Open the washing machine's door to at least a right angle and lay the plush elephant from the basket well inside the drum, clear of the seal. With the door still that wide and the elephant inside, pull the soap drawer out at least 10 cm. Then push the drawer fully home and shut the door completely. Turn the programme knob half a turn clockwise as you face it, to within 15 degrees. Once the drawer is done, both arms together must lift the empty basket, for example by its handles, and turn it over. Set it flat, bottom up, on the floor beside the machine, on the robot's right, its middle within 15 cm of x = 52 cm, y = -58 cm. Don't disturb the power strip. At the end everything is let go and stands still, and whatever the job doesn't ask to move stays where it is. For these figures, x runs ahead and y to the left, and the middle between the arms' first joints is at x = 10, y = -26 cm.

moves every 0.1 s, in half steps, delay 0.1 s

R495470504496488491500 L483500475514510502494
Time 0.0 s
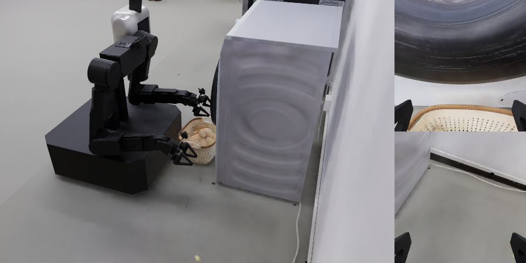C535 R498768582588537470480472406099e378761601 L522767695588536470467501406099e411760745

R489442510493476481500 L466500448526518503494
R486452498494484487500 L474490455513516500500
R483456497493484490500 L473484458514516497493
R486444513493474486500 L466492452526518498493
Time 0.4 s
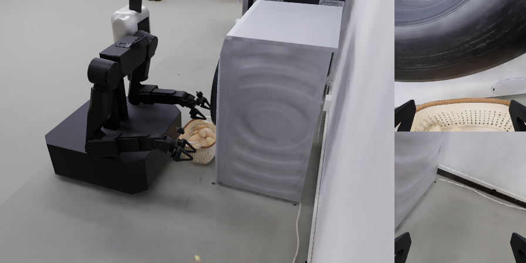C535 R497760583594528480488471405099e375759596 L517768687585542467459513410092e412761745

R484454503492482488500 L469488455516516497500
R484452499492484488500 L469488455513516496495
R487446515496476487500 L460492450524518495495
R487452511493480490500 L462492450516516497500
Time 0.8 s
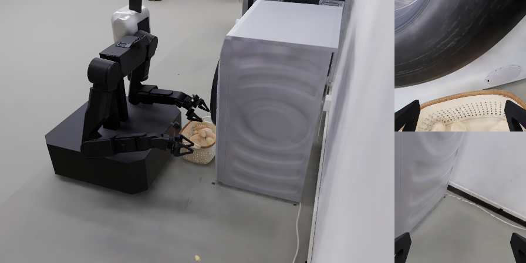C535 R496750586598518494500468405099e372755589 L511768679582546466450528418083e413761745

R488448503492482488500 L461490452513516496495
R492440515496476487500 L455492449521518492495
R491444509493480490496 L457492448515518495500
R495438504492480488494 L454494451514516493500
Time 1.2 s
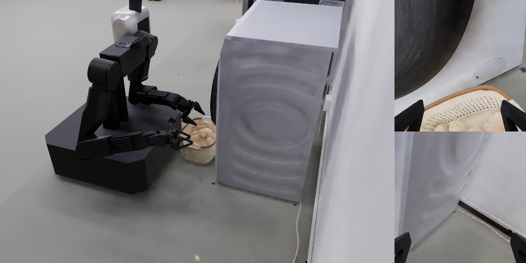C535 R494741589599511510513465407099e370750581 L504767670580548464443542430077e414761744

R494432516496474487500 L450494448518516487500
R495438512494480487500 L446496444513516494500
R497434512492480488500 L446498444510516493494
R496432524496474491500 L446494444513516485494
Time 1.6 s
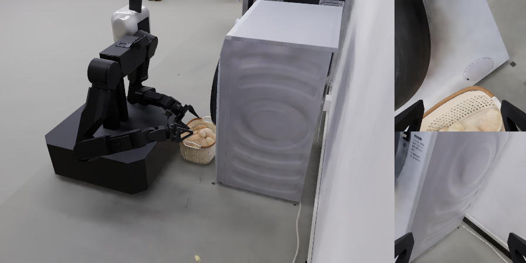C535 R493730592597504525524461411094e372745572 L496767662580547462440556443075e414762743

R498432519493476490500 L443502448511516490500
R499432521494476492500 L441506447509516491500
R498434528497472495500 L443506448512516483500
R499438525495476494500 L441514447510516488500
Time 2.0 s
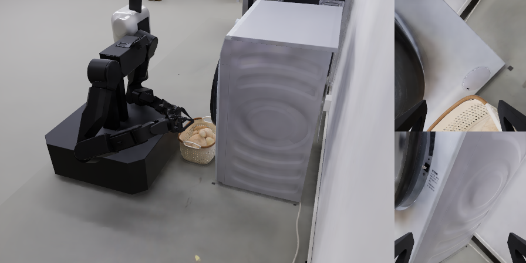C535 R492717596591499542538459417094e376739564 L487764653582540458443569455071e413762741

R500440527494478496500 L462516467506508499500
R499440534496474500500 L484512486
R501434533494474496500 L495506494
R505436529495476498500 L496506495
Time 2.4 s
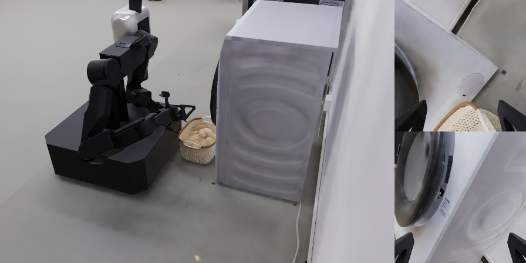C535 R492704603581497558551456426094e385733556 L482765648581538455444572460071e412762740

R506442535497476504500 L496506495
R509440531495476504500 L496506495
R506464517496486502500 L496506497
R510468515495488504500 L496506500
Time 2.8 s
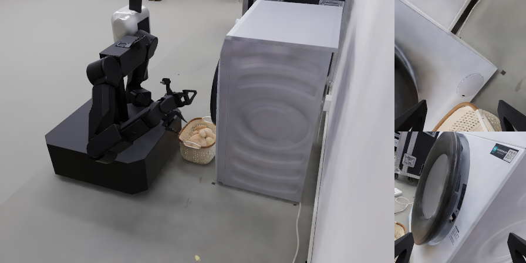C535 R492690610570498572563454437094e396725550 L482765647581538455443572460071e411762739

R508464530497482512500
R511438532496480506500
R510458520497488504500
R511478517499490507500 Le509500505
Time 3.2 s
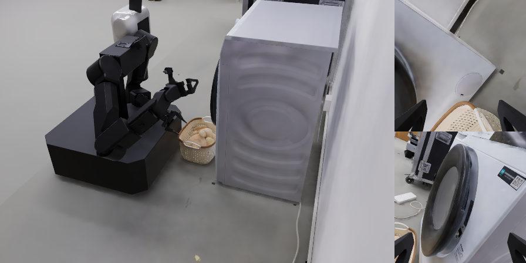C535 R493681616560502580572456446094e406717546 L481766648580539455443572460071e411762739

R508482521500488509500 Le510500506
R510470520498490505500
R509476518500492504500
R507486519500492504500
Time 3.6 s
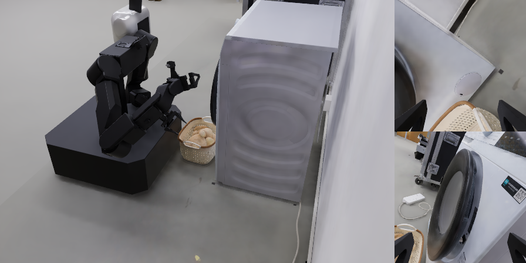C535 R494676619555506583577459452094e412712544 L481766647580539455443571460071e411762739

R505488515500494504500
R506488513500494504500
R504490513500494504500
R508490512500496504500
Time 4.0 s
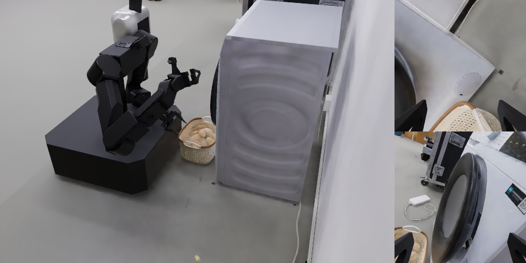C535 R494673621551508586580461455094e416709544 L481766647580539455443571459071e411762739

R504490513502494504500
R504494509
R504498505
R502502504
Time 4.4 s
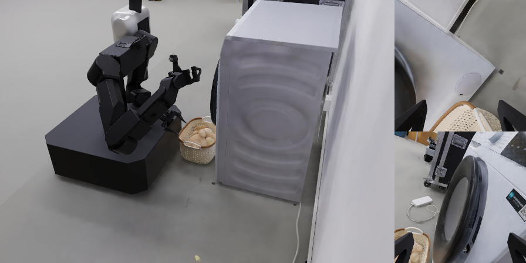C535 R495672622549508587582462457094e418707544 L481766647580539455443571460071e412762739

R503502505
R502502504
R502502504
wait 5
R519508524495504509500
R534516548492508515500
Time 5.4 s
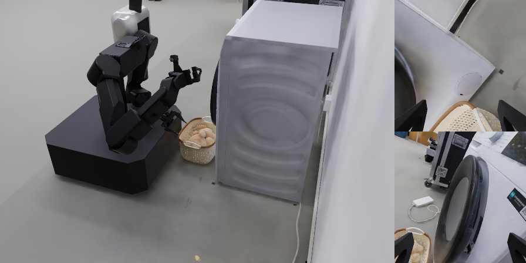C535 R496672622550509586582464456094e420707545 L481766647580539455443571460071e412762739

R533516568492504515500
R532520567490504516500
R532520565487506515500
R534518561488506512500
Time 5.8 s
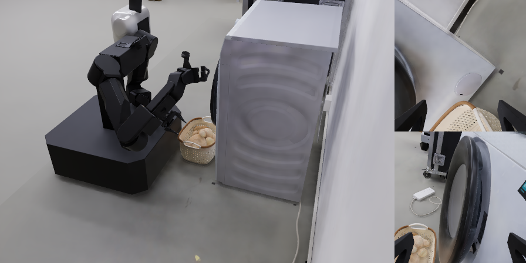C535 R505676633553521582584474452094e432707549 L481766647580539455443571460071e412762739

R531518563490506512500
R536522560490508516500
R532518556489506514500
R535520554490508512500
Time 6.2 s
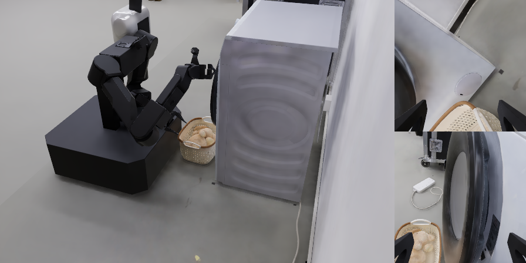C535 R512681645554534577584480450094e444705556 L481766647580539455443571460071e412762739

R542528549491510513500
R531526541493506512500
R525522532495506507500
R523524524495508504500
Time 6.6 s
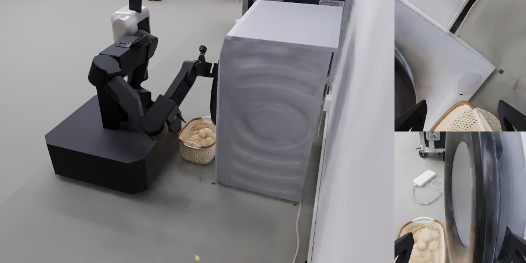C535 R519685655554543573583486446094e454705564 L481766647580539455443571460071e412762739

R496522524498500501500
R473516522500494496500
R456512515501494493500
R443510519500492491500
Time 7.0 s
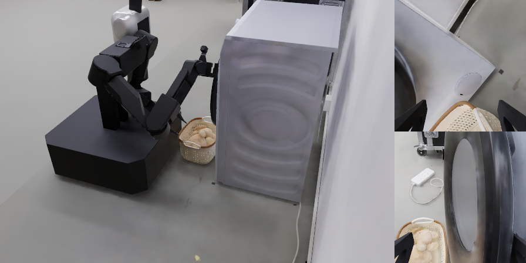C535 R519688659554543572583486446094e456706567 L481766647580539455443571460071e412762739

R430508525501488488500
R424506530504488485500
R423508533505488482500
R423510538505488482500
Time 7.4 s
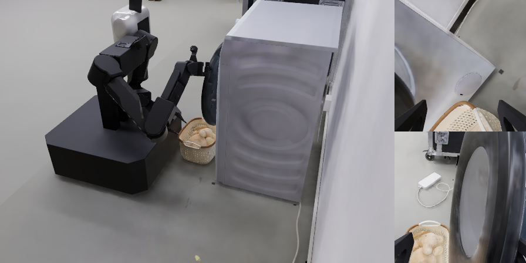C535 R507688665553538576585480451094e454711568 L481766647580539455443571460071e412762739

R439508530505490487500
R440510532505490487500
R439508539506490481500
R434508543508488485500
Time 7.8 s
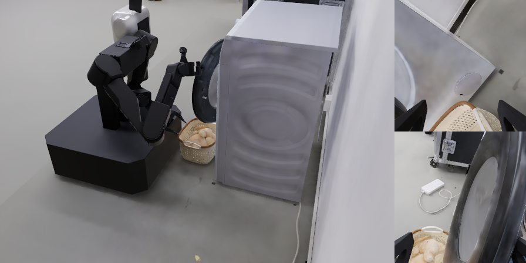C535 R498689670553530579585472455094e452717570 L481766647580539455443571460071e412762739

R428508553506484486500
R431508556508484485500
R437508553509484487500
R500500500500500500500
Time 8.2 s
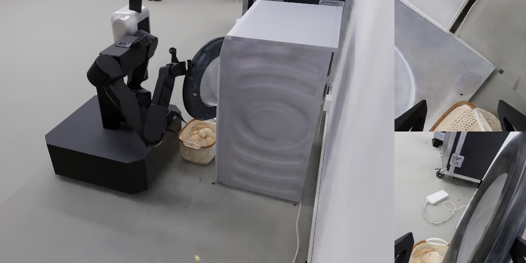C535 R488690678550521584584464459094e451724574 L481766647580539455443571460071e412762739

R500500500500500500500
R511490490500504491500
R505496493
R504500494
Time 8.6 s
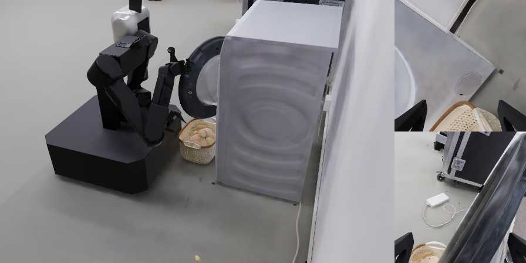C535 R487689680548520585584463461094e452724576 L481766647580539455443571460071e412762739

R504500494
R488506503502500499500
R474512515503496496500
R460514528504490494500
R449512541505486493500
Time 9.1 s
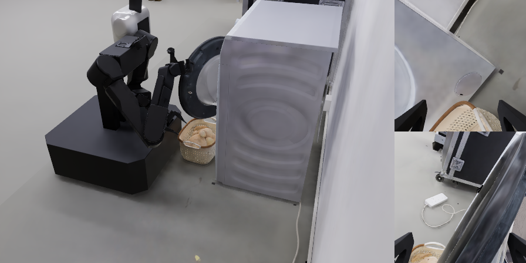C535 R486690681548519586584462461094e451726577 L481766647580539455443571460071e412762739

R445506551508484489500
R439506561509478487500
R443508566510476488500
R449508565509476487500
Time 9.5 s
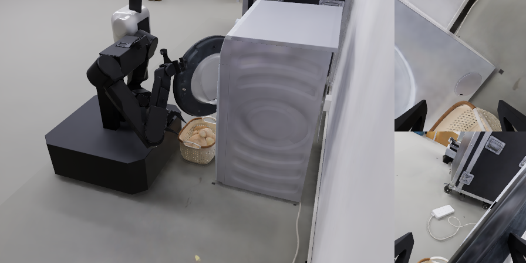C535 R476691691539510592584456469094e451731583 L481766647580539455443571460071e412762739

R465508546507482492500
R473510549507480492500
R471510559508474489500
R477510549506480495500
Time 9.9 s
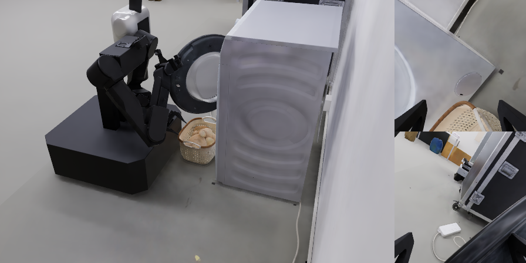C535 R467691701523501597584449480094e453734590 L481766647580539455443571460071e412762739

R481510547505478496500
R483510546506474495500
R494510538503482496500
R499508534502484495500
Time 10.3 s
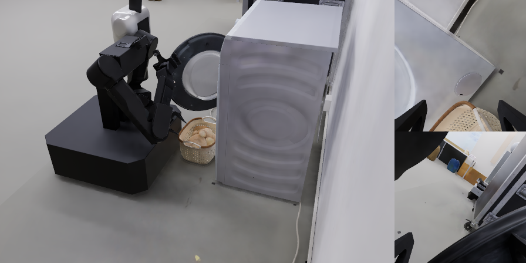C535 R462692710505495600584447493094e456734596 L481766647580539455443571460071e412762739

R497508530502480495500
R498508532500482496500
R502506523501490497500
R504506518502490499500
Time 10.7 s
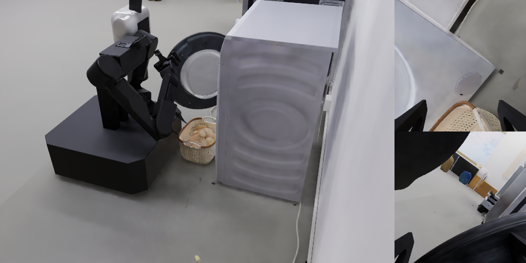C535 R459692716490492599583444504094e460731600 L481766647580539455443571460071e412762739

R503508516499490498500e521478506
R502506519498490496500e526472507
R500508518498490496500
R502506519500490500500
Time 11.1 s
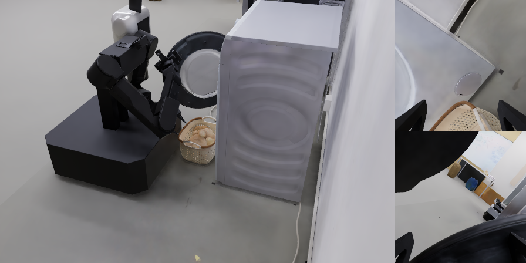C535 R459692718482491598581443510094e464728601 L481766647580539455443571460071e412762739

R501506520501490497500
R504506513
R508506507e509488500
R505506502e506490495
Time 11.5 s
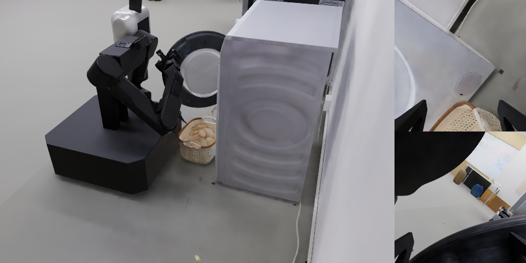C535 R458692721475490596580442514094e466726604 L481766647580539455443571460071e412762740

R504508500
R504506500
R504506500
R504506500
R503504501
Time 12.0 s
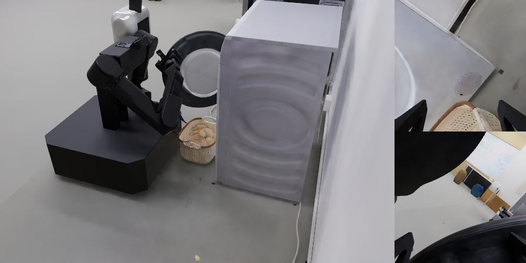C535 R458692721475490596580441515094e466725604 L481766647580539455443571460071e412762740

R503504501
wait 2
R509512473504504494500 L508490521496494493500
R516522446508508485500 L516480541493486486500
R521528423510510484500 L517480554496482482500
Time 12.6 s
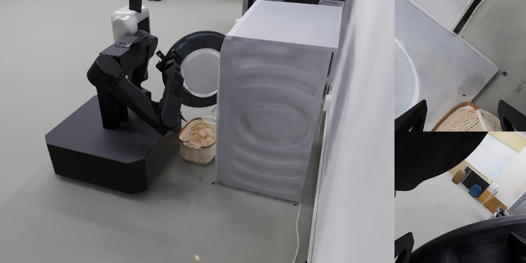C535 R459694719476490597577437512094e465726601 L482764649583535457447572456071e411762740

R515524421511510486493 L514482556493482486500
R504512427511508486493 L516480552490484485500
R504512427510508484500 L519480553494482483500
R508514425507510483500 L521486548492484484500
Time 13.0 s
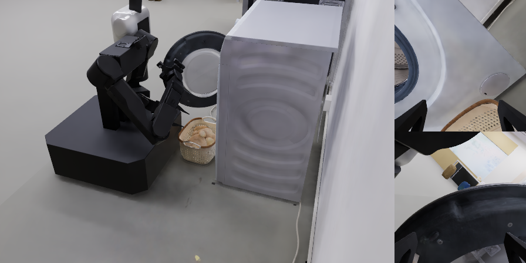C535 R464700705482487598570428503087e456729587 L487758659592521465462574444071e408760744

R509516427506512486500 L519492540489486486500
R506514426507510483500 L522496540489486487500
R506514426506510486493 L524500531487488491500
R511516426505512487493 L527500523483490493500
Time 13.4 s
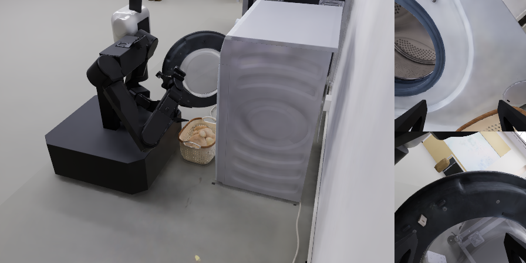C535 R468706691488486598560420496085e446729575 L492754666596506473477571434071e407760745

R510516429502512486500 L529498519482490491500
R508516429500512487495 L530490516480490490500
R508514429499512485495 L527486514479492493500
R510516429500512487500 L521484512477492493500
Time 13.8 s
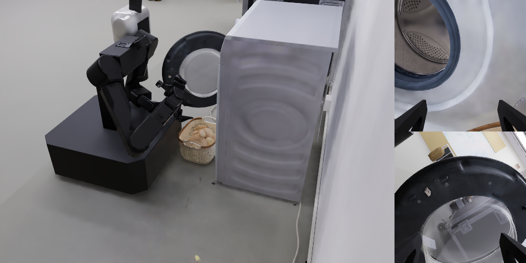C535 R472711677496488599551414491076e435728564 L497752671598496478486562423071e409760745

R510518429500512487494 L518478514476490492500
R512520429498512487494 L513476514476490492500
R514520429497512488500 L511474514476492492500
R515520426497512488493 L511472517475492494500
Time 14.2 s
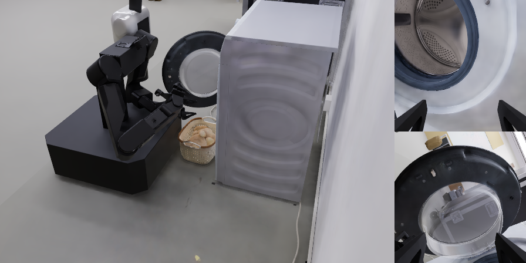C535 R474714664502489599541409489068e425725556 L500748674598486485493549413071e411761743

R514520424497512488493e442490473 L509468518474492493500
R515522426497512488500e444492476 L507462519473492491500
R515518426497510488494 L507460519474492493500
R514518424494510487494 L503454521473492491500
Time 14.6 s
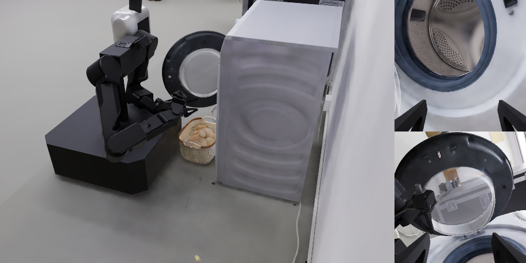C535 R477719650507491599531406489060e415722551 L502744678598481491499536407071e412762741

R515518421496512487500 L502450521471492490500
R512520423496510487493 L500456518474492493500
R512520423494508487493 L501456515476492492500
R513516422494508487500 L499460516476494492500
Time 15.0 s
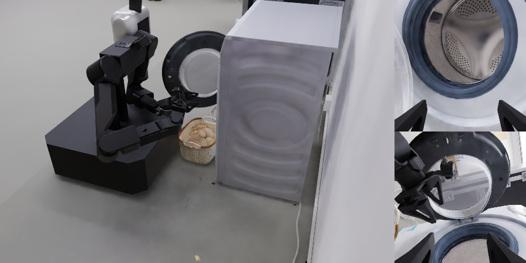C535 R480722636512493599520402491050e408719547 L502738682597475500505521402071e412762740

R513516422494508487493 L499462516480494492500
R511518421495508489493 L498464514482494495500
R511518421495508489500 L497466512480496496500e511504490
R512518419492506488492 L492472515485496492500e509502500
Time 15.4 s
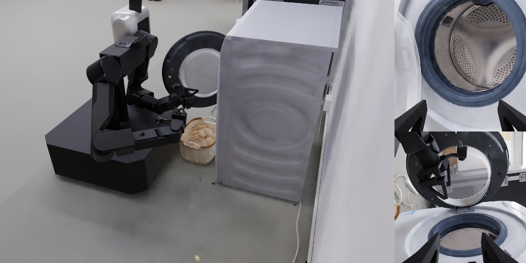C535 R482726622515495599509401494041e403716545 L503733685596472506509510401071e413763738

R510516420492506488492 L487480515492498488500
R512514419494508487500 L485492520496496491500
R506508448496506493500 L481494525497496490500
R503506479 L478498528498496492500
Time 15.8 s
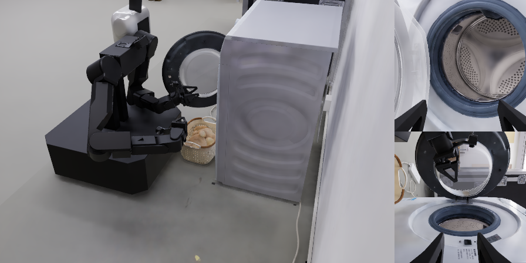C535 R484728608517498598500400498032e401714544 L501730688593465511513503401071e414763739

R495500498 L474502533500496491500
R494496501 L472500538499496489500
R494496501 L472500543500496491500
R494494501 L473498544498496492500
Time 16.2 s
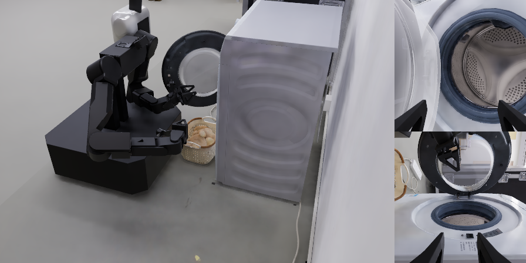C535 R485729606519499598500400499032e400714544 L497730694590458513516502401071e413761744

R496496500 L472496547498496492500
R496496500 L471494550501498493500
R496498502 L470496557502498495500
L470496561502498495500
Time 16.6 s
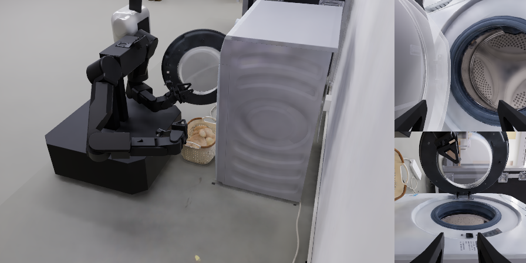C535 R485729606519498598500400498032e400714544 L493731703587453515518501402070e411757753

L470494566505500496500
L472492571
L474492579507500501500
Re505490496 L477492580508500503500
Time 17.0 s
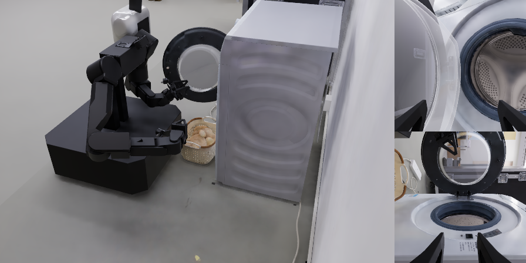C535 R484729606519498598500400498032e400714543 L488732714586451513517504401070e409750766

Re505488496 L484490554
L486490554505498502500e472456543
R505492497 L487492564504498503500
R504494498 L487492564508498503500
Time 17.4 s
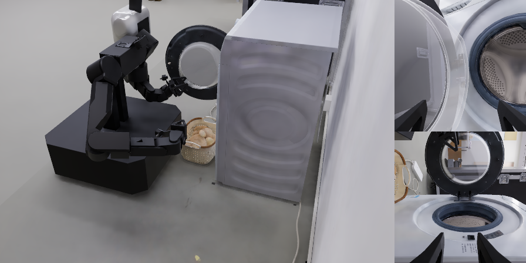C535 R484730606518499598500400499032e400713543 L485733726588453510516508402070e405741778

R502496499 L492492566510496506500
L496492569509496509500
L495488563510498506500
L498490563512498510500
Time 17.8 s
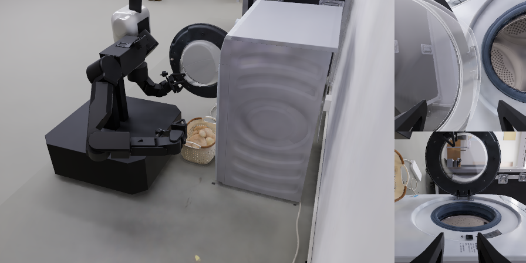C535 R484729606518499598500400499032e400712543 L484734739590458509517516403070e402729788

L502494568511498513500
L500492560512498510500
L504494563516496514500e492432535
L508500567517496521500
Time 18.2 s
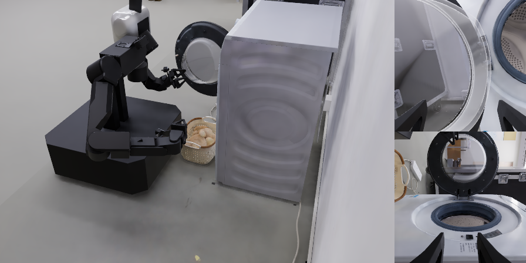C535 R484729606518499598500400499032e400712543 L485734751593465508517525405070e402715796

L504496558517498516500
L510498557520498519500
Re505490496 L512506565522496527500
Re506490495 L508500543517500516500
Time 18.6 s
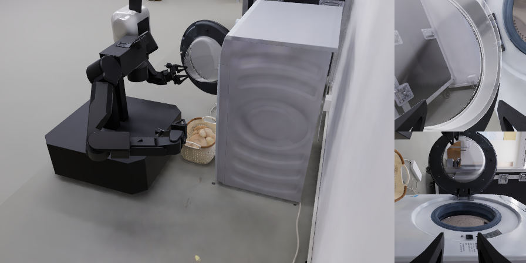C535 R484729606518498598500400498032e400712543 L487735763598479507514538409070e404702803

L509500540517500516500
L513506549520498523500
L512504552524502526500e530420521
L513504545519502522500e520434513
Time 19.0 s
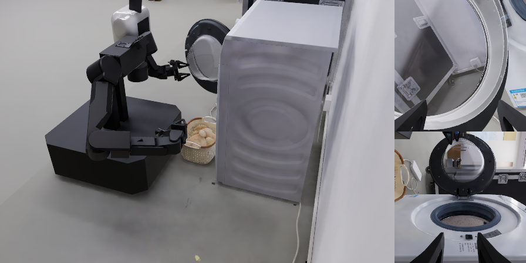C535 R484729606518499598500400499032e401711542 L489737773600494505508551414070e410689808

L509500538514500511500
L507500523510502506500
L505516487503510512500
L500532455501520515500
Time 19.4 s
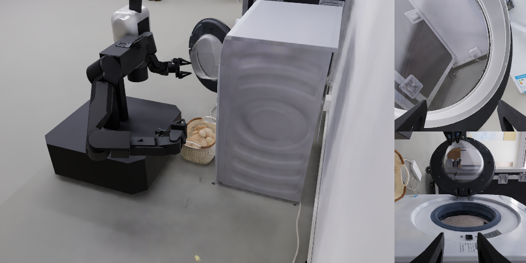C535 R484729606518499598500400499032e401711542 L492737778600502504502558419070e413681809

L501534444498524514500e519506502
L500536445499522516500e512512501
L503534447500520513500
L498536450498518514500
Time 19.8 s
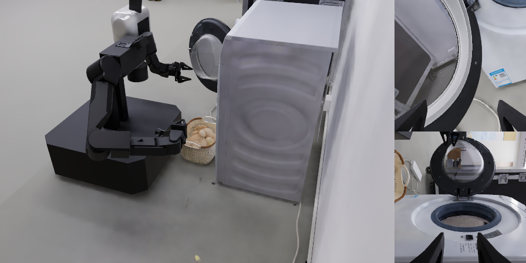C535 R484729606518499598500400499032e401711542 L492744767599513489483557419070e419682810

L506532444500522513500
L508534438499524516500
L507530446501522515500
Re505490497 L509528445502522513500
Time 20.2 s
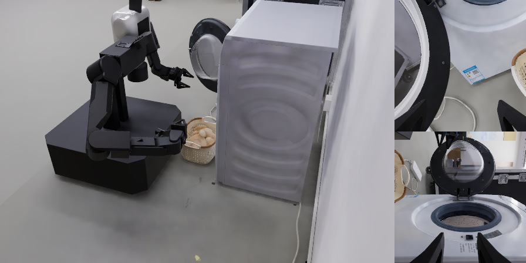C535 R484729606518499598500400499032e401711542 L493752756594525475466553422070e428684810

Re505490497 L506536439500522518500e538516497
L508530447500520513500e530516497
L511526450502520513500
L511538446502522519500
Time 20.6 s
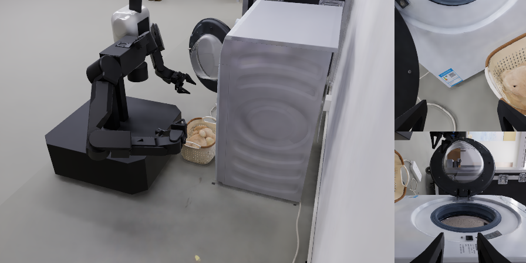C535 R484729607518498598500400499032e401710542 L494759745586536463449547428070e436687810

L513526449502520513500
L515526453502518513500
L510538446502520519500
L516526455503516512500
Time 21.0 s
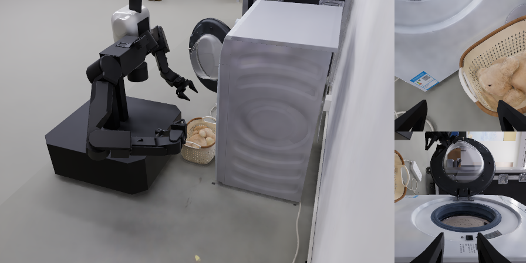C535 R484729606518499598500400499032e401710542 L496766734574547452433540437070e443691808

L520526455504516513500
L514538446503520521500
L521526456500514513500
L522530458503512514500
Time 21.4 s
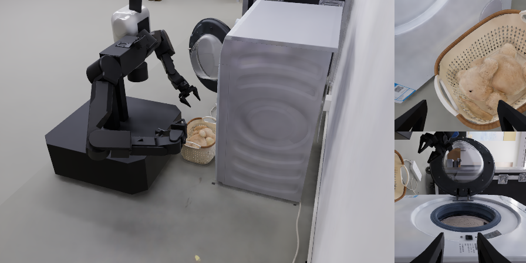C535 R484729606518499598500400499032e401710542 L499772724560557444420533449070e448696806

L510540453503512521500
L518528451498510514500
L513516472499506507500
L507520479499504507500
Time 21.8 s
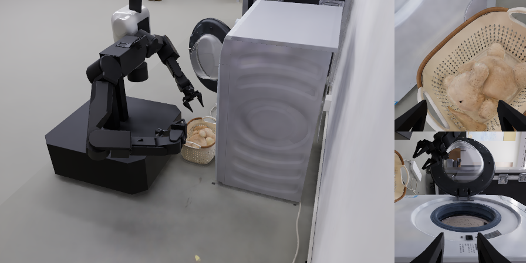C535 R484729606518499598500400499032e401710542 L502777716548565441413526458070e452703803

L503522474501506511500
L508518471498504510500
L508512476499504507500
L502516481499502507500
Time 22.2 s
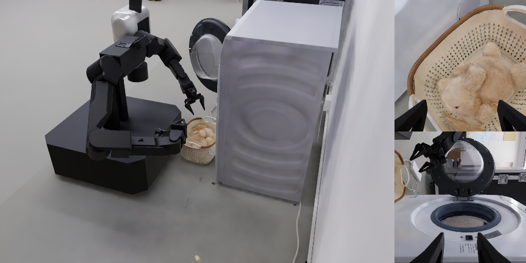C535 R484729606518499598500400499032e401709542 L504780713541569440410521463070e454707801

Re505490497 L500512478498502505500
Re505490497 L499514480498502505500
L501512479498502505500
L501512479499502507500
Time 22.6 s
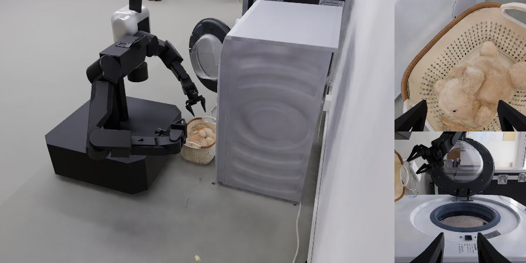C535 R484729606518498598499400498032e402708541 L505782711537571440408519465070e455709799

L498508483495502504500
L498504487
L494506492
L493504490
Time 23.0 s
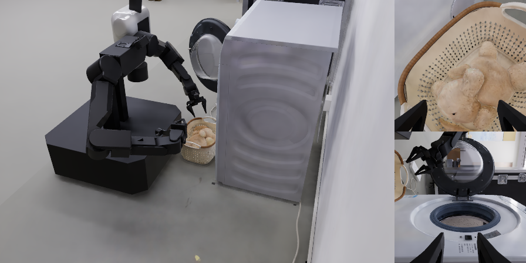C535 R484729606518498598499400498032e402708541 L506783710535571440407518466070e456711798

L493504490
L493504490
L495504494
L496502497
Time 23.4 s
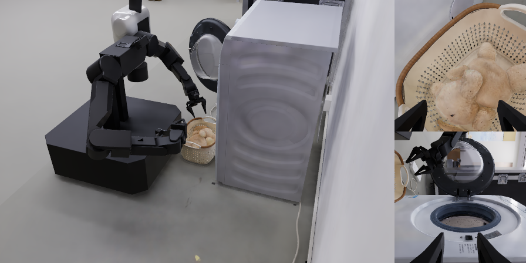C535 R484729606518498598500400498032e402708541 L505783709535571439407517466070e456712798

hold
hold
L505530491502508508500
L512558483503518516500
L528548489501510511500
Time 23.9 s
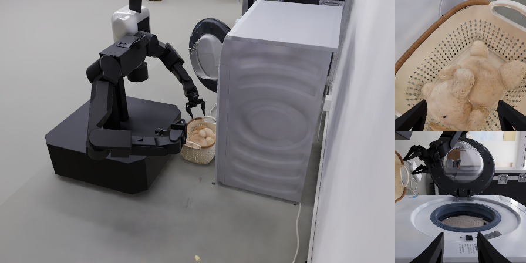C535 R484729606518498598500400498032e402708541 L503787707527573437405512473070e457714796

L532548493504506507500
L519562489504514509500
L516548483501508506500
L521542488502506504500
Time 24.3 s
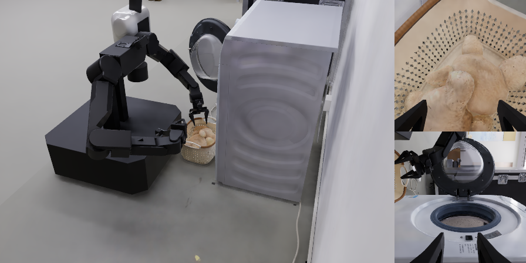C535 R484729606518498598500400498032e402708541 L506798703516575436402505481070e463721790

L513544489504510503500
L518538491504506500500
L511528486500506500500
L507528492502508499500
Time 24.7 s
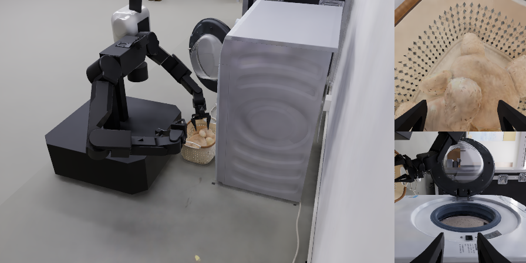C535 R484729606518498598500400498032e402708541 L508805700510575435401502487070e467726784

L513528494504504498500
L509520491502504499500
L503518496
L501520497504504498500
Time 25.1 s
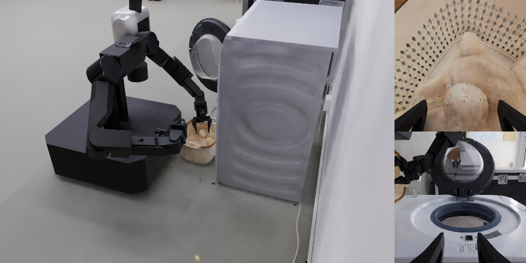C535 R484729606518498598500400498032e402708541 L509809698508575435401502490070e469729780

L501520497
L497520495503504501500
L496520495
L494518496
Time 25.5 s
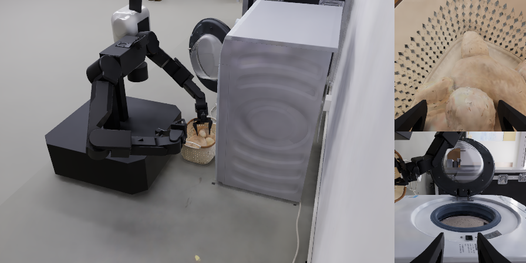C535 R484729606518498598500400498032e402708541 L510811697508575435400503491070e470730779

L495514498
L495512498
L493512499
L493510499
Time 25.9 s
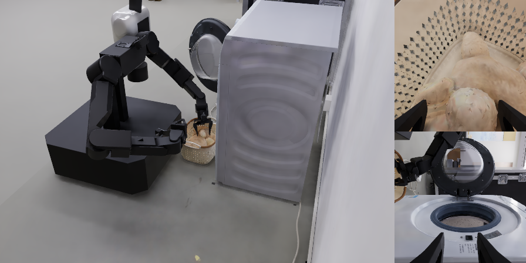C535 R484729606518498598500400498032e402708541 L510812697507575434400502491070e470730778

L493510499
L493510499
L493510499
L493510499
L493510499503504501495
L493510499503504501495
L493512499502502499490
L496510500502502499490
L497510499504500500490
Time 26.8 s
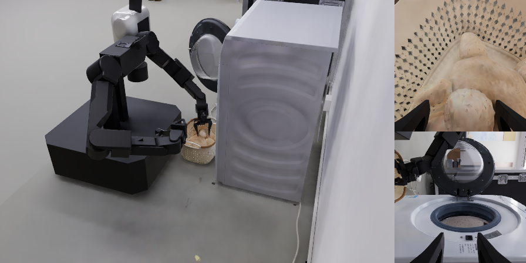C535 R484729606518498598500400498032e402708541 L510812696506575434400502493063e471730778

L496510500504500500490
L496510500502500499490
L495510503502500499490
L495512503503500501490
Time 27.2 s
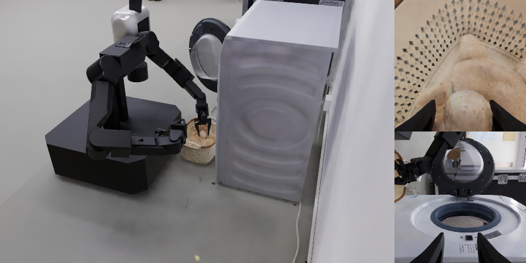C535 R484729606518498598500400498032e402708541 L510811696507575434400503493052e471730778

L493512504504500500490
L494512505504500500490
L493512504504500500490
L494512505504500500490
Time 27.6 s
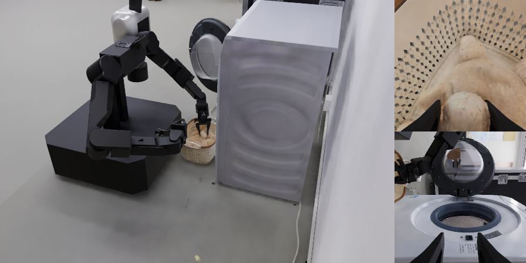C535 R484729606518498598500400498032e402708541 L510811696507575434400503493041e471730778

L492514506504500500490
L492514506504500500490
L492514506504500500490
L492514506504500500490
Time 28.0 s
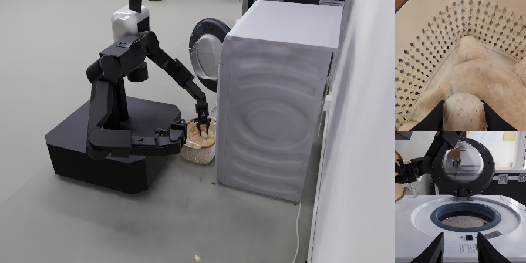C535 R484729606518498598500400498032e402708541 L510811696507574434400503493033e471730777

L492514506504500500490
L493514508504500500495
L493514508504500500495
L494480505501496502495
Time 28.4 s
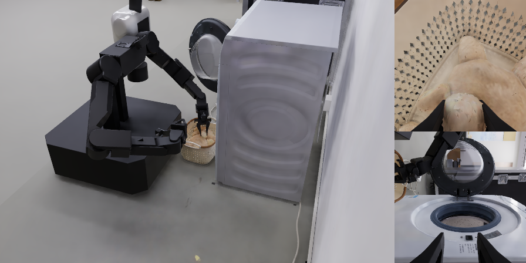C535 R484729606518498598500400498032e402708541 L510811695507575434400503493032e470730778

L495448504498492501505
L491422504492492497500
L499400503489492492500
L505394502489490487500
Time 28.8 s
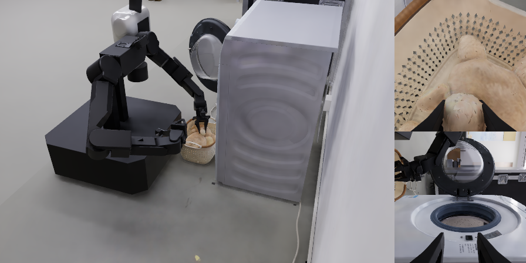C535 R484729606518498598500400498032e402708541 L509804695510574433401500486032e467728782

L500392496489490487500
L490394494489490486500
L488392495487490482500
L483392497487486477500
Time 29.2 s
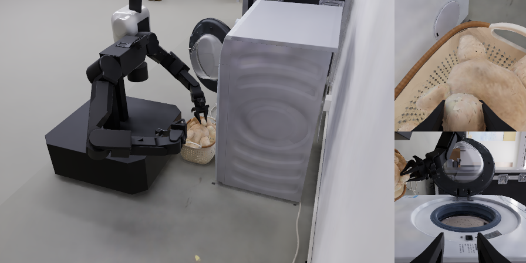C535 R484729606518498598500400498032e402708541 L510787695523568430404506474032e462723789

L480390496487484473500
L471402494488486470500
L470412493489486468500e442498522
L475422494491484467500e439510512
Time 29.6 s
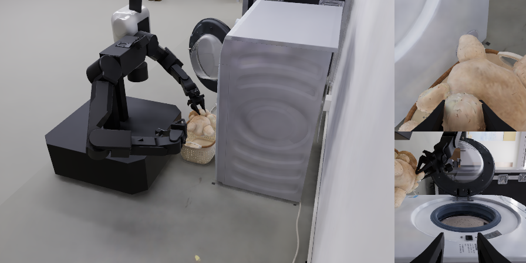C535 R484729606518498598500400498032e402708541 L508771697545557432411521459032e453719795

L480424492487482469500
L484422486486482471500
L494420492490478469500
L506418495492476470500
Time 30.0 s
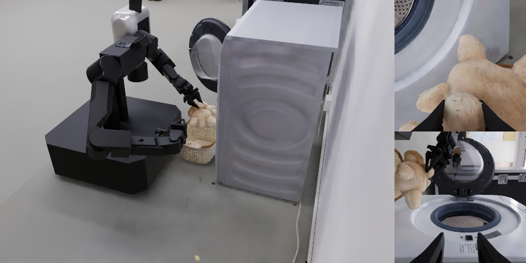C535 R484729606518498598500400498032e402708541 L507760698566543439425537445032e443723795

L512416497490476471500
L523412498492476470500
L528414502493474472500
L537408502492474470500
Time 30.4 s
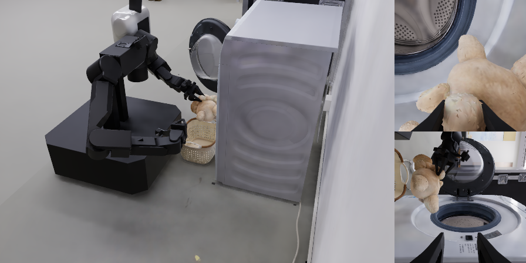C535 R484729606518498598500400498032e402708541 L510749699583529453444548432032e437731791

L548398503491472469500
L554398505494472470500
L554400507494472470500
L534428506496484478500
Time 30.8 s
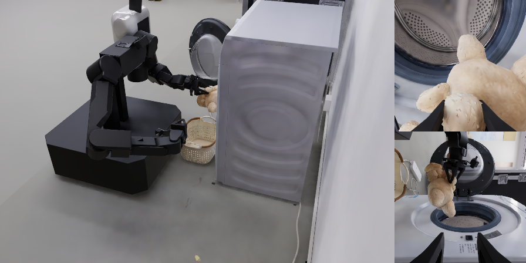C535 R484729606518498598500400498032e402708541 L520735701595514471468555423032e438740782

L512460503495494489500
L500484504
L499484503
L499484503
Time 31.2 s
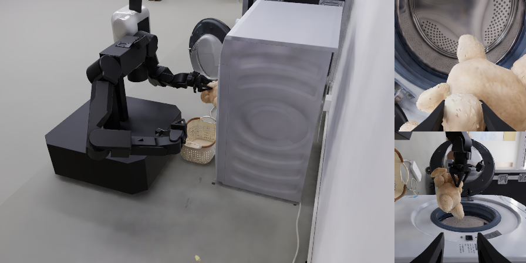C535 R484729606518498598500400498032e402708541 L523729701597508475475555420032e441743778

L499486503
L499486503
L498488501
L497490499
L497492499
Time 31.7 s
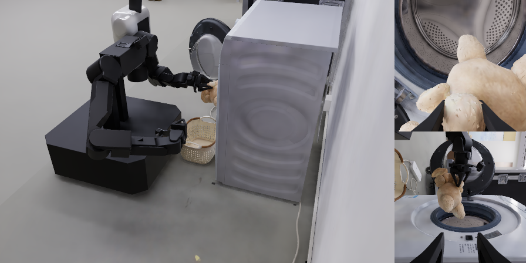C535 R484729606518498598500400498032e402708541 L523728701597507476476555420032e441743778

hold
hold
hold
hold
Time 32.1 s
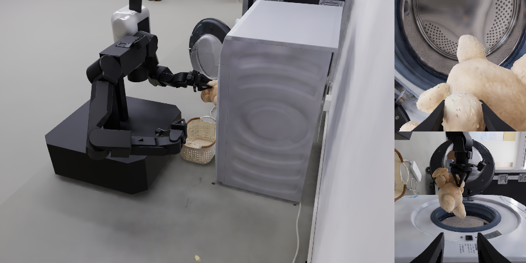C535 R484729606518498598500400498032e402708541 L523727701597506476476555420032e442744776

L527478482500484496500
L551456464498468492500
L568448443487476486500
L567470450488482490500
L565492464496482495500
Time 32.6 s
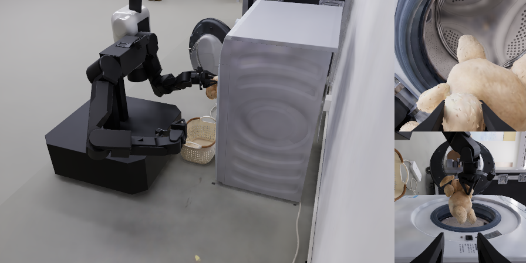C535 R484729606518498598500400498032e402708541 L531716696600497493496552415032e450753759

L546502471497490499500
L550496469493496495500
L561498470491498491500
L576496461487498491500
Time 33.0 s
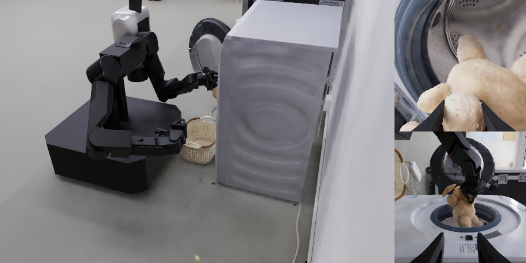C535 R484729606518498598500400498032e402708541 L540713691600490500505548412032e457756748

L553502472491498495500
L555512476491504495500
L567512474483512488500
L569514477487508491500
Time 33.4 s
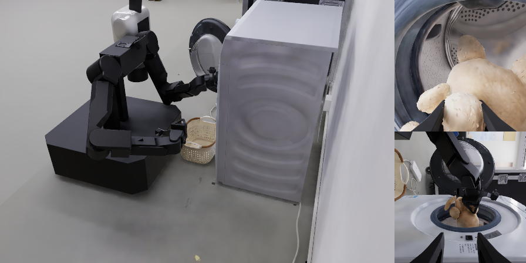C535 R484729606518498598500400498032e402708541 L550711685598481499506537407031e463756740

L570514479487512491500
L575518477480520487500
L558520492490508494500e521494483
L560522495489506501500
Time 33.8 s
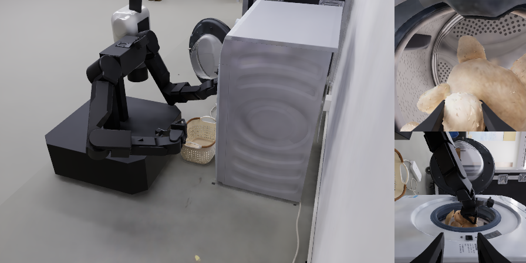C535 R484729606518498598500400498032e402708541 L562711681595470491499525403031e469754736

L566522486483512497500
L577522485484512499500
L581530494486504507500
L581536496487500515500
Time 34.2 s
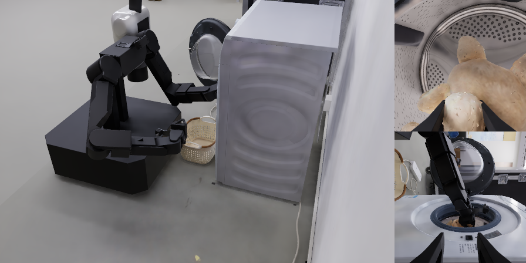C535 R484729606518498598500400498032e402708541 L573713679593465487492513401031e474753732

L582538491485502520500
L553524494491500513500
L553526503494494521500
L562540503492490533500
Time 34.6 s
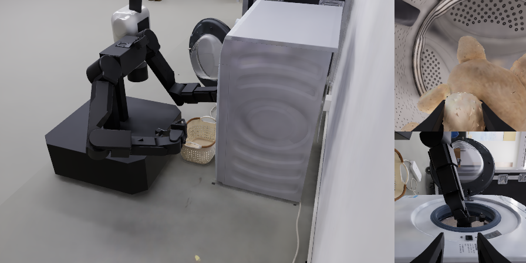C535 R484729606518498598500400498032e402708541 L585718678596474490491504401031e480749726

L551524500493494523500
L540518500495492522500
L542534509496488533500
L547534506498486537500
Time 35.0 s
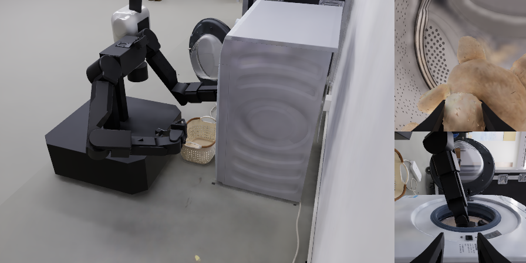C535 R484729606518498598500400498032e402708541 L593723680600493498498499400031e485746722

L546524502500486536500
L542526504500486538500
L541532502500488538500
L540538500500488538500
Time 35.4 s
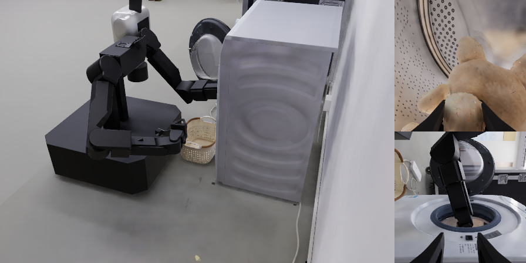C535 R484729606518498598500400498032e402708541 L601729682598520508508498400031e492739716

L540542500500488540500
L538548495498490541500
L536552491498490541500
L526560485498494537500
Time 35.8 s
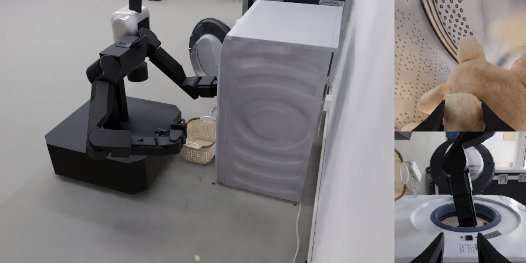C535 R484729606518498598500400498032e402708541 L608736682588544515517500401031e500729710

L517560481495500531500
L510556484497500526500
L505544493498498519500
L504530489497500512500
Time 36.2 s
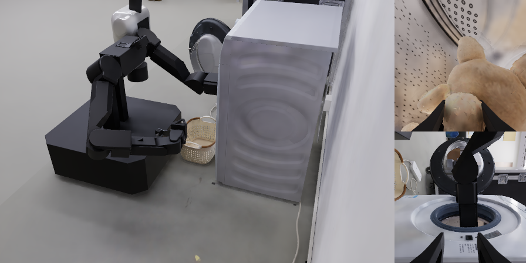C535 R484729606518498598500400498032e402708541 L611745679579560516519501402031e506720705

L500524487496502511500
L499520485495504509500
L500516487497502508500
L502516490497502508500
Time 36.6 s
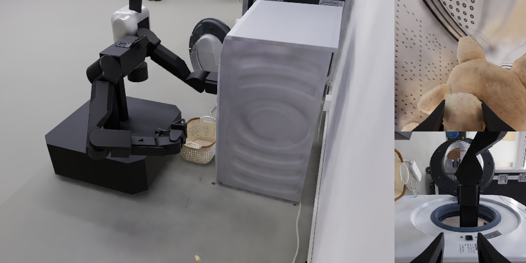C535 R484729606518498598500400498032e402708541 L611749677576564514518500402031e507717703

L503516488496502506500
L501514488496502506500
L497512490496502506539
L497506495498500505539
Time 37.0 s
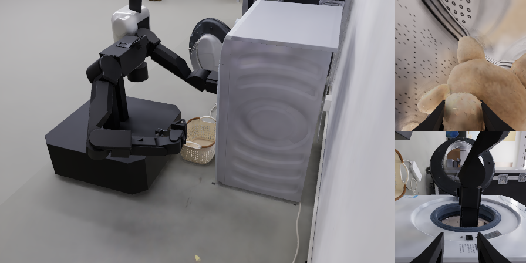C535 R484729606518498598500400498032e402708541 L612751676574566512517499401037e508715702

L499504498499500503526
L500504500499500503507
L497510499
L497510499
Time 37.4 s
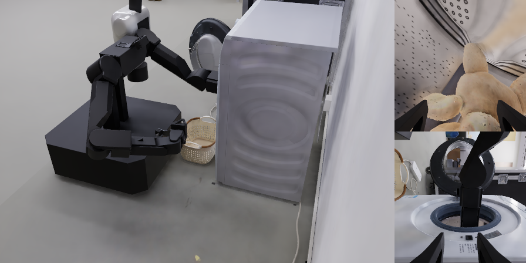C535 R484729606518498598500400498032e402708541 L612750675575566512517499401069e508715702

L498510501
L498506501
L498504501
hold
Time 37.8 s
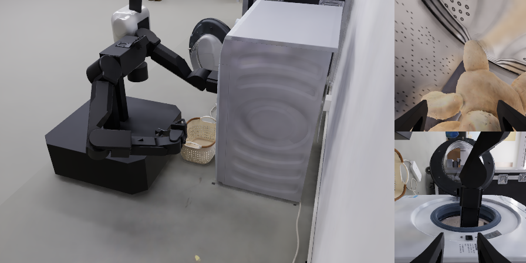C535 R484729606518498598500400498032e402708541 L612751675574567512517499401069e508715702

hold
L477478502499504503500
L452456506500508504500
L448438516499512485496
L449444541497508479500
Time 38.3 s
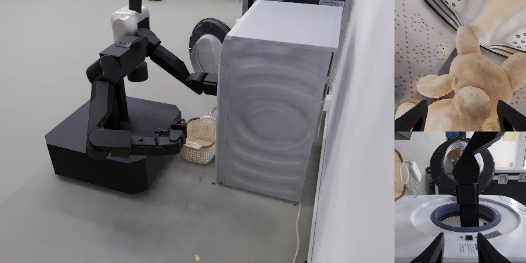C535 R484729606518498598500400498032e402708541 L604749672570571507512498401069e504722704

L464456544498504483500
L464466540498504477494
L450478540494506474494
L449490545495504476500
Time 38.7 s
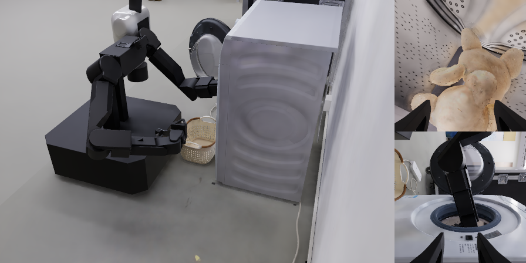C535 R484729606518498598500400498032e402708541 L595743677577564501507493400061e495735713

L447500555491502478495
L447486555487504473495
L449476556489502472500
L448476558487502477495
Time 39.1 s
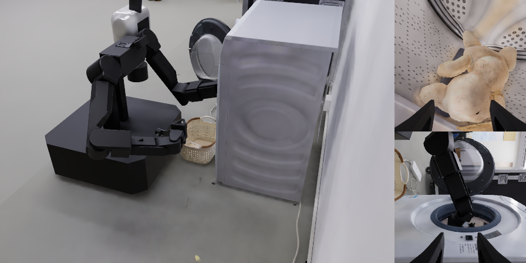C535 R484729606518498598500400498032e402708541 L585745684586551493501485401055e482747723

L448464557483504479495
L451452559486502476500
L444436567480504477500
L435424567473506477500
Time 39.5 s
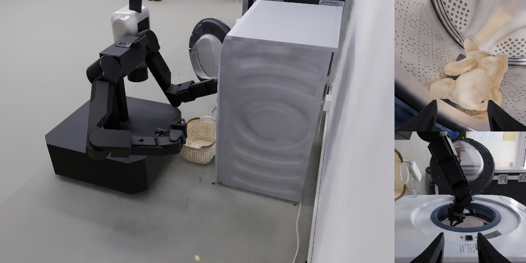C535 R484729606518498598500400498032e402708541 L575740692591539483495472404050e470754731

L434400579474504475500
L437392571471504476500
L446386567471502476500
L447390561469502477500
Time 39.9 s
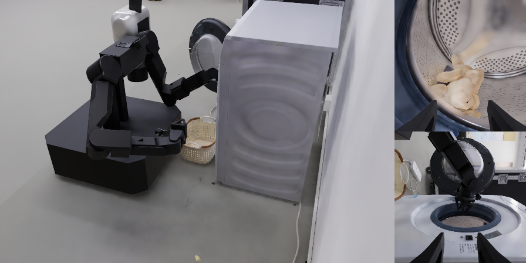C535 R484729606518498598500400498032e402708541 L564725702593522472485451414050e460758738

L455394558470498479495
L458396556472494478495
L465396542468496480500
L469396537466494481500
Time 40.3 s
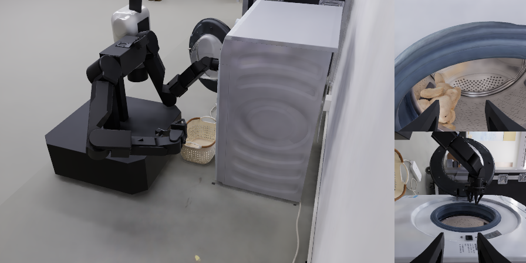C535 R484729606518498598500400498032e402708541 L556707713595505468479435427045e458759738

L474392528465494479500
L474396528465494479500
L478402528466492481500e545488438
L480404528464490482500e552482433
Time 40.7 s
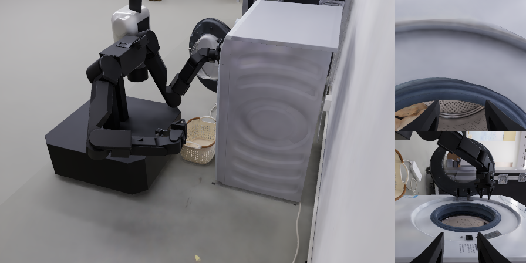C535 R484729606518498598500400498032e402708541 L553689719596488473474421444045e464757730

L484404526463490483500
L484406528465490484500
L488408530465490484500
L493412530464488486500
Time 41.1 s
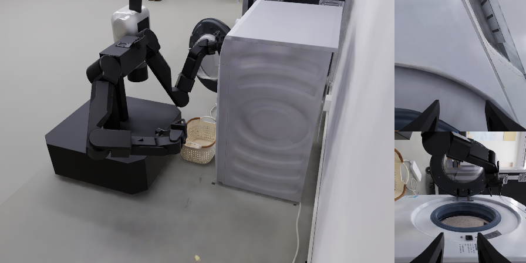C535 R484729606518498598500400498032e402708541 L552672724595474484470411464045e476752718

L499420534463488489500
L503420534463488489500
L514432538463486493500
L523440538463486498500
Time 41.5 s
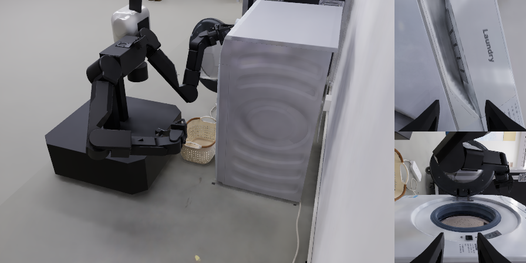C535 R484729606518498598500400498032e402708541 L553656730594465499465407486045e489741708

L521470521479494502500e536458482
L510492506e512488501
L504510503
L502510504
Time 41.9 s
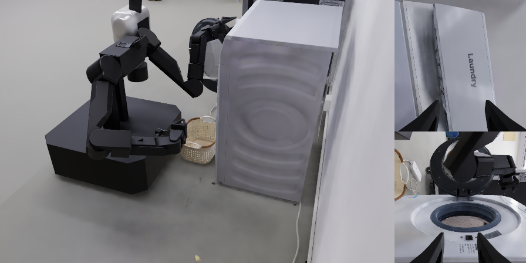C535 R484729606518498598500400498032e402708541 L556650734593464508464407498045e496733703

L502508504
L502506504
L500504504
L500500504
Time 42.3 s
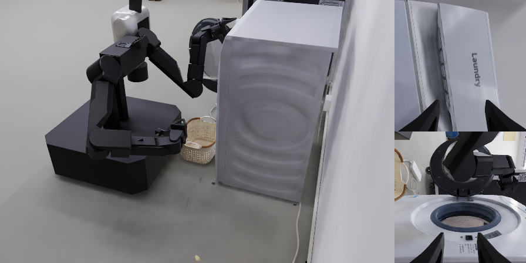C535 R484729606518498598500400498032e402708541 L556651734593465508465406498045e496733703

hold
hold
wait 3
L523500489
L541498480
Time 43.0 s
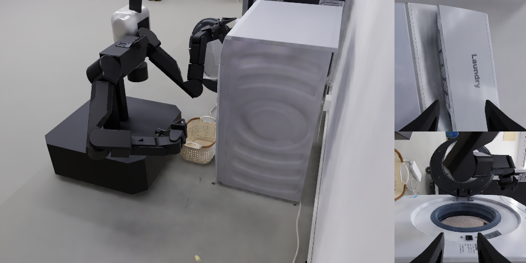C535 R484729606518498598500400498032e402708541 L556650734593465509465406497045e496733703

L540502472
L533494473
L529482473e512486497
L522480476498506496500e512486503
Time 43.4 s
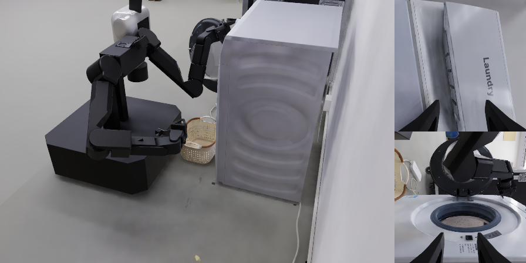C535 R484729606518498598500400498032e402708541 L563651733594466510467406496045e496733703

L517480481
L514476493
L512472492
L505472493
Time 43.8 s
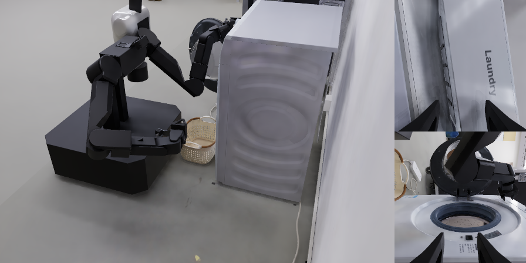C535 R484729606518498598500400498032e402708541 L567649730594466508467406497045e498731703

L498470496
L497468499e519480517
L496472500e514484515
L495480498
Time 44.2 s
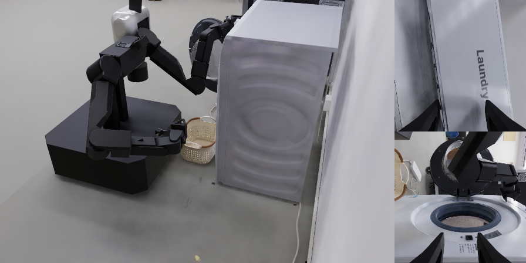C535 R484729606518498598500400498032e402708541 L567646730594467508467406497045e500728704

L496486497
L496486497
L496486497
L496486497
L496486497
L496488497
L496488497
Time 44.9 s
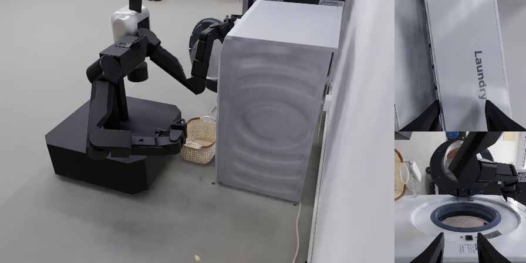C535 R484729606518498598500400498032e402708541 L567646730594467508467406497045e501728705

L488484499
L481482502
L467480509
L452478515
L434476523502496495500
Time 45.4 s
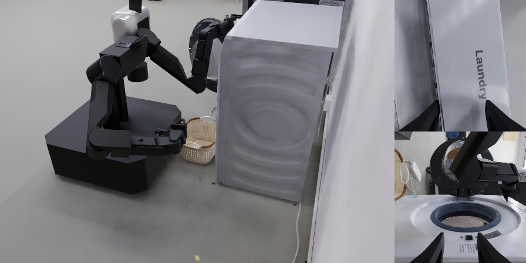C535 R484729606518498598500400498032e402708541 L566646730595469506469405499045e502727707

L422476527503494492500
L411474532502494490500
L403476534504494489500
L403476534505494487500
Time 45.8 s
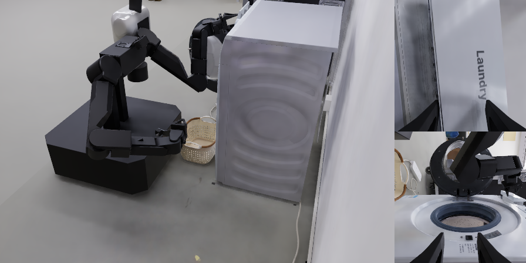C535 R484729606518498598500400498032e402708541 L556646734596472506472404500046e503726713

L405474533505492487500
L414476529505492487500
L424478526505494487500e505490538
L436490520505494487500e498502505
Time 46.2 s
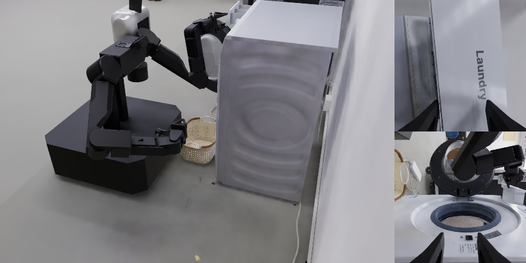C535 R484729606518498598500400498032e402708541 L544646738596472506472404499046e503726723

L453498514501496488500
L463520511500496491500
L470534508501496493500e467546441
L478540506e468542433
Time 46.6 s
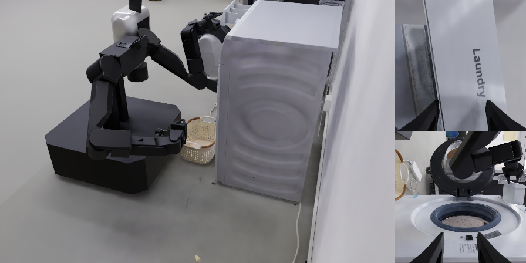C535 R484729606518498598500400498032e402708541 L538646740594466507466406494046e501728724

L484542503492500502500
L478534506
L476528510
L471510510
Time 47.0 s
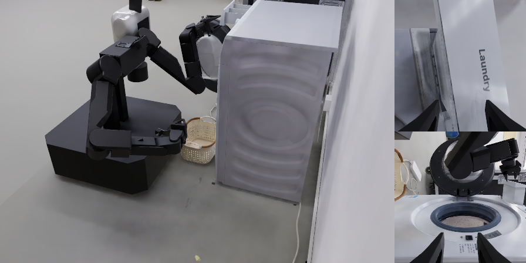C535 R484729606518498598500400498032e402708541 L535650741593465508465406496045e499732717

L467496514e519478524
L471488514e515480517
L486490503
L495506498
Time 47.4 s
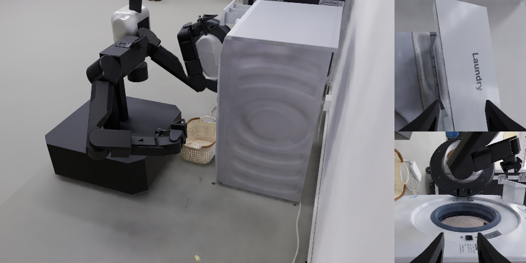C535 R484729606518498598500400498032e402708541 L531649743593465508466406497045e500730720

L495508503
L495510503
L495510503
L496508500
L498506501
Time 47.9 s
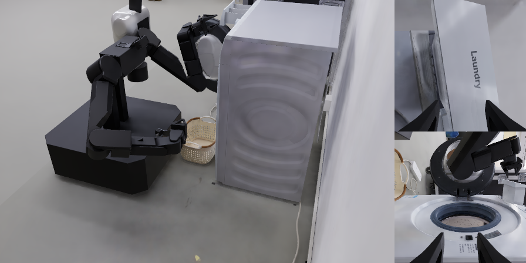C535 R484729606518498598500400498032e402708541 L530649743593465508465406497045e500730720

L498504501
hold
hold
hold
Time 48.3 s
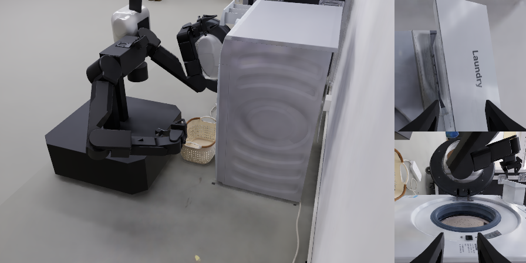C535 R484729606518498598500400498032e402708541 L530650742593465508465406496045e500731721

hold
L507482501514496502460
L514466502529490504460
L518472505538484504470
L522492500537486507490e488510530
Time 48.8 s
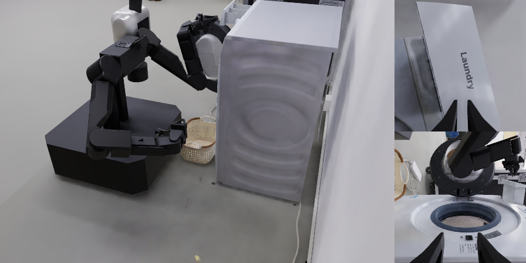C535 R484729606518498598500400498032e402708541 L529645743593463509465408483005e500730726

L536510487536490509500e478524515
L547508486536490509500
L556510482534490510500
L556508486536488509500
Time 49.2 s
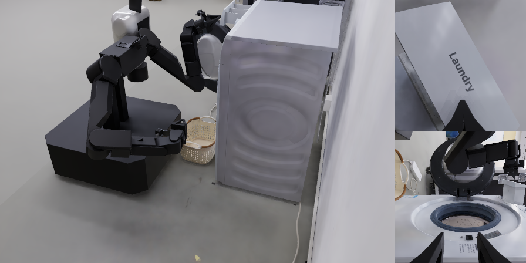C535 R484729606518498598500400498032e402708541 L534644742592463509470415456000e497733731

L569510477537490511500
L580510477537488511500
L591514471535490512500
L591516471535490512500
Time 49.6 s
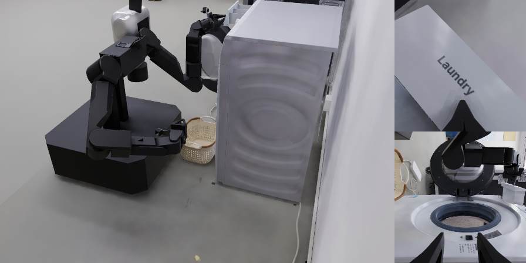C535 R484729606518498598500400498032e402708541 L544643738592462510477429433000e494735737

L585518474533490513500
L578516478530490512500
L564516485523490511500
L555516489525490510500
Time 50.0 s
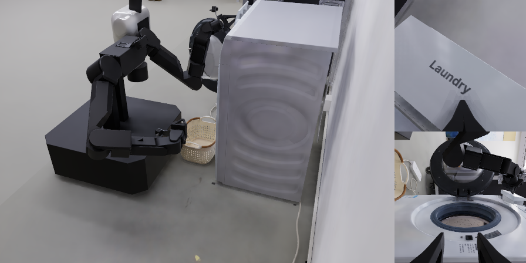C535 R484729606518498598500400498032e402708541 L556643733592462508485445418000e494733742

L547512491529490508500
L539510494524490508500e504488518
L536512496511494508500e504494500
L533512495501498506500
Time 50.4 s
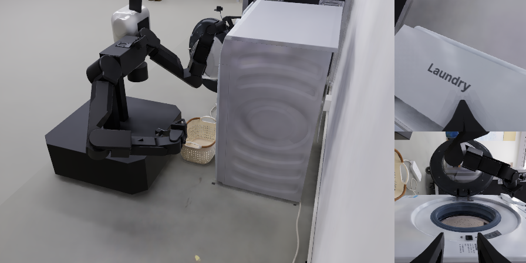C535 R484729606518498598500400498032e402708541 L562644731593463508491459409000e495731746

L530510494
L529508495
L528506493
L528508493
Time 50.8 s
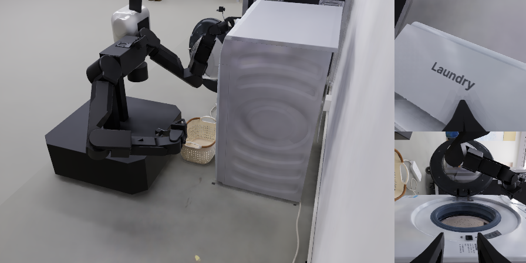C535 R484729606518498598500400498032e402708541 L565644731593464509493460409000e495730746

L525508492
L521508492
L517508494
L516508492
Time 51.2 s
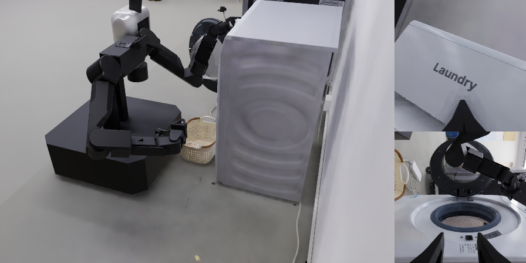C535 R484729606518498598500400498032e402708541 L566644731593464509493460409000e494731747

L516508492
L516508492
L517506494
L516506492
L517506494
L495522507508500498500
L472538520519498493500
L454558533523496493500
L463534529515494495500
L454510529514496491500
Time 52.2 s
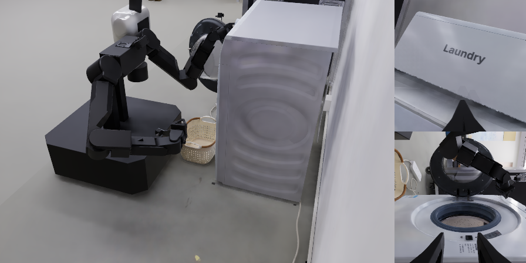C535 R484729606518498598500400498032e402708541 L563653733592461505493470405000e485737753

L440504532520498486500
L432528547523496489500
L454524533517498494500
L452510530517500494500
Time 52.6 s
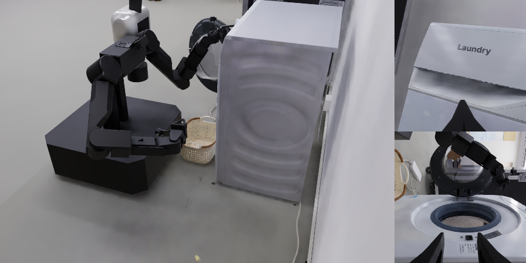C535 R484729606518498598500400498032e402708541 L554658739589455501492482402000e472741763

L441502535520502490500
L432514547524500490500
L451512533517500494500
L452502534516502497500
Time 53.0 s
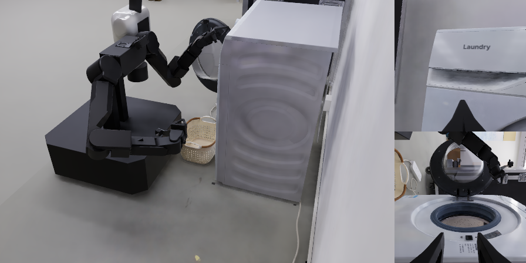C535 R484729606518498598500400498032e402708541 L544662746587451494490495401000e457742774

L441494535517508494500
L431500551524504495500
L454500533517502498500
L456490537515502499500
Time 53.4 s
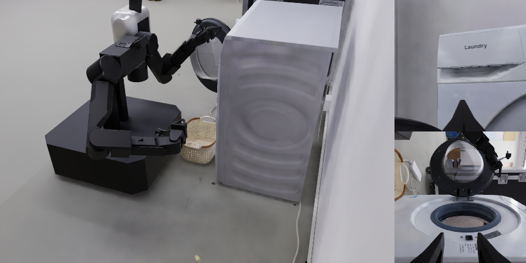C535 R484729606518498598500400498032e402708541 L534664753586451484485506401000e440739782

L444480536517512498500
L440486556519508502500
L463488543512504503500
L469486551512504505500
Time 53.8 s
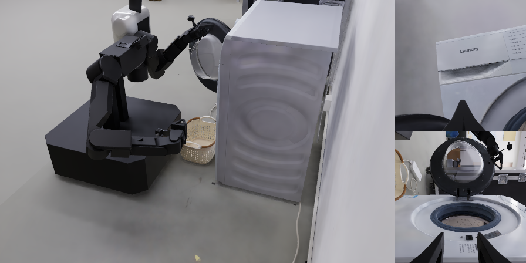C535 R484729606518498598500400498032e402708541 L523662758584453471476517404000e426734788

L460482551513512509500
L458478569516508510500
L475482554510504506500
L483482562505504511500
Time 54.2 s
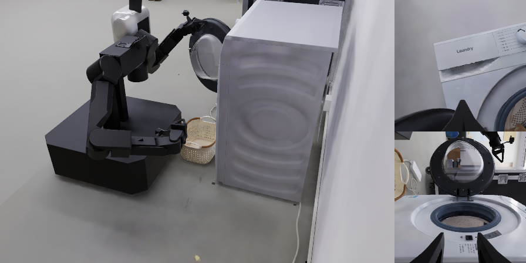C535 R484729606518498598500400498032e402708541 L515659766583461459466524409000e417728793

L477484562503512516500
L479478584507506519500
L490484563503502512500
L503486565501500515500
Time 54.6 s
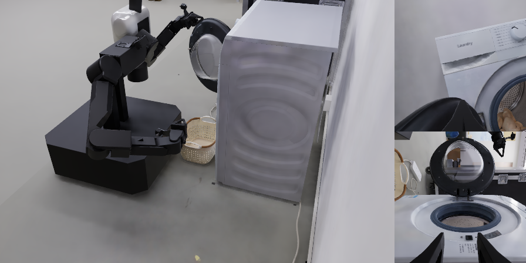C535 R484729606518498598500400498032e402708541 L509657777582471451456523413000e412719798

L504490567499506525500
L509484578499502525500
L522490576493498526500
L529494577490498529500
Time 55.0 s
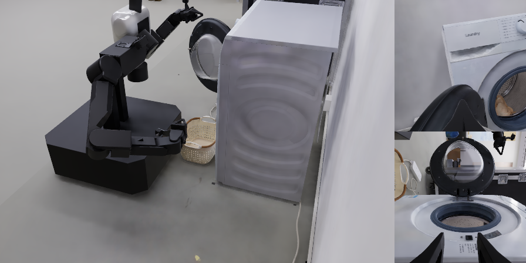C535 R484729606518498598500400498032e402708541 L510656788584485448450514415000e411709802

L525494561493498523500
L533492559491494522500
L538498559487496528500
L534498548491496522500e519448517
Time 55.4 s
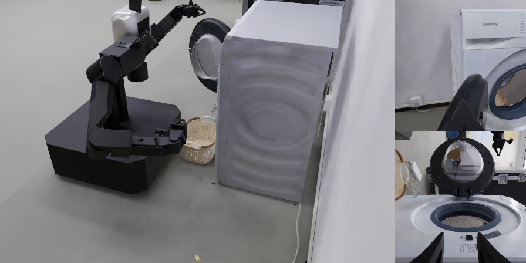C535 R484729606518498598500400498032e402708541 L515656800586498449449499414000e413699806

L539496548489494523500e523450515
L541504553485492529500
L534496539491494518500
L531498532490496520500
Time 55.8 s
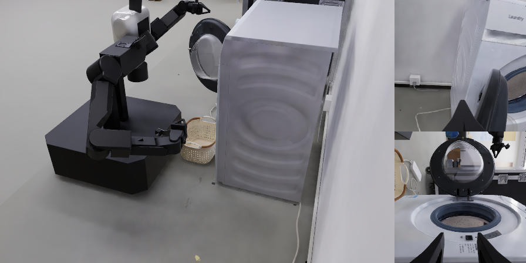C535 R484729606518498598500400498032e402708541 L522657809588510453455483412000e418690809

L533508540485494529500
L542512542483492533500
L539512534483492533500
L531518527483492533500
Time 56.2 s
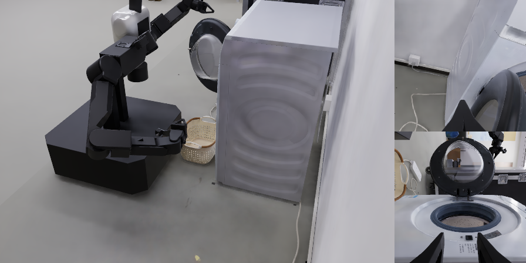C535 R484729606518498598500400498032e402708541 L528661816586524455465465413000e423684810

L528520520482492531500
L521524512483494533500
L521526506483494533500
L517528498482494531500
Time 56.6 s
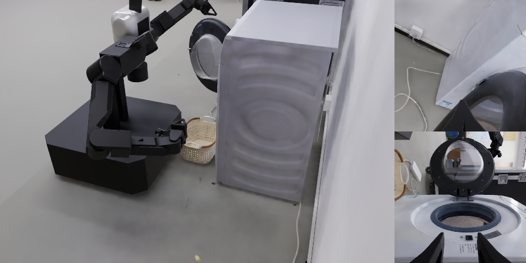C535 R484729606518498598500400498032e402708541 L532667820581540456481447417000e428679811

L512532492481494534500
L507534488484494530500
L506530481485496525500
L506524479490500520500
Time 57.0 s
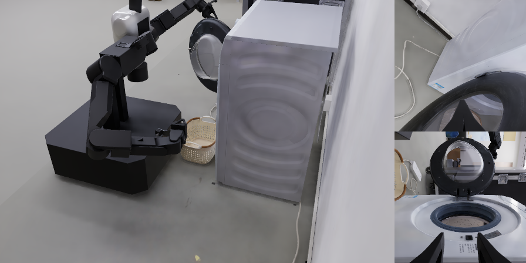C535 R484729606518498598500400498032e402708541 L533674821574551455500433425000e430676811

L505520473494502516500
L507516472495502513500
L505514473496504511500
L502512477495504509500
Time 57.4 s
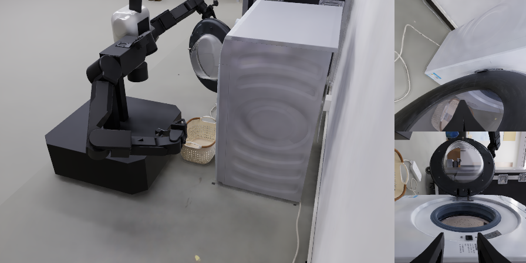C535 R484729606518498598500400498032e402708541 L532678820569556454510429430000e430675811

L503512479495502509500
L503512479496502511500
L501512479496502511500
L502506481498504505500
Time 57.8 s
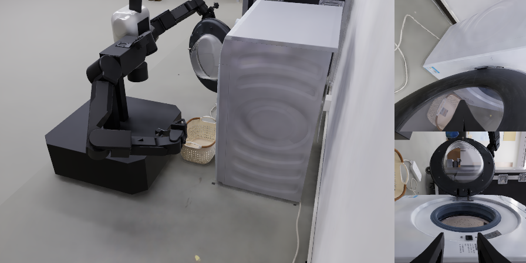C535 R484729606518498598500400498032e402708541 L532681818566558453516428433000e430674811

L503502483
L505500487
L503500488
L503500488
L503500488
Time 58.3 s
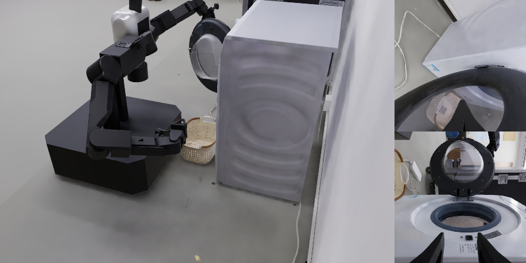C535 R484729606518498598500400498032e402708541 L532681817565559452516427433000e430674811

L505500491
L504498494
L504498494
L503500496
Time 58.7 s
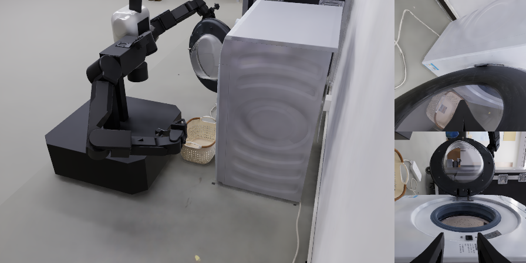C535 R484729606518498598500400498032e402708541 L532681816564559451516427433000e430674811

hold
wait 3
L488500495501502497500
L478500491502504495500
L471500490502504495500
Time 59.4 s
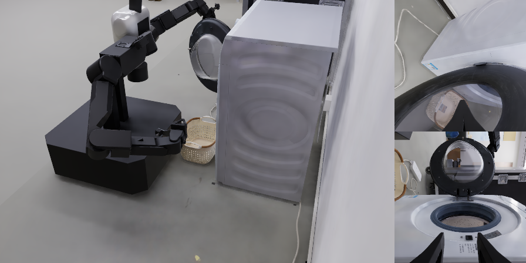C535 R484729606518498598500400498032e402708541 L532681814563559450513428432000e430674811

L465504501500500496500
L467504505499500494500
L470500499501500493500
L470500497501500493500
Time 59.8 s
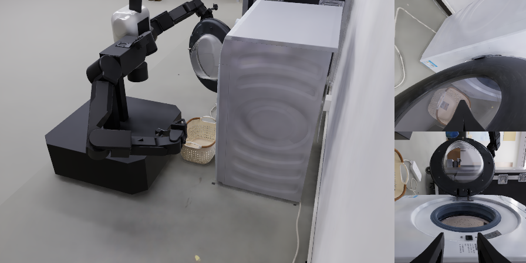C535 R484729606518498598500400498032e402708541 L528681811563558449509429430000e426676811

L466500494501502493500
L462502494499504494500
L462502494501504493500
L458502491501504493500
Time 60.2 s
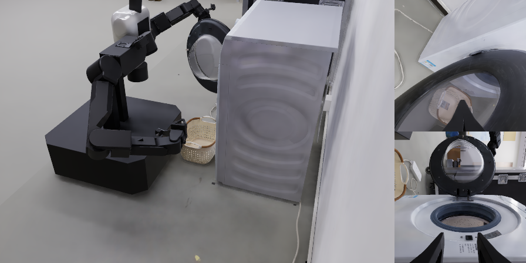C535 R484729606518498598500400498032e402708541 L524681809564556447504430429000e421678810

L456502488500504491500
L454502483502504490500
L452504479503506492500
L450504471505508491500
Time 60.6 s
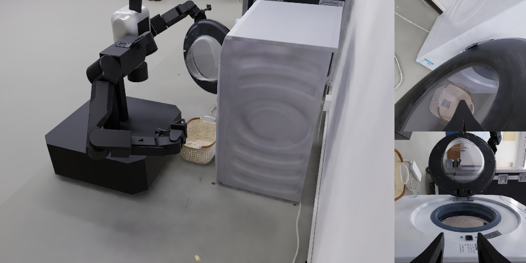C535 R484729606518498598500400498032e402708541 L518681805564554446497431428000e415681809

L450502471504508489500
L446500466504508489500
L447502464504510489500
L446500453505512488500
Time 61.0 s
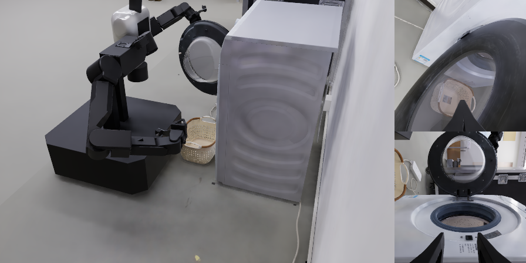C535 R484729606518498598500400498032e402708541 L509681798563552443487434426000e407685808

L448500452505512488500
L447500446508514489500
L448500443508514489500
L450498438509514487500
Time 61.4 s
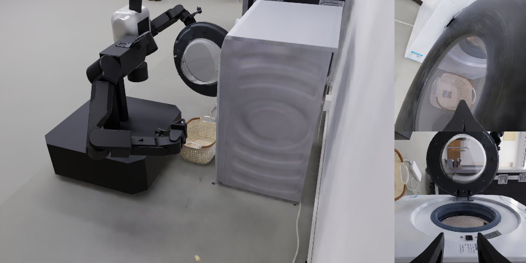C535 R484729606518498598500400498032e402708541 L501682787560552439476439425000e401689805

L453498436509514487500
L466498457505510491500
L471498454505510491500
L470498448505512488500e472500489
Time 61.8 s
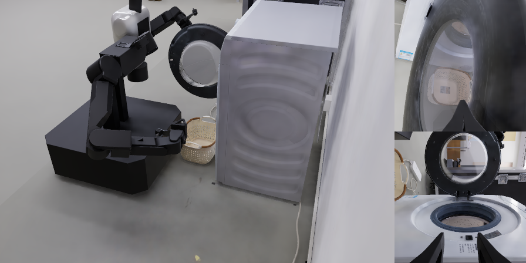C535 R484729606518498598500400498032e402708541 L494682776556552435465445425000e396692803

L470498452506512490500e471494490
L471504450508512494500
L476500443508514489500
L476500447506512490500
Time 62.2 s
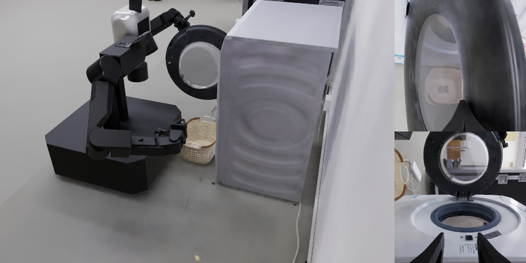C535 R484729606518498598500400498032e402708541 L490682765553551432454450426000e394691803

L477502440506516490500
L482498435507516488500e500492500
L485498443506514490500e502488504
L487504437508518494500
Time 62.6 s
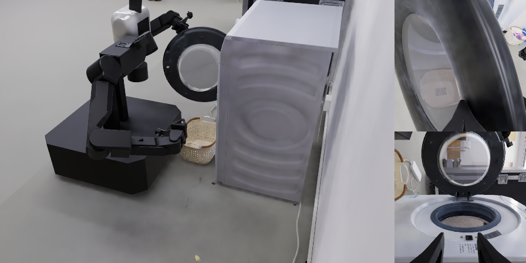C535 R484729606518498598500400498032e402708541 L487681754549551429444457430000e394691803

L494500432508520489500
L496498437508518489500
L496500433508518489500
L503500432507518488500
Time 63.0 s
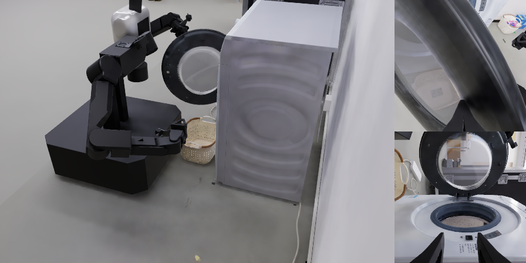C535 R484729606518498598500400498032e402708541 L486681742543552426434463435000e399688805

L502500439507518488500
L504500436507516488500
L511500435505514487500
L506500439505516488500
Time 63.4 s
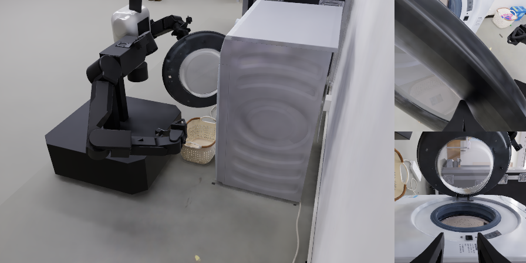C535 R484729606518498598500400498032e402708541 L488681730539551424425470441000e409685808

L510500437505514488500
L518498436505510487500
L512500443504512489500
L514500442504512489500
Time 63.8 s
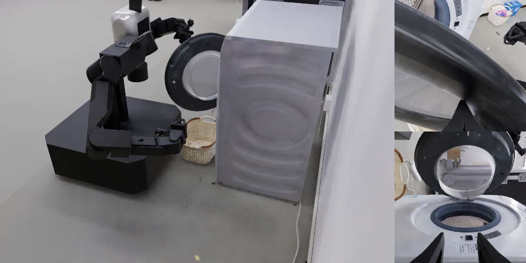C535 R484729606518498598500400498032e402708541 L491681717536550421418476447000e423679810

L525500441503508488500
L519500444504510489500
L521500443501508488500
L533502444501504488500
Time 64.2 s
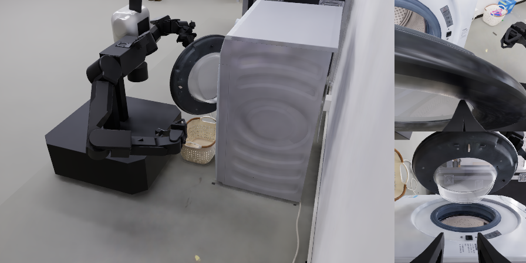C535 R484729606518498598500400498032e402708541 L495681706536548420414483452000e439672810

L524506448503506492500
L528504448502504490500
L541502451499500489500
L533502453500504491500
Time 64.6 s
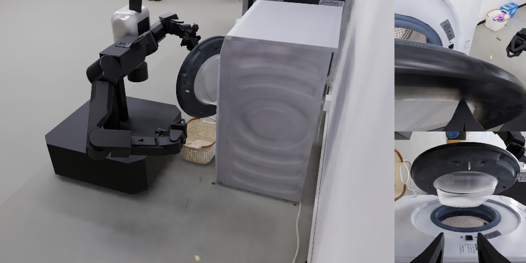C535 R484729606518498598500400498032e402708541 L501681695538545419412489453000e454665806

L540502454499500489500
L562498459497492486500
L552500461499494489500
L558500463498492487500
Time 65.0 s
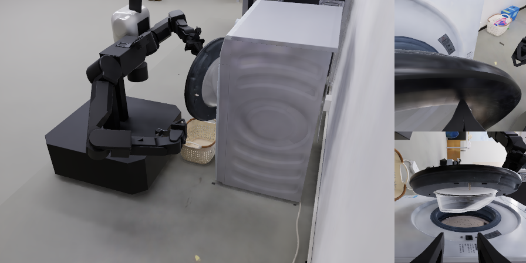C535 R484729606518498598500400498032e402708541 L507681685540541418411495455000e469659799

L565498464496488482500
L549502474497492490500e543470466
L547500477499492489500e536470465
L558488478497486484500
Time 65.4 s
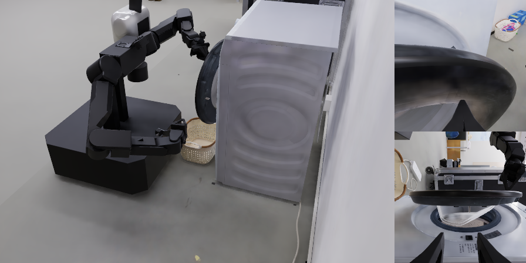C535 R484729606518498598500400498032e402708541 L516683678546536419413501451000e481655791

L558492469498488483500
L551502473499490485500
L549498483497488486500
L549498487498488487500e527480465
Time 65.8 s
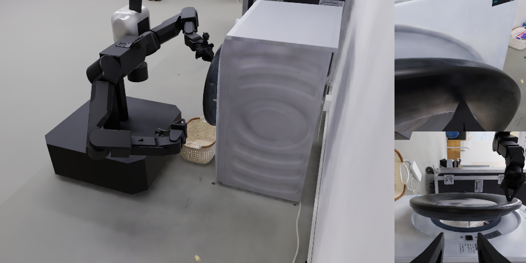C535 R484729606518498598500400498032e402708541 L524681672555529422417509445000e489651783

L543496488499490489500e524478466
L540492491501490488500
L530486497497492490500
L528488498497492490500
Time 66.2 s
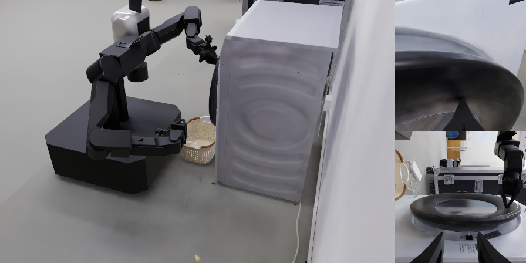C535 R484729606518498598500400498032e402708541 L529683669560526425420513441000e494649777

L530488499498492492500
L526492498499494494500
L524492499499494494500e505484487
L525492501498494492500e506484484
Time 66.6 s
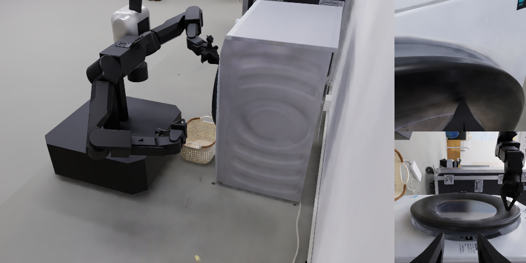C535 R484729606518498598500400498032e402708541 L531682668563523426422515439000e496648775

L526490498501494493500
L527486500498492492500
L527486500499494494500
L525490501
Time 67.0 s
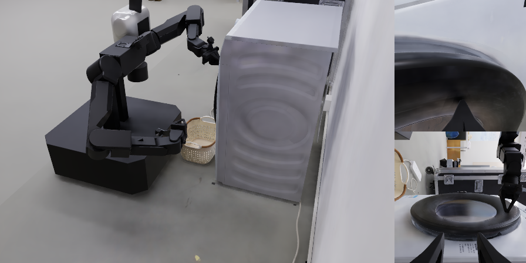C535 R484729606518498598500400498032e402708541 L533683667565522427424517437000e497647772

L522488505498496496500
L520488504498496496500
L518488505498496496500
L518488505498496496500
L518488505498496496500
L518488505498496496500
L518488505498496496500
L518486505498496496500
L504474527499488494514
L489460550499482489512
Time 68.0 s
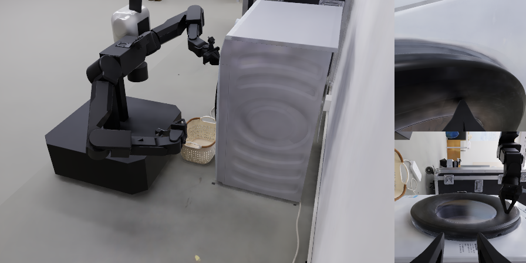C535 R484729606518498598500400498032e402708541 L534683668566522428425517436001e497646772

L471450554497484488510
L470432566497478490516
L474418570498474492516
L483392562497474488526
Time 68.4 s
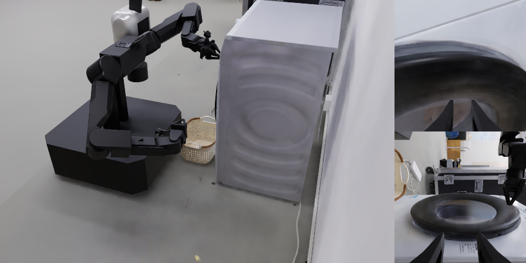C535 R484729606518498598500400498032e402708541 L531675678577521440437522426021e492643776

L498388559497472488518
L511384550495474489526
L521384543496474491518
L542382540496474491525
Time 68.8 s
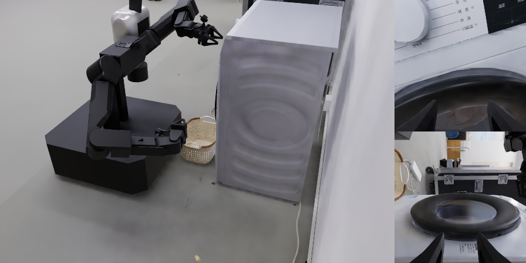C535 R484729606518498598500400498032e402708541 L530657689588519455452524416054e483634780

L557380530496478491516
L544424523495484494509
L527458518495490494500
L509486509
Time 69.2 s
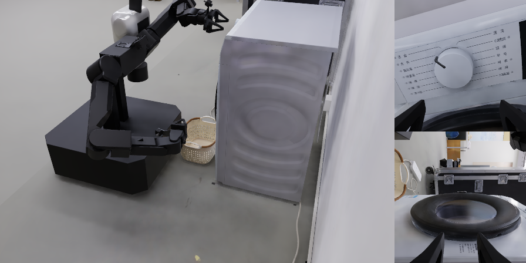C535 R484729606518498598500400498032e402708541 L537641693592515465462525411074e478628780

L506486508
L506486508
L506486508
L505486506
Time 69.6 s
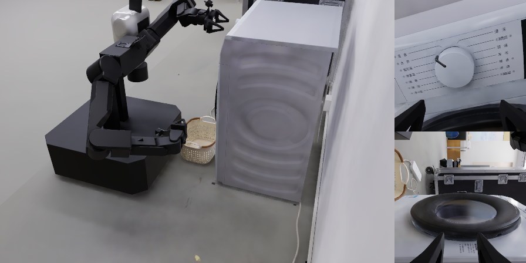C535 R484729606518498598500400498032e402708541 L537641694593515465462525411074e477628780

L503490505
L502494504
L501496502
hold
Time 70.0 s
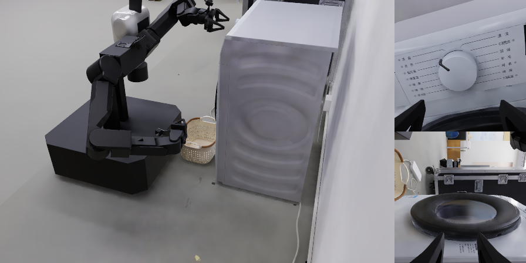C535 R484729606518498598500400498032e402708541 L537640694593514466463525410074e477627780

hold
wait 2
L523498493500500500496
L540496487
L544498490
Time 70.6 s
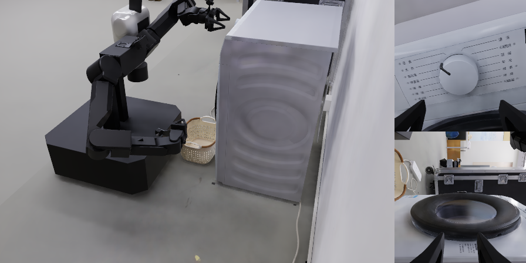C535 R484729606518498598500400498032e402708541 L540638694593513466463525410072e478627780

L537506484501500502495
L531506485500500500495
L527508487
L522508485
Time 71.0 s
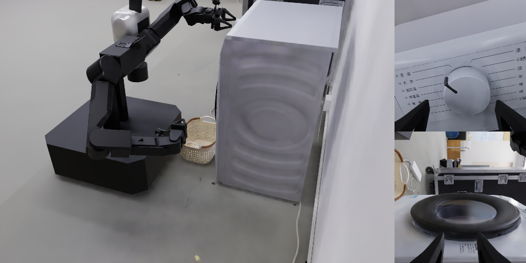C535 R484729606518498598500400498032e402708541 L547638693593513467465524410066e480627778

L512504488
L510506488
L512506488
L515508486
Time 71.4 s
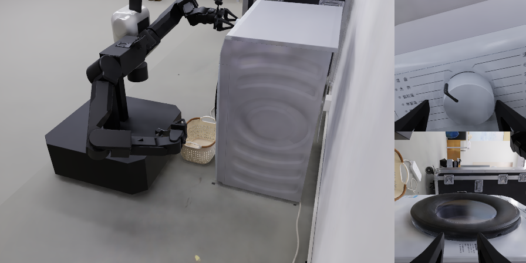C535 R484729606518498598500400498032e402708541 L549638692594513467465524410066e481627777

L514506487
L505506488501502502495
L502504490501502502495
L501504493501502502495
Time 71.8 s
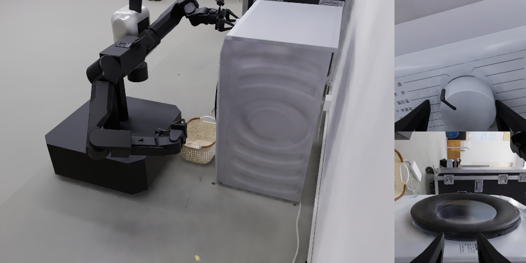C535 R484729606518498598500400498032e402708541 L551639691593514467464524410062e482627776

L502504495500500500495
L502502495500500500495
L503504496501500502495
L502504499501500502495
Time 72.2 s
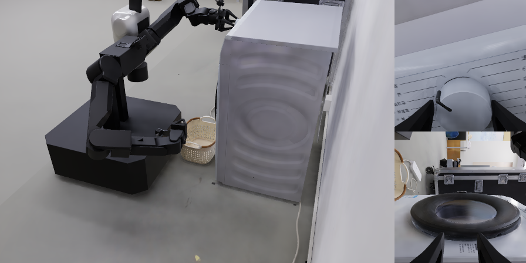C535 R484729606518498598500400498032e402708541 L551639690593514466463525410056e483627775

L503502501500500500495
L503502501498498501495
L503502501498498501495
L503504501500500500495
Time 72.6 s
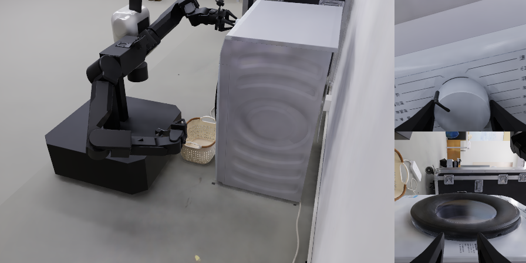C535 R484729606518498598500400498032e402708541 L551639690593514466463525410053e483627775

L503502501510500497508
L501502502519502493500
L503504501531504490500
L503502501539504488500
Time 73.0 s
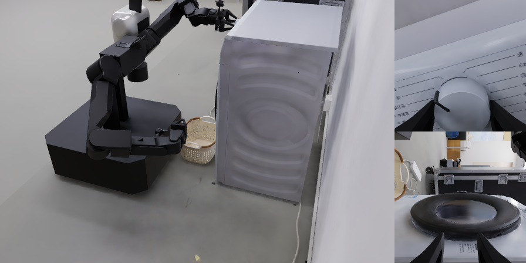C535 R484729606518498598500400498032e402708541 L551639690593513465463534413053e482626775

L501500502548504485500
L501502502554506483500
L501502502561508479500
L499500503568508476500
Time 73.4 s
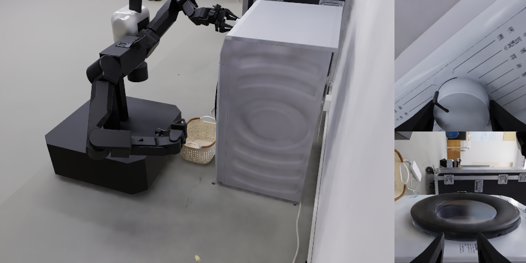C535 R484729606518498598500400498032e402708541 L551639689593513465466566433053e476619773

L499500503572508474500
L499500503574510473500
L498500505576510474500
L498500505576508474500
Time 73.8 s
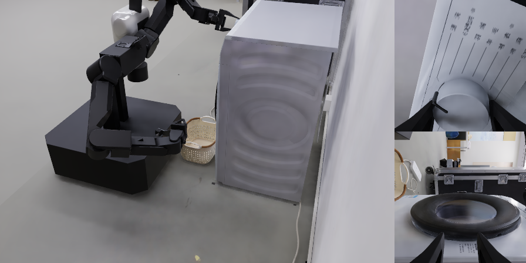C535 R484729606518498598500400498032e402708541 L551639690593513465479596480054e469610770

L497498504574508473500e466458467
L497498504574508473500e468462467
L497498504574510473500
L496498502576508474500
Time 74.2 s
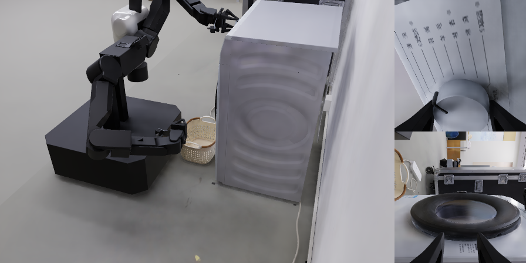C535 R484729606518498598500400498032e402708541 L551639690593513465500594535054e463602763

L496498502575508475500
L496498502576510474500
L496500502575510472500
L496498502575508472500
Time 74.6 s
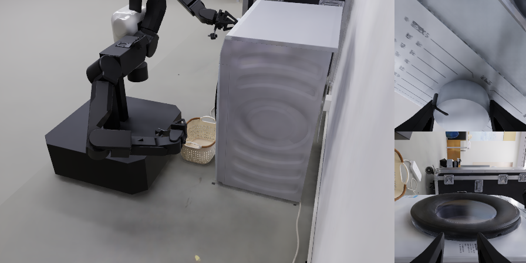C535 R484729606518498598500400498032e402708541 L551639690592514464521559578053e456594752

L495502503573508476500
L494500501570508475500e476478445
L493502504562506477500e479482452
L492504502555506480500
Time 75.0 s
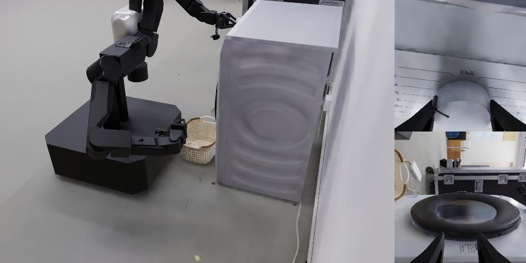C535 R484729606518498598500400498032e402708541 L551639690593514465535508593054e452589740

L492504502550506484500
L492502502540504487500
L493502504521500492500e492496493
L492502502508498498500e496500506
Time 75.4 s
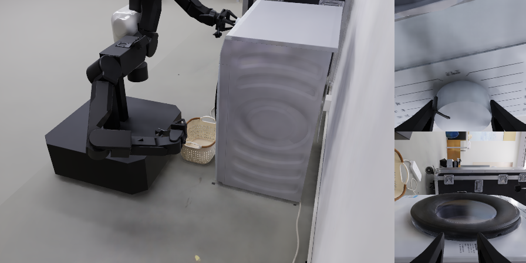C535 R484729606518498598500400498032e402708541 L552639690593514465537475589054e450587732

L494502505
L493502504
L493502504
L493502504
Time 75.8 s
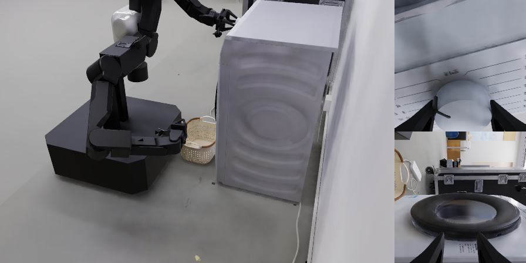C535 R484729606518498598500400498032e402708541 L551639690593514466537473589054e449587732

L494504505
L493502504
L494502505498500501518
L493502504500500500518
L495504503500500500512
L496504500
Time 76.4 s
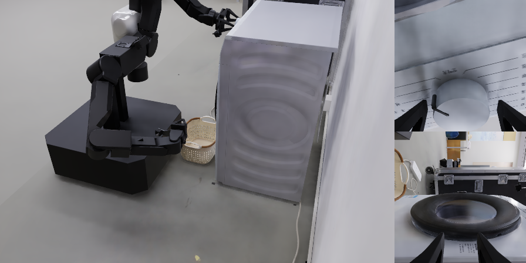C535 R484729606518498598500400498032e402708541 L551639690593514466536473589070e449587732

hold
hold
hold
L475504517497502504500
L451508533496502506500
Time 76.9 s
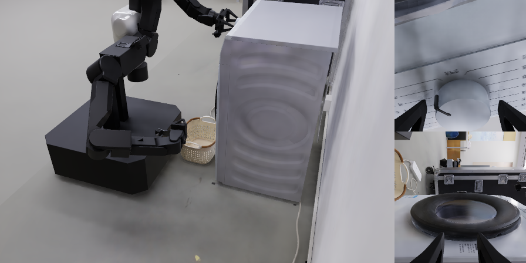C535 R484729606518498598500400498032e402708541 L550639690593514466537473589071e448587734

L435510545495500509500
L460512528499500507500
L466524530496502511500e477510549
L466534543494502516500e477518567
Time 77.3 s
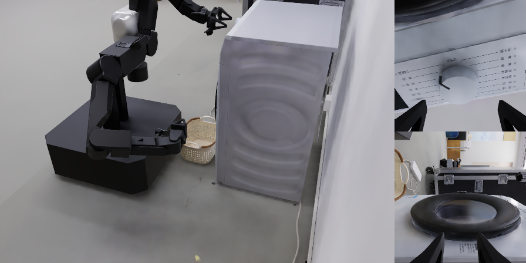C535 R484729606518498598500400498032e402708541 L540639696592517464539476589071e439587743

L456538559490502520500
L471520536495502512500
L476526538495502512495
L473540544494504519495
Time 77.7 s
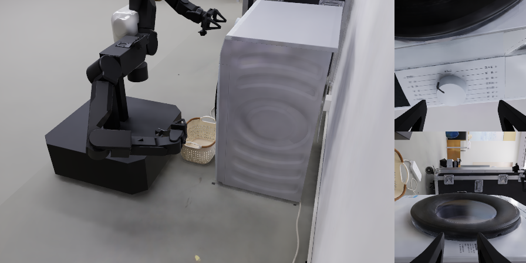C535 R484729606518498598500400498032e402708541 L534645704589524461544484589070e434591755

L468546562488500521500
L481526538493500512500
L483530537494500514500
L478540546492504520500
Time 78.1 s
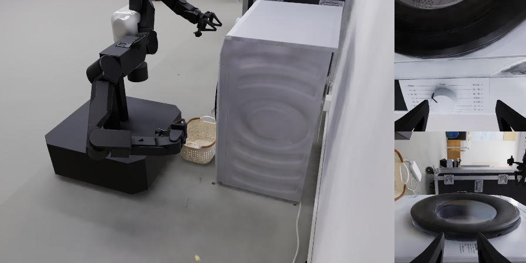C535 R484729606518498598500400498032e402708541 L528652712584533457547494588066e430596766

L475544563486502522500
L487528542491500513500
L491528540493500512491
L484540545491504518491
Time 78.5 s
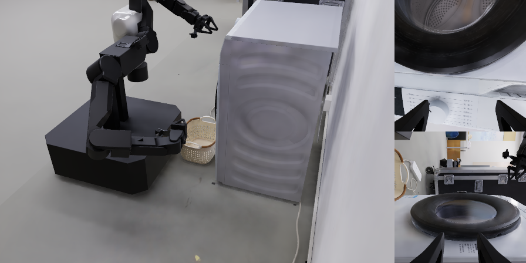C535 R484729606518498598500400498032e402708541 L523659720578541452550505586064e426603776

L486546562485500520500
L499526543493498512500
L503528543494498510500
L495540545489504514500
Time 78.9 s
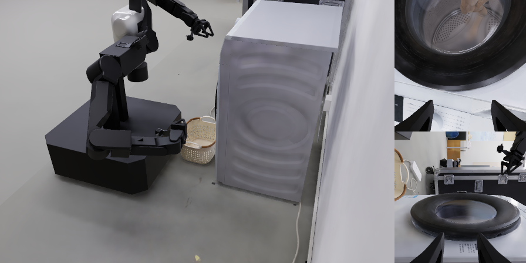C535 R484729606518498598500400498032e402708541 L518668727570547446553516583057e424609783

L493556559485502520500
L504532545492498511500
L505536542494498510493
L497548539490506512493
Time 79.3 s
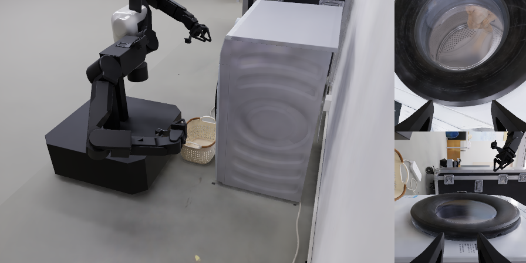C535 R484729606518498598500400498032e402708541 L515677733562550439555528579056e425615788

L498566550486506518500
Re505492497 L507542541492500511500
Re505490497 L508542539493500508500
L499554534490506512500
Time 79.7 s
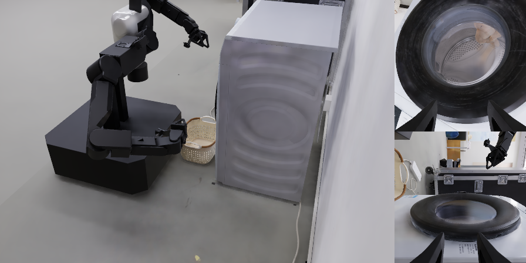C535 R484729607518499598499400499032e402708541 L512687737552551431557539572050e429621793

L501574539486506516500
L506550535494502510500
L508548534493502508494
L503556530489508510494
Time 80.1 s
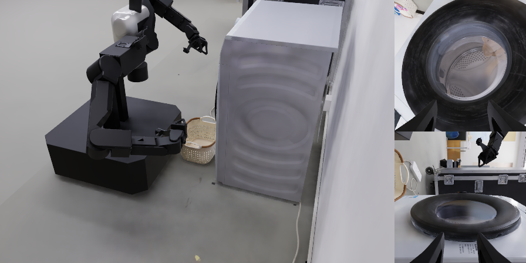C535 R484729607518498598500400499032e402707541 L510697740543548423559550564049e436628797

L505582533487508515500
L507556528494502510500
L508554530495502507500
L501564524489508510500
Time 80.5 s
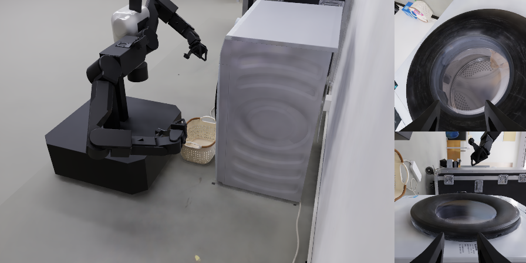C535 R484729607518498598500400499032e402707541 L509707742533543416561559554044e444637801

L506590526489508514500
L507566523494504510500
L509560527495502509495
L502568523493508508495
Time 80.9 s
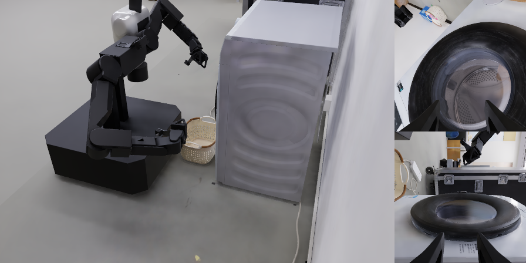C535 R484729606518499598500400499032e402707541 L508718743523536410561567542043e453647803

L504592522491510513500
L506568517494504510500
R503526516496500502500 L511562523500502509500
R506552530493502504500 L505564524498506510500
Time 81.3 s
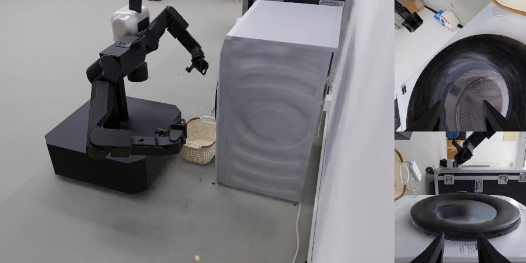C535 R484729606519499598500400499032e403707541 L508729743513530405561573531039e462660803

R503572543489500505500 L512584521495504513500
R499554543495496504500 L509570514497502512500
R498556546495496504500 L511564519503502510500
R503564543493500504500 L512566521502504513500
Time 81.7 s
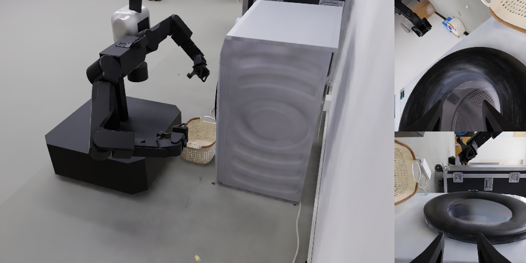C535 R485739611520506598502400506032e405711543 L508741743505526404558578524039e469672801

R500574551495500507500 L516584519501502515500
R495558545496498506500 L508572512502502513500
R496556542495498504500 L511566514506500513495
R501564544491500504500 L518566518509500514495
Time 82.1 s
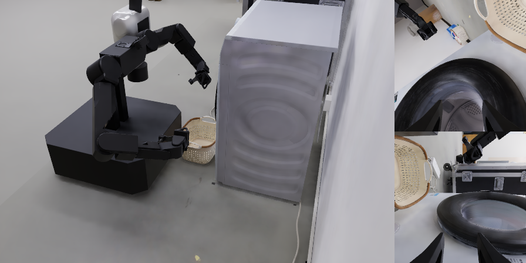C535 R487749617522511597504401510032e408716546 L510752743497524403552583520038e475684797

R499574554492498506500 L519580515510502515500
R494554547495496504500 L516558506505502511500
R498554541495498504500 L520558508510500511500
R499564543491500504500 L528560513513498514500
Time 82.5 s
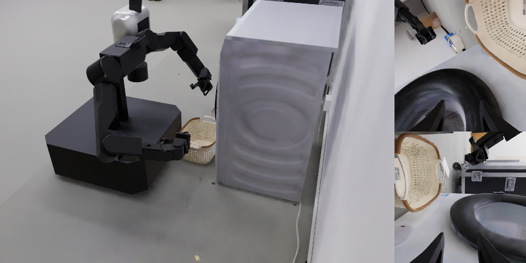C535 R488760623522517596506401516032e412721549 L511764743491527404544587520035e479695792

R498576555492500506500 L529572510517500516500
R492556548496498506500 L521554503512500512500e507544479
R495554545494498505500 L523548507513498509500e503534483
R499562543491500504500 L528548513517496512500
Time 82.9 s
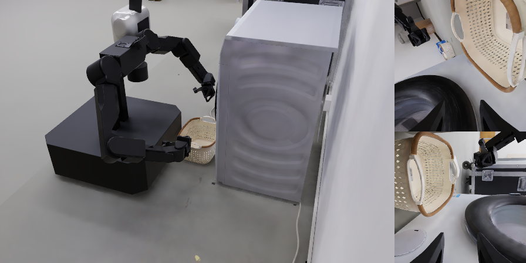C535 R489771629523523594509403522032e415726553 L516775742486533407536590527035e483703787

R497568553492498506500 L528558511519496515500
R492556548494498505500 L523542502512496510500
R493546541495498504500 L525530506512496507500
R494542534495498503500 L520526515514496506500
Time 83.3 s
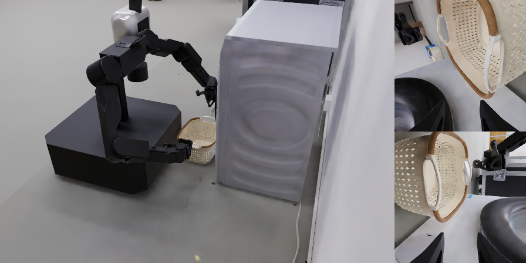C535 R490781635524530592512405528032e418730558 L519784741482540410527590535035e485708782

R495542536495498503500 L522522514513496505500
R492536535 L514522511512498505500
R491530531497498504500 L509520509509500505500
R491526527 L509516509508498503500
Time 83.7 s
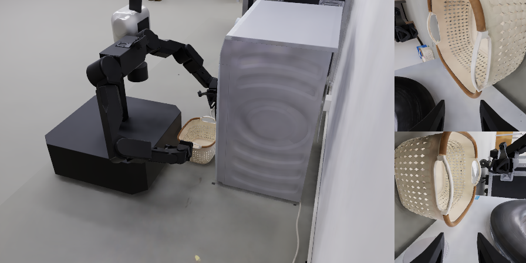C535 R490787638524533591513406531032e421732561 L522787741481545413523589540035e487709780

R491520527 L512514510507498501500
R493520526498498501500 L508512512508498503500
R491522527 L510514511508498503500
R490518529499496503500 L505512511508500503500
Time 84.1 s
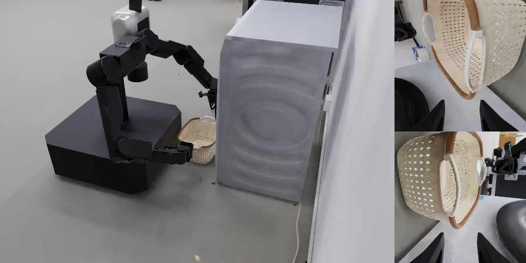C535 R491790640524535590514407533032e421734562 L523789741480547414521588543035e488710778

R491518527 L507512510505498502500
R491510522 L503508512
R493508517 L503506512
R493508517 L503504512
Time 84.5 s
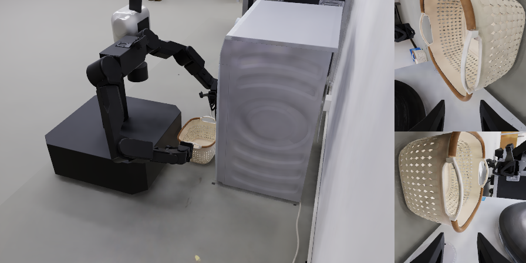C535 R490792641524536590515407533032e422734563 L523791741479548415520587545035e489711777

R491508518 L503504512
R491506518 L502502513
R492502515 L501502506
R495502509
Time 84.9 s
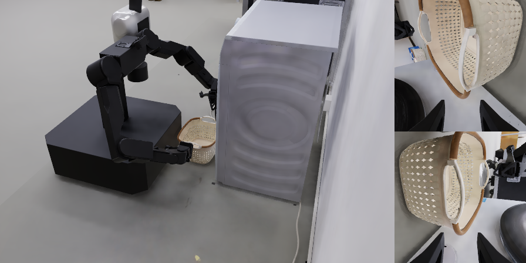C535 R490792642523536590515407533032e422735564 L524791742480549415520587546035e489711777

R498498505
R500498504
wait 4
R502508523500498500500 L492512484495498503500
R504516545502496499500 L486524467489498505500
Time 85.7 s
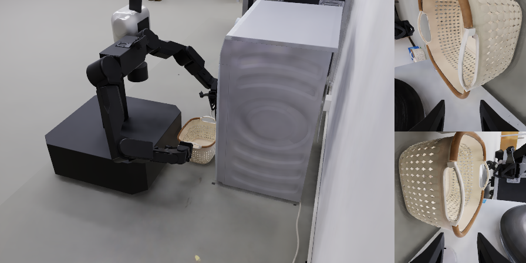C535 R490793643523536590514407534032e423736565 L525791742481549415520587545035e489712776

R505522560504494498500 L475538452486500507500
R504526554 L476538443486500507500
R504520522 L488522466493500504500
R506516517501500502500 L495512476494498501500
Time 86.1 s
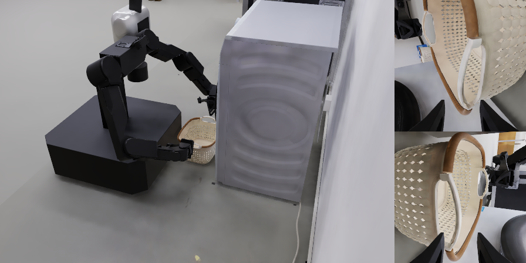C535 R491795655520534592512406532032e427740571 L521796734479541411516591538035e488719772

R509518518 L496512478494498501500
R506518522 L493514477495500503500
R501512520 L490514469493502504500
R502514513 L495508476495500503500
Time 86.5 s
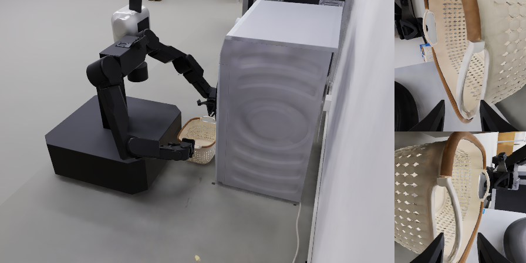C535 R492798659519533592512406532032e429742575 L520798730479538410515592535035e488722769

R505514511 L495510480
R503510510 L492508484496500502500
R502508508 L489508481496502502494
R502510508 L490510480496502502494
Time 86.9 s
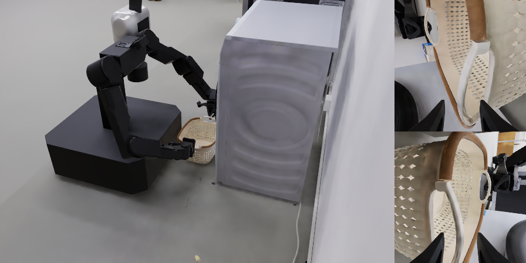C535 R492799662520534592512406532032e430743577 L520799728479536409514593534033e488723768

R503512510500500500500 L490508480
R502510513 L495508480496500502500
R502510504500500500494 L493506486496502502494e505508487
R499508498498500501494 L494506487496500502494
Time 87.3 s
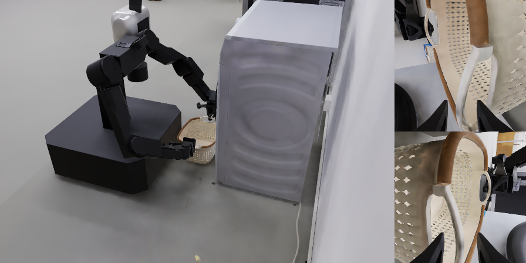C535 R493800664520533592512406531031e431744579 L520800726480534408514594532027e488725766

R499508494499502503488 L490506494501504502488
R500504496501502502488 L497502495500502500488
R500504496500502500488 L497502495500502500489
R502502495498502501491 L497502495500500500493
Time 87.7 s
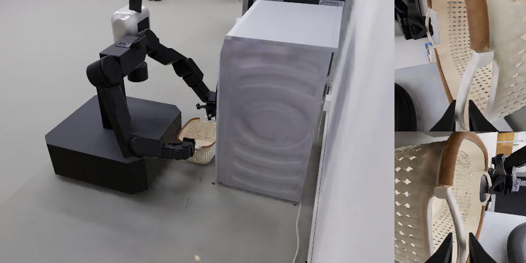C535 R493800664520533592512406531014e431744580 L519800725479533408513594531011e488726765

R502502495498500501493 L498502496501500502494
R501500497500500500494 L498502496500500500495
R503500496500500500495 L496502497500500500495
R502502495500500500495 L496502497501500502504
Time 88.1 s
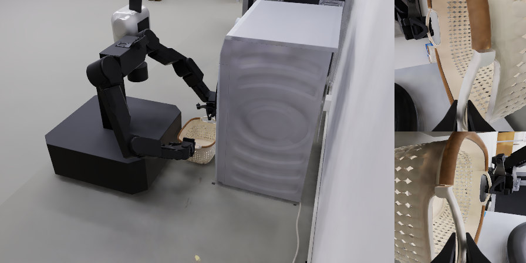C535 R493800664520533592512406531009e431744580 L519800725479533408514594531009e488725765

R502502495498500501504 L498500496
R502504495 L498500496
L496502497
L496502497
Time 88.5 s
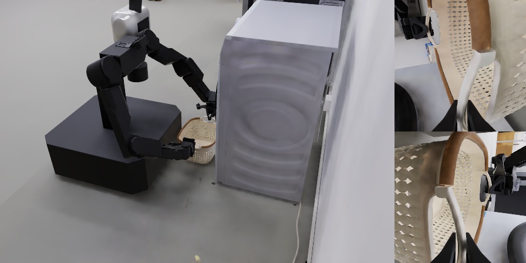C535 R493800664520533592512406531009e431744580 L519800725479534408514594531009e488725765

L497502499
L497502499
L496502497
L496502497
R503478492505502493500 L492480493494502501500
R506454484508502485500 L487460486488502499500
R506428481515500481500 L482436477481506498500
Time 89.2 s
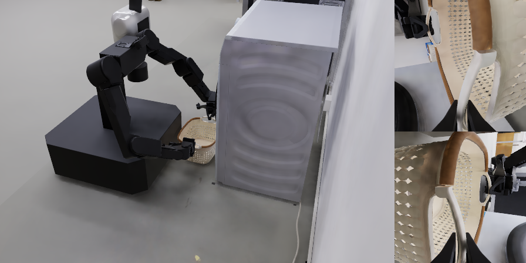C535 R492800664520532593511405531009e430744579 L519799724481532407513594530009e488724767

R509408478519500480500 L480420481479512499500
R515390477524502481500 L485404478479512503500
R516378474528502484500 L483394475478512506500
R516364470531502490500 L482378471477512511500
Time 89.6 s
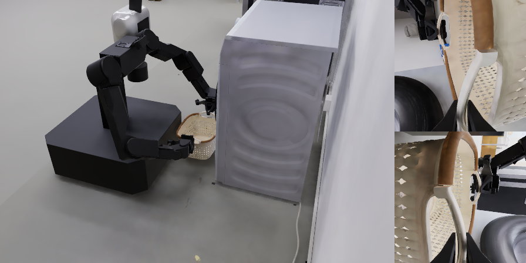C535 R492787660520520596503402520010e427741573 L517786721476522405512597520010e488716774

R516356468530502494500 L479370470477512518500
R511350468531504500500 L478364468479512521500
R507350468532506507500 L477362467479512526500
R499354471531506509500 L476364469481510529500
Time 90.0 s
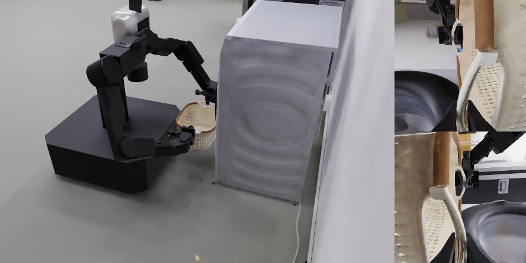C535 R493764654522501598509400499010e423737566 L515764717471507405496600509010e487703782

R496358473531506514500 L476370469484508532500
R492372470530506516500 L474382466487508533500
R487384469528506516500 L476394460487506533500
R485404460525508519500 L473412453490506534500
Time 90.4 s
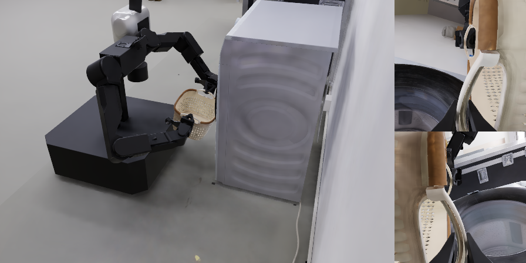C535 R492743649528486595525406479011e418731558 L513744711470493405469595502010e485691788

R482414458524506522504 L470422452492506535500
R476428456523508524500 L468432449492506535500
R473440453520508523500e442476473 L467442447494504534500
R469456450519508526500e438476472 L467454441497504535500
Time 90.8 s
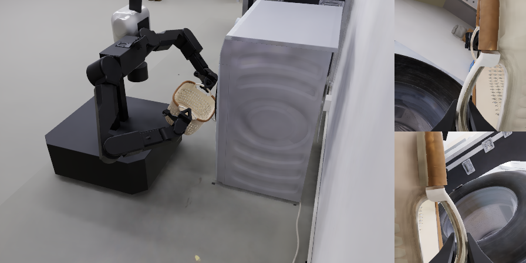C535 R490730639537478590542417463011e410725551 L511734703474484405444583501010e485687790

R467466450518508529500 L467462441499504534500
R465476446517508530500 L468472438498506532500e505516493
R467480441516510528500 L470478434498506532500e508524489
R468490438515510531500 L471488432499504534500
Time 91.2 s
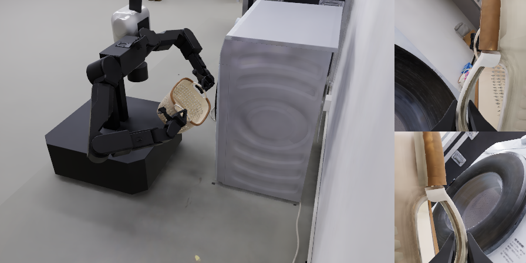C535 R485726629548477585557435450012e400718546 L506730692479481404424565504011e486688789

R466496439513510531500 L469496433501504535504
R468500438513510531500 L469500433501504535500
R468506438513510531500 L469508431504506536500
R472510438513510531500 L469514433504506536500
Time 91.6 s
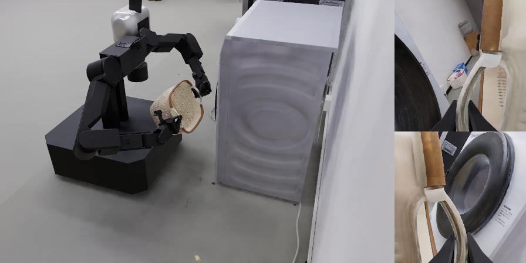C535 R480728616558481579567457440012e389709541 L502733679485480403409542506011e490694784

R475514439514510533500 L472516434504506536500
R477520440514512533500 L475522434504506536500
R477528440514512533500 L479528434506504535500
R479536443514512533500 L481534434506504535500e513554454
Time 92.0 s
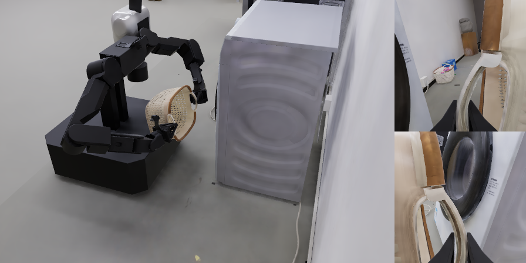C535 R475731604567488573571481432012e382700539 L498738666488482402402515510011e494701776

R482542444512512534500e477480498 L485538436506504535500e510556453
R489526468508506521500 L491524460503502521500
R492526466508508516500 L496522460502502519500
R493532459512510525500 L499530452507502528500
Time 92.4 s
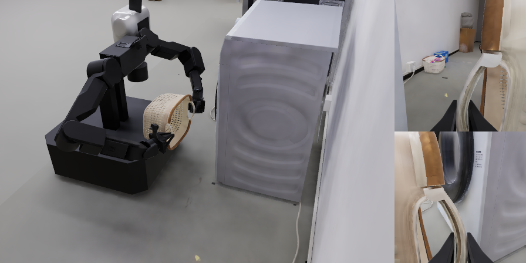C535 R473738594573496568568501427012e378696538 L496746657490486402401493511011e497710768

R493530463508508521500 L496526455503502521500
R490536465508508521500 L495532458505502520500
R491546462513508527500 L499542456509500527500
R492542466508508521500 L498536459507500519500
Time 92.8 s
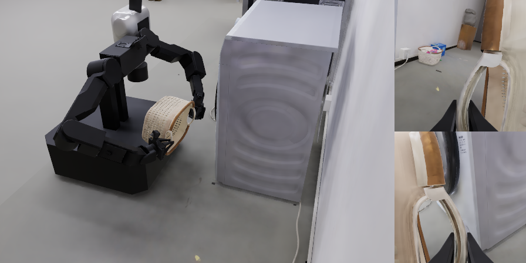C535 R472745587577503564563517424012e378695538 L496752649491489401404474511011e499714761

R495542467508508521500 L500540460508500521500
R497548466514510524500 L504548458510500526500
R497546466510508520500 L505546460508500521500e496536460
R499550467510510520500 L509550464510498520500e492536461
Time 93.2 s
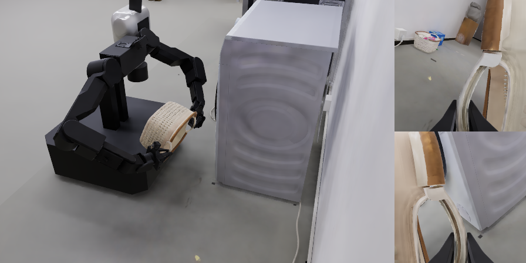C535 R470754579579512561555532423012e379696538 L495760640491494401410458510011e500720752

R504554467513510523500 L514558464512496525500
R506548466511510519500 L513552463510496520500
R507548463509510518500 L509554464511496519500
R503552465511510522500 L507560463514498524500
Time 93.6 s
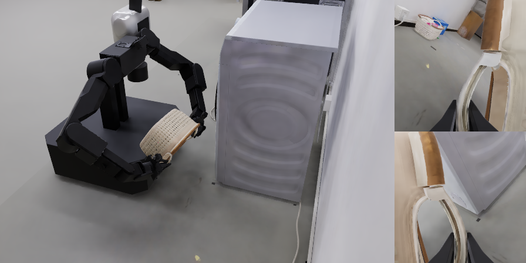C535 R469764572579520558544547423012e381699539 L496770633492500400418443506012e499726743

R504550467510510520500 L508556467512498521500
R501552466510510520500 L506560466513496518500
R501558466511510522500 L503566465517498521500
R500554469510510520500 L503564470516498519500
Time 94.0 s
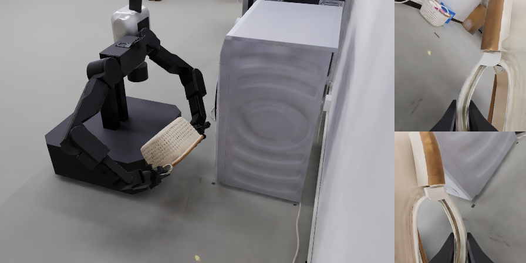C535 R468775566579528555531559426012e384704540 L496780626492508401429430500012e498730734

R499554470507510519500e511534513 L501564470516496519500e478534460
R496558469508510521500e513536514 L495568471517498521500e474536459
R495560467510512520500 L495566471516496519500
R490564469508512521500 L493566472517496516500
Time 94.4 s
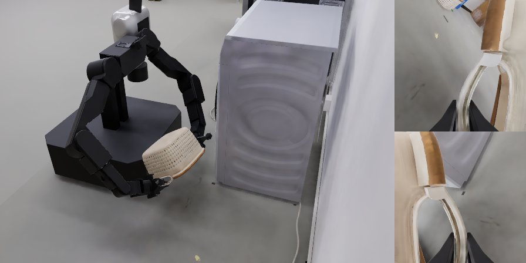C535 R466787560576537553517568428012e387710542 L495793620490518402440421492012e495736725

R487566473508512521500 L492570475519498517500
R488568475509510522500 L491574478522496518500
R485570478506510522500 L490574480521496516500
R486570480505510520500 L487574486520496515500
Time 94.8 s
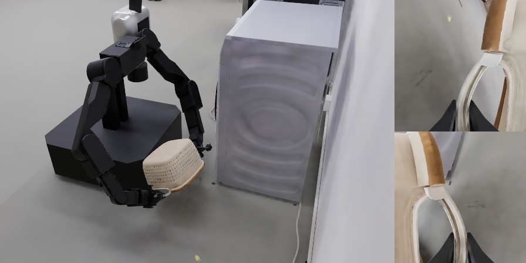C535 R462800555574544551502574433013e391717545 L493805614488529405451415481012e491740715

R481570483506510522500 L487576486521496512500
R488550488503508514500 L492552493517498507504
R489550492502510513500 L494550496517496507500e477516476
R486562494506514517500 L494556496520496510500e474516470
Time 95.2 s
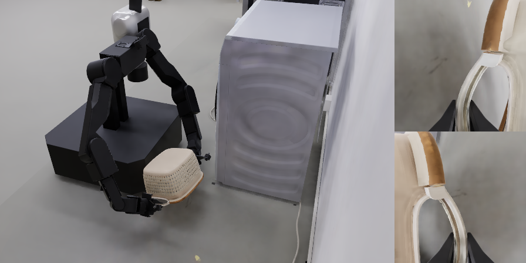C535 R459811552570552549489576435013e396724549 L490816611486540409458415469013e487743707

R485564492503516516500 L494560496520494508500
R485562496503516514500e502542532 L494556501521494506500
R487556500503516514504e499538530 L497548504521496506500
R490548498501518511500 L502538504517496503500
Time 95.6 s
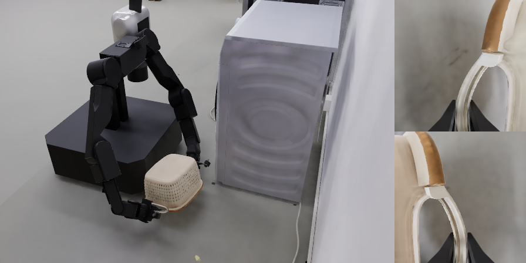C535 R457823551568558545476576439013e399731555 L489826611485551415463418457013e483745700

R492536502500512509500 L504532505514494502500
R495530503501510506500 L501526502512496501500
R493528504501510506500 L502522504512496501500
R494524501501510506500 L504522507511496499500
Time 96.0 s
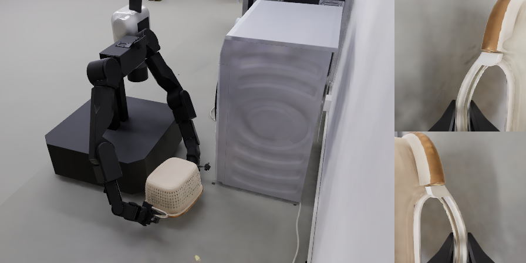C535 R456830552568562540468574441013e401736559 L489832611486558420465422449013e481745696

R496514502502508504500 L504514507
R496514500501508502500 L503514505506498499500
R494516501501508502500 L503514505507498501500
R494518501502510504500 L504516507507498501500
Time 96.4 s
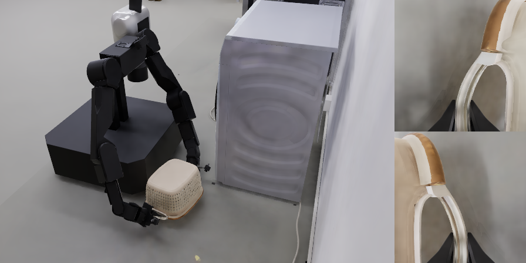C535 R455833552568563538464573442013e401738560 L490834611487562422466424445013e481745694

R496516502502510504500e486510509 L506516508508498498500
R497510499501508502500e487506504 L505512506506498499500
R499504498500506500500 L504508505
L504506505
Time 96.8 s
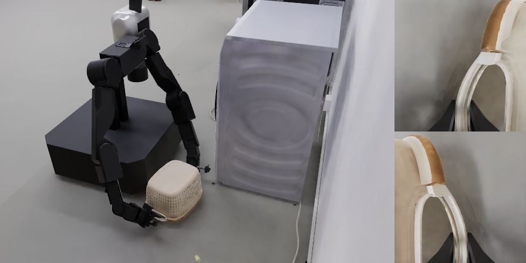C535 R454835553567565536461572443013e401739562 L490836611488564424466426442013e480745693

L504504505
R504500505 L503504505
R503500505 L503504505
L502502504
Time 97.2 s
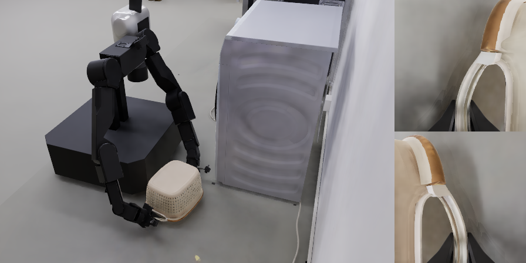C535 R455836553567565535460572443013e401740562 L490836612488565425466426442013e480745692

L504502503
hold
hold
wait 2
R500496496500500500514
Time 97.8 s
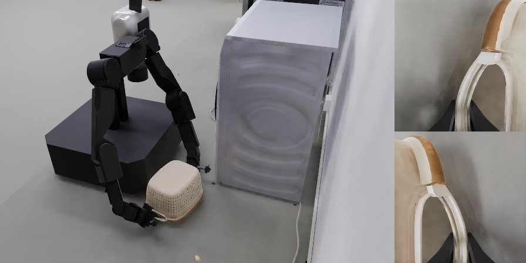C535 R454836554568565535460572444013e400740562 L490836612488565425466426442013e480745692

R499496494
R494490492502500499496
R490486489505498497491 L493492490
R483482484505496497500 L493492490
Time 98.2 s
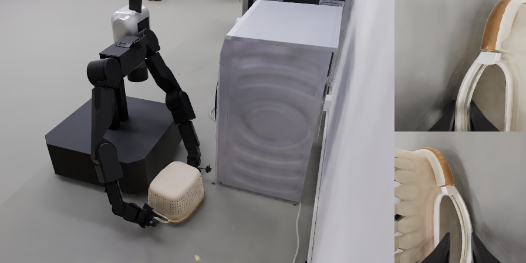C535 R455834552569563535460574446017e400740562 L491838614489566426467427440013e480745692

R481488474504500498500 L494494492
R479488470502500499505 L492494493
R482496462499502503505e529510515 L492494493
R493468481498500505500 L496496495
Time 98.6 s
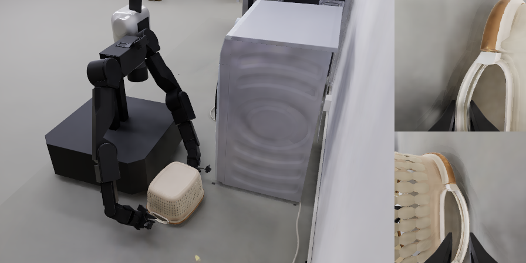C535 R449831547570561538462576448018e399739561 L491837613489566426467427440013e480745692

R500446491494502510500
R492408524495484509500e345388411
R488426530495484509500e382414440
R506412544497488504500e403414452
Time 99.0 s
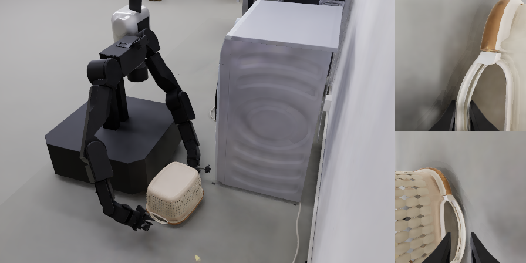C535 R448826540568567531454571447019e390730554 L490837612488565425466427441013e480745692

R521400543497488504500
R516398537495488504500
R510436529498488501500
R506450535502490504500
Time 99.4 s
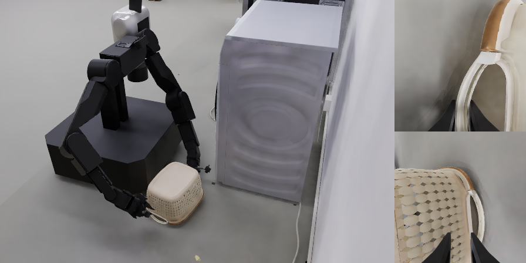C535 R449809542564571529452566442019e376714545 L490837612488565425466427441013e480745692

R502450532498496510500
R505420538495492507500
R502444521495492504500
R508454539500492504500e484470494
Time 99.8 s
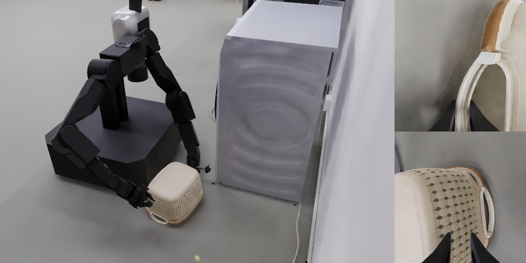C535 R450798544560576526449561440019e373703542 L490837612488565425466427441013e480745692

R515456548500498509500e487476495
R523438565500492504500
R533452568500492500500
R542476568499494498500
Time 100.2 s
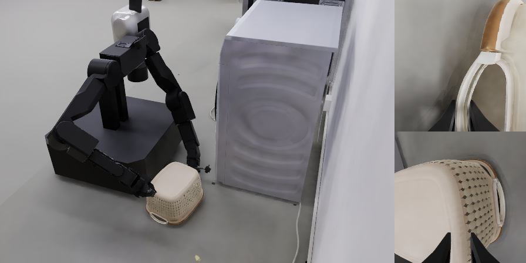C535 R452791551555580525444557439019e371698540 L490837612488565425466427441013e480745692

R549488578501494497500
R547514584503492496500
R541534580505492496500
R521532552
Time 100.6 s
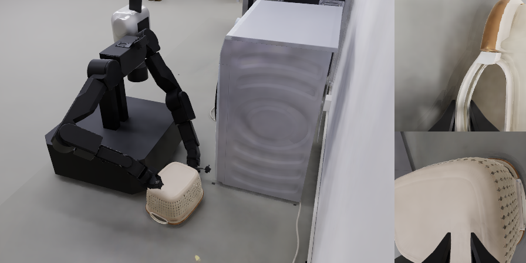C535 R460790562555580524445557439019e373702541 L490837612488565425466427441013e480745692

R505526524
R497528504
R491530500e498522510
R487528506e495520509
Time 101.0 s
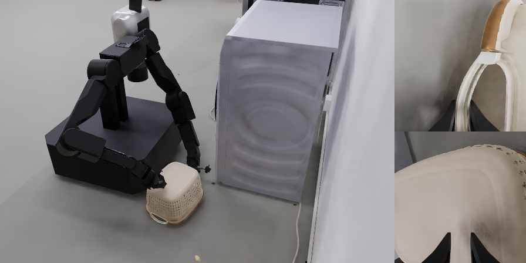C535 R462794566556579525446558439019e375708543 L490837612488565425466427441013e480745692

R490520516 L501498502500500500514
R492516511 L504496503
R496514511 L502488504496500502496
R496516515 L506486513495500503491
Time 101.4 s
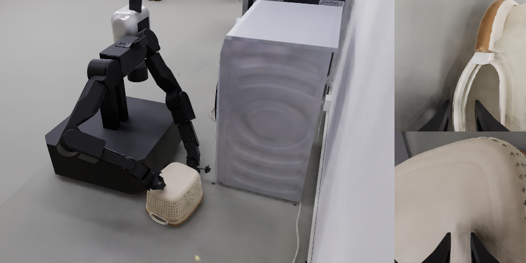C535 R461796567556579525446558439019e375710544 L490837612488565425466426441023e480745693

R495516518 L511482522493500504500
R496516520 L511476522492500506500
R493516517 L511476528494500505505
R494514516 L512478534495500503505
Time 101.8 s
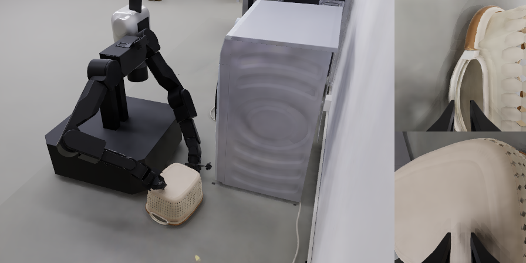C535 R462796567557578525446559439019e375710544 L491834616486562423468424444016e483745701

R493512512 L514470547498498501507
R493512512 L514464556502498499505
R493512512 L508442549499500498507
R493512512 L505434533499502498505
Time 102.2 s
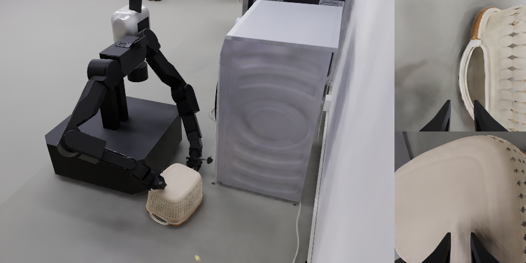C535 R462796568557578525447558439019e375711544 L493830627487564424469425442024e487743714

R493512512 L497430517
R495510512 L497454504e508490539
R495510512 L497466504499502498500e503494530
R495510512 L504470507
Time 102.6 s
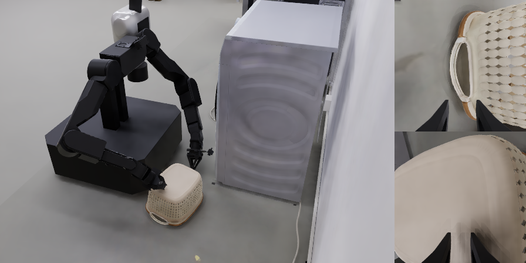C535 R462796568557578525447558438019e375711544 L494820630487563424467425443027e491740725

R495510512 L497468512
R495510512 L504474513502500499500
R495510512 L505478511
R495510512 L507476505
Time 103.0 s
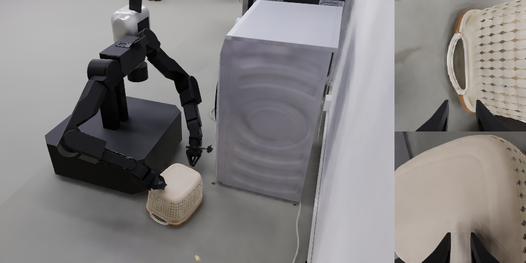C535 R462796568557578525447558438019e375711544 L493817632487565425467426442027e492739729

R495510512 L511476504501500497500
R495510512 L511478508
R495510512 L510476506
R495510512 L508486507
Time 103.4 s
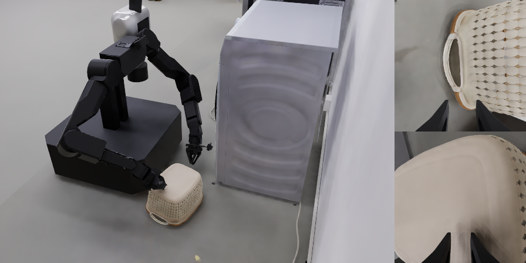C535 R462796568557578525447558438019e375711544 L493813632487565425466426442027e493737731

R495510512 L509492505
R495510512 L509494505
R495510512 L509494505
R495510512 L511494504
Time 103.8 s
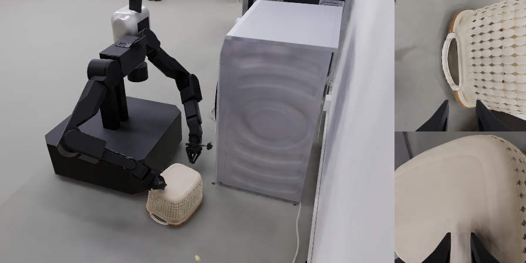C535 R462796568557578525447558438019e375711544 L493812633487565425466426442027e494737732

R495510512 L511498504
R495510512 L505498502
R495510512
R495510512
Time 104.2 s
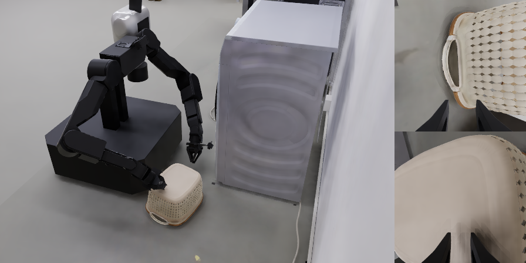C535 R462796568557578525447558438019e375711544 L494812633487565425466426442027e494736732

R495510512
R495510512
R494510510
R489510514
R484510517
R479510521
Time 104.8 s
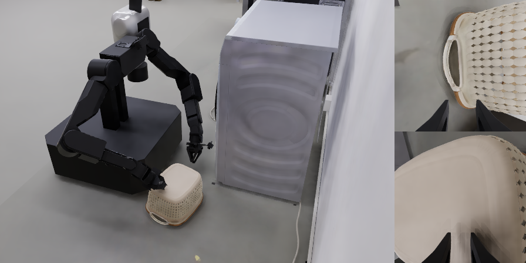C535 R462796567557578525447558438019e375711544 L494812633487565425466426442027e494736732

R475512521
R470512521503498505500
R470512521503498505500
R477508516503498505500
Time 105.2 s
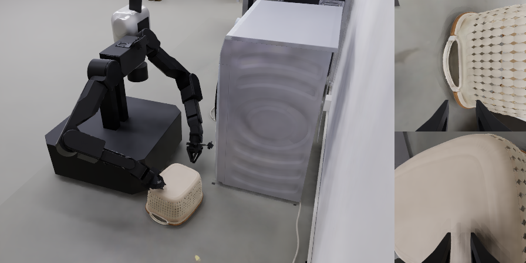C535 R460797569558578524447558438019e374710544 L494812633487565425466426442027e494736732

R486506507
R491500500
R496492495
R497474495
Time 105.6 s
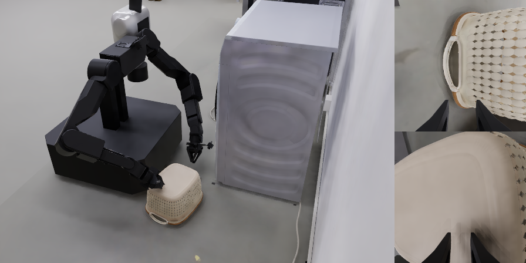C535 R459797569556579525447558438019e373709544 L494812633487565425466426442027e494736732

R499458494
R490428474
R478406451
R482434453
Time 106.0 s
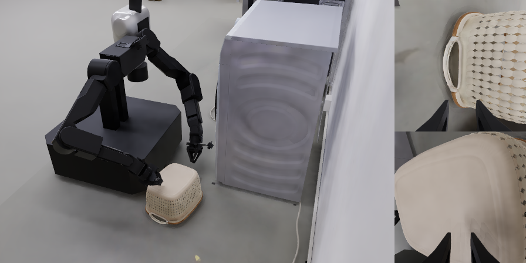C535 R457790568555579527446558440019e372704542 L494812633487565425466426442027e494736732

R494472478
R505492506
R504494509
R503494505
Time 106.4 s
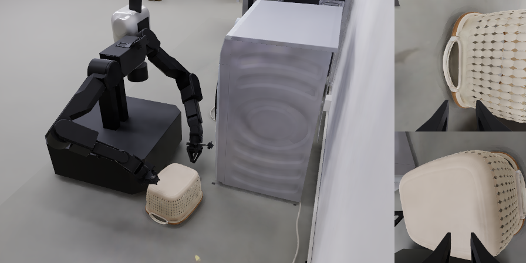C535 R455784563555580524445556438019e370696540 L494812633487565425466426442027e494736732

R503494505
R502496504
R501496502
hold
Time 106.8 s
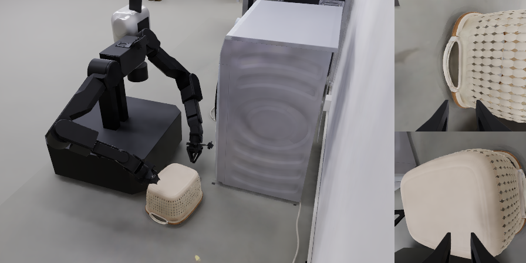C535 R455784563555580525446557438019e370696540 L494812633487565425466426442027e494736732

hold
hold
hold
hold
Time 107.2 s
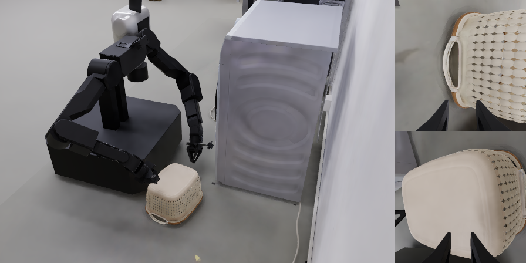C535 R455784564555580525446557438019e370696540 L494812633487565425466426442027e494736732

hold
hold
hold
hold
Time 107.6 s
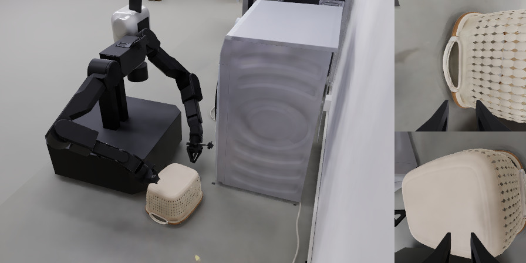C535 R455784564555580525446557438019e370696540 L494812633487565425466426442027e494736732

hold
hold
hold
hold
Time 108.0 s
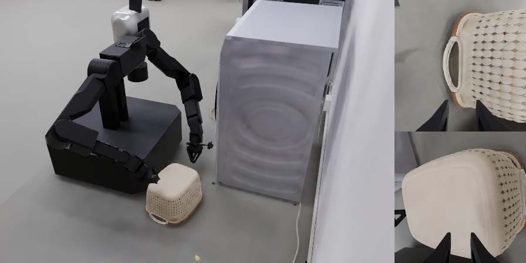C535 R455784564555580525446557438019e370696540 L494812633487565425466426442027e494736732

done
